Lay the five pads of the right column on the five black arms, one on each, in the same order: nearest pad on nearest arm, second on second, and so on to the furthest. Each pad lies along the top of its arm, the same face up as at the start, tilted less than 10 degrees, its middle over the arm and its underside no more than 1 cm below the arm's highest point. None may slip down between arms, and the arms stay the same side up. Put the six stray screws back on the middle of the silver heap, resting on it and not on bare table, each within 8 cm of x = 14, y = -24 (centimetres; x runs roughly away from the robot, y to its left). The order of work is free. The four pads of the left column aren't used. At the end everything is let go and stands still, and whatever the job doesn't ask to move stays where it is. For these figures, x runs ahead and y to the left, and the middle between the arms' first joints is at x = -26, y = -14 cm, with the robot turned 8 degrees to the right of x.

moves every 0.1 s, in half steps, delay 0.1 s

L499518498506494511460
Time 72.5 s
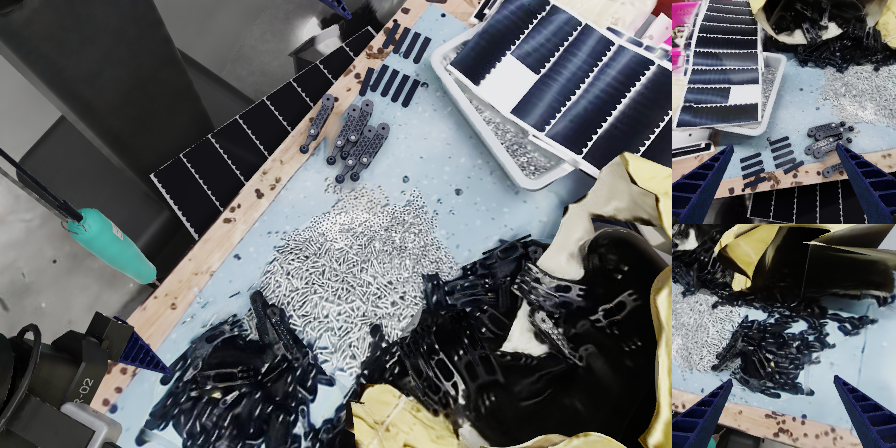C575 R455647242554582481462503408104e374607296 L514650365557560444429502430103e427585445

L497534500513488523460
L499554493521480535471
L499570493527474545490e564594427
L498580488528472550500e598596427
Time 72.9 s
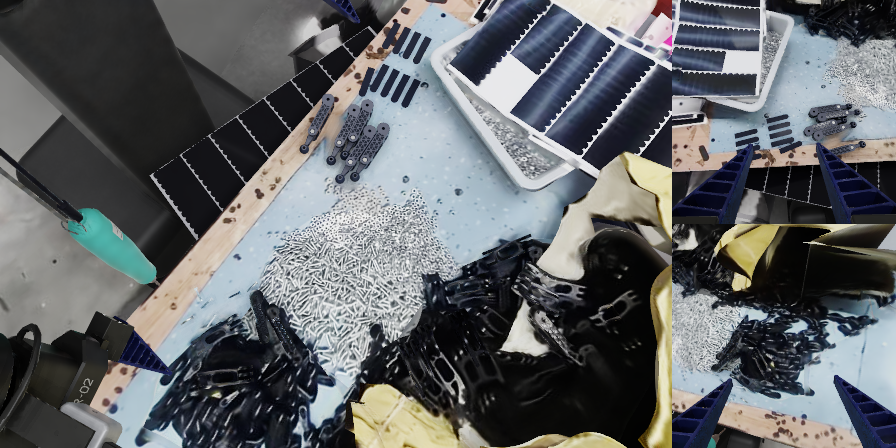C575 R455647242554582481462503408104e374607296 L513660366548578459438498422063e430595433

L500582487530476548500
L498590488528474550500
L498596491531472550500e620548416
L498594494527478542500e616528440
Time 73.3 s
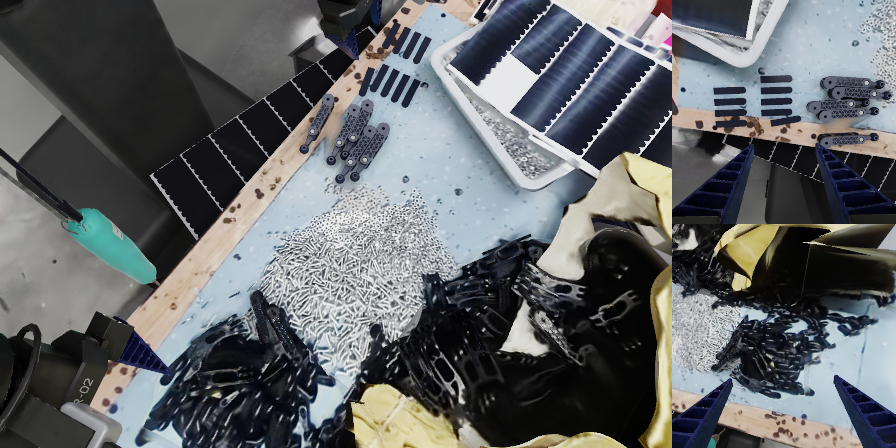C575 R455647242554582481462503408104e374607296 L511678364521597485456496410062e449611416

L503588497522484533500
L498568501513488523500
L499546498507494512500e546500496
L500522500e530498511
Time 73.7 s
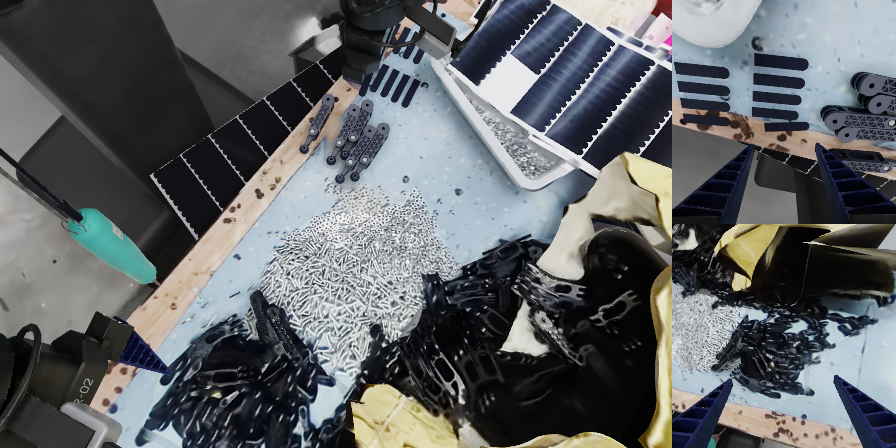C575 R455647242554582481462503408104e374607296 L510694363501600499467499406062e466614406

L503506503
hold
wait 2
L502504499
L503510497
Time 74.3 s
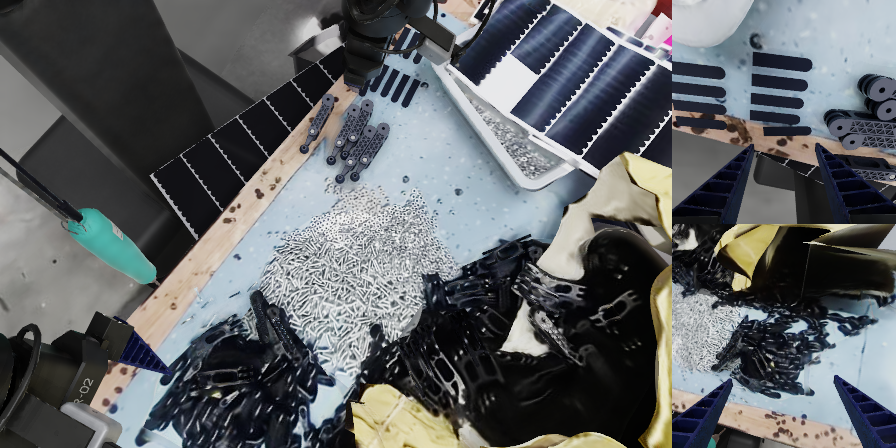C575 R455647242554582481462503408104e374607296 L510695364499600500467500406062e469614407

L505512496
L505510496e532494523
L502508496e537492529
L503506503
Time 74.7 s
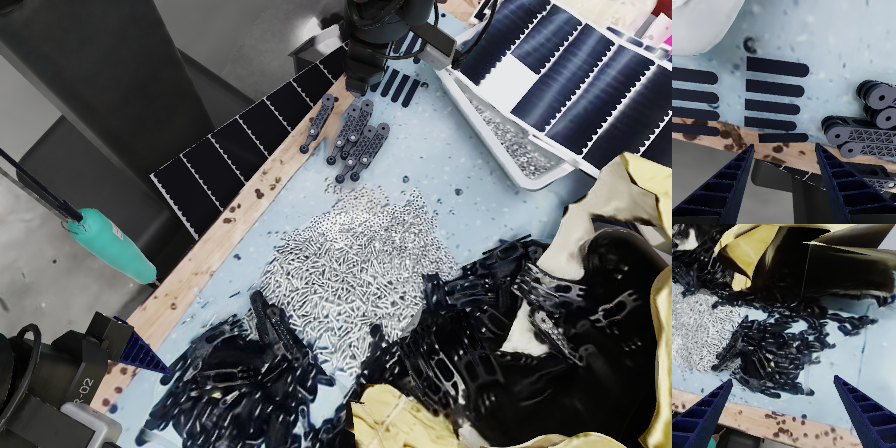C575 R455647242554582481462503408104e374607296 L511698363499600500467500405062e473614409

L499506498
L501506502e518494516
L501506502e524494519
L503504503
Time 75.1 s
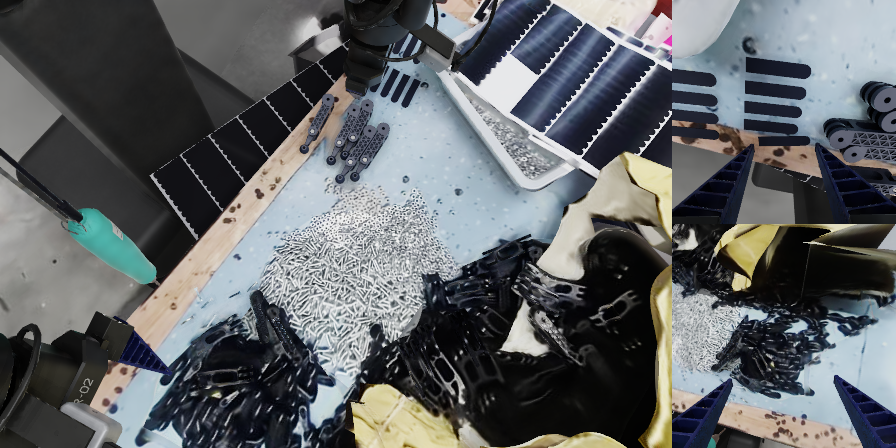C575 R455647242554582481462503408104e374607296 L511699363499600500467500406062e476613411

L499504498
L500504500
L500506500e516494513
L500500500
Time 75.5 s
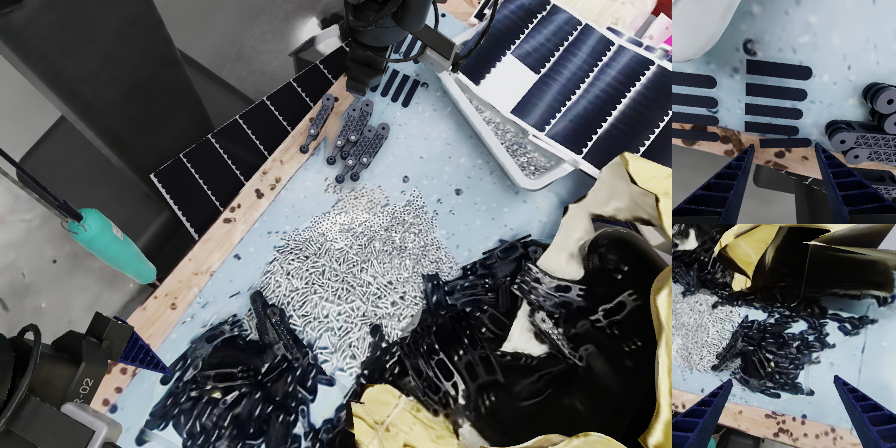C575 R455647242554582481462503408104e374607296 L511699363499600500467500406062e478612412

L500500500
L500498500
hold
hold
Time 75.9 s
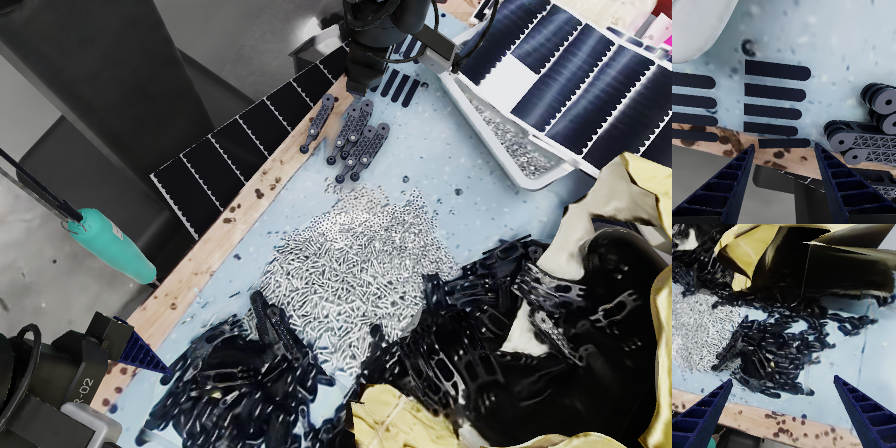C575 R455647242554582481462503408104e374607296 L511699362499600500467500406061e480612413

hold
L500500503
L498500504
L498504504
L498506504
L500504503e509496508
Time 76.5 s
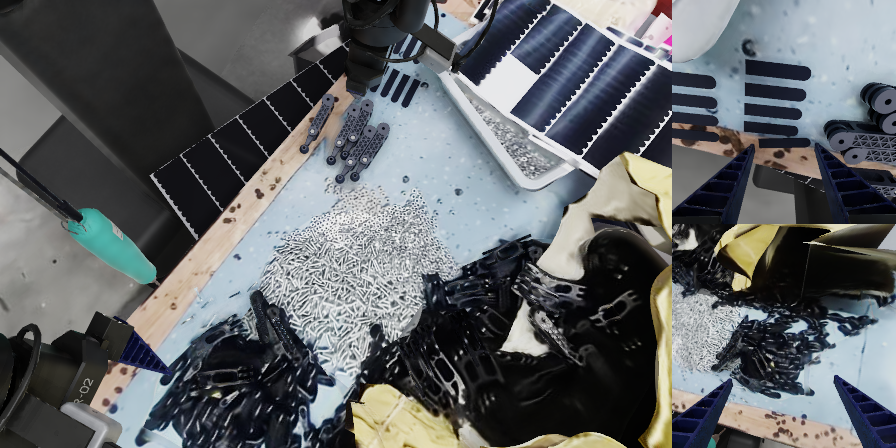C575 R455647242554582481462503408104e374607296 L511699363500600500467500406061e480612413

L500502503e509496508
L500502503
L498504504
L498504504
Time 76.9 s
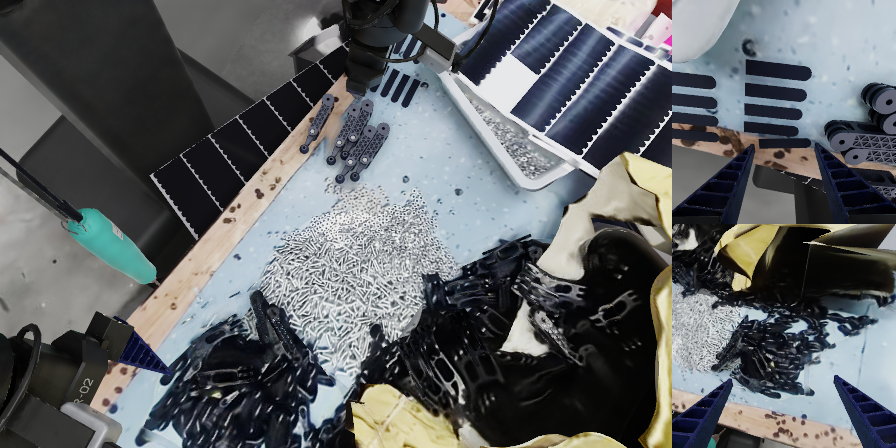C575 R455647242554582481462503408104e374607296 L511699363500600500467500406061e481611414

L500502503
L500502503
L500502503
L498502504500498500483
L498502504500498500483
L498502504500500500489
L500502503500500500495
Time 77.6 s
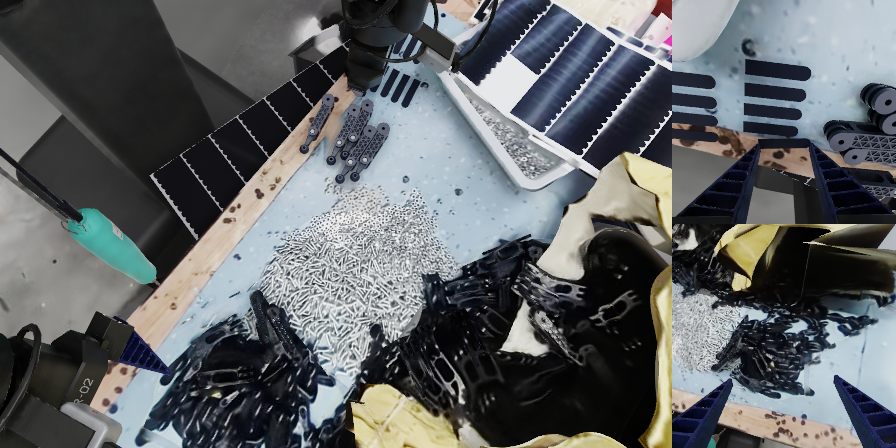C575 R455647242554582481462503408104e374607296 L511699362500600500467500406050e481611414

L500502503500500500495
L500502503500500500495
L500502503500500500505
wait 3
L497474503
L494446499
L469424466497504500500
L444416442497508500500
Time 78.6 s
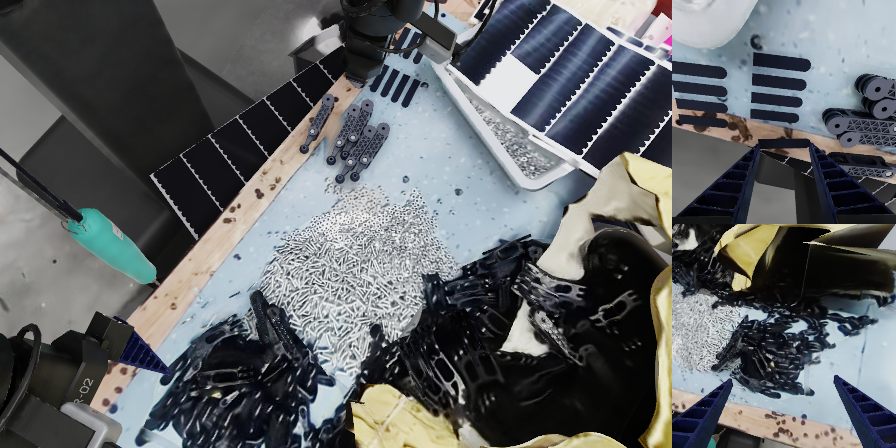C575 R455647242554582481462503408104e374607296 L510692363500600501467501406050e481611415

L426460423497510500500e502506467
L428504422497510500500e505506459
L444528448500510500500
L465530464500506500500
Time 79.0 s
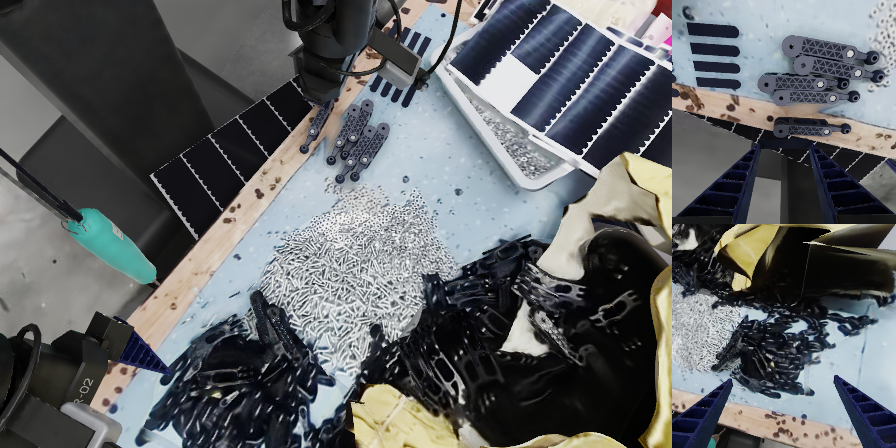C575 R455647242554582481462503408104e374607296 L498686351499600500462500407050e480612410

L486518483
L495504494e513498500
L500498497e514496504
L502496496
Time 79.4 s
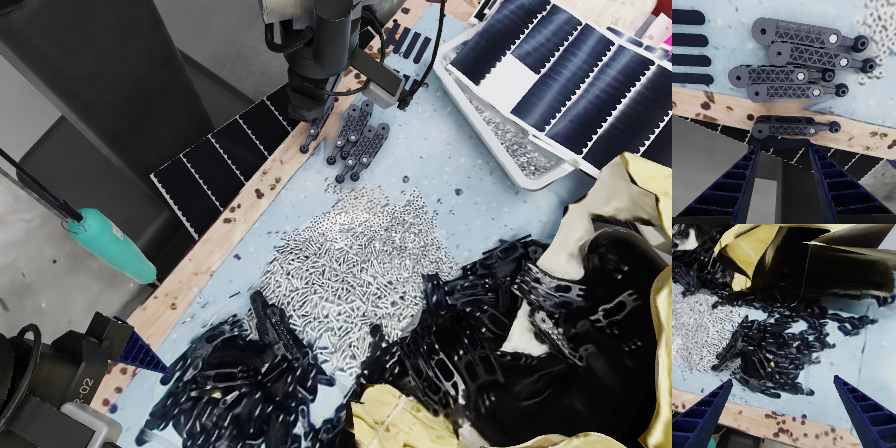C575 R455647242554582481462503408104e374607296 L493690347499600501460500408050e480613407

L501496494
L501498494
hold
hold
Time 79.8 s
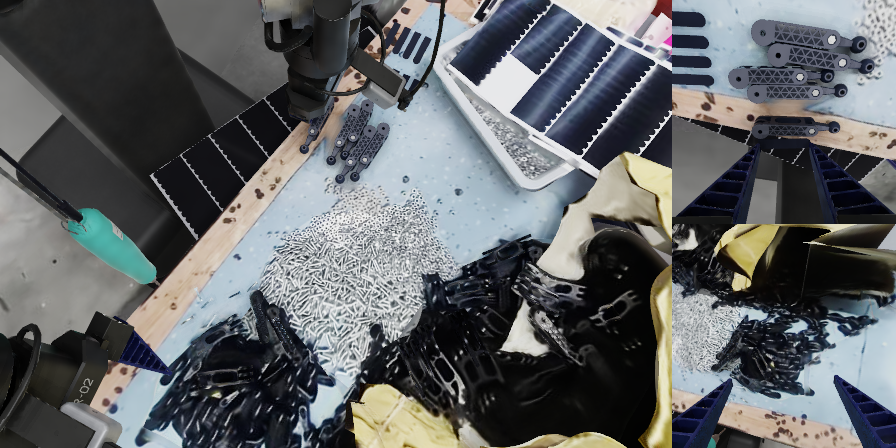C575 R455647242554582481462503408104e374607296 L493690347499600500460500408050e481612407

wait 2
L503508497
L505518496499502498500
L502518499
L500512503e521494503
L500508503e525492502
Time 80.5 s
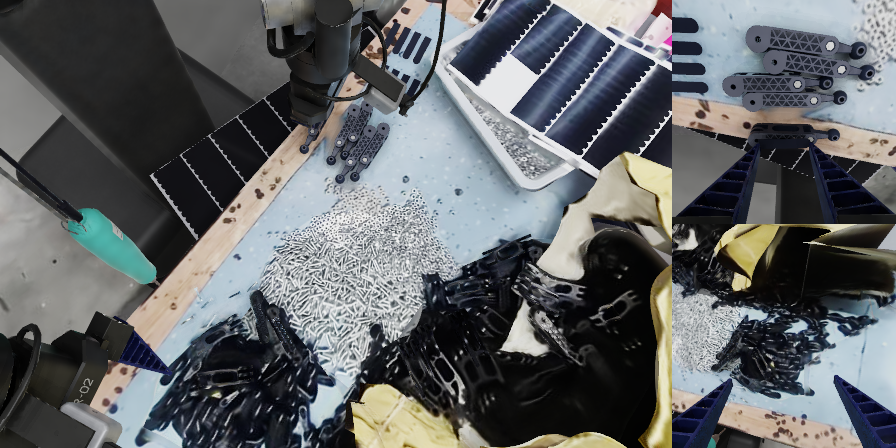C575 R455647242554582481462503408104e374607296 L494693346500600499459499409050e481612407

L504506502
hold
hold
hold
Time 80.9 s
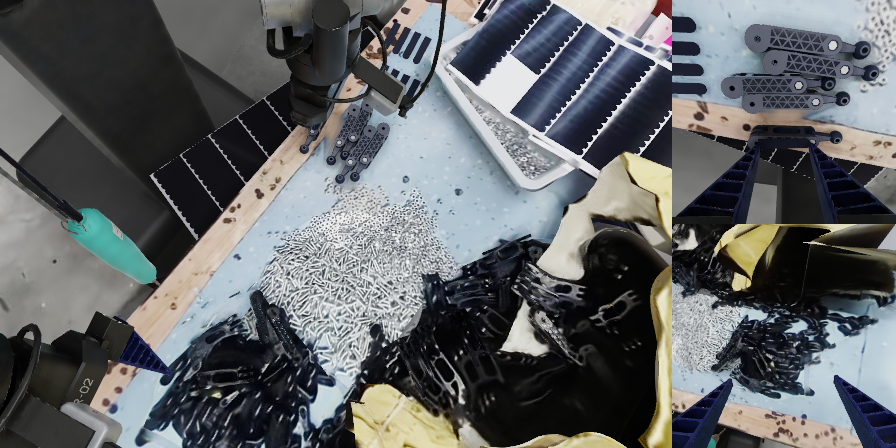C575 R455647242554582481462503408104e374607296 L494694346500600499459500409050e484611407

hold
L498498501500500500514
L500498500500500500512
L513482513501502502507
L528464524
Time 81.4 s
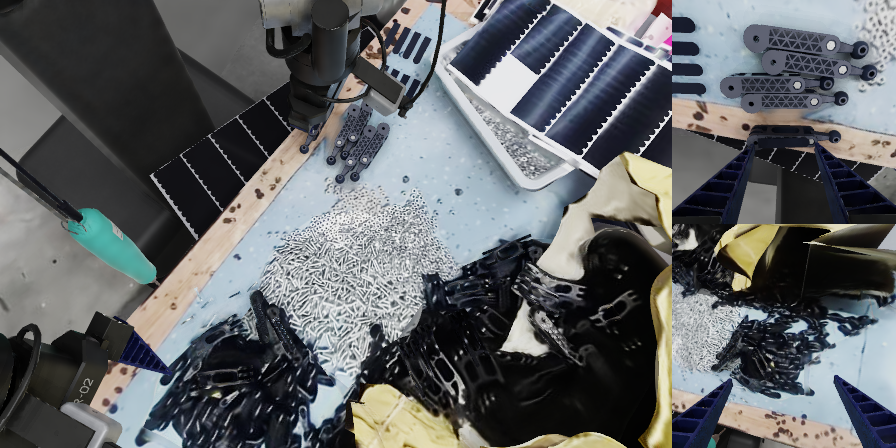C575 R455647242554582481462503408104e374607296 L494693347500600500459500409061e485611408

L567468546499504498500e544478544
L592482567499506498500e553468558
L598508572500504497500
L580530559500504500500
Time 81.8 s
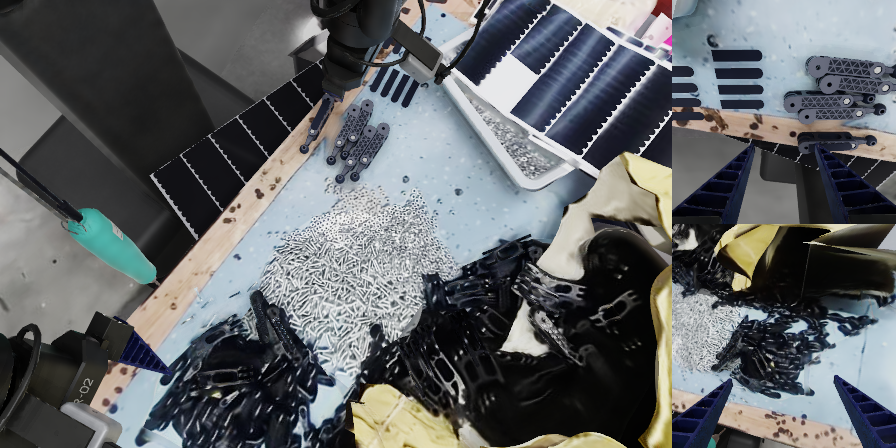C575 R455647242554582481462503408104e374607296 L507689357500600500455499410061e492607416

L547542544
L526542525
L507524505
L501508502
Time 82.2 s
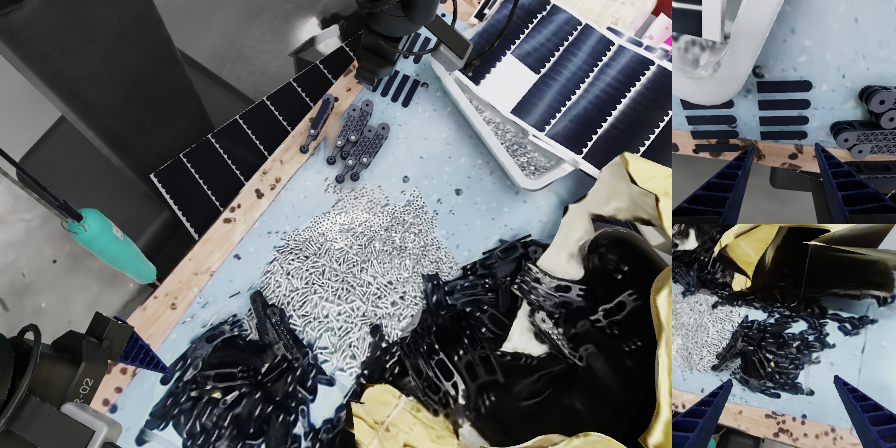C575 R455647242554582481462503408104e374607296 L516696364499600500455500411061e495605419

hold
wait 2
L499506498
L499512498499502498500
L500512500
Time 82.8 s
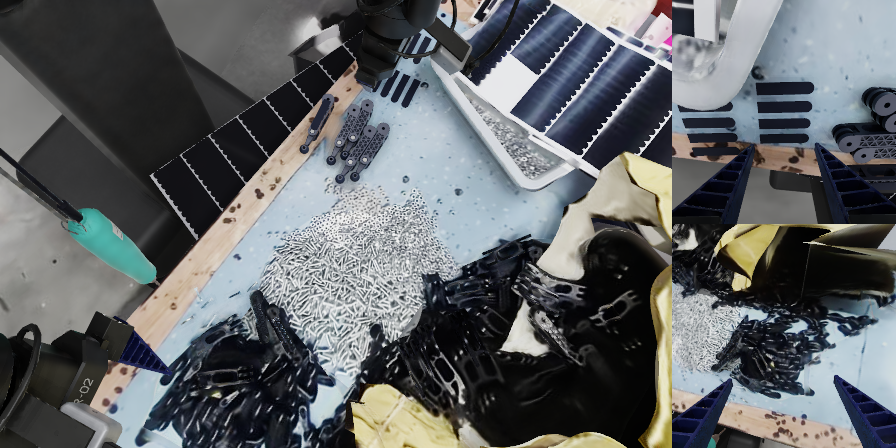C575 R455647242554582481462503408104e374607296 L516697364500600500454500411061e495605418

L498510501
L498508504
L500506503
hold
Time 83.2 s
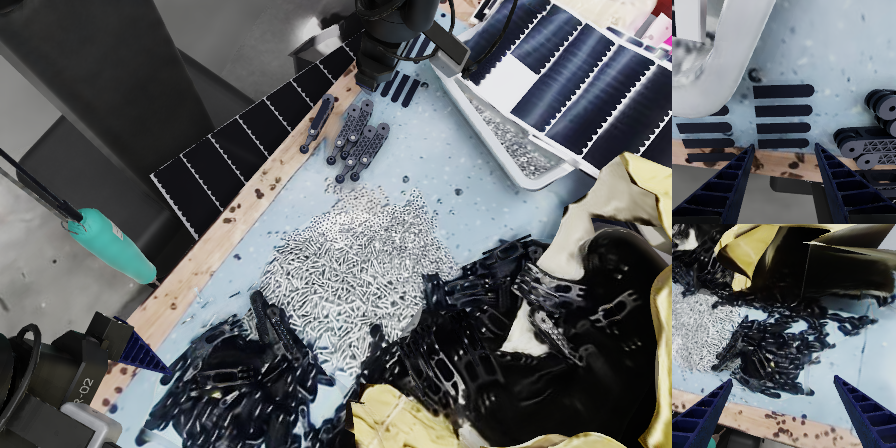C575 R455647242554582481462503408104e374607296 L516699364500600499454499411061e494606418

hold
hold
hold
L500502500500500500483
L500502500500500500483
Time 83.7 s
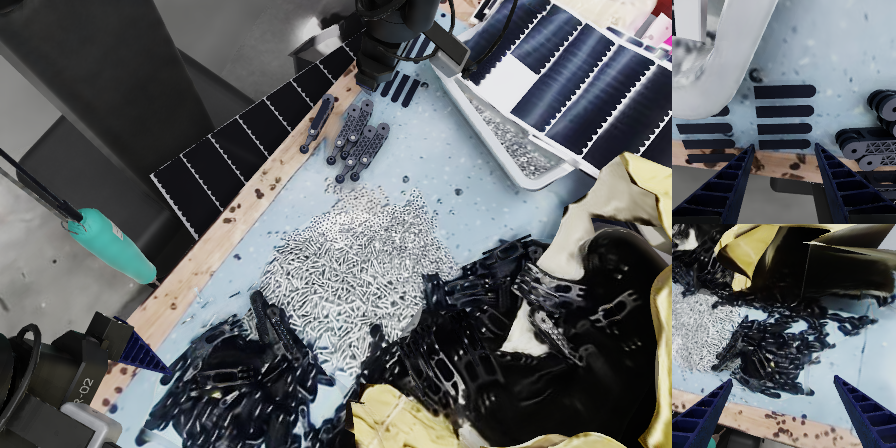C575 R455647242554582481462503408104e374607296 L517699364500600500454500411058e494606418

L498502501500500500490
L498502501500500500495
L498500501500500500495
L498500501500500500495
L497480500501500502505
L496460498
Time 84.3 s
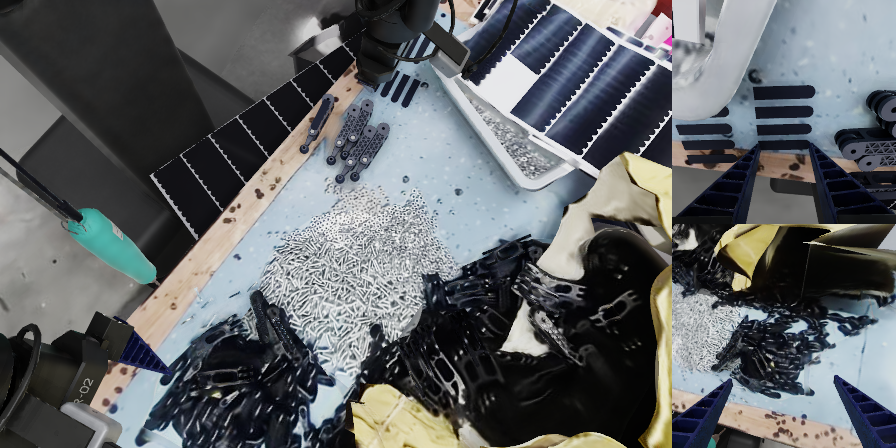C575 R455647242554582481462503408104e374607296 L516699364500600500454500411050e494605418

L492434478499498498500
L482418460
L466442434499496498500
L458472415
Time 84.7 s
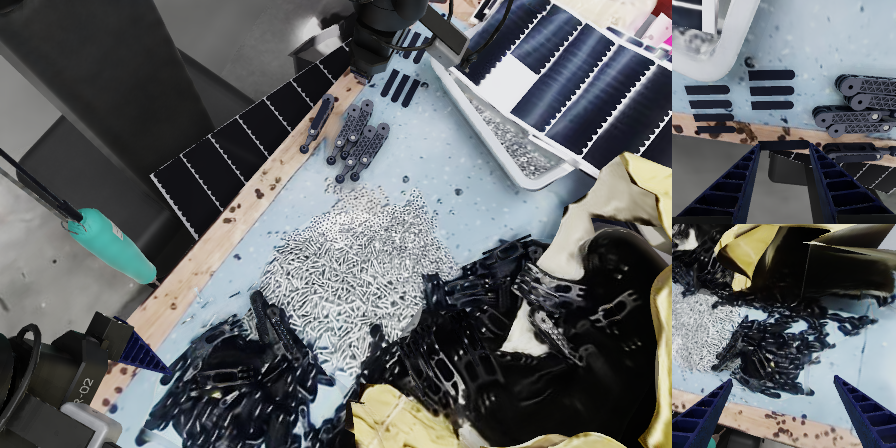C575 R455647242554582481462503408104e374607296 L513687359500600501455501411050e495605417

L454504419498496501500
L464522431
L476528455
L484524472502498499500
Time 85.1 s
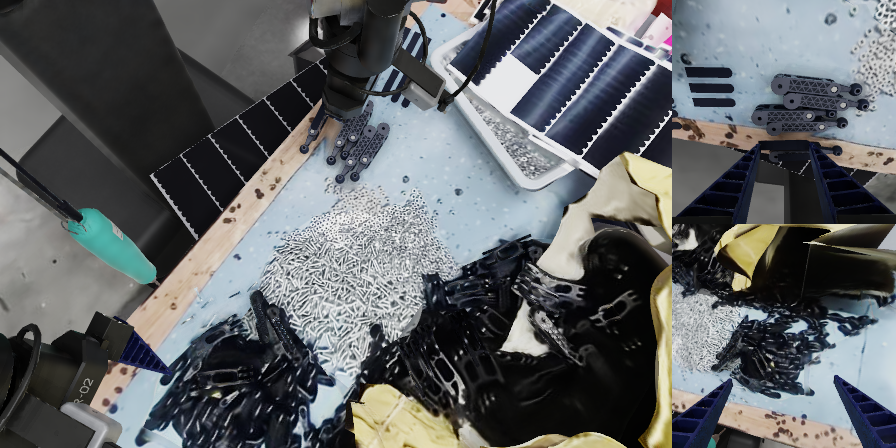C575 R455647242554582481462503408104e374607296 L504688344499600500457500410050e493608406

L497514490
L499502496e510496497
L504498499e511494501
L503498497
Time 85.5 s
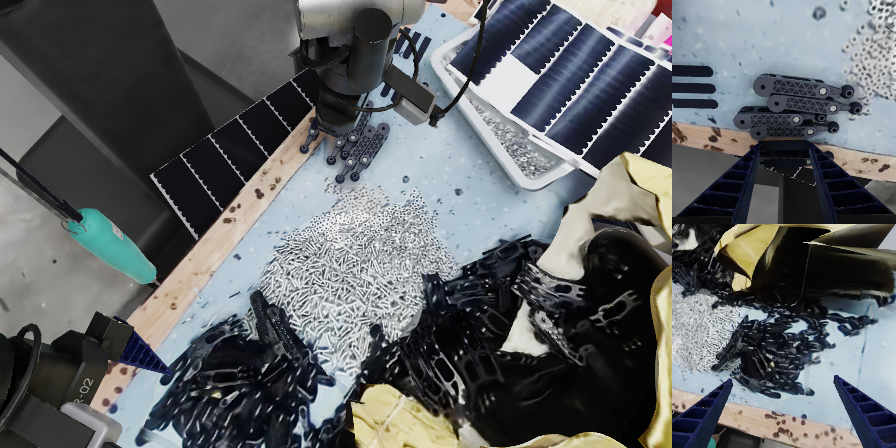C575 R455647242554582481462503408104e374607296 L503690342500600501458500409050e492609402

L502498496
hold
hold
hold
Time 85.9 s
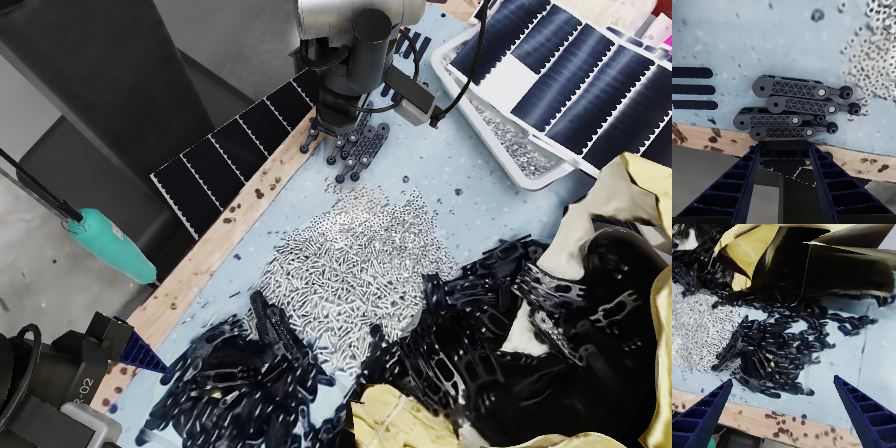C575 R455647242554582481462503408104e374607296 L503690342500600501458500409050e493608402

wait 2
L503508500
L504516502498498501500
L501516502
L498514501
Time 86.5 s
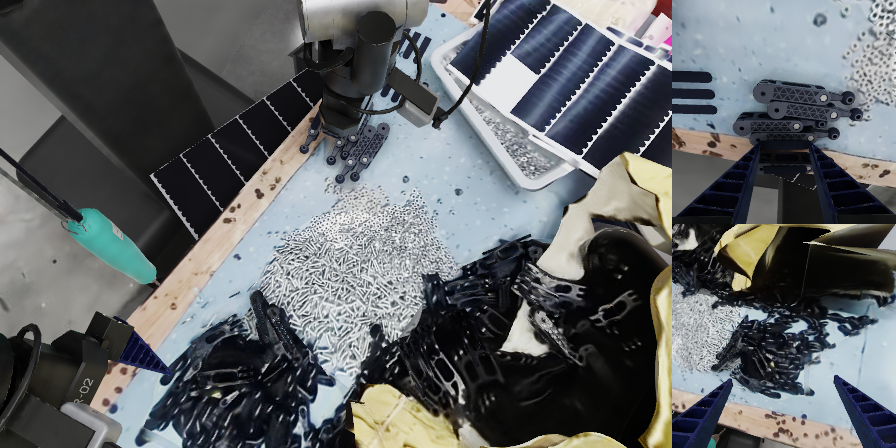C575 R455647242554582481462503408104e374607296 L504692342500600500459500409050e493608402

L498510501
L497506500
hold
hold
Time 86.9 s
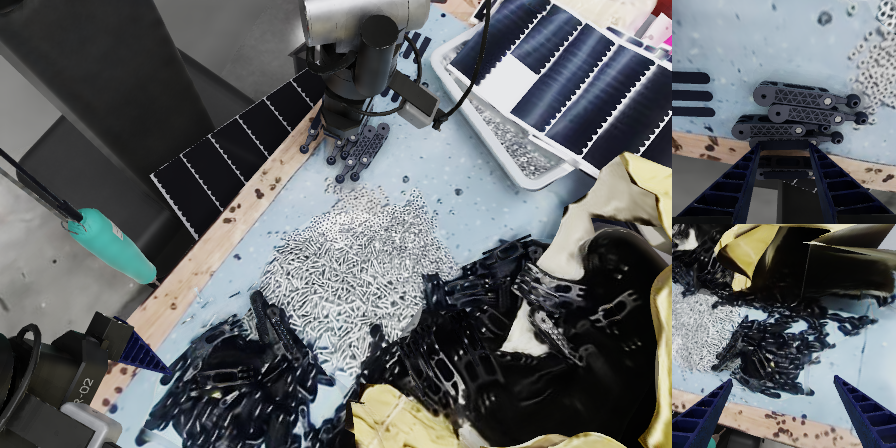C575 R455647242554582481462503408104e374607296 L504693342500600500459500409050e493609402

hold
hold
L498500501500500500514
L498498501500500500512
L507482512500500500508
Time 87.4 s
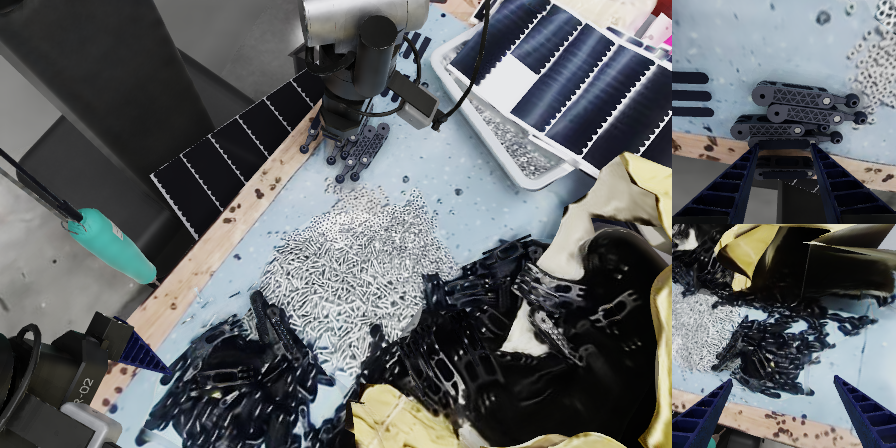C575 R455647242554582481462503408104e374607296 L504694342500600500459500409054e493609402

L518464524
L549468556500504500500
L569480580500508500500
L573510585
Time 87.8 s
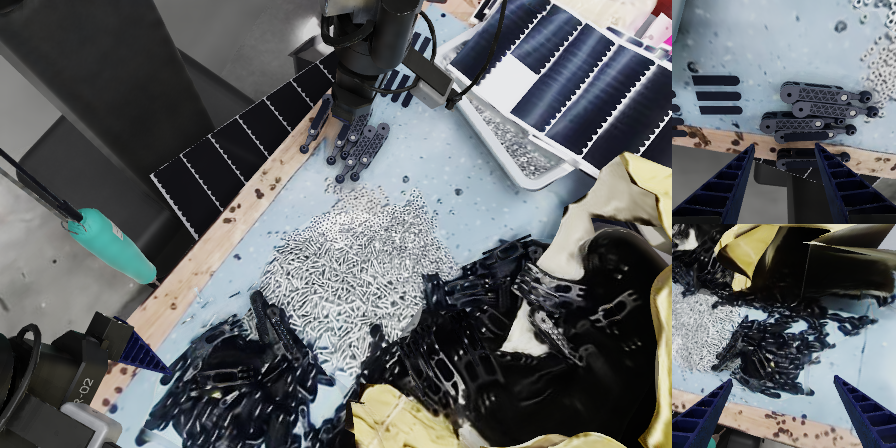C575 R455647242554582481462503408104e374607296 L510688350499600500456500410061e496607408

L558532567500502500500
L531544544
L516542526
L502524509
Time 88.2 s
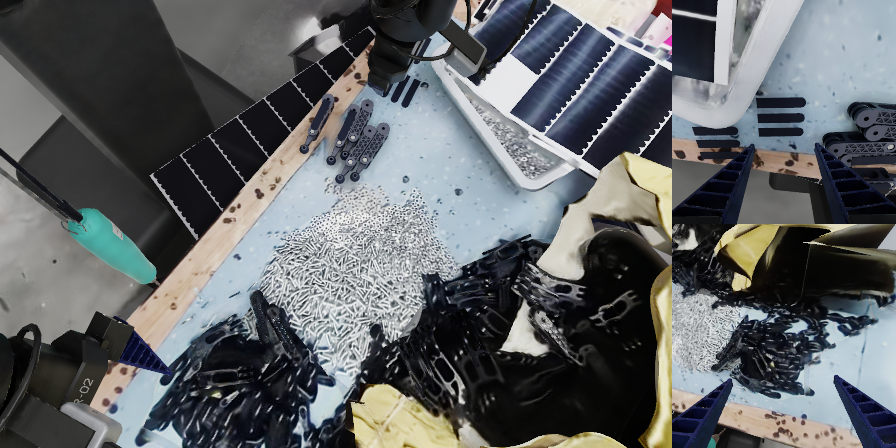C575 R455647242554582481462503408104e374607296 L520693361500600500455500411061e498604416

L499508506
hold
hold
L500508500499502498500
L498514501
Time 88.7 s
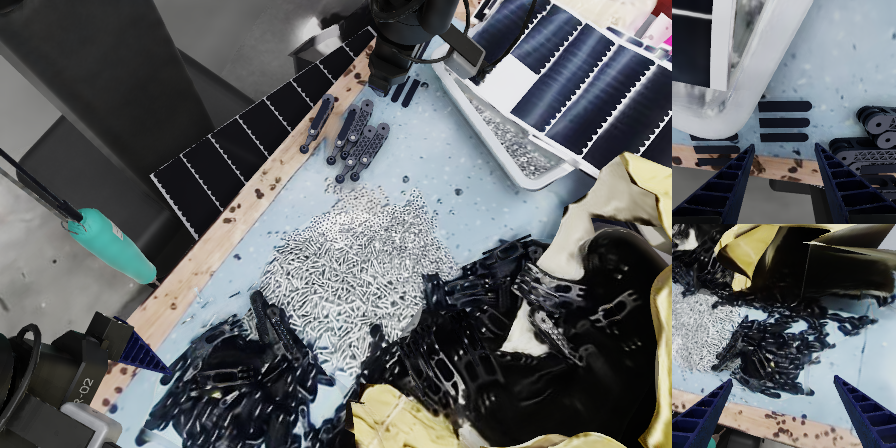C575 R455647242554582481462503408104e374607296 L521696362500600500455500411061e498604415

L497514503
L498510501
L500506500
L500504500
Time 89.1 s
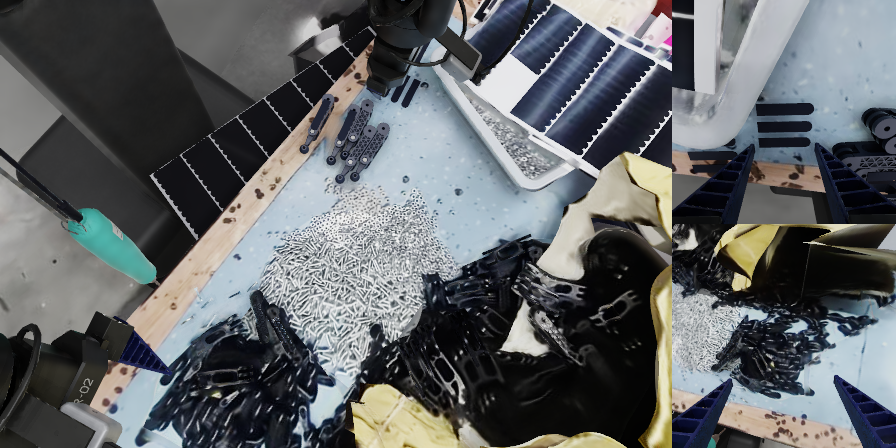C575 R455647242554582481462503408104e374607296 L520699362500600500454500411061e497605415

hold
hold
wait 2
L502500499500500500483
L502500499500500500483
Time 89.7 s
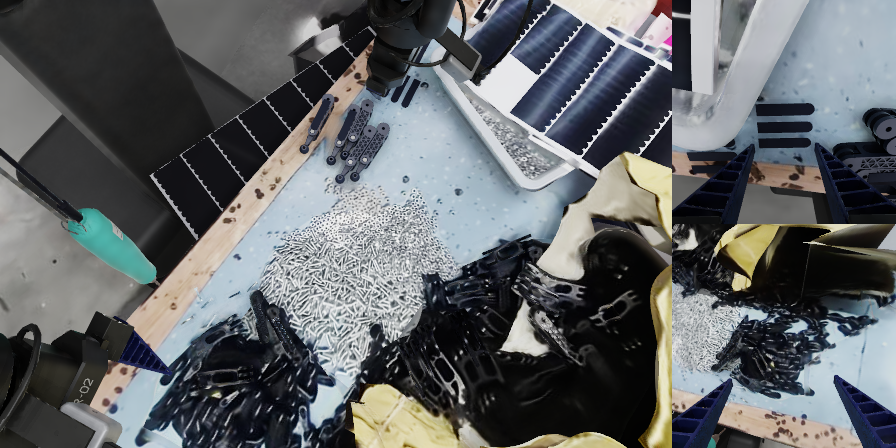C575 R455647242554582481462503408104e374607296 L520699362500600500454500411061e497605415

L501500502500500500489
L501500502500500500495
L501500502500500500495
L501500502500500500495
L500476500500500500505
L497450497
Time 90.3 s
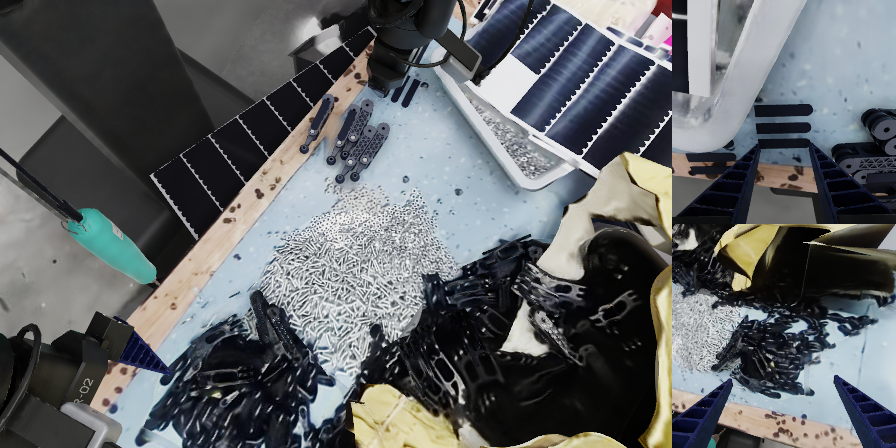C575 R455647242554582481462503408104e374607296 L520698362500600500454500411050e497605415

L478428464500496500500
L460420439498494501500
L451458416494496499500
L448502416497496500500
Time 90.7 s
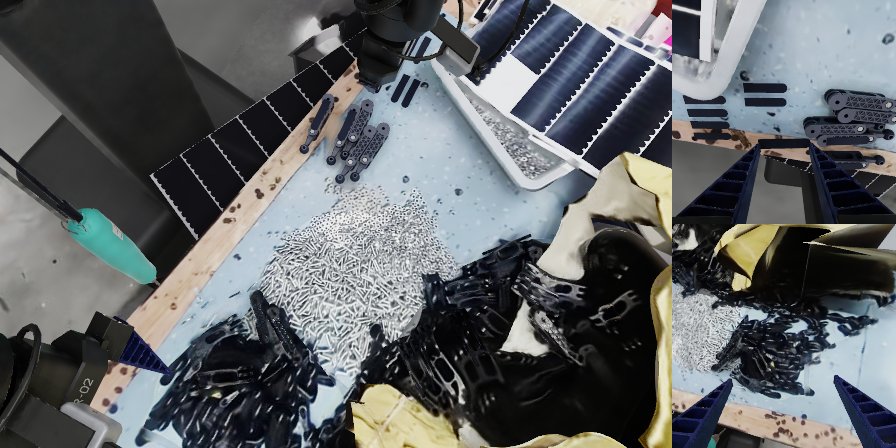C575 R455647242554582481462503408104e374607296 L515686355500600501457500410050e498605413

L456524440500496500500
L476526465
L491518486
L496504493
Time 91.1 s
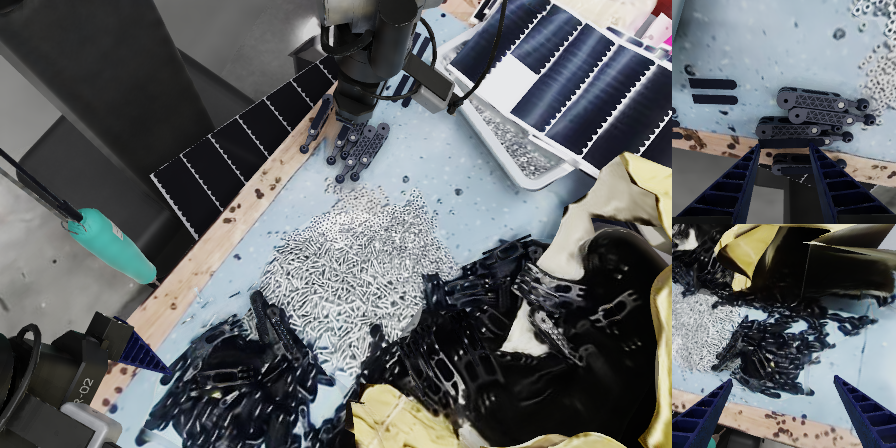C575 R455647242554582481462503408104e374607296 L508690345500600500459500409050e495607405

L502498496
L501498494
L499498496
L500498497
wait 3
L500508497
L502516496501498502500
L502516499
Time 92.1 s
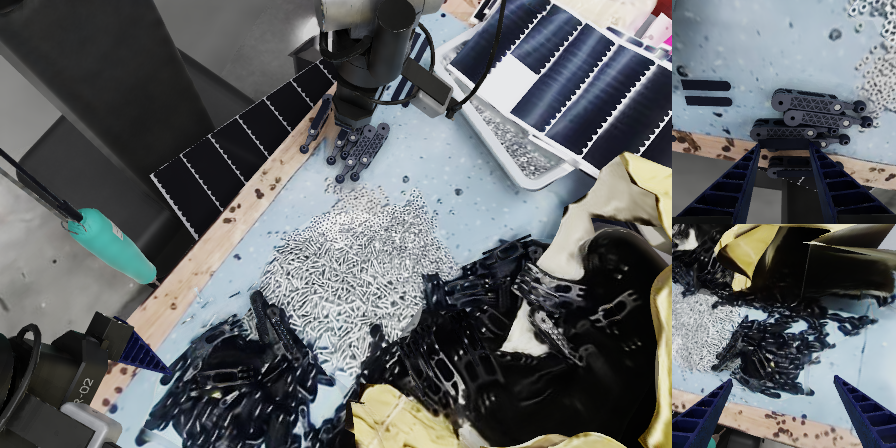C575 R455647242554582481462503408104e374607296 L508691344500600500460500409050e495608404

L503512500
L500508500
L500506500
hold
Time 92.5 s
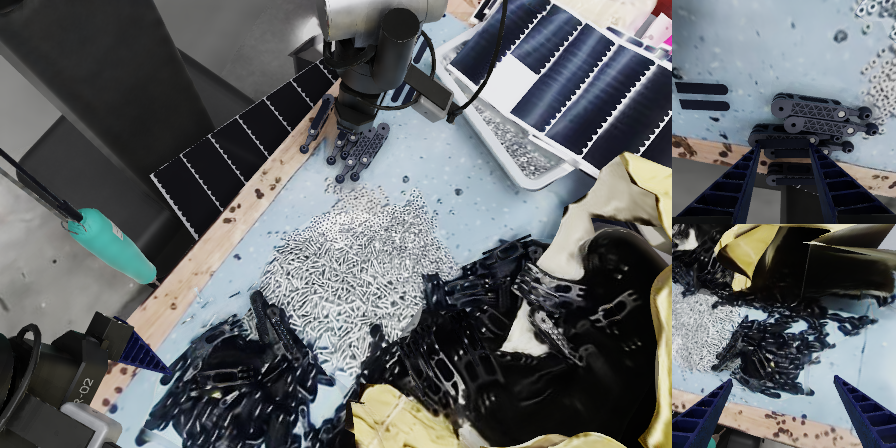C575 R455647242554582481462503408104e374607296 L508693344500600501460500408050e495608403

hold
hold
hold
L498500501500500500514
L498498501498500501512
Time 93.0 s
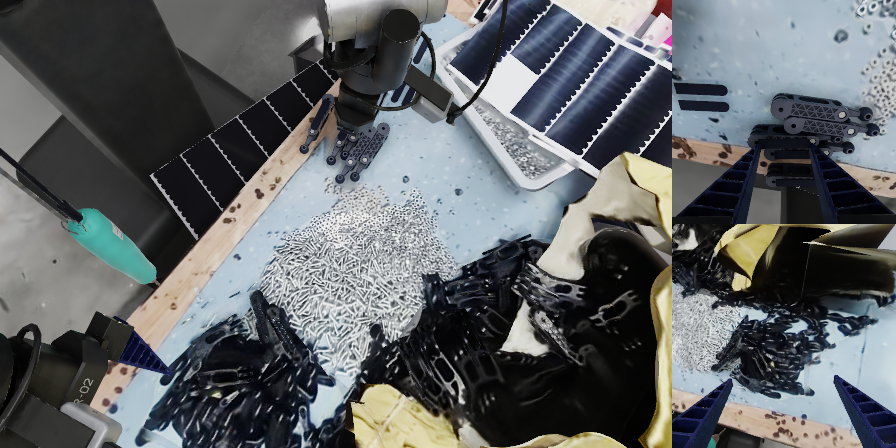C575 R455647242554582481462503408104e374607296 L508693344500600501460500408052e495608403

L506482508500502500508
L514466517
L543474540499504498500
L565490563497508500500
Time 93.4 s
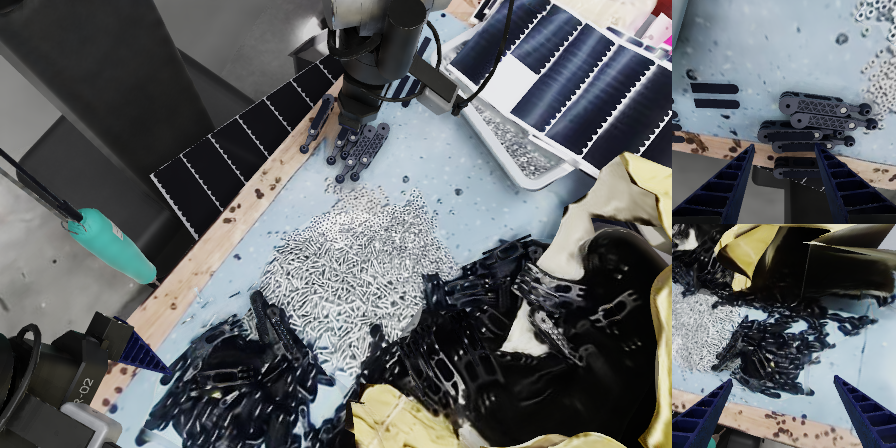C575 R455647242554582481462503408104e374607296 L511690346500600500458500409061e496607405

L569516570
L554532556500504500500
L532538539
L518534524
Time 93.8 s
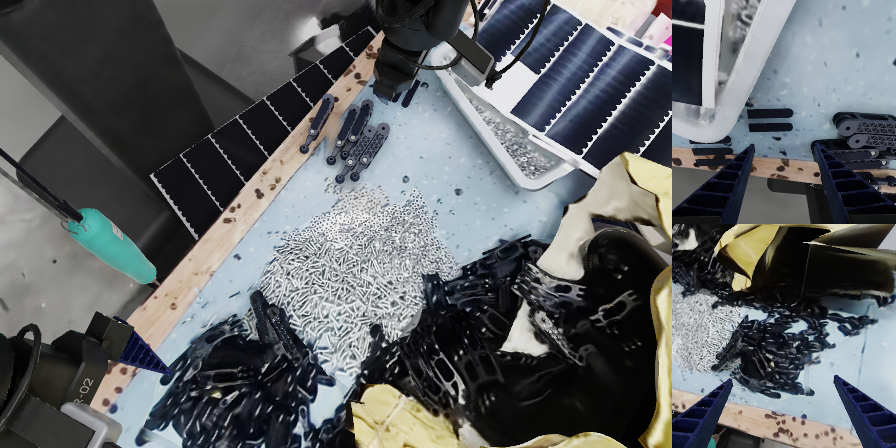C575 R455647242554582481462503408104e374607296 L522692356500600499454499411061e500604413

L505520509
L500506503
hold
hold
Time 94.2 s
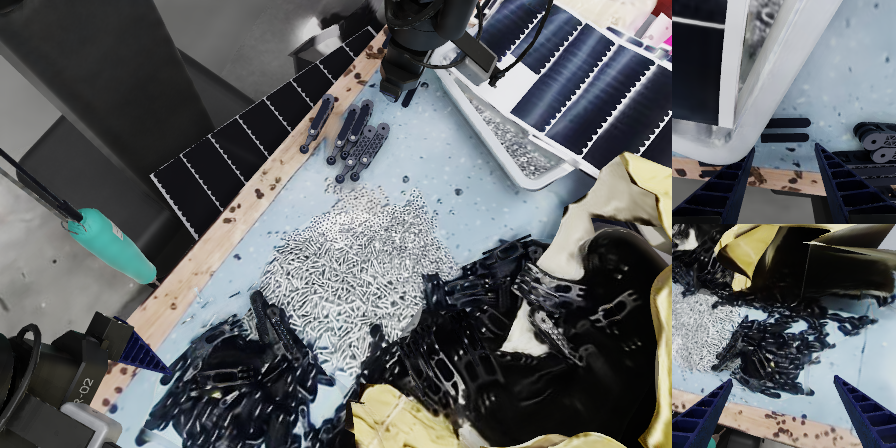C575 R455647242554582481462503408104e374607296 L524696360500600500455500411061e500604413

hold
L499506498
L499514498
L498514501
L501510502
L501506502
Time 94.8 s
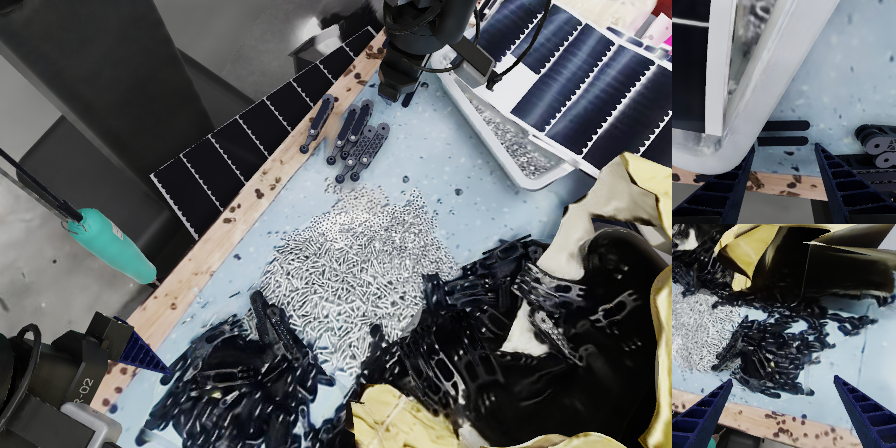C575 R455647242554582481462503408104e374607296 L524698359500600500455500411061e500604412

L501504502
hold
hold
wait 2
L500500500500502500483
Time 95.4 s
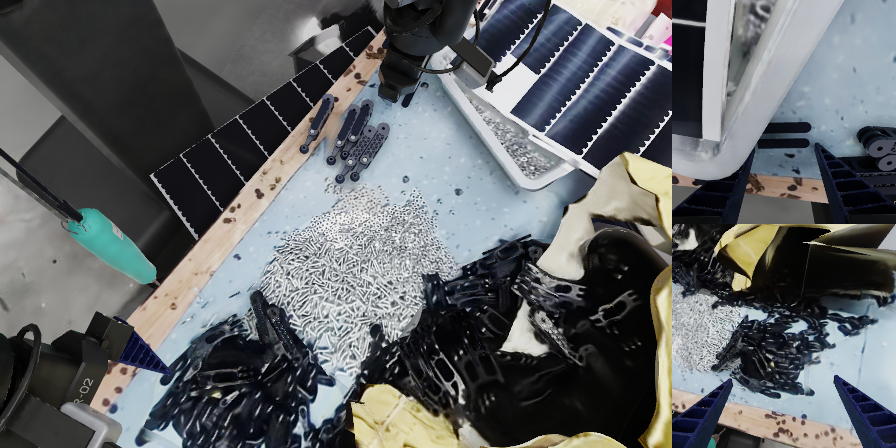C575 R455647242554582481462503408104e374607296 L524699359500600500455500411061e499604412

L500500500500502500483
L500502500500500500489
L500500500500500500495
L500500500500500500495
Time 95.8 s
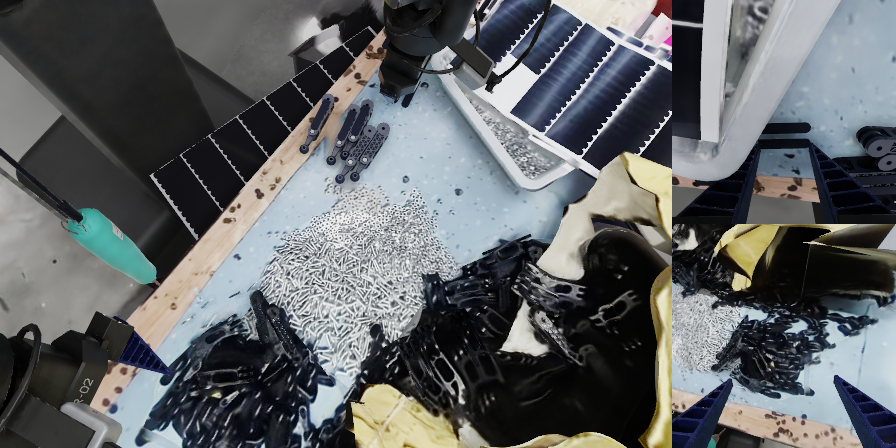C575 R455647242554582481462503408104e374607296 L524699359500600500454500411050e499604412

L500500500500500500495
L499480498500500500505
L496460495
L480444467500504500500
L464436444
L454454419497508500500
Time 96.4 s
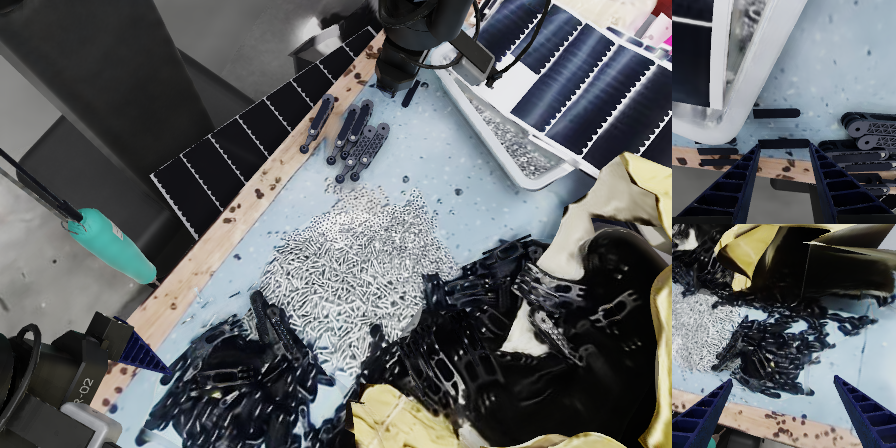C575 R455647242554582481462503408104e374607296 L521691356499600501453501412050e500604411

L451478413497510500500
L449498420500508500500
L456508428500506500500
L468516451
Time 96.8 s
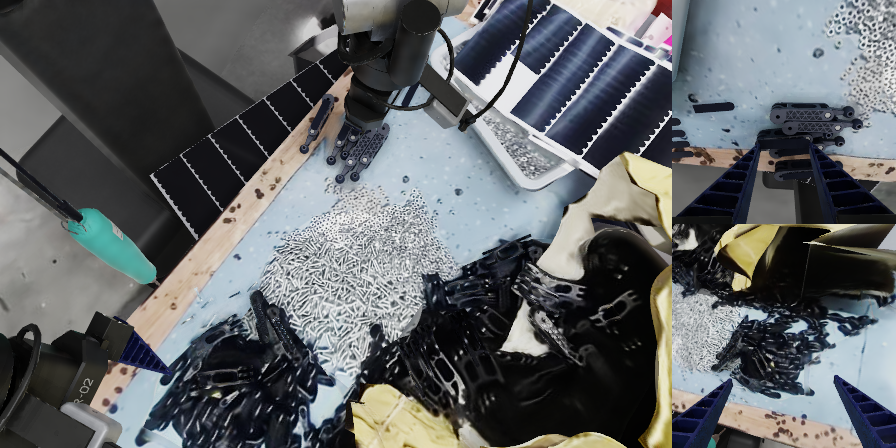C575 R455647242554582481462503408104e374607296 L511688340500600500449500414050e499605400

L482516468
L494510489
L498502494
hold
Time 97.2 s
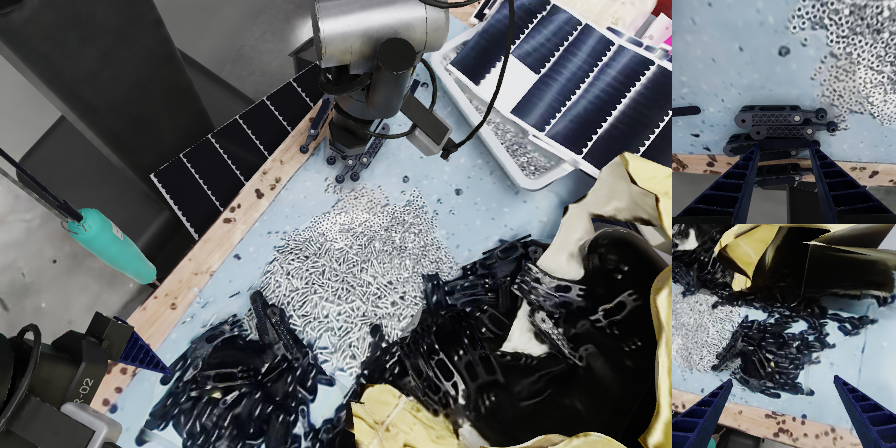C575 R455647242554582481462503408104e374607296 L508690334499600500448500415050e497606394

hold
hold
L503506497
L505514496
L502516499
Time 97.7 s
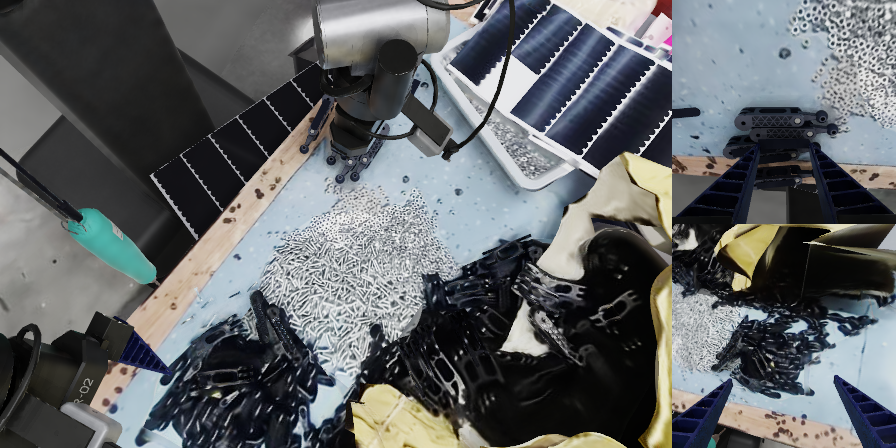C575 R455647242554582481462503408104e374607296 L508691334500600500448500415050e497606394

L500512500
L500508500
L500504500
Le511494501
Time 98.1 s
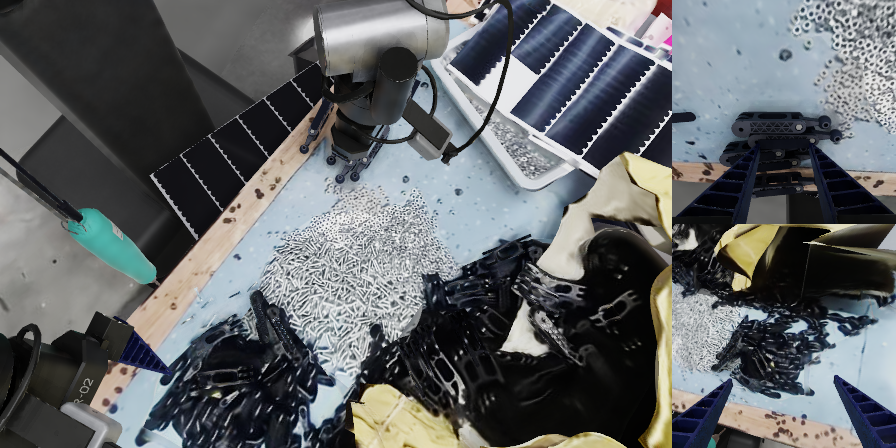C575 R455647242554582481462503408104e374607296 L508693334500600500448500415050e496606393

Le511494501
hold
hold
hold
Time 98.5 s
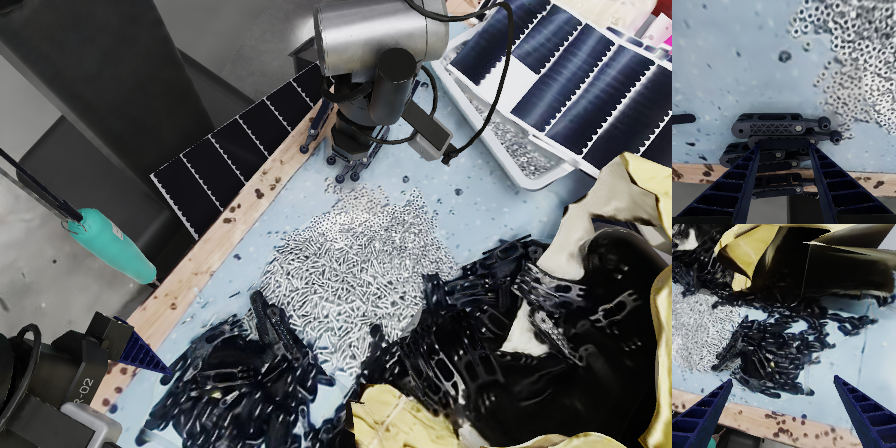C575 R455647242554582481462503408104e374607296 L508693334500600500448500415050e498606393

L498500501500502500514
L498498501500502500512
L511480514500500500508
L526464528500498500500
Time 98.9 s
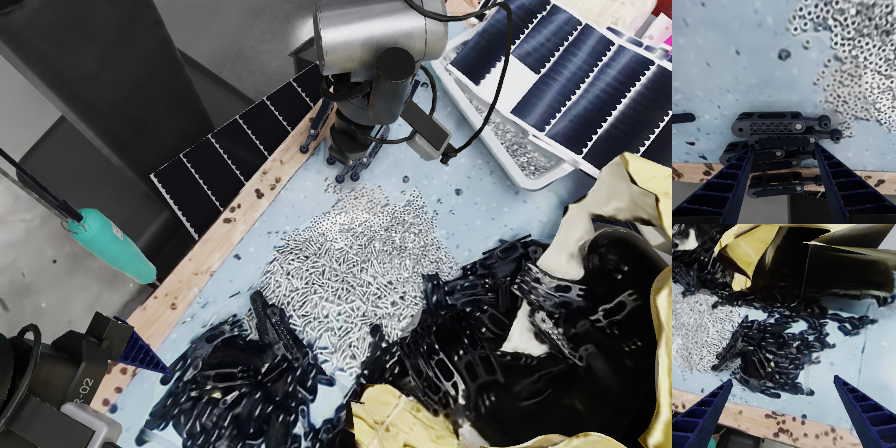C575 R455647242554582481462503408104e374607296 L508693334500600500447500415061e498605393

L558470564500492500500
L578482591500490500500
L580510597502490499500
L566532580500492500500
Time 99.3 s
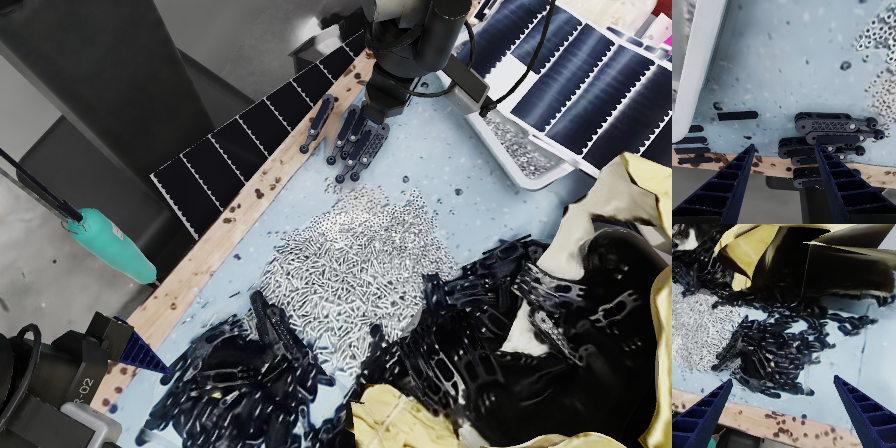C575 R455647242554582481462503408104e374607296 L519688346500600500451500413061e503603404

L539544553
L521546532
L505528509
L502508506
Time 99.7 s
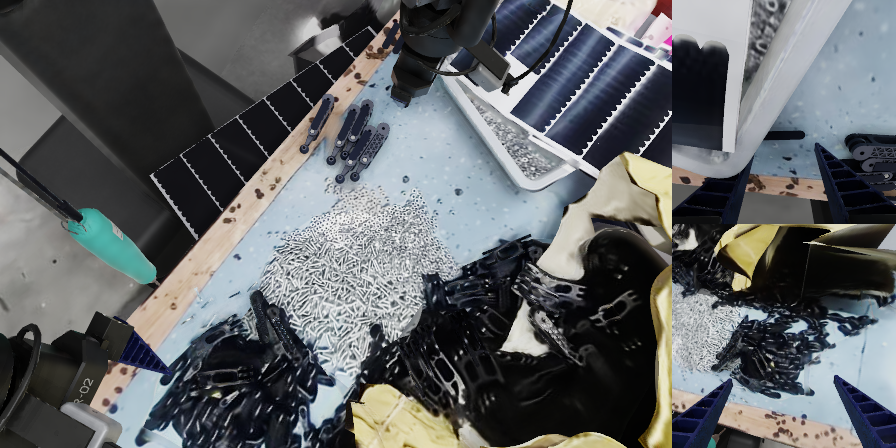C575 R455647242554582481462503408104e374607296 L528696357499600500454500411061e504602409

L500500500
hold
L500508500
L500514500499498498500
L500512500
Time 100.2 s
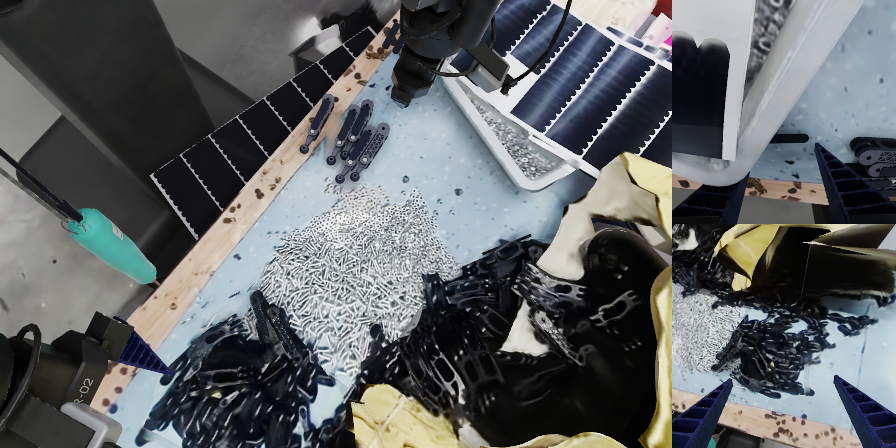C575 R455647242554582481462503408104e374607296 L528697357500600500454500411061e503602409

L500510500
L500508500
L498506501
hold
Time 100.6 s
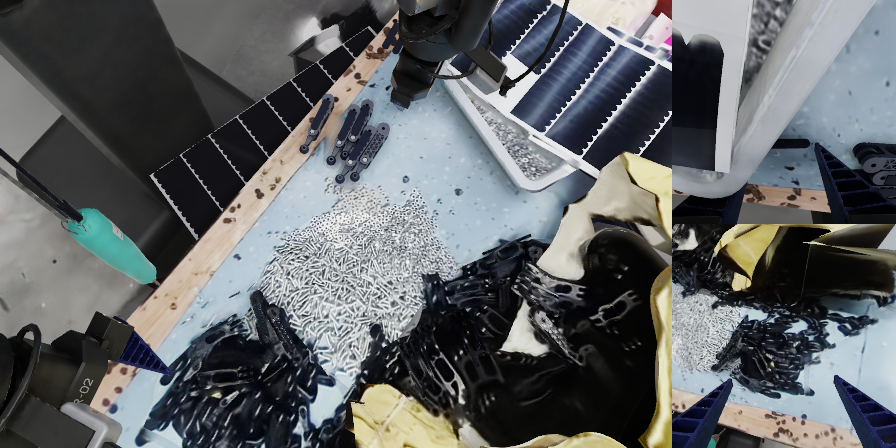C575 R455647242554582481462503408104e374607296 L528699357500600500455500411061e503603409

hold
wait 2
L500500500500500500483
L500500500500500500483
L500502500500500500489
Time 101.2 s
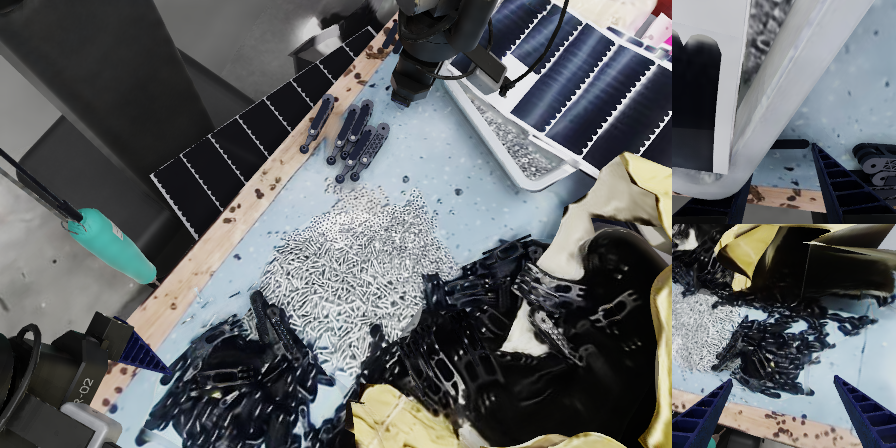C575 R455647242554582481462503408104e374607296 L528699357500600500455500411053e503603409

L500502500500500500495
L501500502500500500495
L501500502500500500495
L496476495500502500505
L492452491
L470440452500504500500
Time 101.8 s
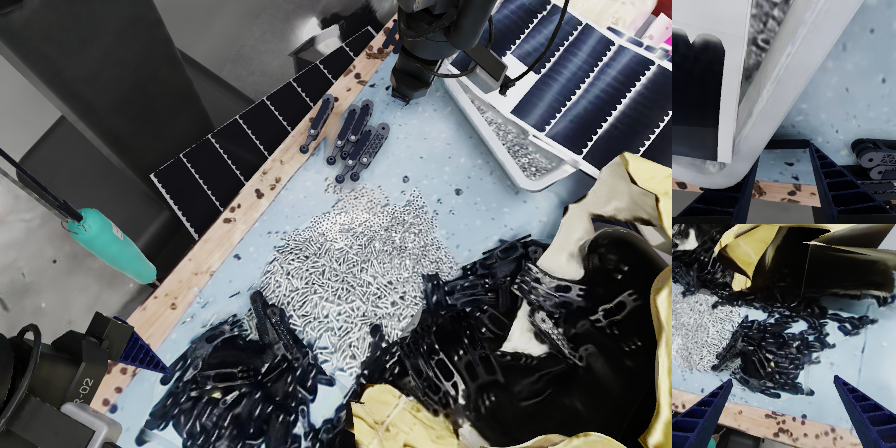C575 R455647242554582481462503408104e374607296 L528696357500600500454500411050e503602408

L449440420500506500500
L440466399497510500500
L446492410497510500500
L459512441500506500500
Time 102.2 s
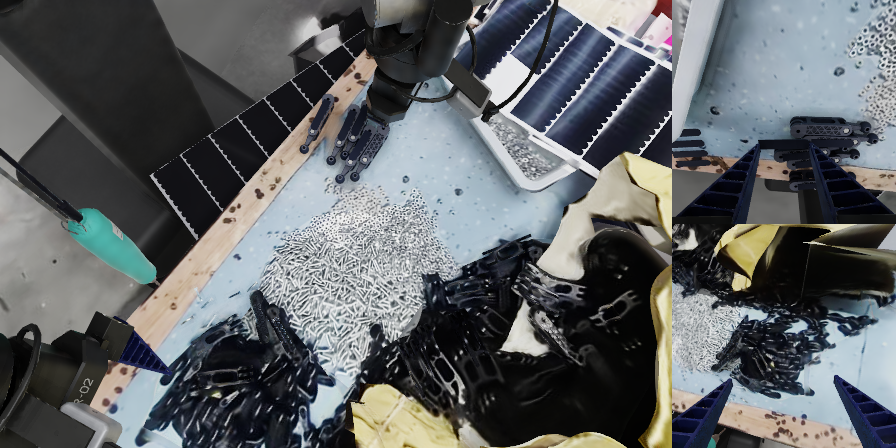C575 R455647242554582481462503408104e374607296 L519688344500600500451500413050e503603402

L475516461
L490512485
L496502493
hold
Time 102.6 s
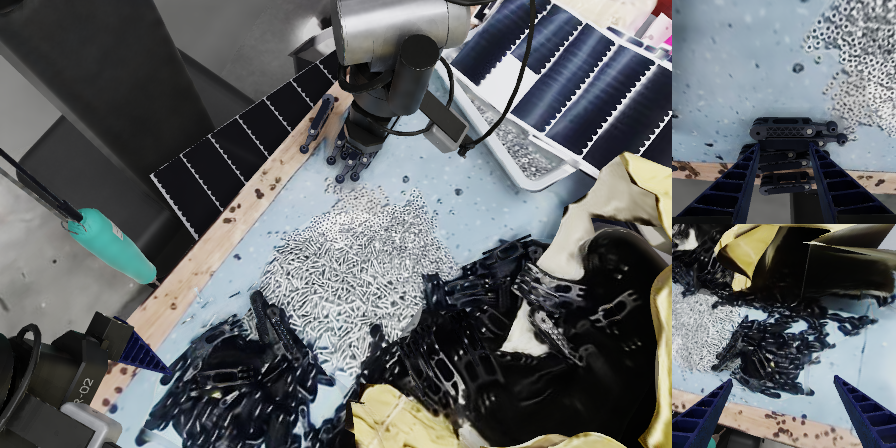C575 R455647242554582481462503408104e374607296 L513690335500600500448500415050e500604394

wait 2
L504508499
L506516498
L504516499
L502512499
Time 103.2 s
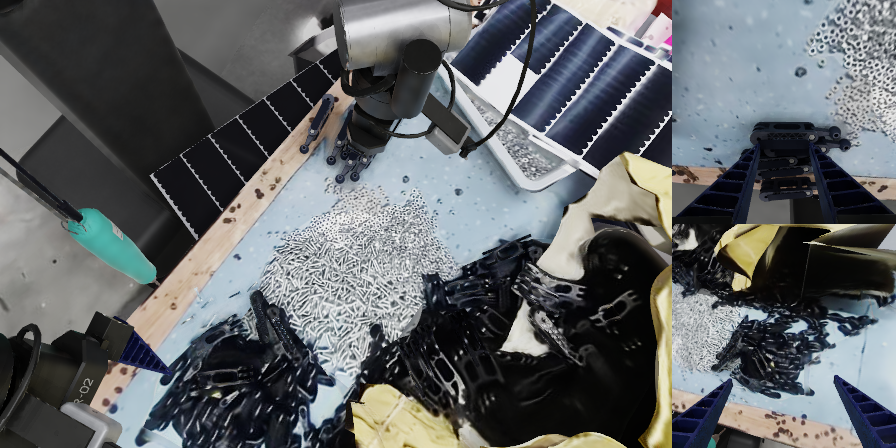C575 R455647242554582481462503408104e374607296 L514692335500600500449500414050e500604393

L500508500
L499504498
hold
hold
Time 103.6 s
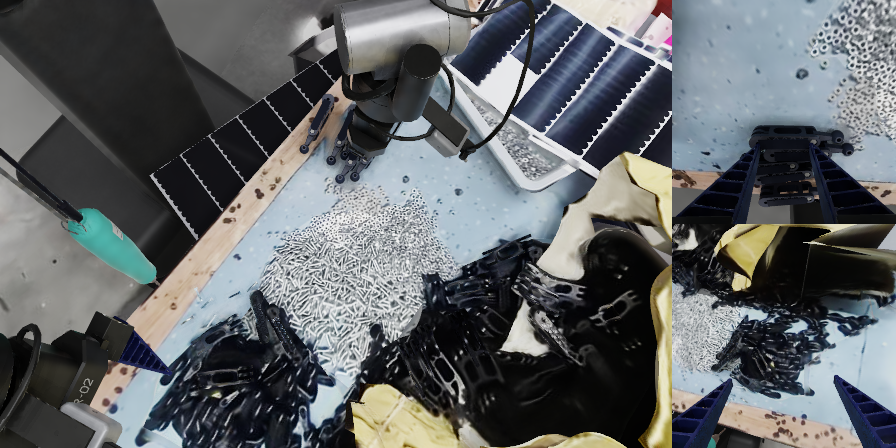C575 R455647242554582481462503408104e374607296 L514694335500600500449500414050e500604393

hold
hold
L500498500500502500514
L500498500500502500512
L501476504500500500508
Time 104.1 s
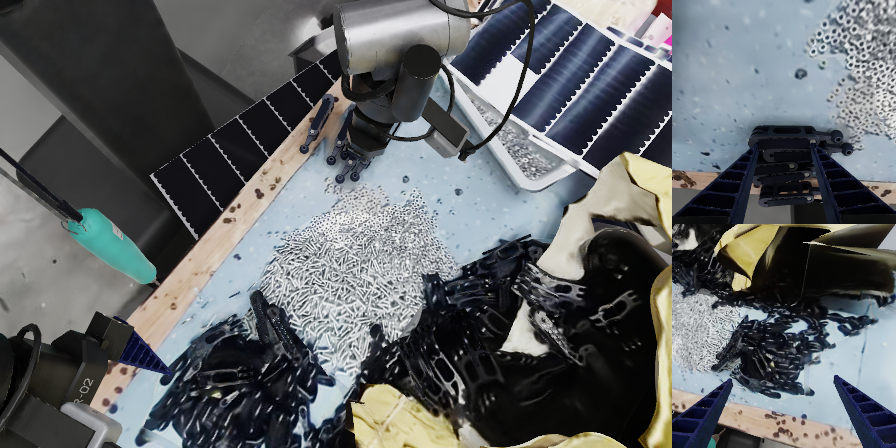C575 R455647242554582481462503408104e374607296 L514694335500600500448500414057e500604393

L502454512
L505428535
L509414558
L513422572
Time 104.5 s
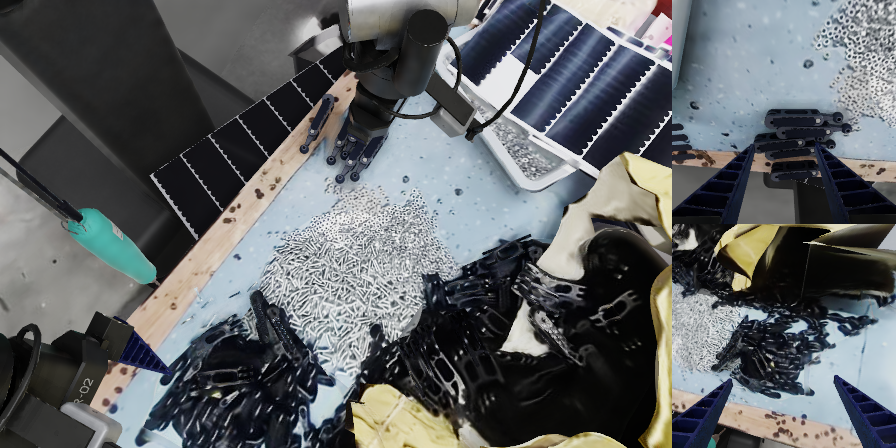C575 R455647242554582481462503408104e374607296 L515683340500600501448501415061e503603400

L510438572
L507460559e525472565
L506474542e527470548
L504488520
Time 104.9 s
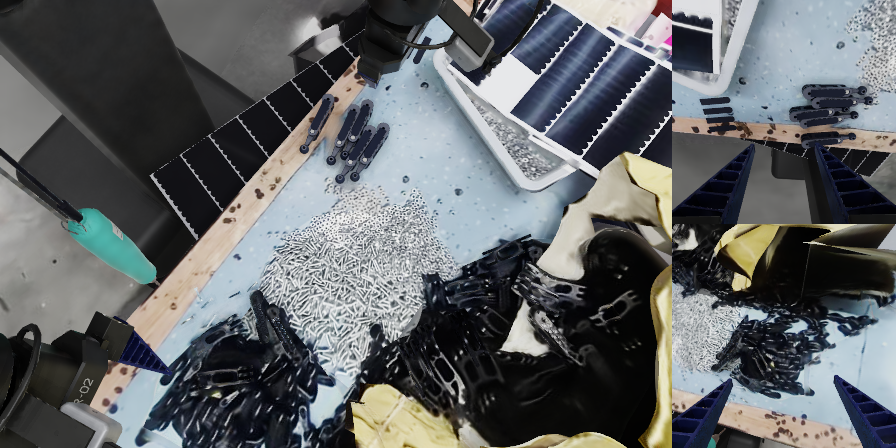C575 R455647242554582481462503408104e374607296 L517671353500600500449500414061e507599413

L499496506
L496500501
L497502503
L497502503
L497502503
hold
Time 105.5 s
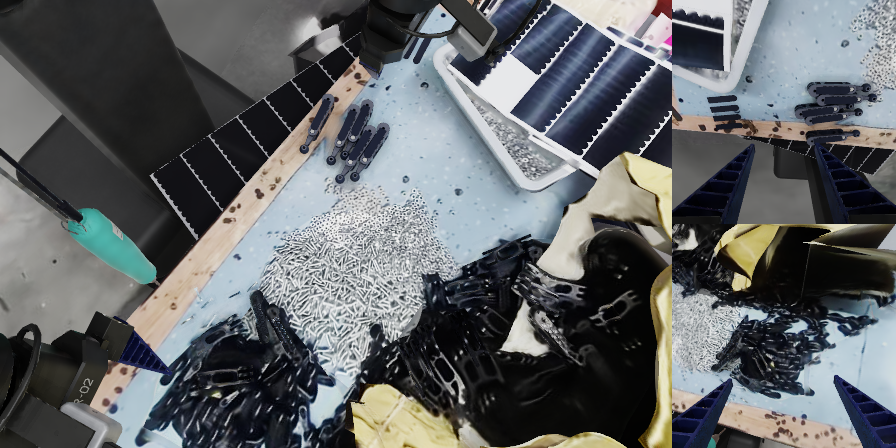C575 R455647242554582481462503408104e374607296 L517670354500600500448500415061e508597416

hold
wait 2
R503514516505502509460
R507528533507504518460
R516548560513504528460
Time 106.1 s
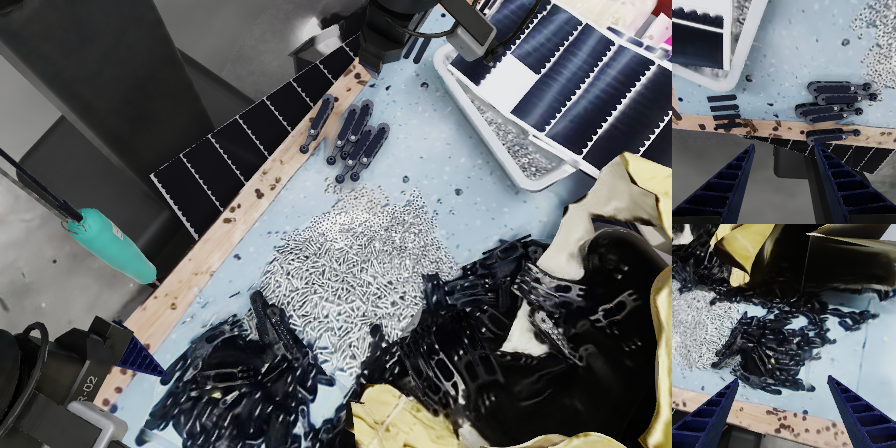C575 R455648242552583481460503408091e375607296 L517671354500600500448500414061e508597416

R520562577517506536468
R525568583516504538480e562504465
R522570583516504538491e563500461
R511570564514502535500
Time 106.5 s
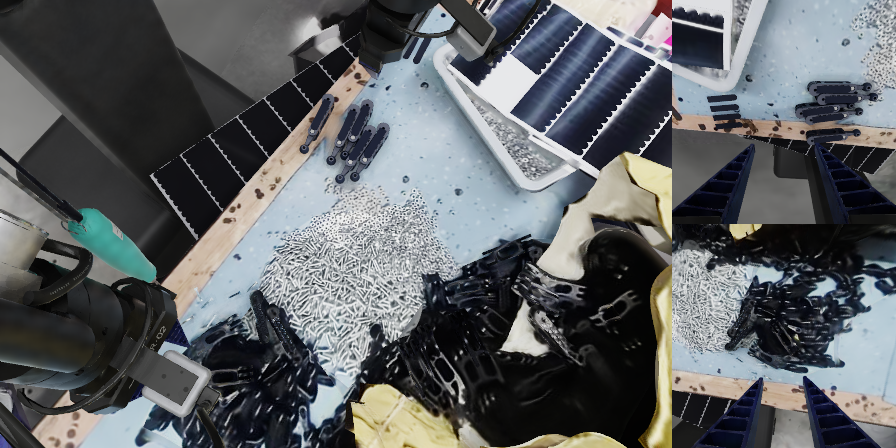C575 R458660256530595488455503411042e386609292 L517671354500600500448500414061e508597416

R513568557514504530500
R508554538508504519500
R505540522503500510500e512492477
R501522507e497490474
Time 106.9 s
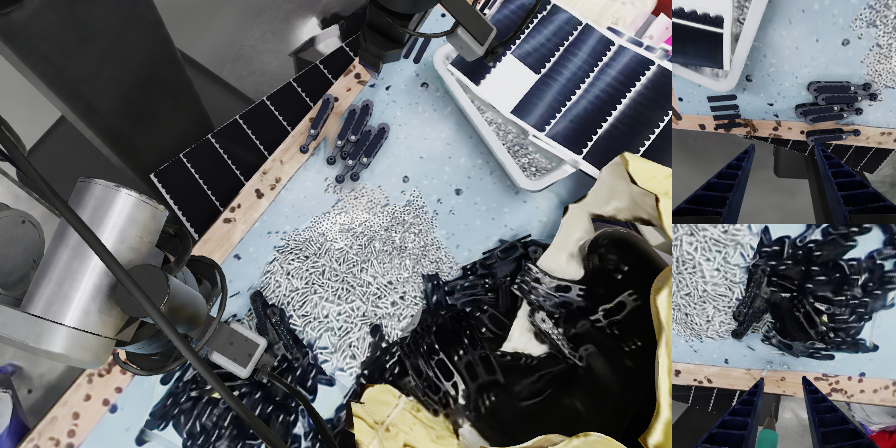C575 R461674268509599496451501413040e398610290 L517671354500600500448500414061e508597416

R499506498
R500500500
hold
Re493488472
Re487474446
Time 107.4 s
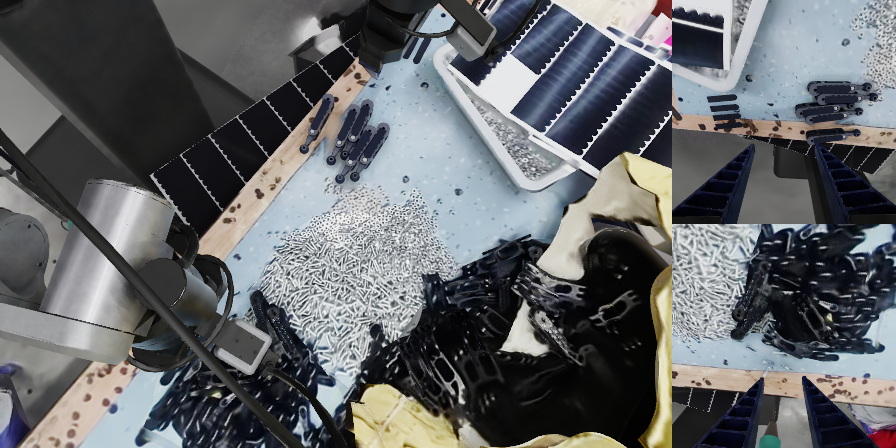C575 R461675268508600496452500412040e398609287 L517671354500600500448500414061e508597416

Re489466436
Re491462435
Re493454428
R493502501e496446426
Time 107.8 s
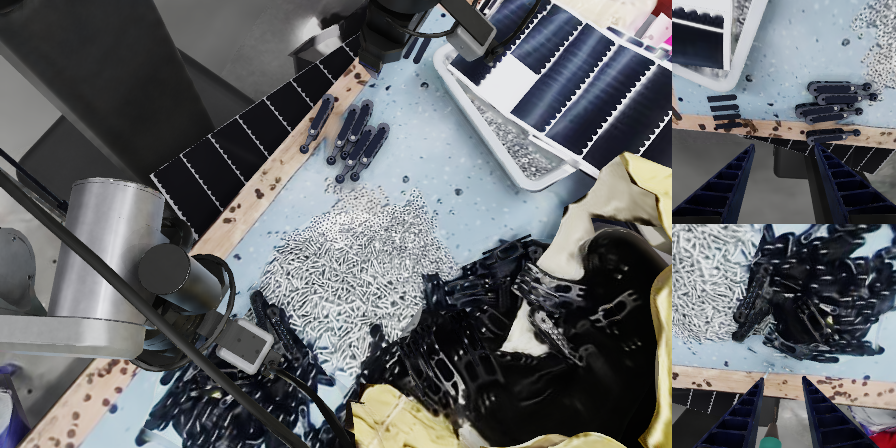C575 R462675268509600496452500412040e396603276 L517671354500600500448500414061e508597416

R490502500e500440425
R489502499e504434424
R487502497e510430427
R485504497e514426432
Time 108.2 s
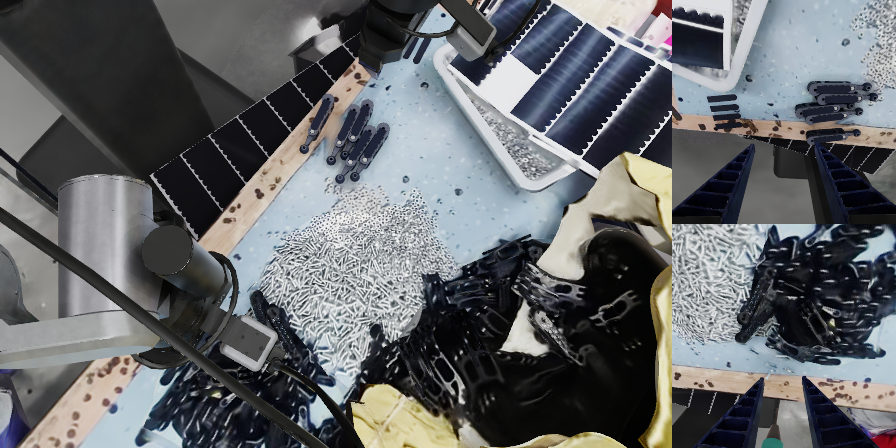C575 R462675269509599496454501411040e397595265 L517671354500600500448500414061e508597416

R483504496503504503500e519424435
R484502493503504503500e526420440
R484502490500506503500e531420446
R485502491500506503500e537418451
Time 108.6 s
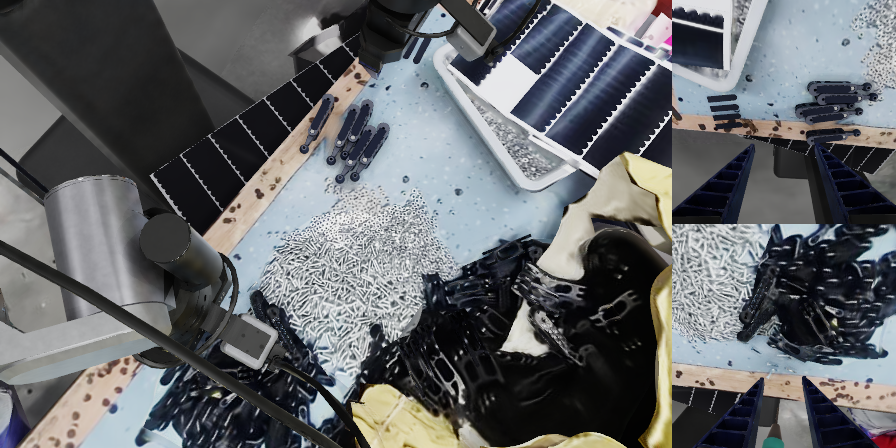C575 R462675269509599496454501411040e400584256 L517671354500600500448500414061e508597416

R485502494e542416457
R485500489500506503500e545416463
R485500489500506503500e535432474
R488500489
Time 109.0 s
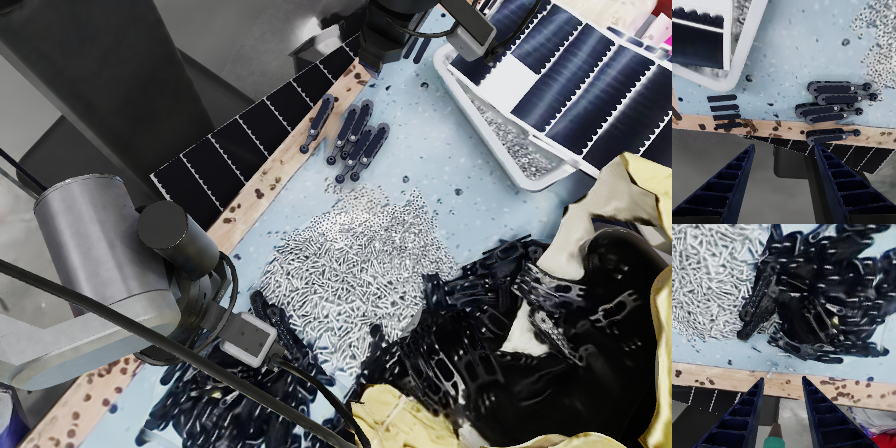C575 R462676270509600497454501411040e406575251 L517671354500600500448500414061e508597416

R491500489
R492500494
R495500494
R495502497
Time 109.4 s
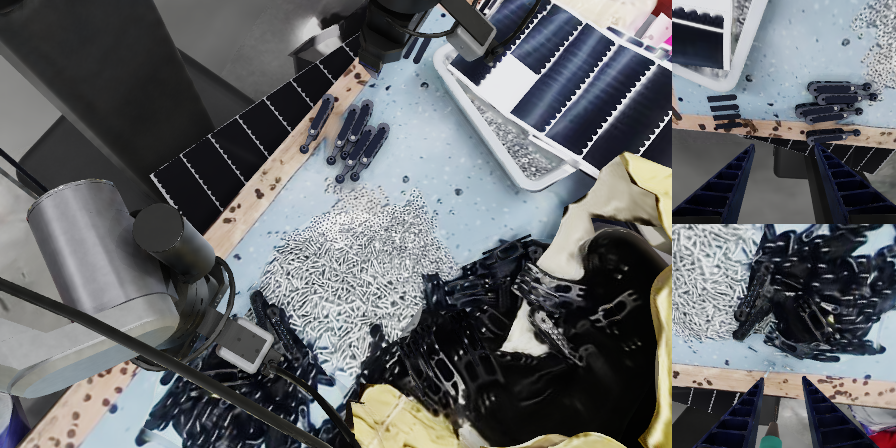C575 R461675269508600496452501412040e408570249 L517671354500600500448500414061e508597416

hold
hold
hold
hold
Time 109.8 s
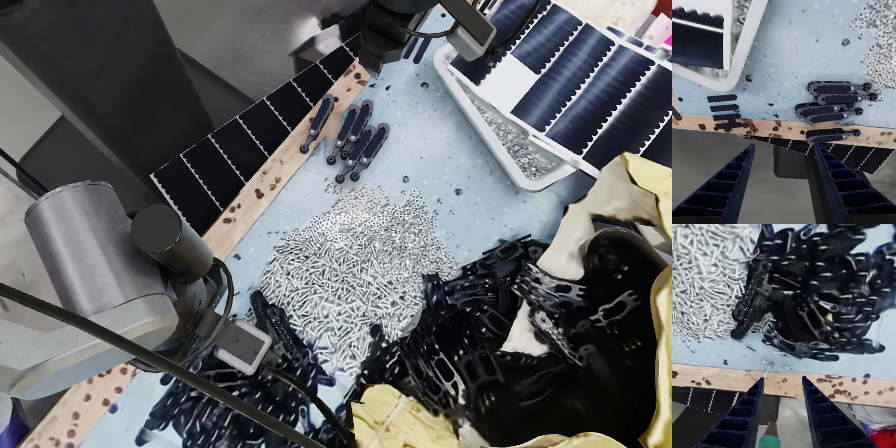C575 R461676268508600496452501412040e408569249 L517671354500600500448500414061e508597416

hold
R504504507501484502472
R508510516500470503472
R517520530499448506483
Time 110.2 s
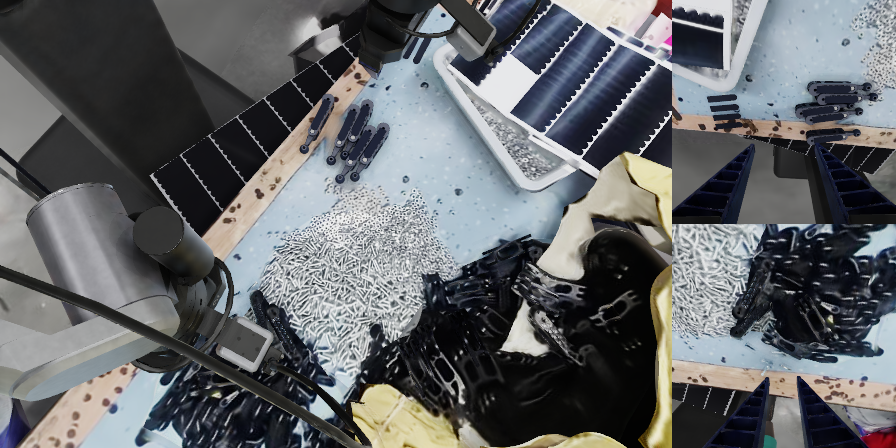C575 R460676268507600497456500410030e409569249 L517671354500600500448500414061e508597416

R518528537501432507500
R518536537501430507500
R517542536501428507500
R513552531501434507500
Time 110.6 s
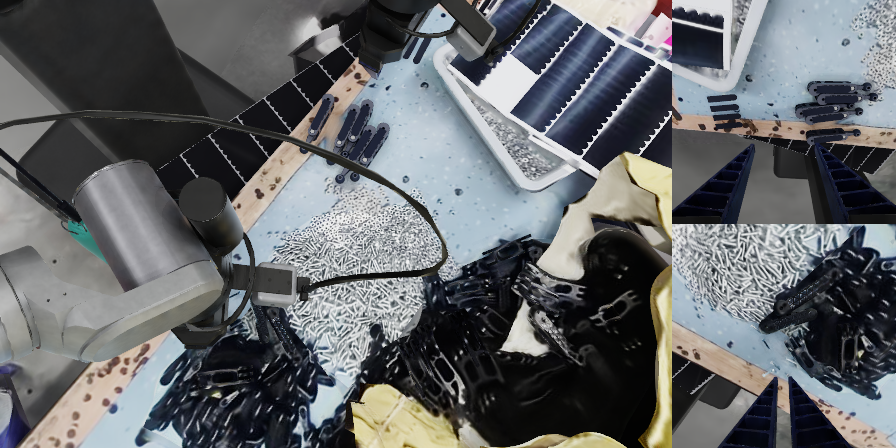C575 R464682276503600500506500400013e419573253 L517671354500600500448500414061e508597416

R509558526499442506500
R501554514498464504500
R498546507500482503500
R496526501498494501500
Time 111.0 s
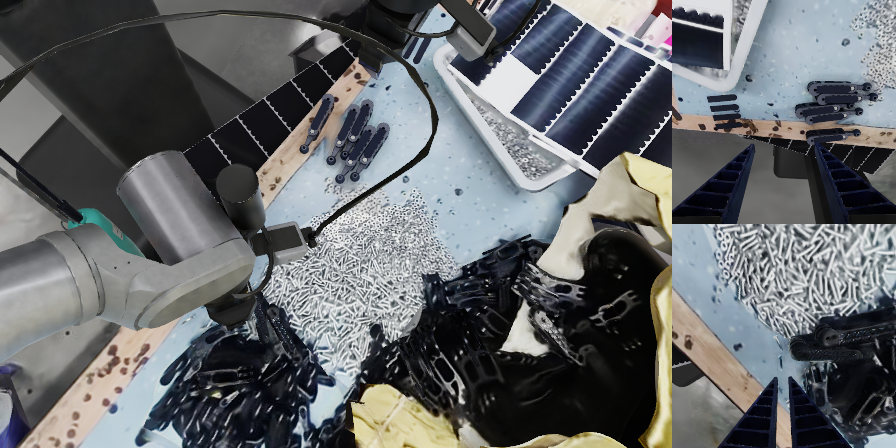C575 R466693280500600501540501408013e426578259 L517671354500600500448500414061e508597416

R497510503
hold
R499500506
R501500504
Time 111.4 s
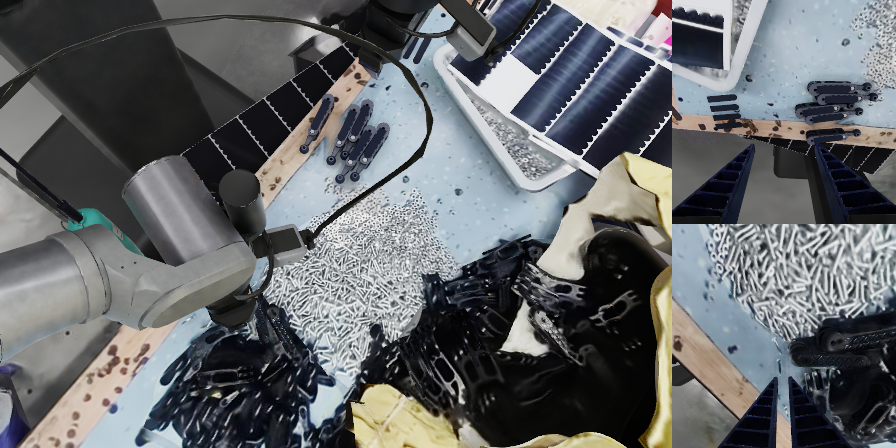C575 R466695280500600500540500409013e426580260 L517671354500600500448500414061e508597416

R501500504
R500500503
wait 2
R498504501
R500506503
R500508503501498502500
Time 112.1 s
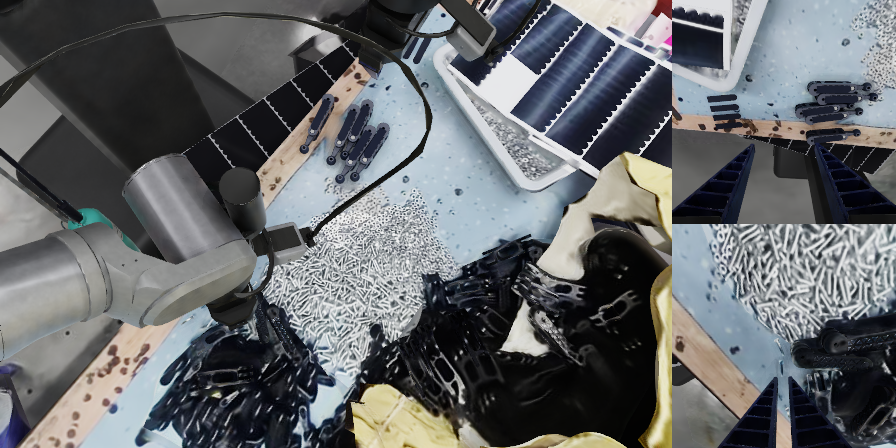C575 R466695281500600500541500409013e427580260 L517671354500600500448500414061e508597416

R501508502
R500508503
R500508503
R500508503
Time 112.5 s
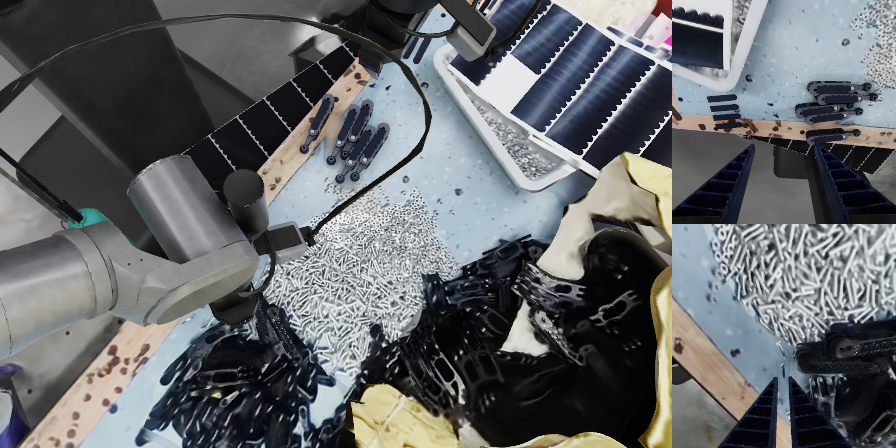C575 R466697281499600500542501409013e427581261 L517671354500600500448500414061e508597416

R500506500
R500506500
R500506500
R500506500
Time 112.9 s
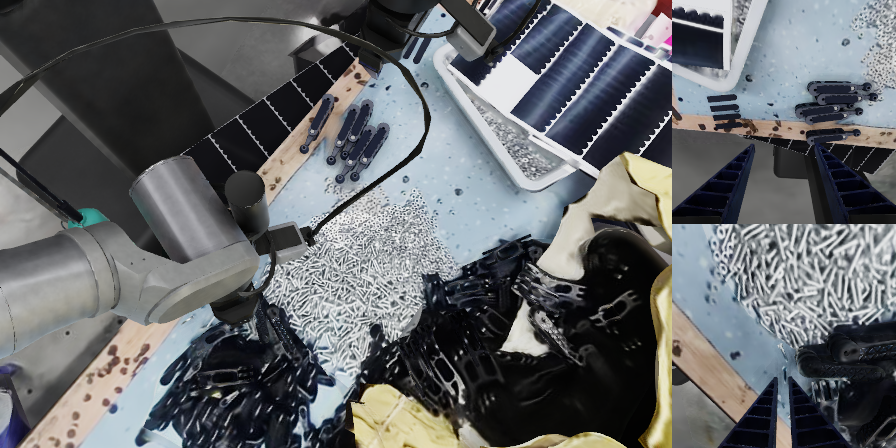C575 R465698282499600501542501409013e427582262 L517671354500600500448500414061e508597416

R502506499
R502506499
R500506500
R500504500
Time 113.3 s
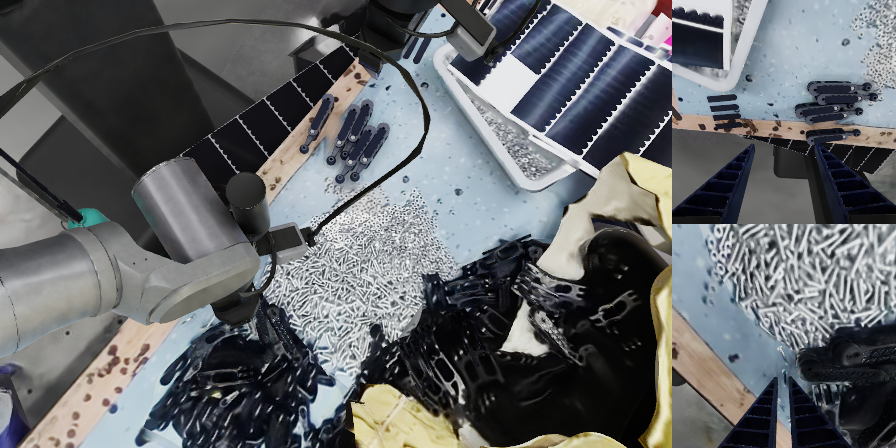C575 R466699281499600500542501409013e427582262 L517671354500600500448500414061e508597416

R500500500
hold
R500498500
R500496500
hold
R499498496500500500487
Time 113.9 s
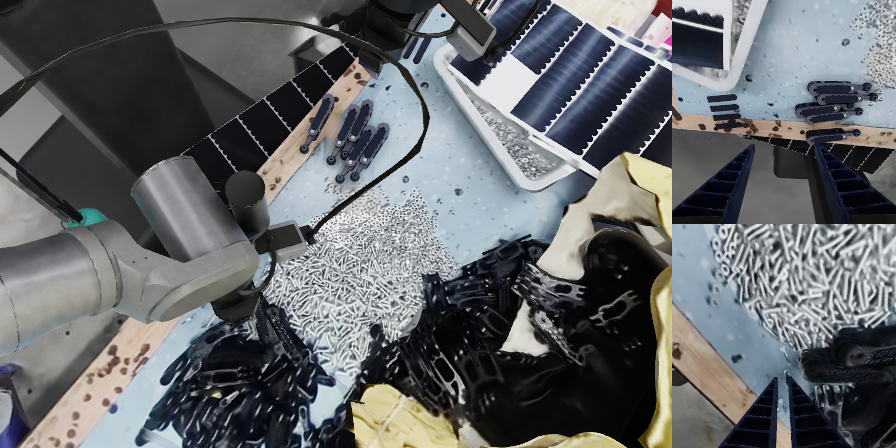C575 R465699282499600501542501409013e427582262 L517671354500600500448500414061e508597416

R499500496500500500487
R501500494
hold
hold
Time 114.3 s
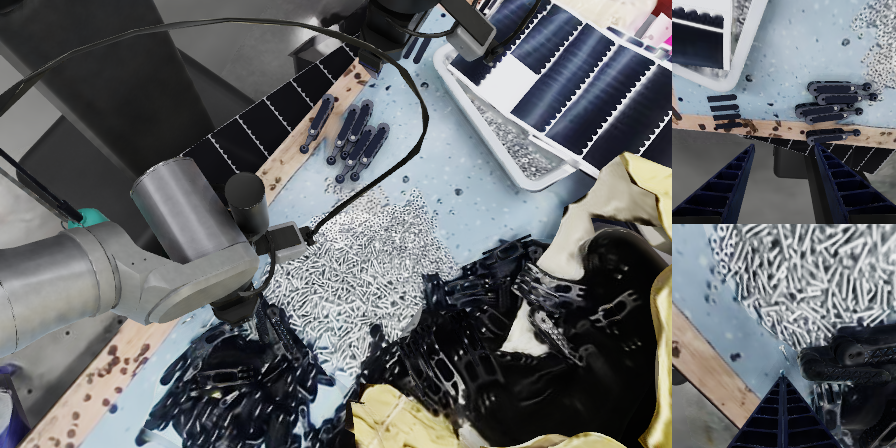C575 R465699282499600501542501409003e427582262 L517671354500600500448500414061e508597416

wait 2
R504474502
R505448503
R540422511504500486497
R569410518509498477497
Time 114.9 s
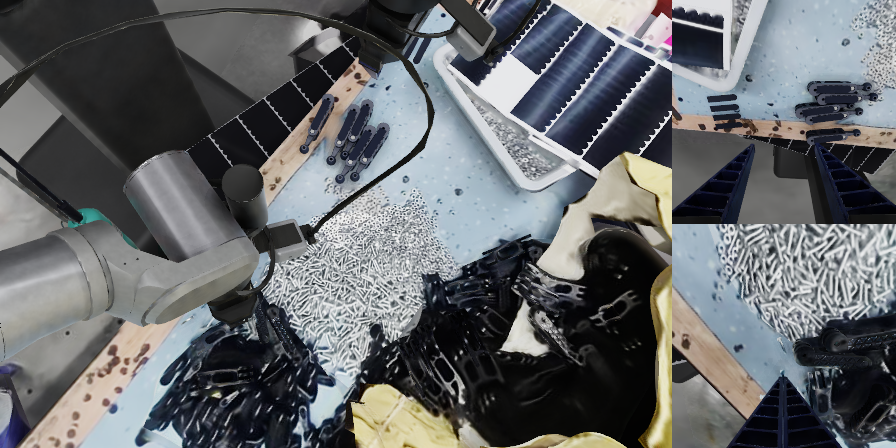C575 R467692281500600501541501409003e427578259 L517671354500600500448500414061e508597416

R605438520514498467497
R623474523515498462497
R622510516515500462497
R621530517516500463497
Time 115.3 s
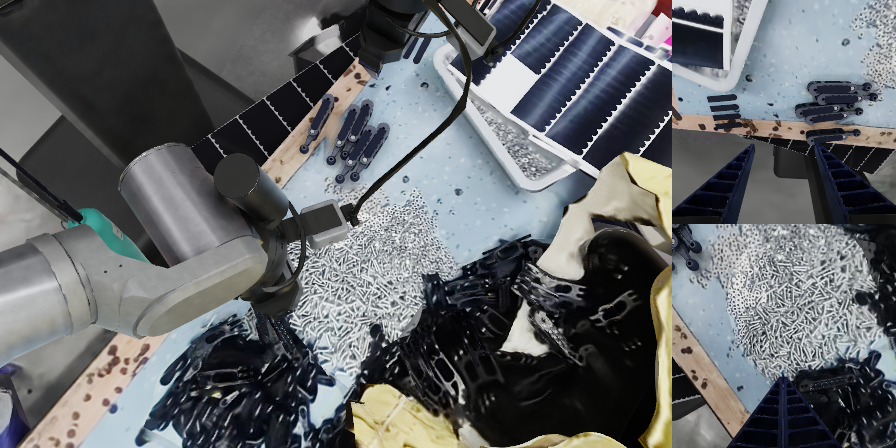C575 R488682285524597510543499410003e426575257 L517671354500600500448500414061e508597416

R599552509513502471497
R583562506511502475497
R545550501504502486497
R516534494501504494497
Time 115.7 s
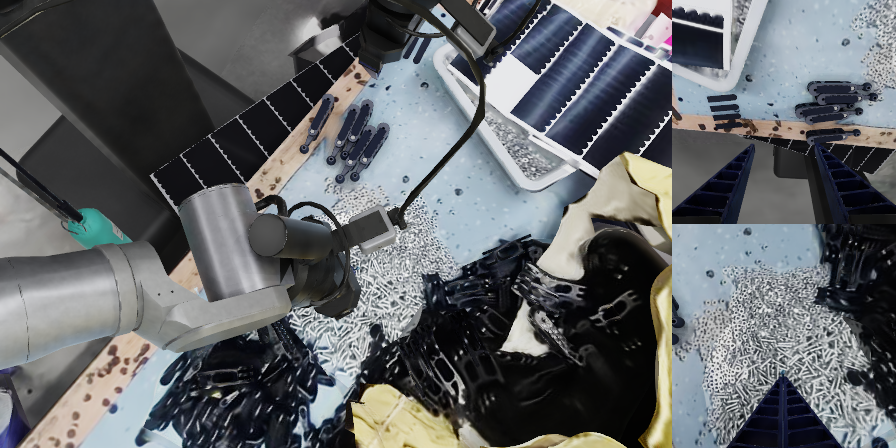C575 R508691288543588519543499410003e430584265 L517671354500600500448500414061e508597416

R503516500
R498506504
R501500504
R501502504
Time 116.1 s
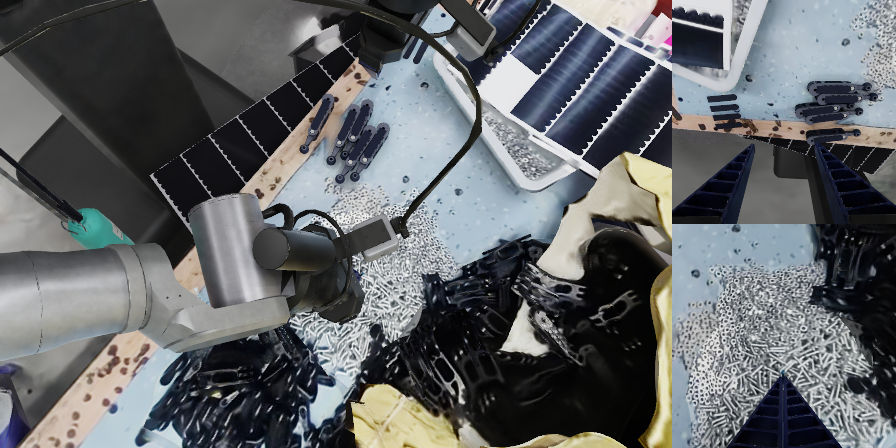C575 R509694287545588519542498409003e431586268 L517671354500600500448500414061e508597416

hold
R501500504
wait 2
R500500503501500502514
R500498503501500502509
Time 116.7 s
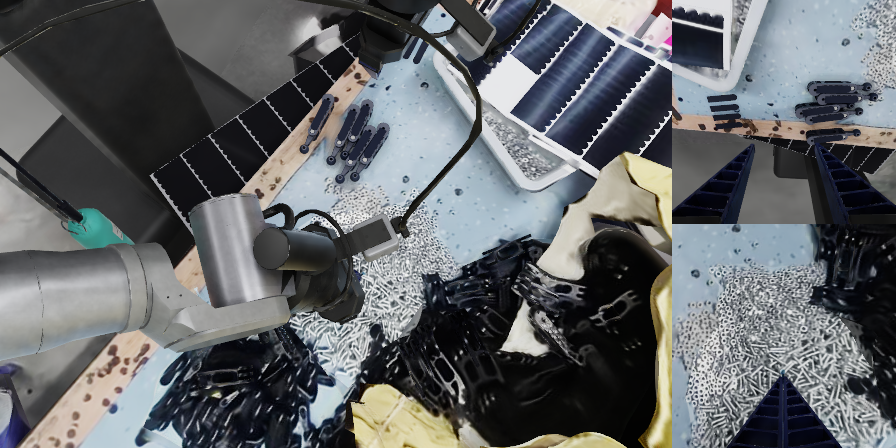C575 R509694287544588519542498409004e431586267 L517671354500600500448500414061e508597416

R485484494497500505506
R473468489496500511500
R436464483492500525500
R407466478491502536500
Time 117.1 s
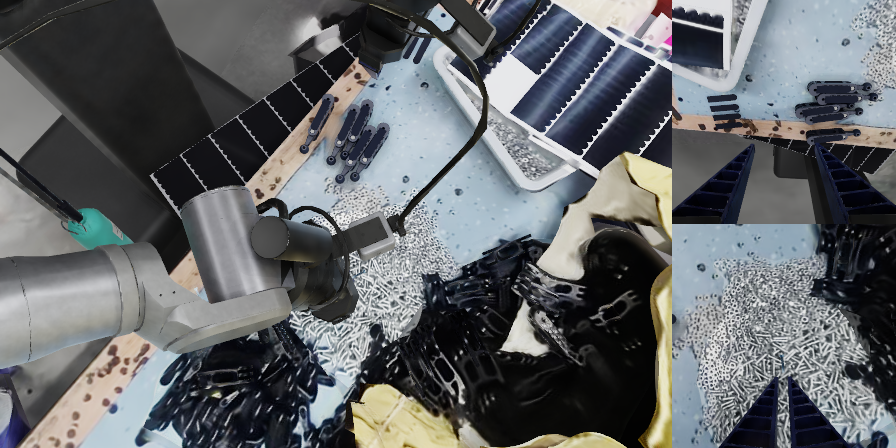C575 R504691286538591517541499409012e430583264 L517671354500600500448500414061e508597416

R392476476489500540500
R392484476488500541500
R389494475489500543500
R389498472489502543500
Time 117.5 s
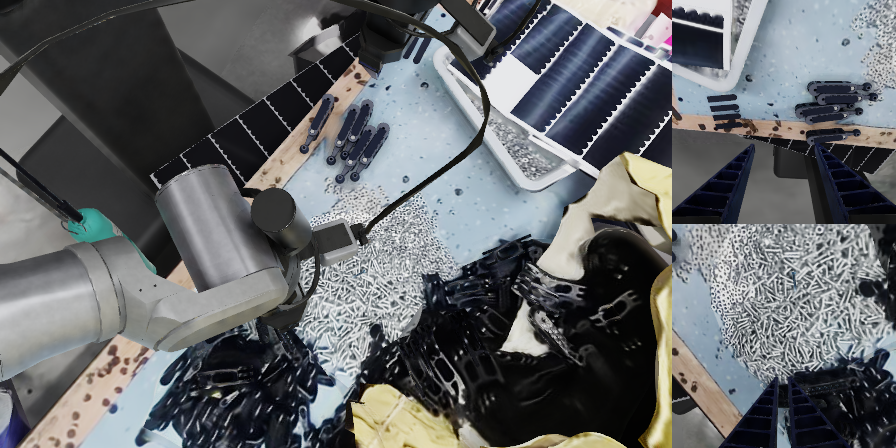C575 R482687281511599509540504408012e430576259 L517671354500600500448500414061e508597416

R386506469487502544500
R388512471489502543500
R402526475489502537500
R414536475491502533500
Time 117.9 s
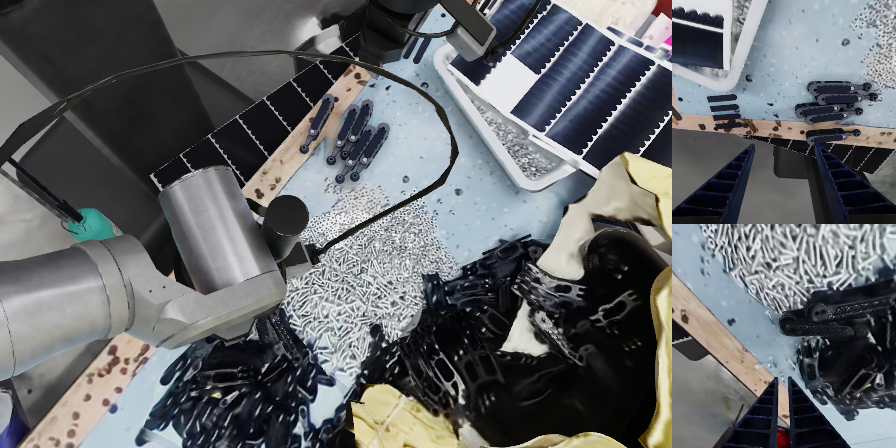C575 R460688275481598500536507407012e432576261 L517671354500600500448500414061e508597416

R443538485495502522500
R470536489496502511500
R487520497
R494508499
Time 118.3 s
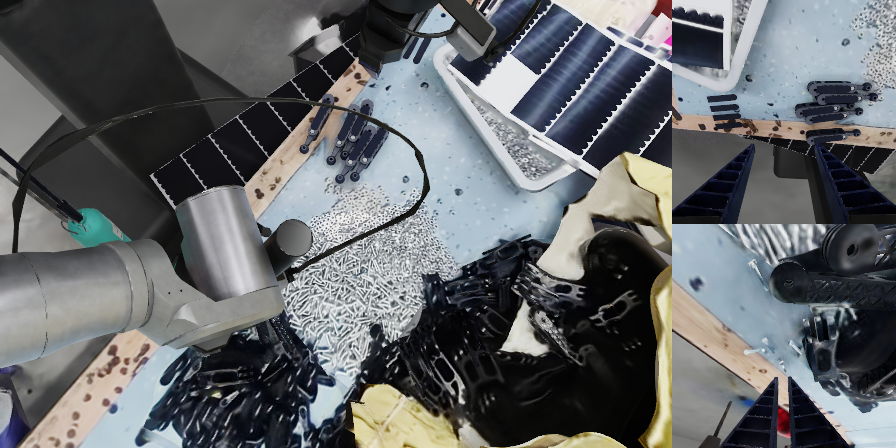C575 R451695273468595497535508407012e433581265 L517671354500600500448500414061e508597416

hold
hold
hold
hold
R500506503
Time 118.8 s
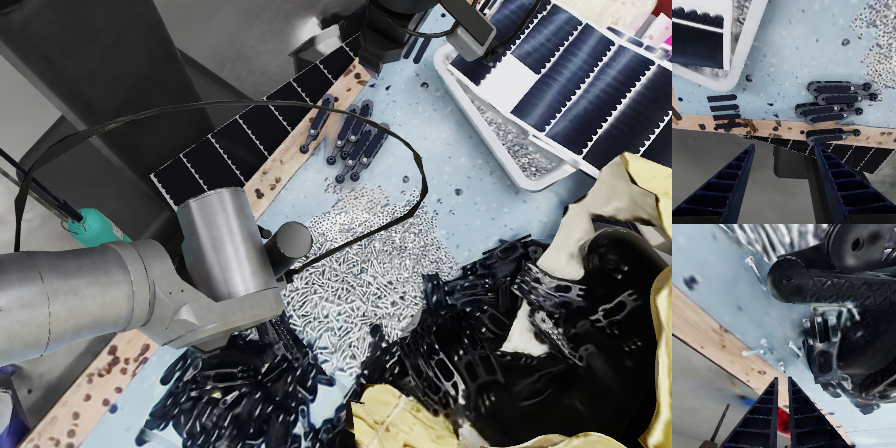C575 R450696272468595497535508407012e433582266 L517671354500600500448500414061e508597416

R500512503
R498512501
R497510500
R497506500
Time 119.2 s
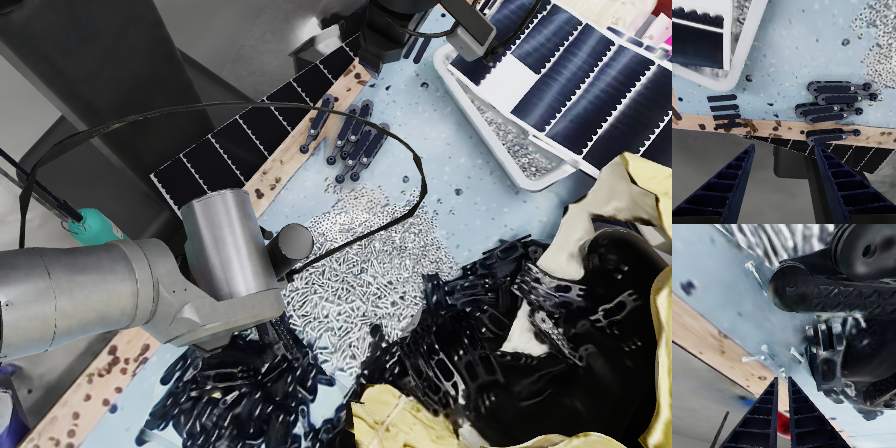C575 R450698273468595497535509407012e434583267 L517671354500600500448500414061e508597416

R498504501
hold
hold
hold
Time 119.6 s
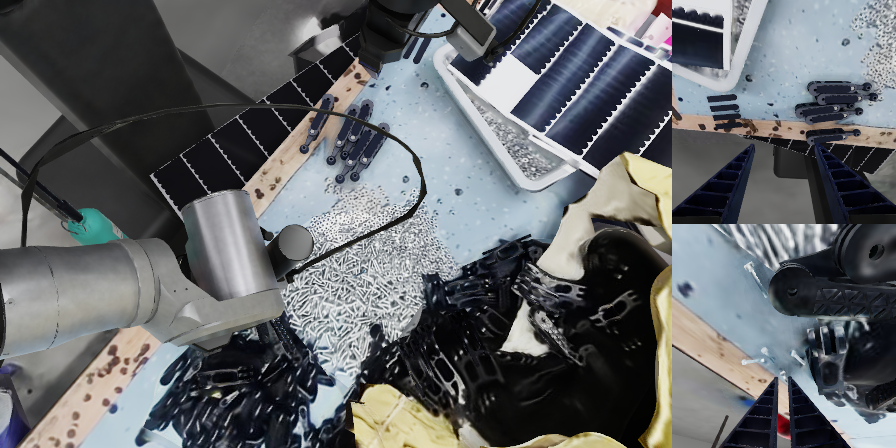C575 R450698273468595497534509407012e434584268 L517671354500600500448500414061e508597416

hold
R499500498500500500488
R499500498500502500488
hold
hold
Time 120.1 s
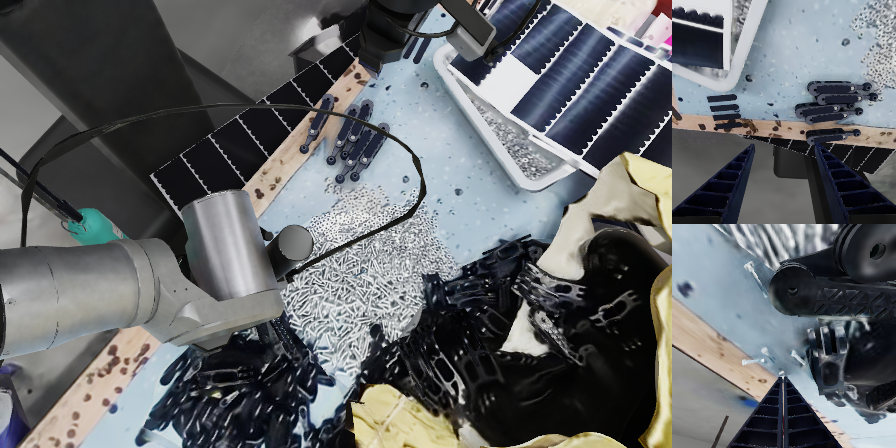C575 R450698273468595497534509406004e433583267 L517671354500600500448500414061e508597416

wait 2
R513476503502500496497
R524452506504500492497
R574440514508500472497
R613444523513500456497
R637462527515500446497
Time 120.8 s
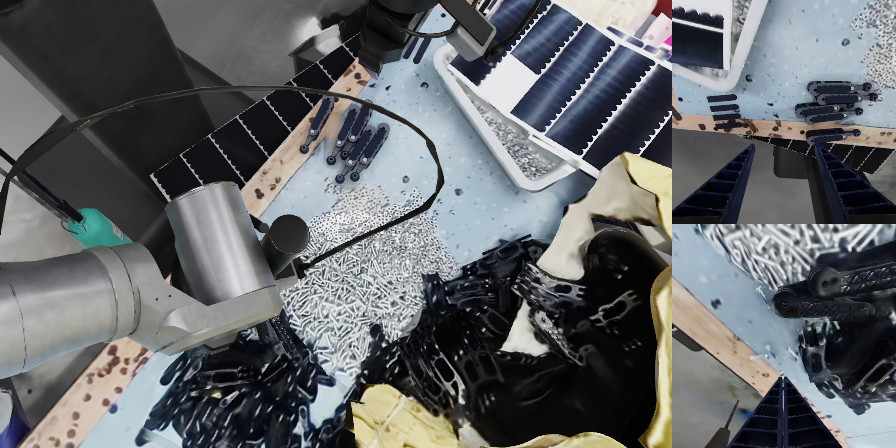C575 R459690274481598501534508406004e431578261 L517671354500600500448500414061e508597416

R638482529517502445497
R635500526517504445497
R633510523517502445497
R617526520514502454497
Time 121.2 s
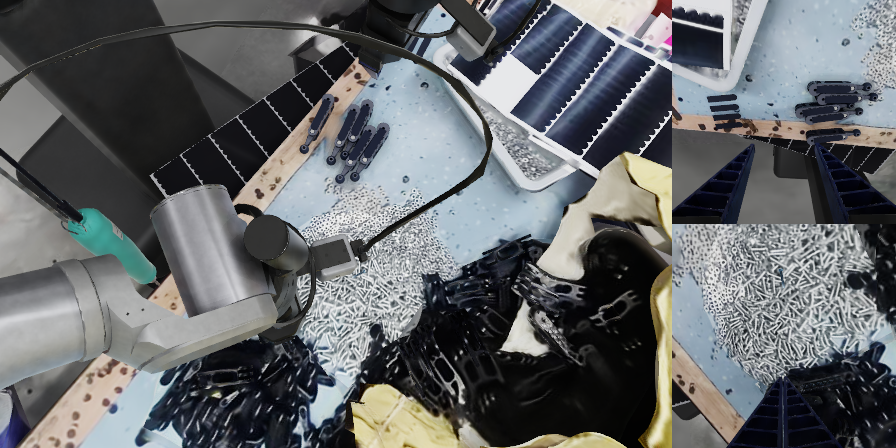C575 R488687280521597513535505406003e427577259 L517671354500600500448500414061e508597416

R603538518512504461497
R562536509508504475497
R523530499502502490497
R507514499
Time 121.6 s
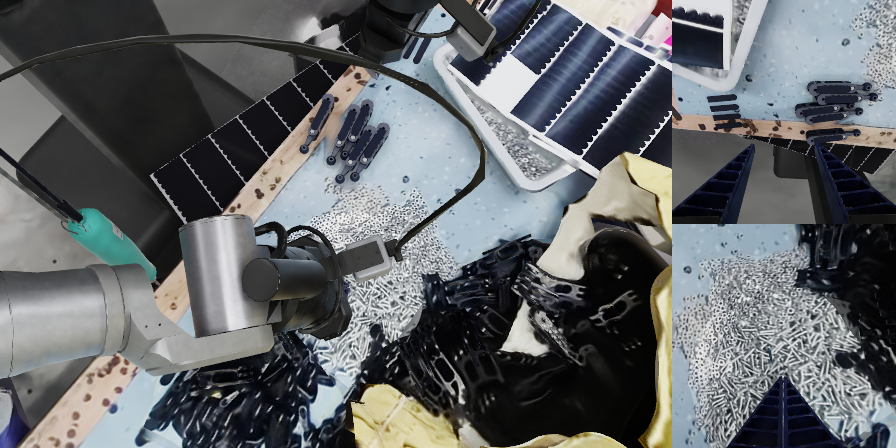C575 R505693282543588519535503406003e428585265 L517671354500600500448500414061e508597416

R505504503
hold
hold
hold
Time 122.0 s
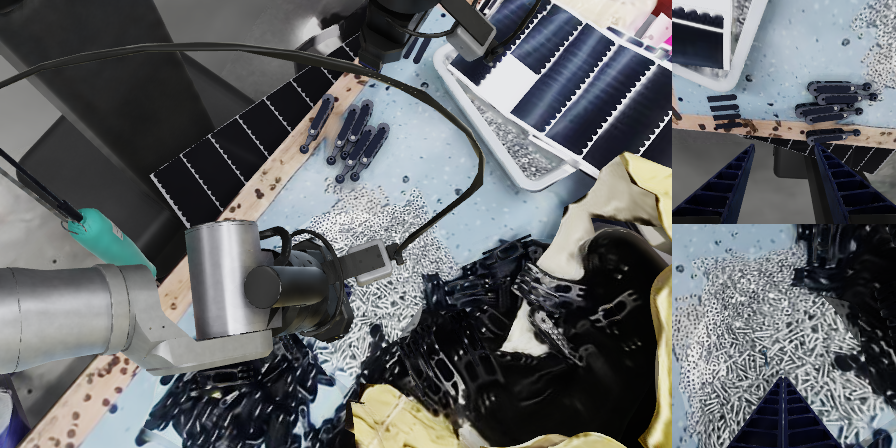C575 R506695282544588519535503406003e428586266 L517671354500600500448500414061e508597416

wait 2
R500498503500500500525
R500498503500500500525
R487482500501508504519
R472466495502518509500
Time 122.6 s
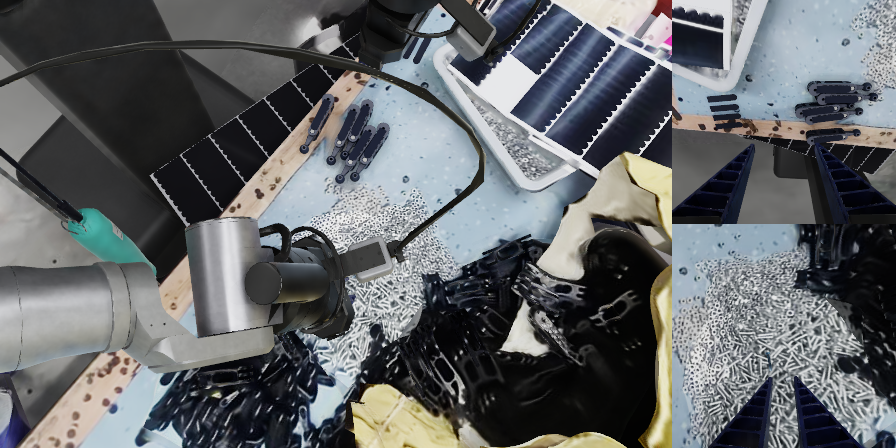C575 R506694283543588519533504406025e428585265 L517671354500600500448500414061e508597416

R445462493504536520500
R421466495506552529500
R415474498507556531500
R412484497507556531500
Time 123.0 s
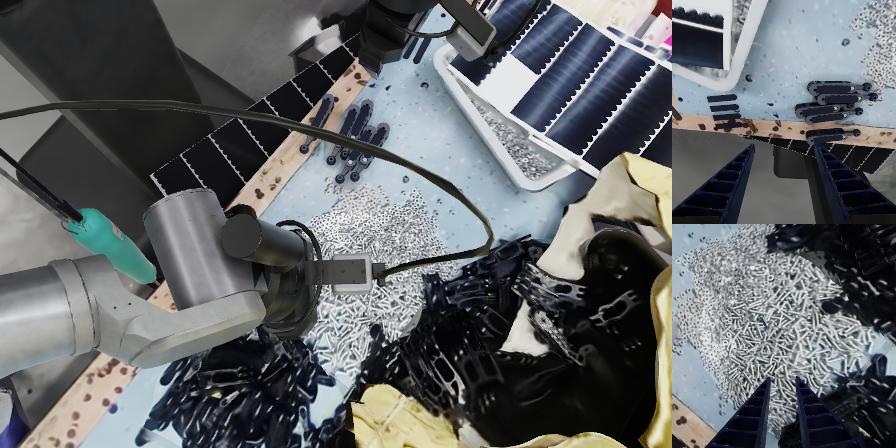C575 R495688281535593511507509401027e423581259 L517671354500600500448500414061e508597416

R411492496507558531500
R411496493506558532500
R411506493507560533500
R411512490508560532500
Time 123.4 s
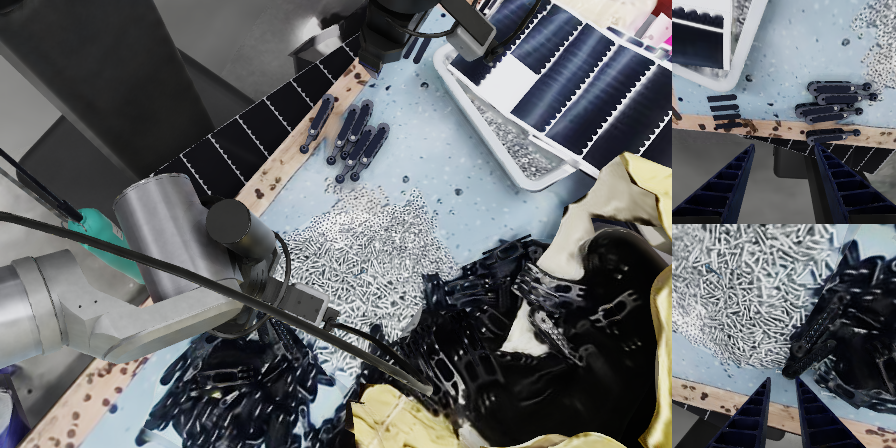C575 R476687280516599505463511408027e418580257 L517671354500600500448500414061e508597416

R417526488506554529500
R425536487503550526500
R452538495502532519500
R475536498500516510500
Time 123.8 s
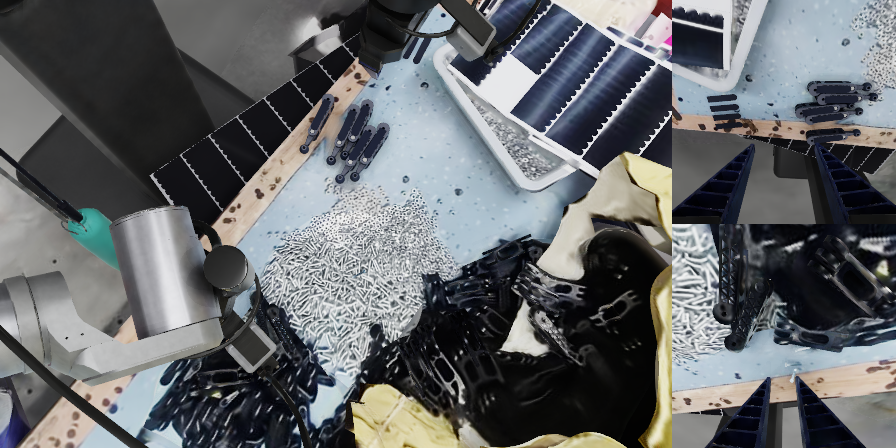C575 R459692279496600508427502432027e415583257 L517671354500600500448500414061e508597416

R492520499500506503500
R495508497
hold
hold
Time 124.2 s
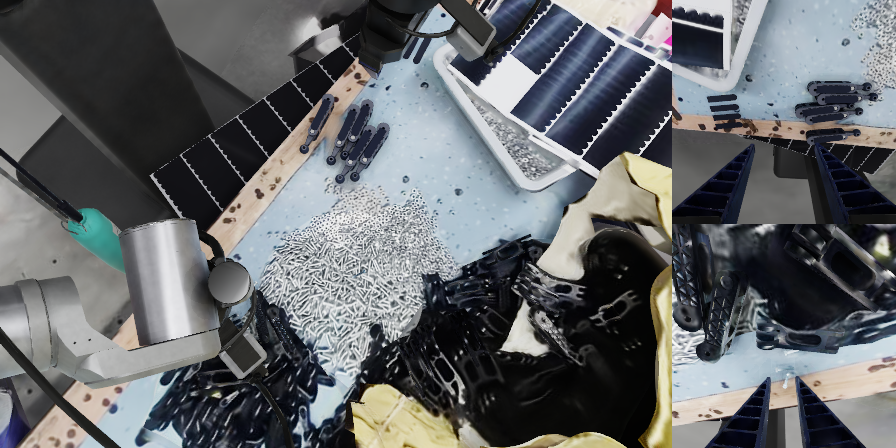C575 R456696278493599509424501435027e415585259 L517671354500600500448500414061e508597416

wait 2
R500508497
R501514494
R500512497
R499508498
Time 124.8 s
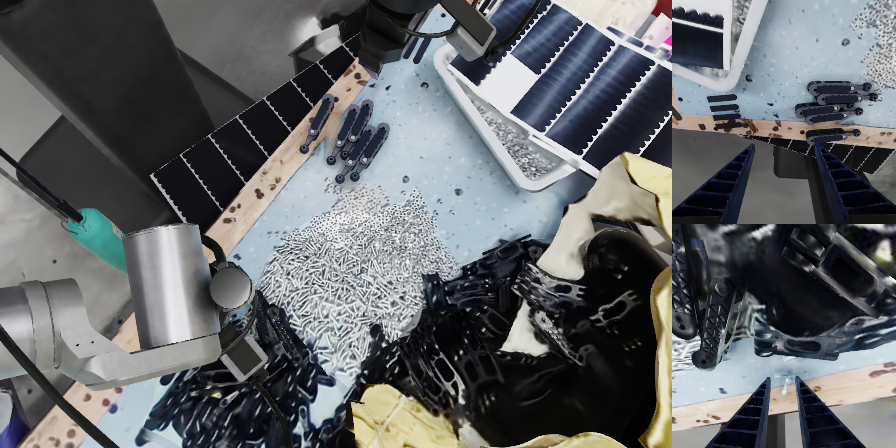C575 R457697278494599509424501435027e415585260 L517671354500600500448500414061e508597416

R498506501
R498506501
R498504501
hold
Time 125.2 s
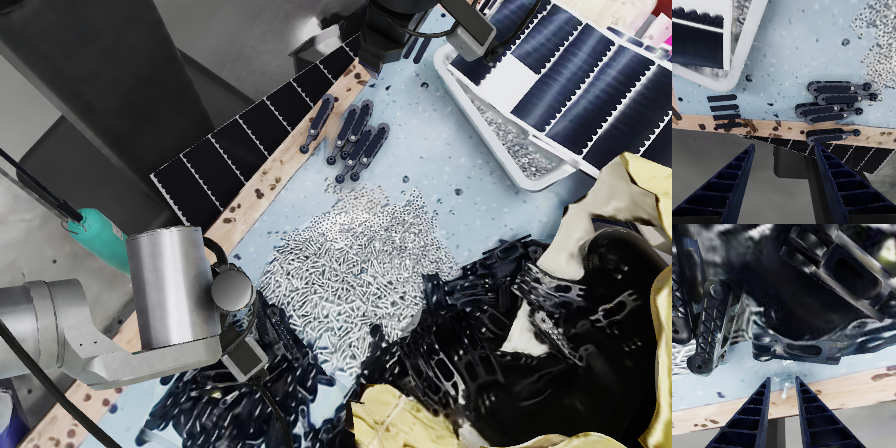C575 R457698278493599509424501436027e416586260 L517671354500600500448500414061e508597416

hold
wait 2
R500502500500500500472
R500502500500500500472
R500502500500500500482
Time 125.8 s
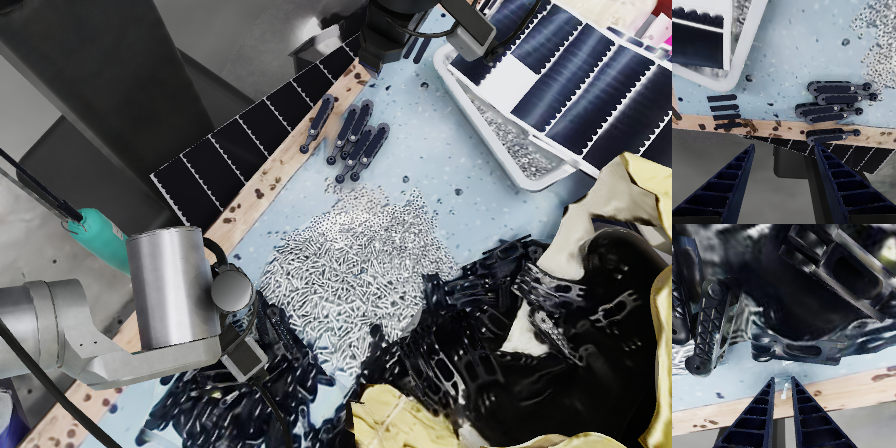C575 R457699277493599509424501436019e415586260 L517671354500600500448500414061e508597416

R500502500500500500482
R500502500500500500482
hold
R507478502500500497490
R514454504501498494490
R556436511500488482490
R594434523502480467490
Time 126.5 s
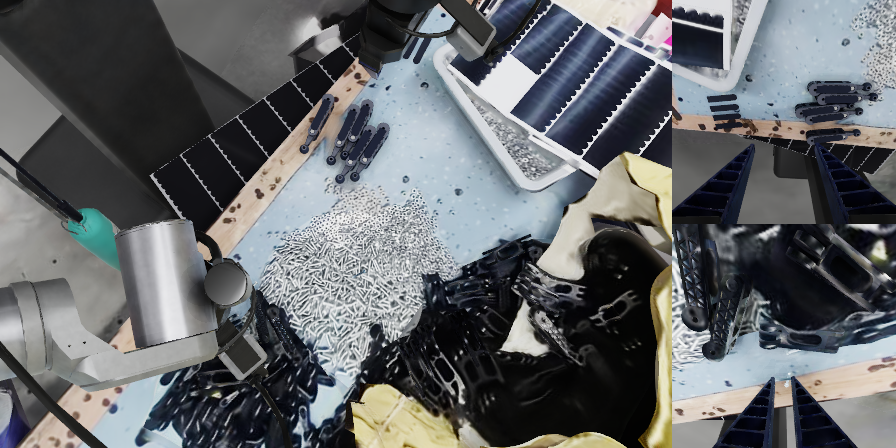C575 R459693278496600509425503434019e414584258 L517671354500600500448500414061e508597416

R619454531502476459490
R621474530501474457490
R623496536502474459490
R623508533504476458490
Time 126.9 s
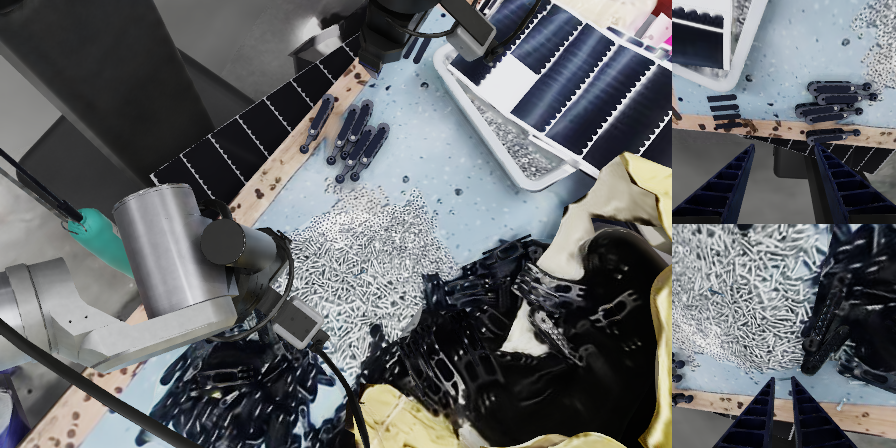C575 R479686284519597511439521424019e416582257 L517671354500600500448500414061e508597416

R608526524503480463490
R589540517501484470490
R552536509499492483490
R517530499499498493490
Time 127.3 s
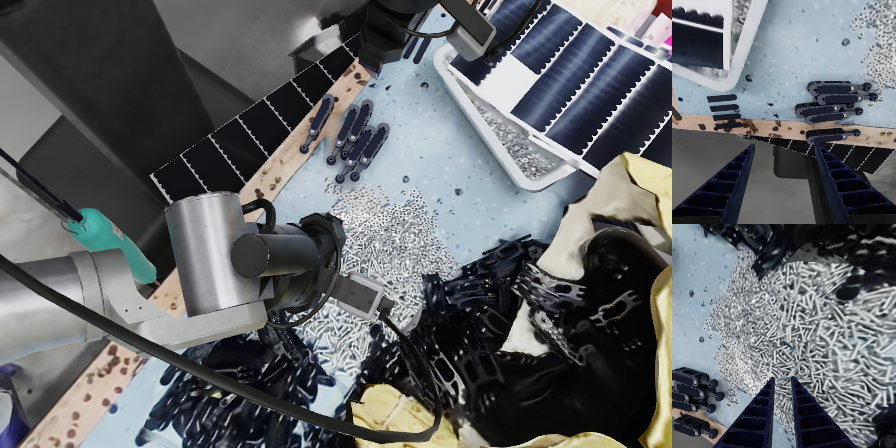C575 R503691291543588519461538416019e422588265 L517671354500600500448500414061e508597416

R502516496
R499506498
hold
hold
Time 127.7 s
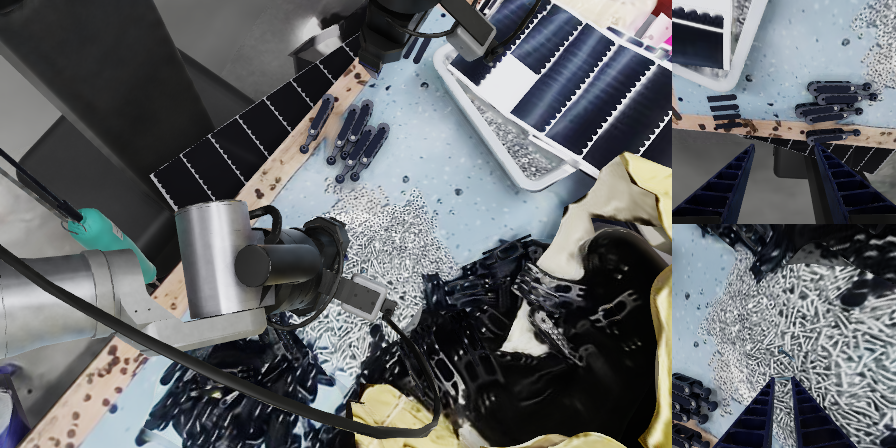C575 R504694290545587519463538415019e423590267 L517671354500600500448500414061e508597416

R501498502500500500514
R501498502500500500510
R483482498496490508508
R465468492491482515500
R432464484483462527500
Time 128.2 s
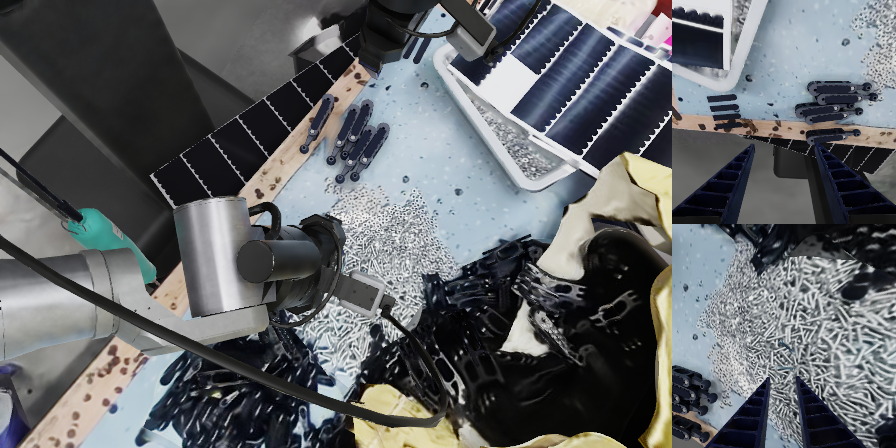C575 R501692290541589520465535413028e424588265 L517671354500600500448500414061e508597416

R399470482478446536500
R391480478476442540500
R390488477475442542500
R388500478476442543500
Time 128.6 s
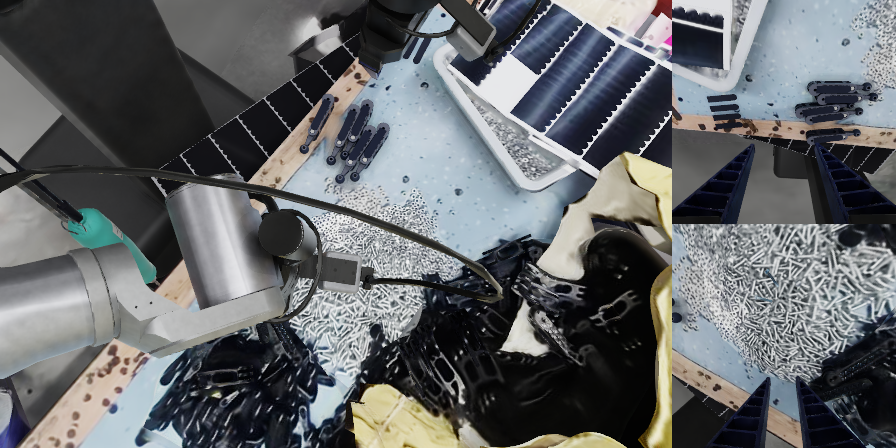C575 R484687287514598516489518402028e427580260 L517671354500600500448500414061e508597416

R391508481476442543500
R399522482478448539500
R411532480478452533500
R442538483487470521500
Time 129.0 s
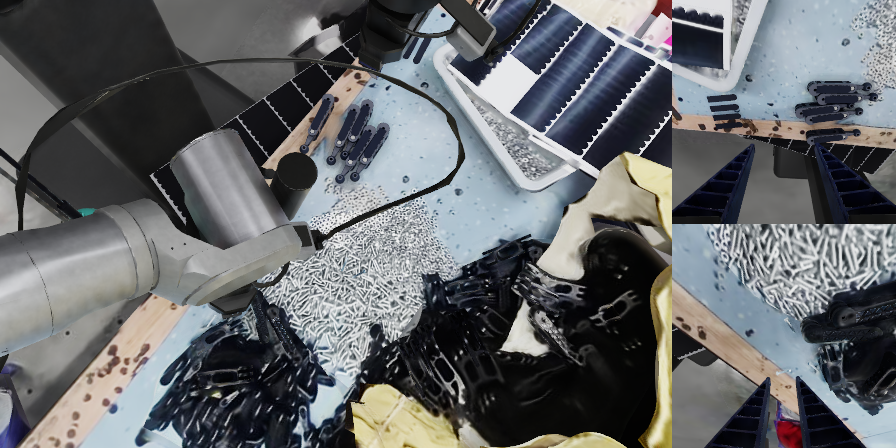C575 R460690283478597495531502405028e434580265 L517671354500600500448500414061e508597416

R470538491493486511500
R491522492495496504500
R496508498
hold
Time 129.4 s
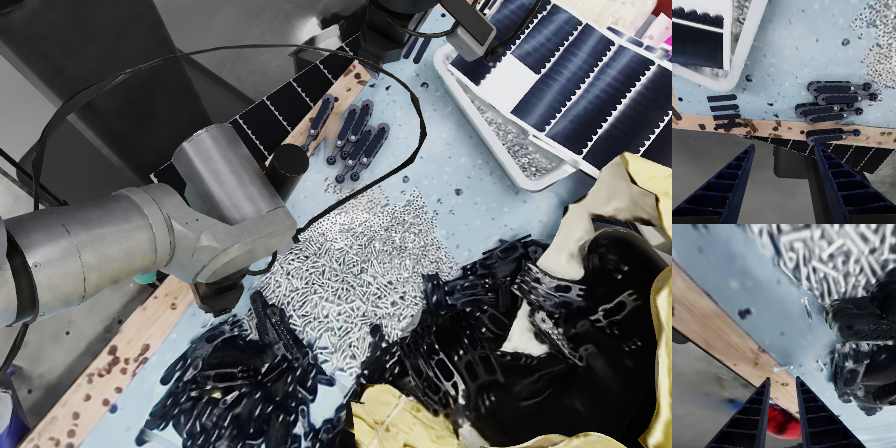C575 R453696281471595488541501409028e436584270 L517671354500600500448500414061e508597416

hold
hold
R502508499
R503514500
R501514504
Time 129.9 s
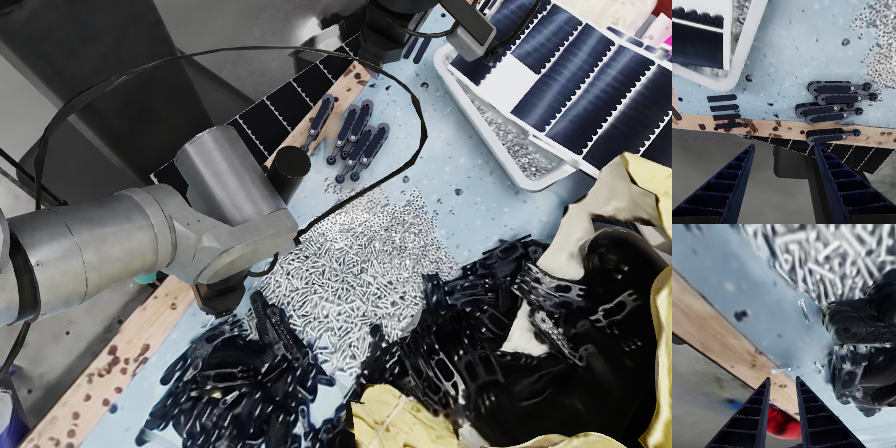C575 R454696281471595487541500409028e436584271 L517671354500600500448500414061e508597416

R500510503
R500506500
R500504500
hold
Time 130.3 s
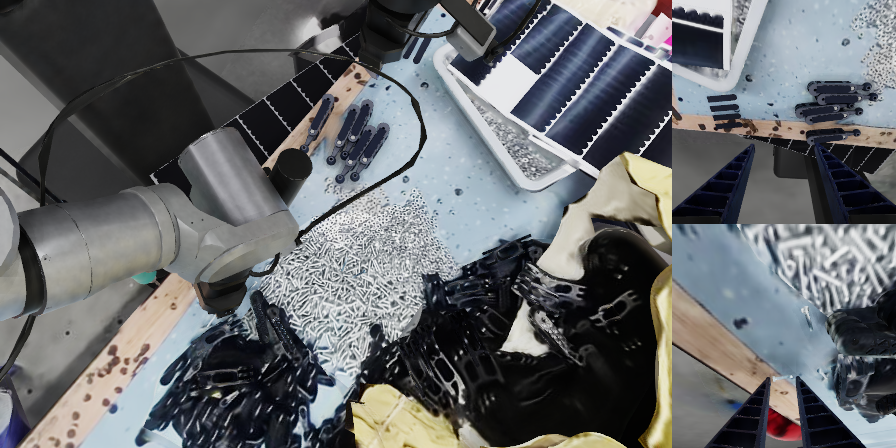C575 R454698281471595487541500409028e437586272 L517671354500600500448500414061e508597416

hold
hold
hold
R500502500500500500472
R500502500500500500472
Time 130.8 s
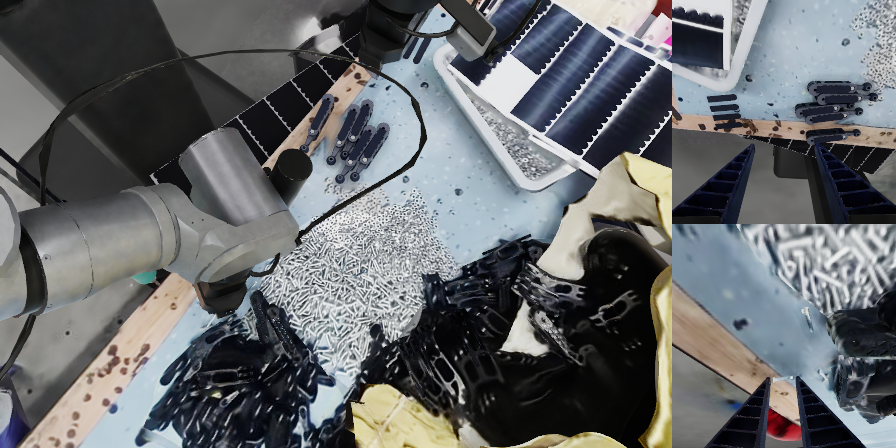C575 R454699281471595487541500409028e437586272 L517671354500600500448500414061e508597416

R500500500500500500483
hold
hold
hold
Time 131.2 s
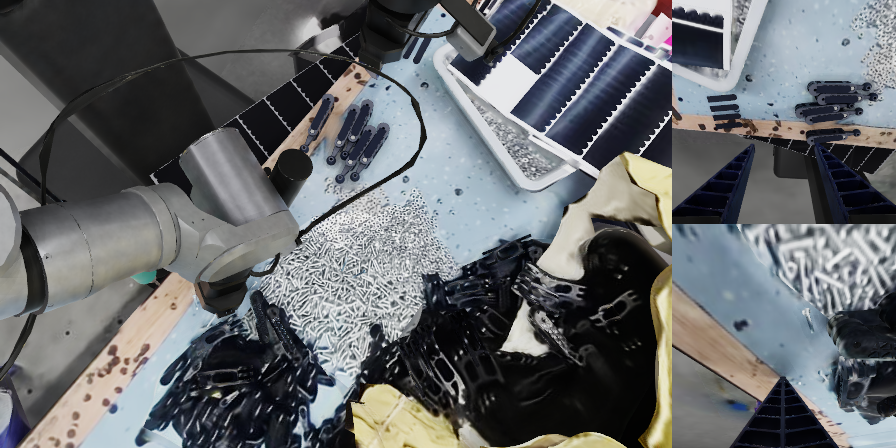C575 R454699282471595487541500409000e437586272 L517671354500600500448500414061e508597416

R499494498499516498510
R499486498496532498510
R499484496492556496508
R499488498489572493500
R496492493488576492500
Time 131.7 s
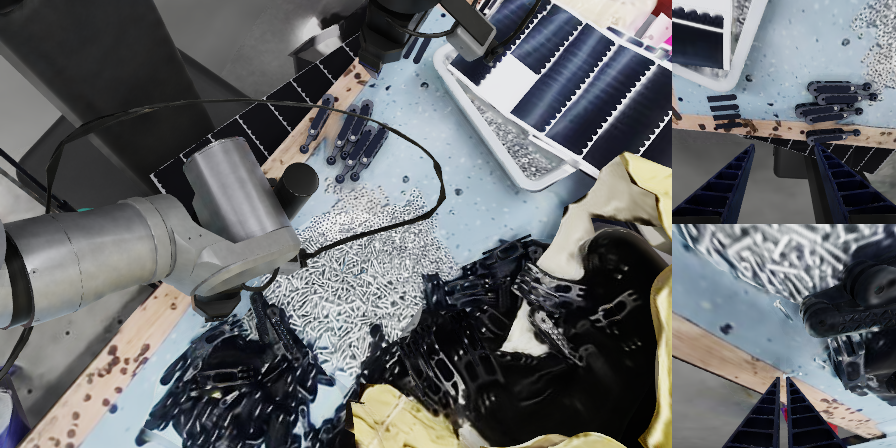C575 R454696281471595492511495401008e435585270 L517671354500600500448500414061e508597416

R496492495489576493500
R499494498489576493500
R500496497489576493500
R499498498491576492500
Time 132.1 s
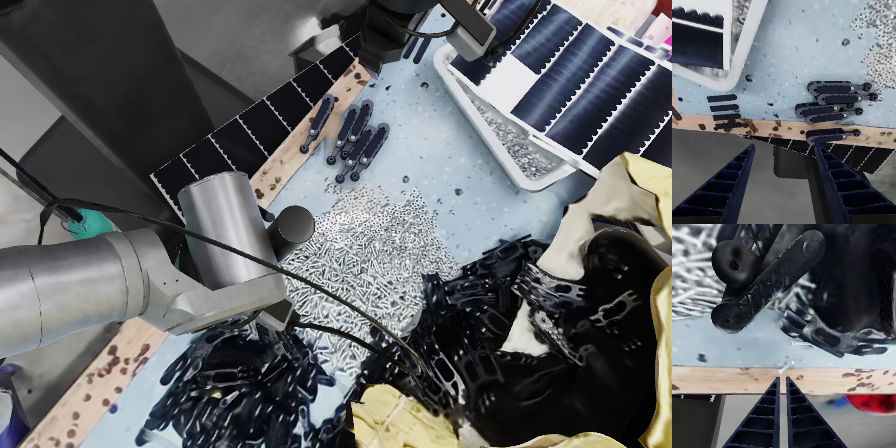C575 R453695279473596499456486411008e430585266 L517671354500600500448500414061e508597416

R500498497490576490500
R499500498491570492500
R499502498492562494500
R499504498493546495500
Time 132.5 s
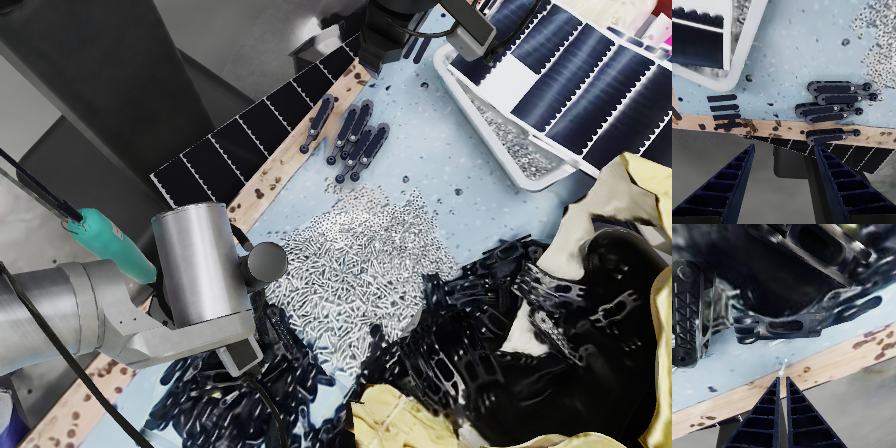C575 R453695279479598504416484448008e423584261 L517671354500600500448500414061e508597416

R500506500495530497500
R501504502499514498500
hold
hold
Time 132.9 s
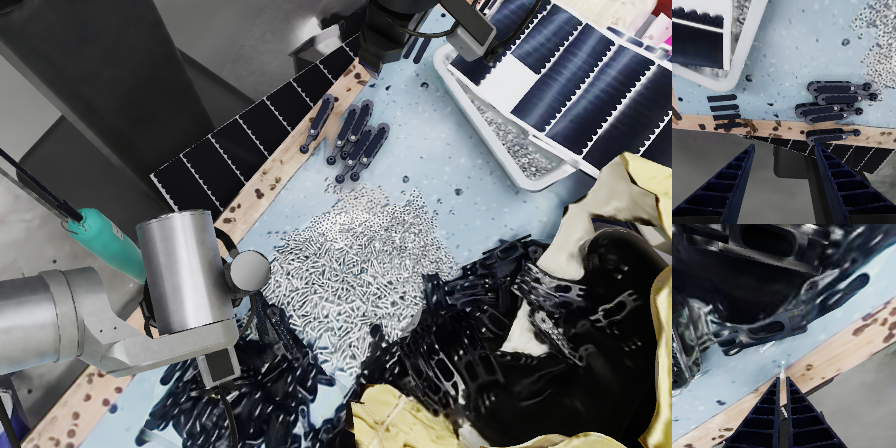C575 R453696279482598505408485464008e419585260 L517671354500600500448500414061e508597416

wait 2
R499506496
R498512494500502500500
R499512498
R501510504
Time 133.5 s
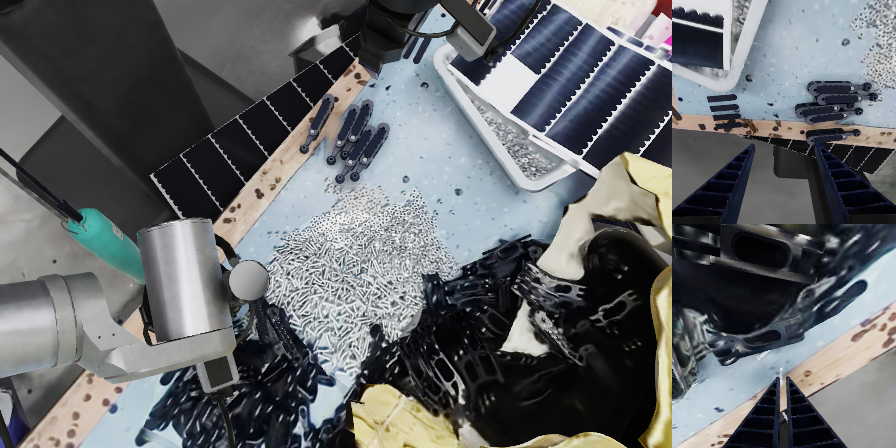C575 R452697277482598505407485465008e419585261 L517671354500600500448500414061e508597416

R501506504
R500504503
R500504503
R501502504
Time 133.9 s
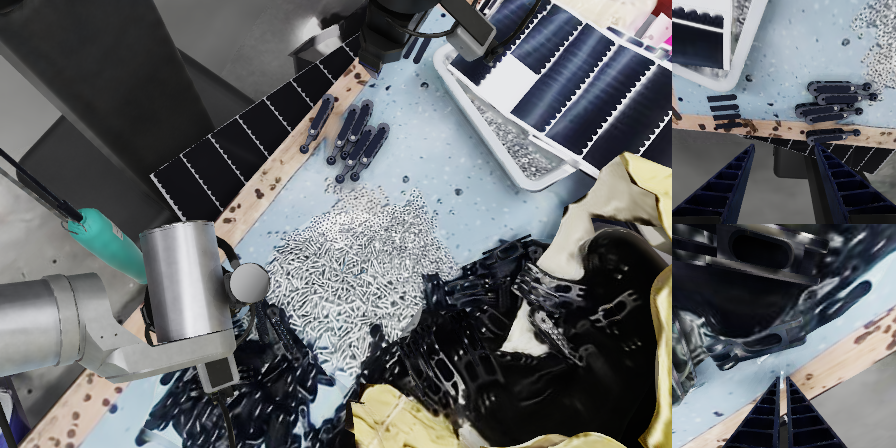C575 R452698277482598505407485466008e419586261 L517671354500600500448500414061e508597416

R501500504
R501500504
R501500504
hold
hold
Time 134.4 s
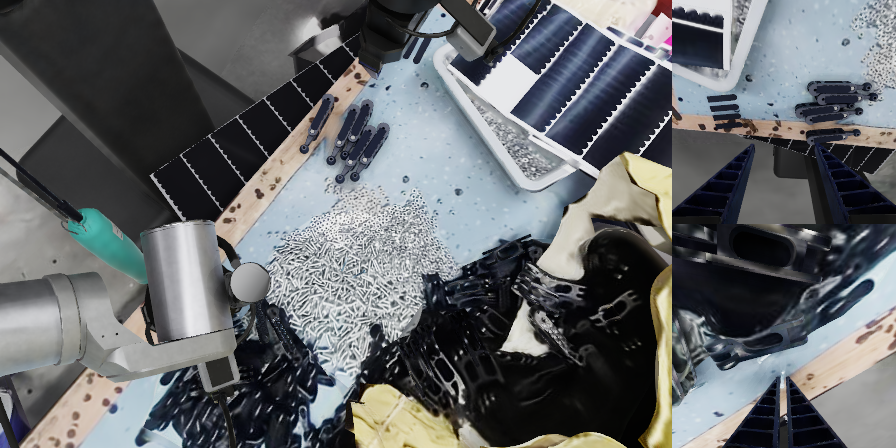C575 R452699278482598505407485466008e420586261 L517671354500600500448500414061e508597416

R500500500500500500491
R500502500500500500491
hold
hold
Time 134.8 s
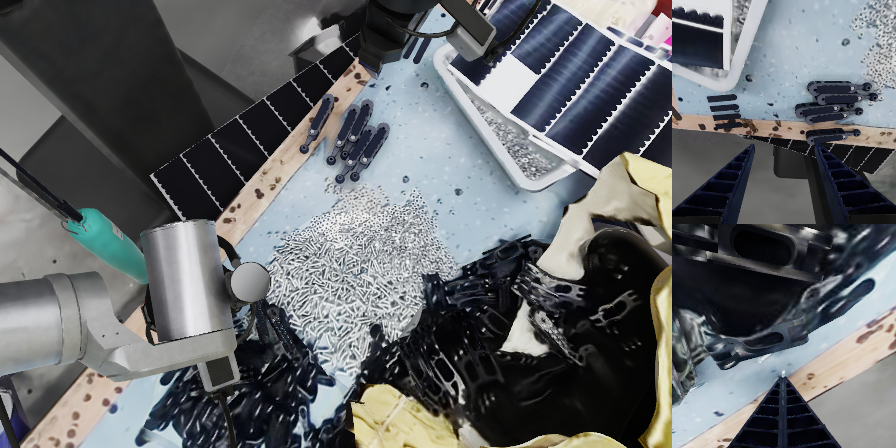C575 R452699278482598505407485466003e419586261 L517671354500600500448500414061e508597416

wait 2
R508478501500496497498
R518454503501494492498
R559442503500476474498
R596442509501460460498
R619460518505452452498
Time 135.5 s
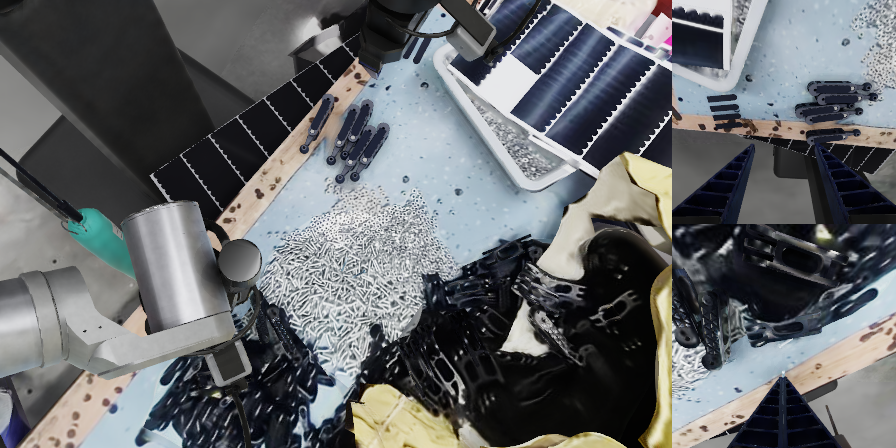C575 R460690279493600504411496455003e418582258 L517671354500600500448500414061e508597416

R622478516503450451498
R622498516502452449498
R623508517502452449498
R603528511503458456498
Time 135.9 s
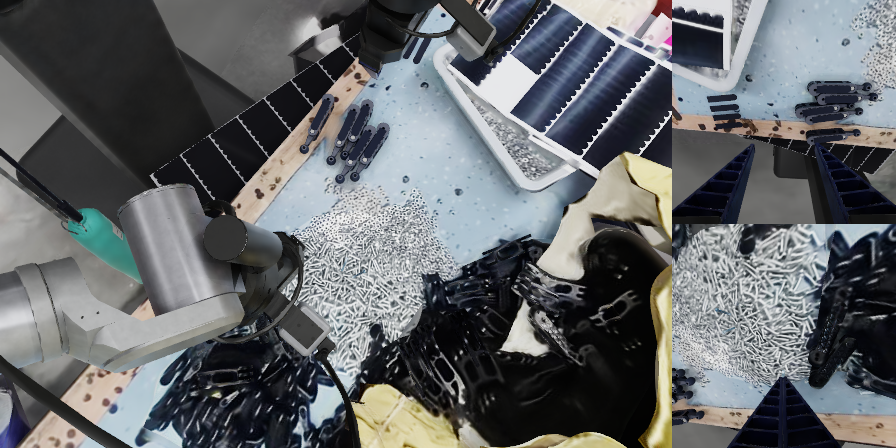C575 R486687283528596511438526426003e419581257 L517671354500600500448500414061e508597416

R587540508501466463498
R547540497499482480498
R516530494499496493498
R502516490
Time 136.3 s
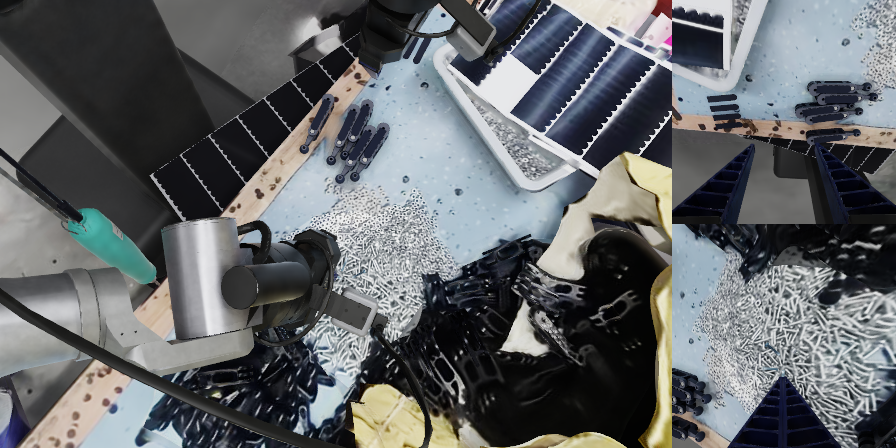C575 R501693286544587520462538415003e423586263 L517671354500600500448500414061e508597416

R500506497
hold
hold
R502500499500500500526
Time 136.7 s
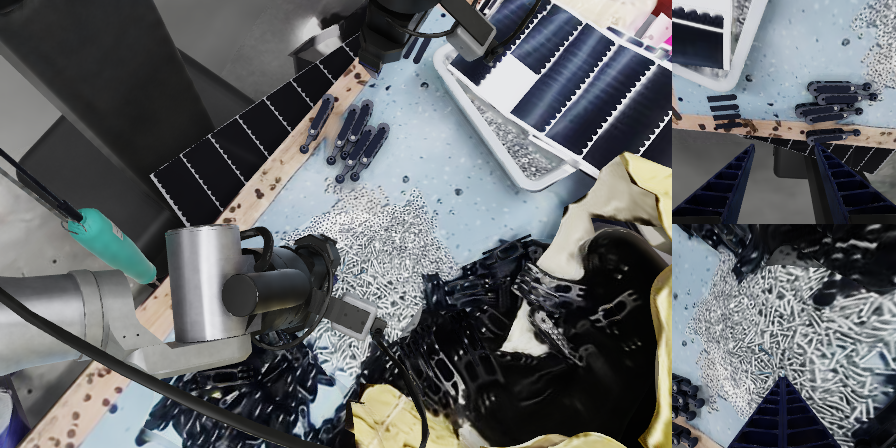C575 R501694285545587519462538415003e423587264 L517671354500600500448500414061e508597416

R502498499500500500526
R489482499498502504519
R473470496496502511500
R443460497492506525500
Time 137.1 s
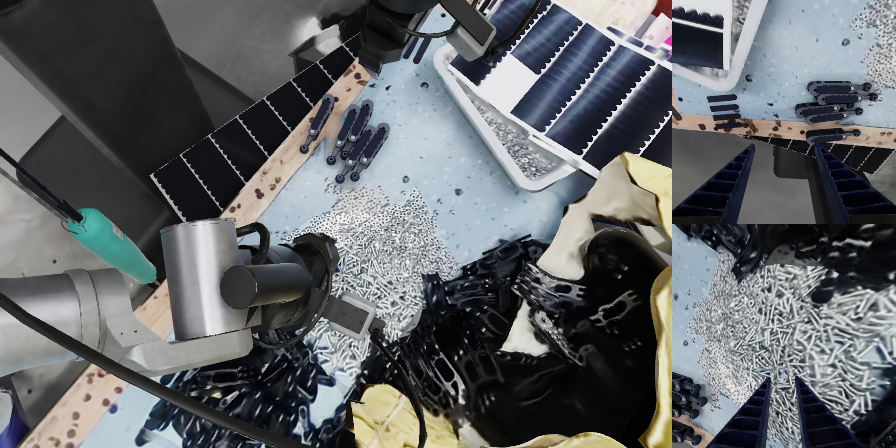C575 R499692285543589518460536416027e423586263 L517671354500600500448500414061e508597416

R419458499488510536500
R402476501486510540500
R401494499486512543500
R414522496488510539500
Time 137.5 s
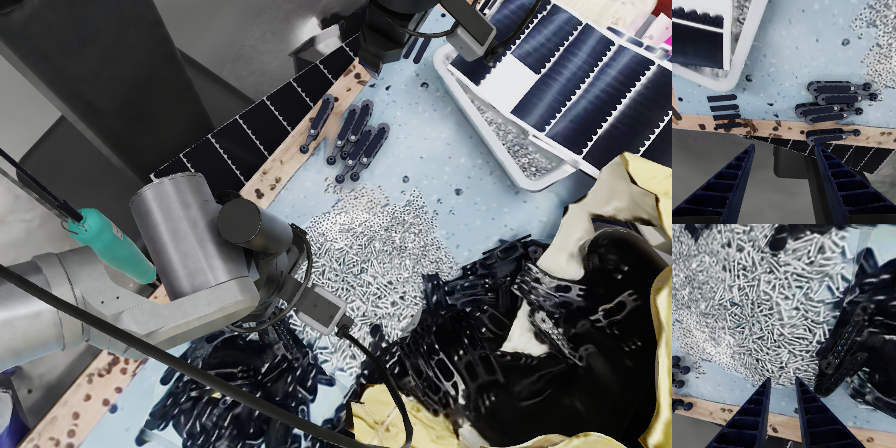C575 R482687284519598507445517418027e422580258 L517671354500600500448500414061e508597416

R438540497490508532500
R465544495492506519500
R488540495496504508500
R498522494
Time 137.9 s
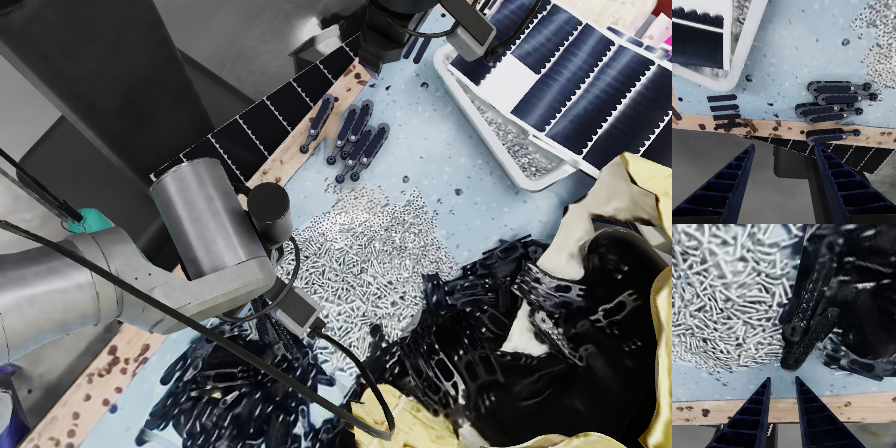C575 R471694284501600501439501420027e427582262 L517671354500600500448500414061e508597416

R497508497
hold
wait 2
R501508502
R501516504
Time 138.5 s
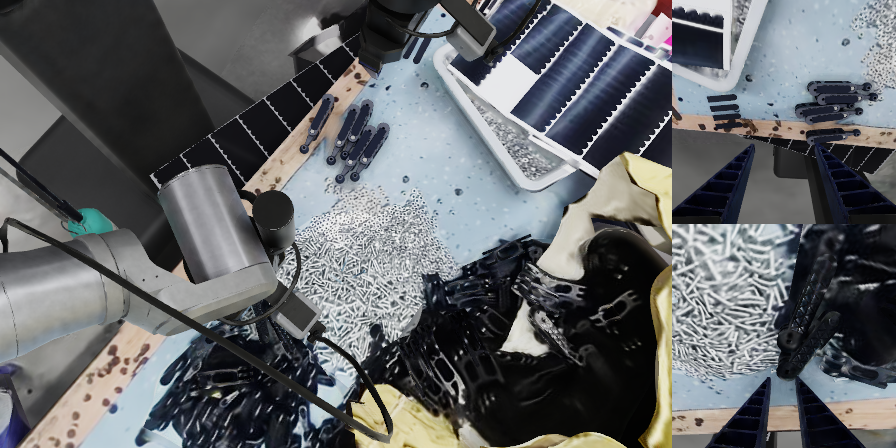C575 R471696283500600500439500421027e427584263 L517671354500600500448500414061e508597416

R501512504
R500506500
R500506500
R500506503
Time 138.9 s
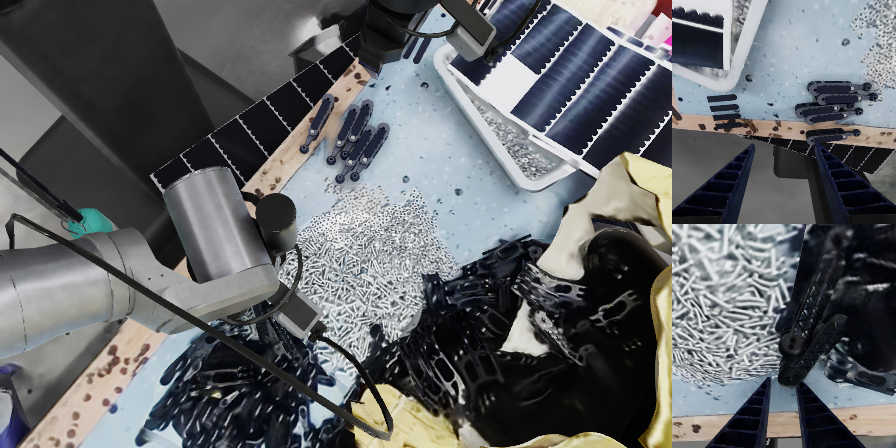C575 R471698283500600500439500421027e428585265 L517671354500600500448500414061e508597416

R498504501
hold
hold
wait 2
R500502500500498500473
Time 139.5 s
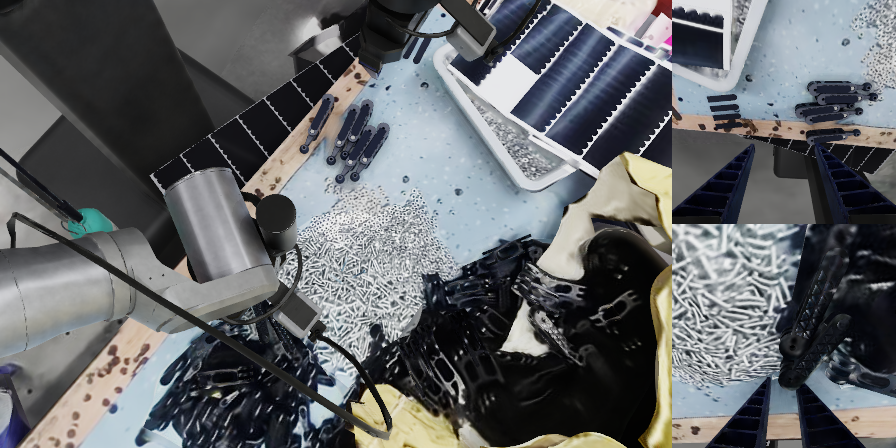C575 R471699284500600500439501421027e428585265 L517671354500600500448500414061e508597416

R500502500500498500473
R500500500500500500482
R500500500500500500482
R500502500500500500482
hold
R500474503
R498446504500498497490
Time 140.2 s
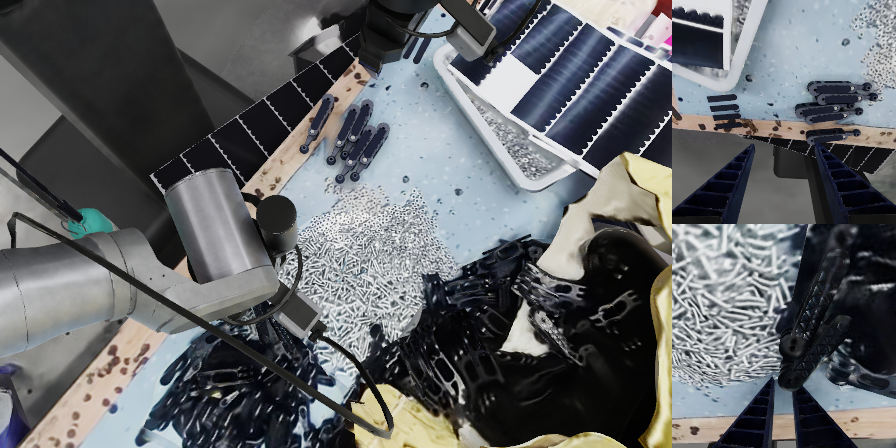C575 R471698284500600501439501421019e427584264 L517671354500600500448500414061e508597416

R535418495506492479490
R566404492513488466490
R604444484516484453490
R625492482516482448490
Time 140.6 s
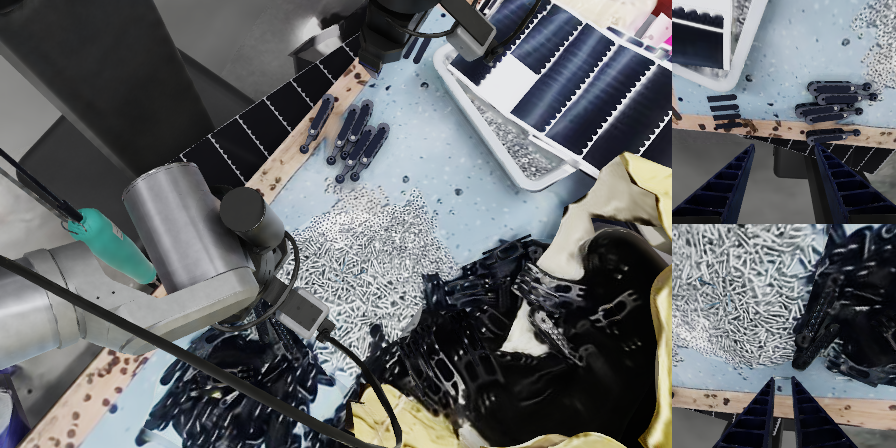C575 R480684283517598507446516417019e422578257 L517671354500600500448500414061e508597416

R603538477514488457490
R586560476510492465490
R546552483506498482490
R516534484501504494490
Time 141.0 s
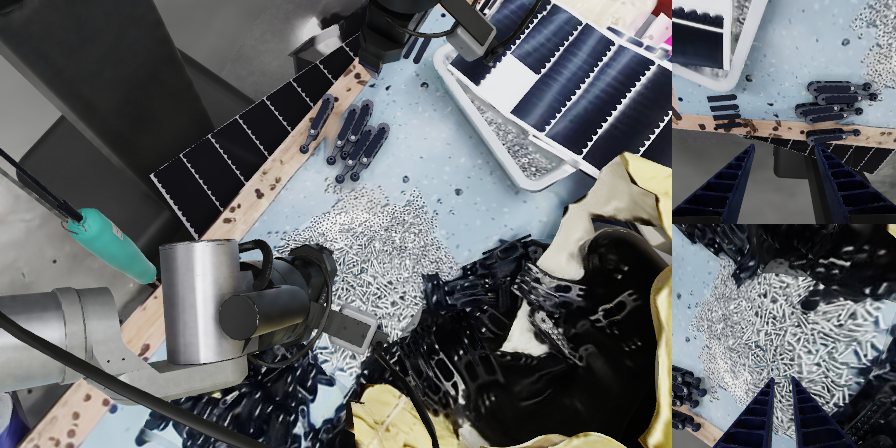C575 R500690280543588520463537415019e422584261 L517671354500600500448500414061e508597416

R508514494
R503504500
hold
hold
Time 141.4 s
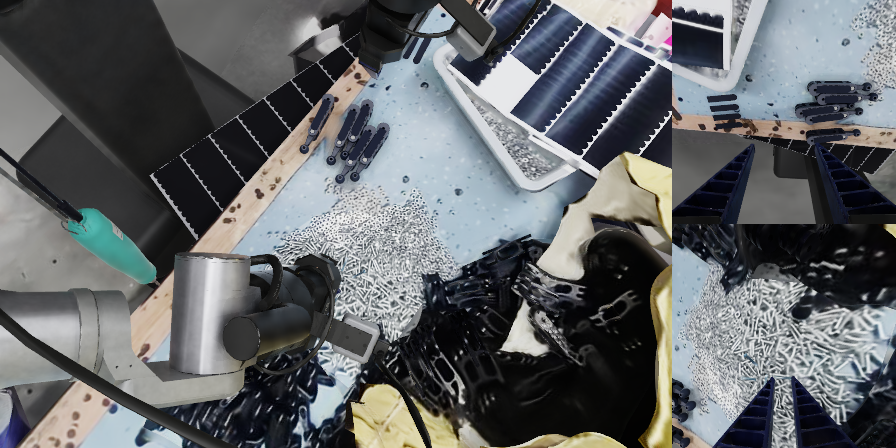C575 R501694279544588519463538415019e423587264 L517671354500600500448500414061e508597416

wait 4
R500498497500500500514
R500498497500500500510
R492480499500502503508
R483460498499502506500
R449452495496506517500
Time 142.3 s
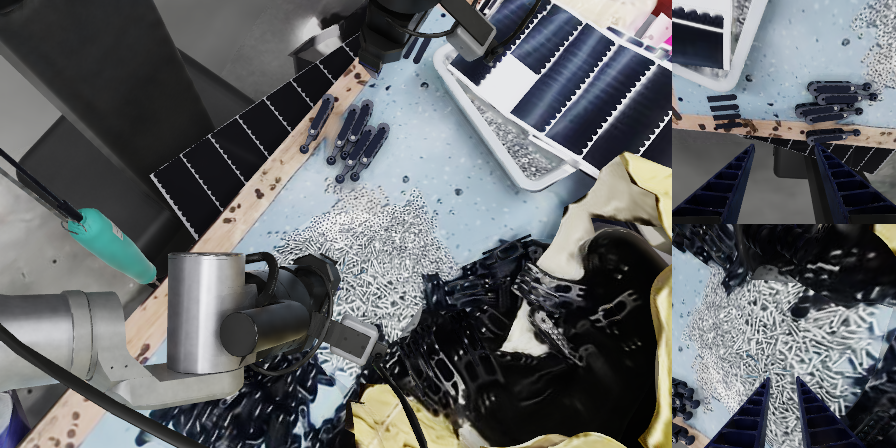C575 R500691279543588519461537416028e422585261 L517671354500600500448500414061e508597416

R416454492493512526500
R396474493490512532500
R393490493491514533500
R390510492492516535500
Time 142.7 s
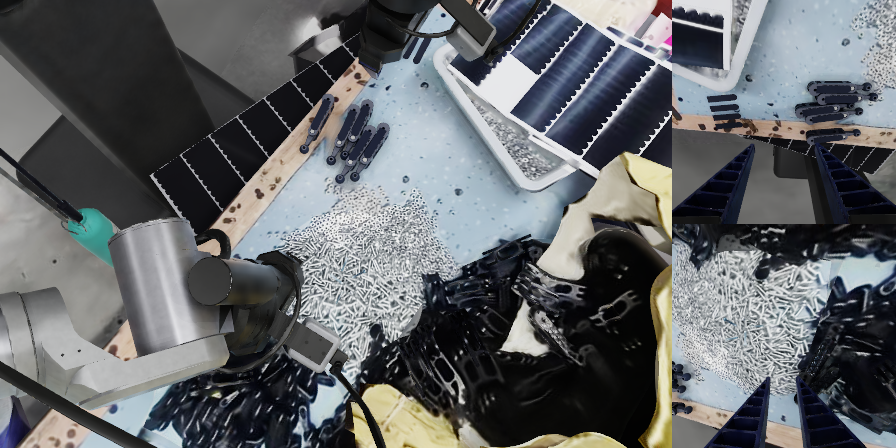C575 R486684276530595511448526419028e417576254 L517671354500600500448500414061e508597416

R391522484490516535500
R408538486491512530500
R422550484493512526500
R454548489496508517500
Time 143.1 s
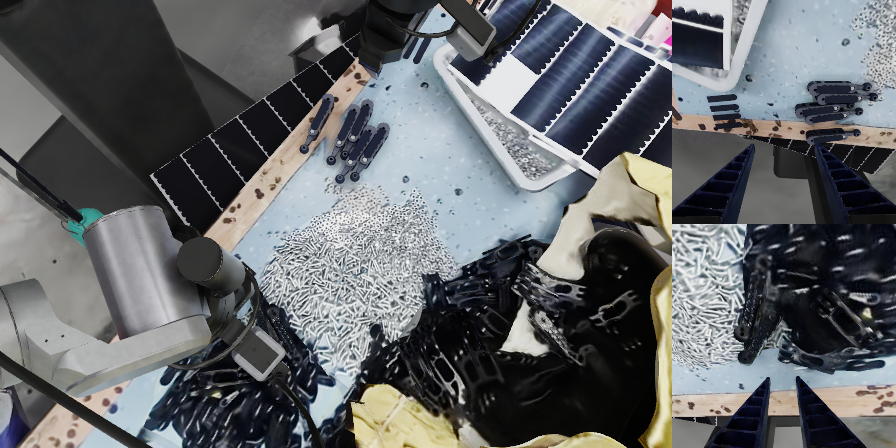C575 R463689273506600502434506425028e415576253 L517671354500600500448500414061e508597416

R478542492498504507500
R495522497
R494508499
hold
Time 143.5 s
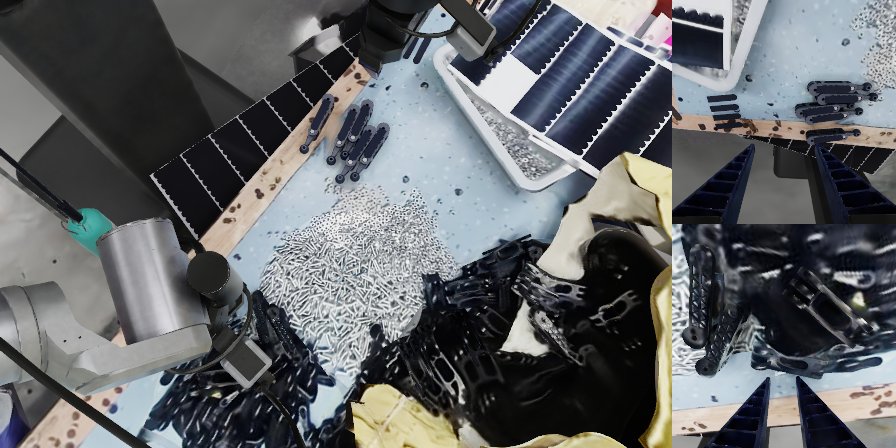C575 R459696272501600501432501427028e416580256 L517671354500600500448500414061e508597416

hold
R498510501
R498518501
R497514503
R497508500
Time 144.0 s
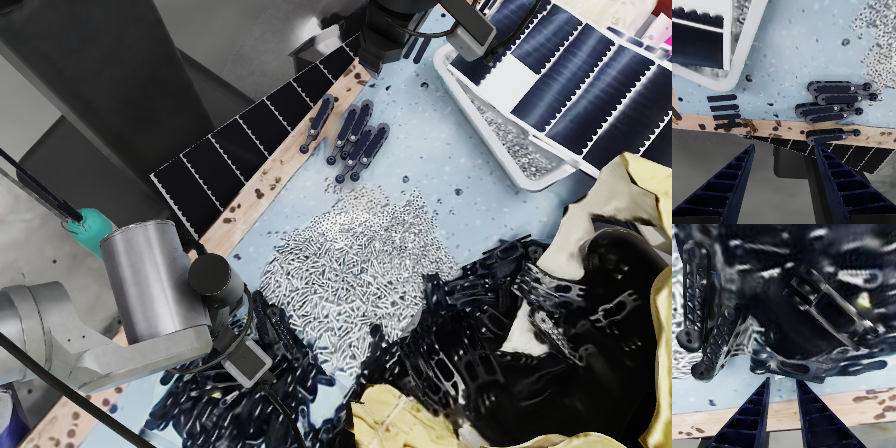C575 R459698272501600501432501427028e416581257 L517671354500600500448500414061e508597416

R500506500
R498506501
R498506501
R498504501
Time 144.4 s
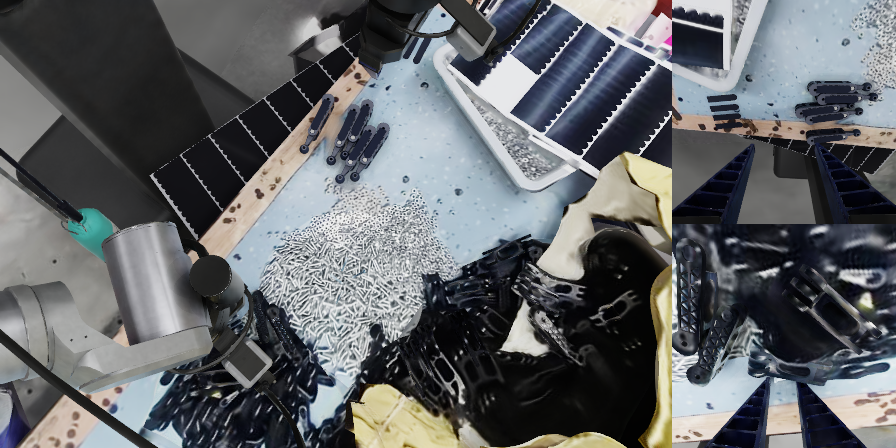C575 R459698272501600501432501427028e416581257 L517671354500600500448500414061e508597416

hold
hold
hold
R500502500500500503472
R500502500500500503472
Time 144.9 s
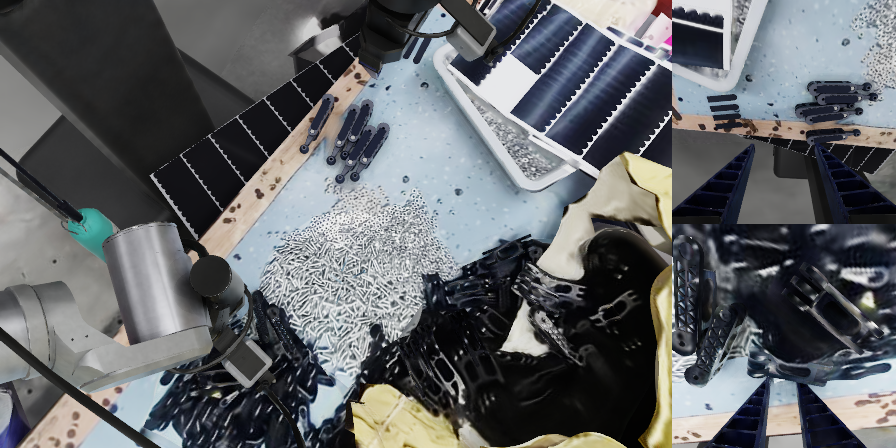C575 R459699272501600501432501427028e416582257 L517671354500600500448500414061e508597416

R500502500500500500482
R500502500500500500482
R498502501500500500482
R498502501
R504480507500498497490
R507458512501496494490
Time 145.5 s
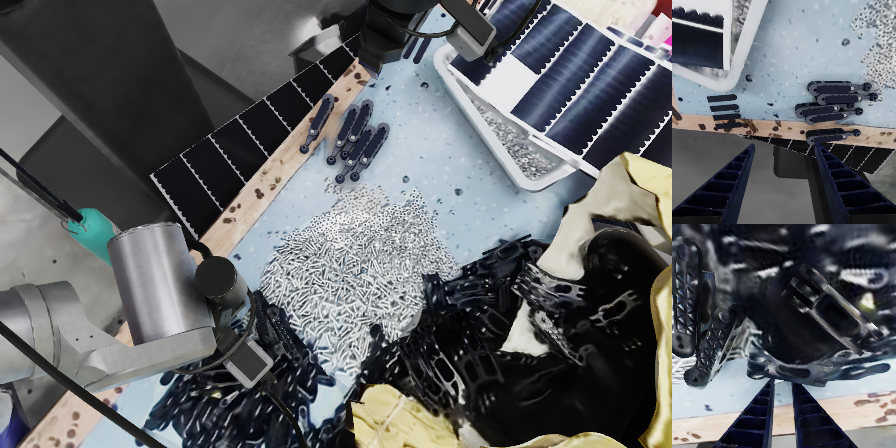C575 R459698272500600501432501427019e417581257 L517671354500600500448500414061e508597416

R542442525504490483490
R574438540508486472490
R598454549510482465490
R604474547510482465490
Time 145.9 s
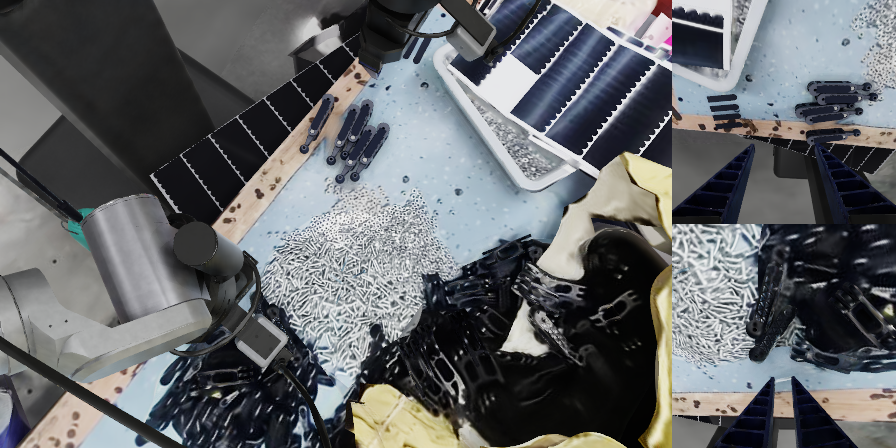C575 R469688278514599505438512422019e415577254 L517671354500600500448500414061e508597416

R606494547510482465490
R607506541509482464490
R589526533509484470490
R579538526507488474490
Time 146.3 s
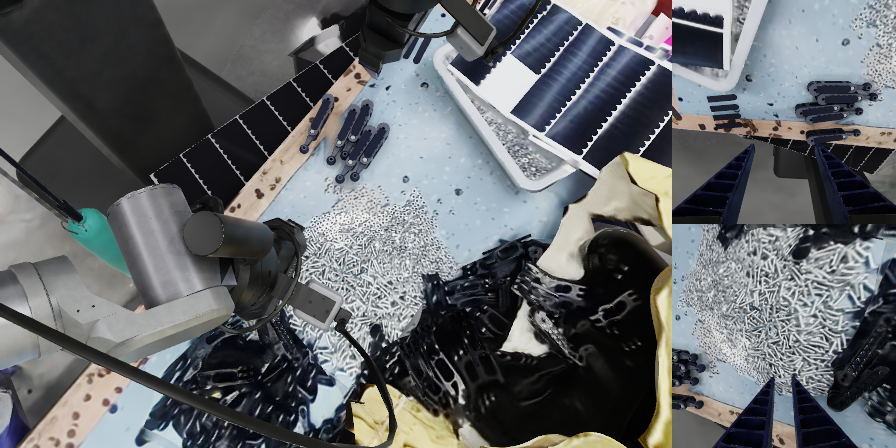C575 R488687287535593515454530417019e418580257 L517671354500600500448500414061e508597416

R543536511503496487490
R513528503500500497490
R503514497
R500504500
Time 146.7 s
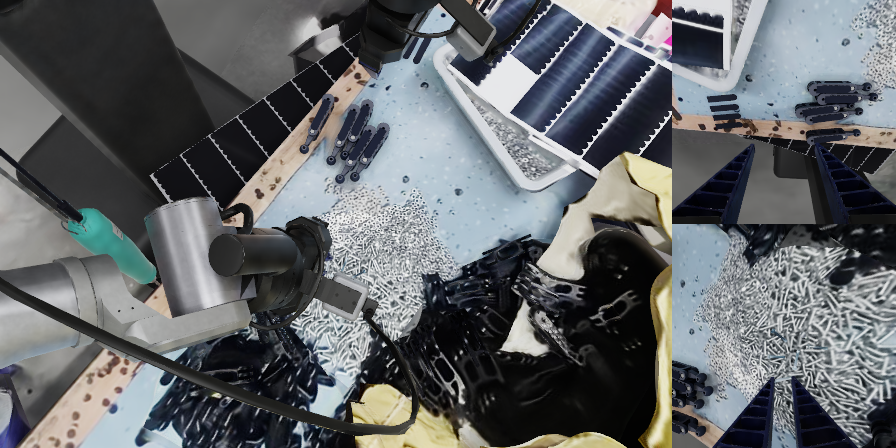C575 R498693290544588519463538415019e422586263 L517671354500600500448500414061e508597416

hold
hold
R500500500500500500514
R500498500500500500506
R497476497
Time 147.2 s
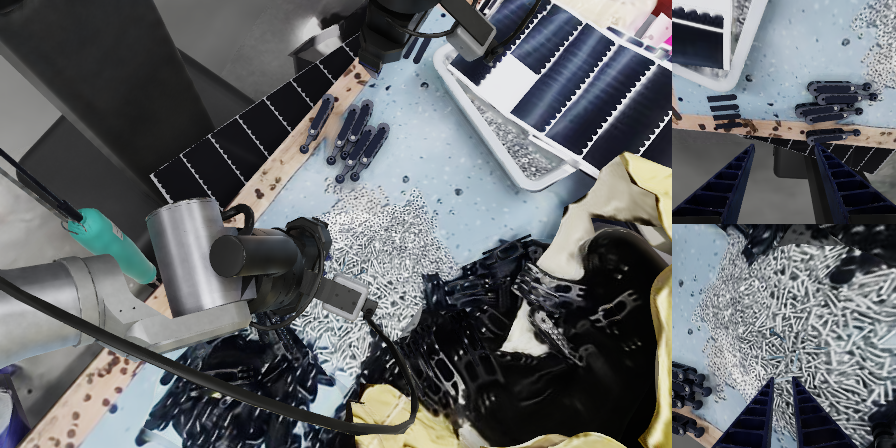C575 R498694290544588519463538415023e422586262 L517671354500600500448500414061e508597416

R495454491497498500500
R483426467492492499500
R469410453489488499500
R457414432483486498500
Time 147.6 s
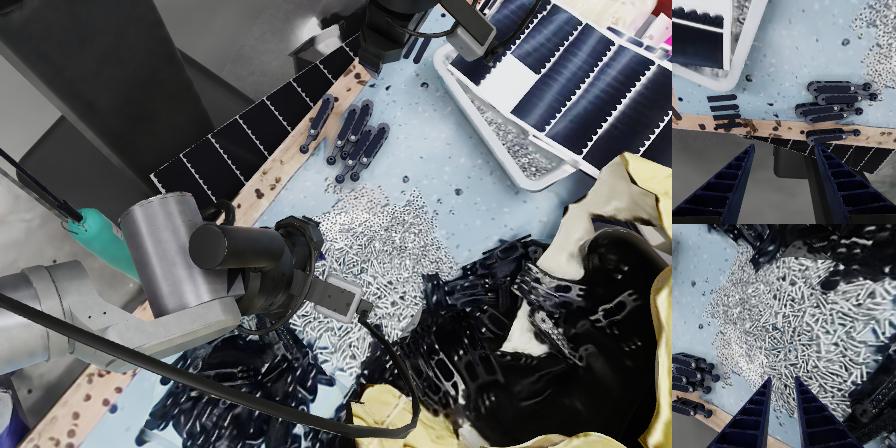C575 R495683286543589518465534413025e418579256 L517671354500600500448500414061e508597416

R453424430482484500500
R445436421478484502500
R442444418477484501500
R443454422479484499500
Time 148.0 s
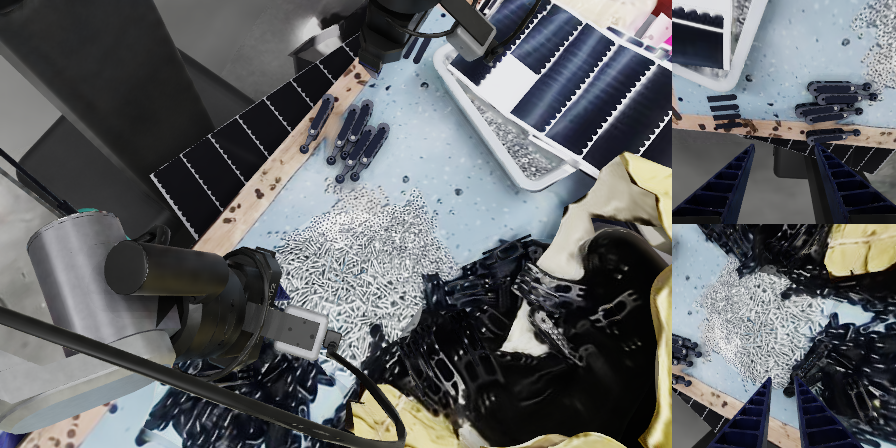C575 R485669270542590509475521406025e408565247 L517671354500600500448500414061e508597416

R449462428482484500500
R462474448486488501500
R474482462490494500500
R486492483
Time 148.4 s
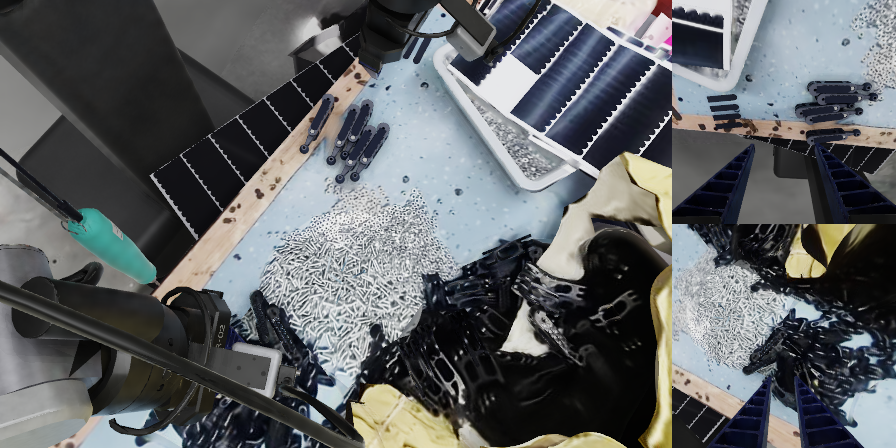C575 R475662257541591502484510402025e399556244 L517671354500600500448500414061e508597416

R495498491
hold
hold
hold
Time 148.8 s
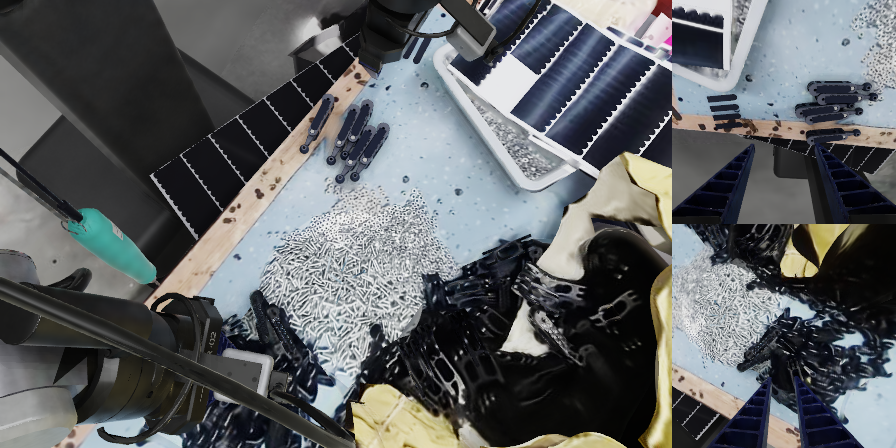C575 R474661256541591501485508401025e398554244 L517671354500600500448500414061e508597416

hold
hold
hold
hold
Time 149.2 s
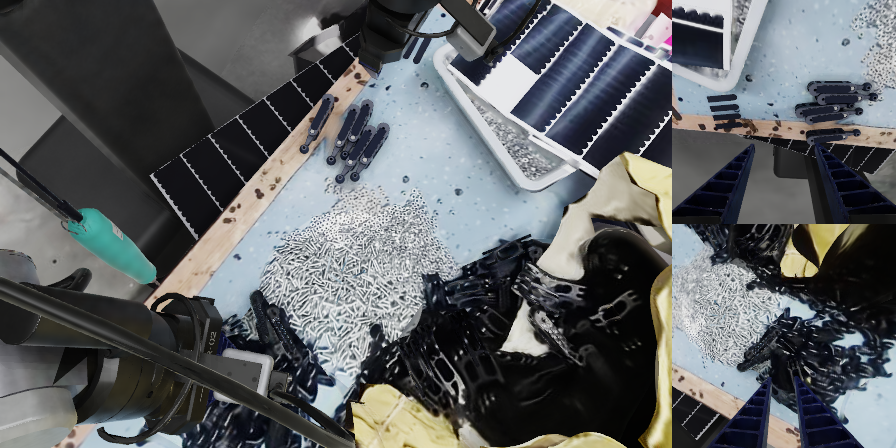C575 R474661256541591501485508401025e398554244 L517671354500600500448500414061e508597416

hold
hold
hold
hold
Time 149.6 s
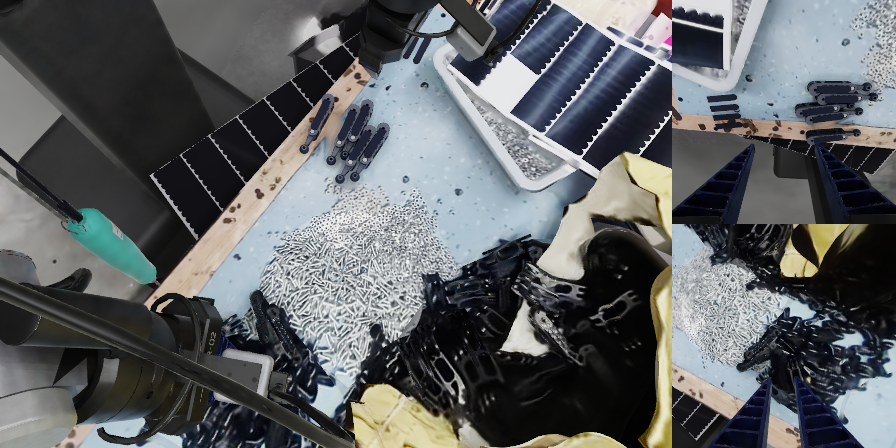C575 R474661256541591501485508401025e398554244 L517671354500600500448500414061e508597416

hold
hold
hold
hold
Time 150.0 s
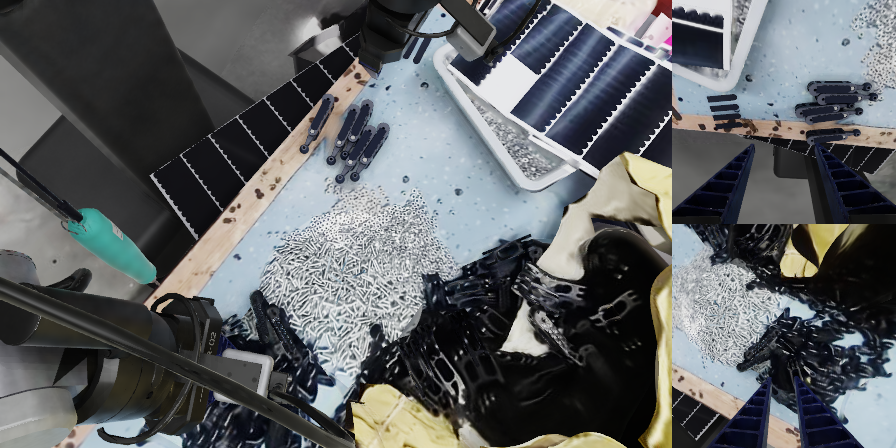C575 R474661256541591501485508401025e398554244 L517671354500600500448500414061e508597416

done
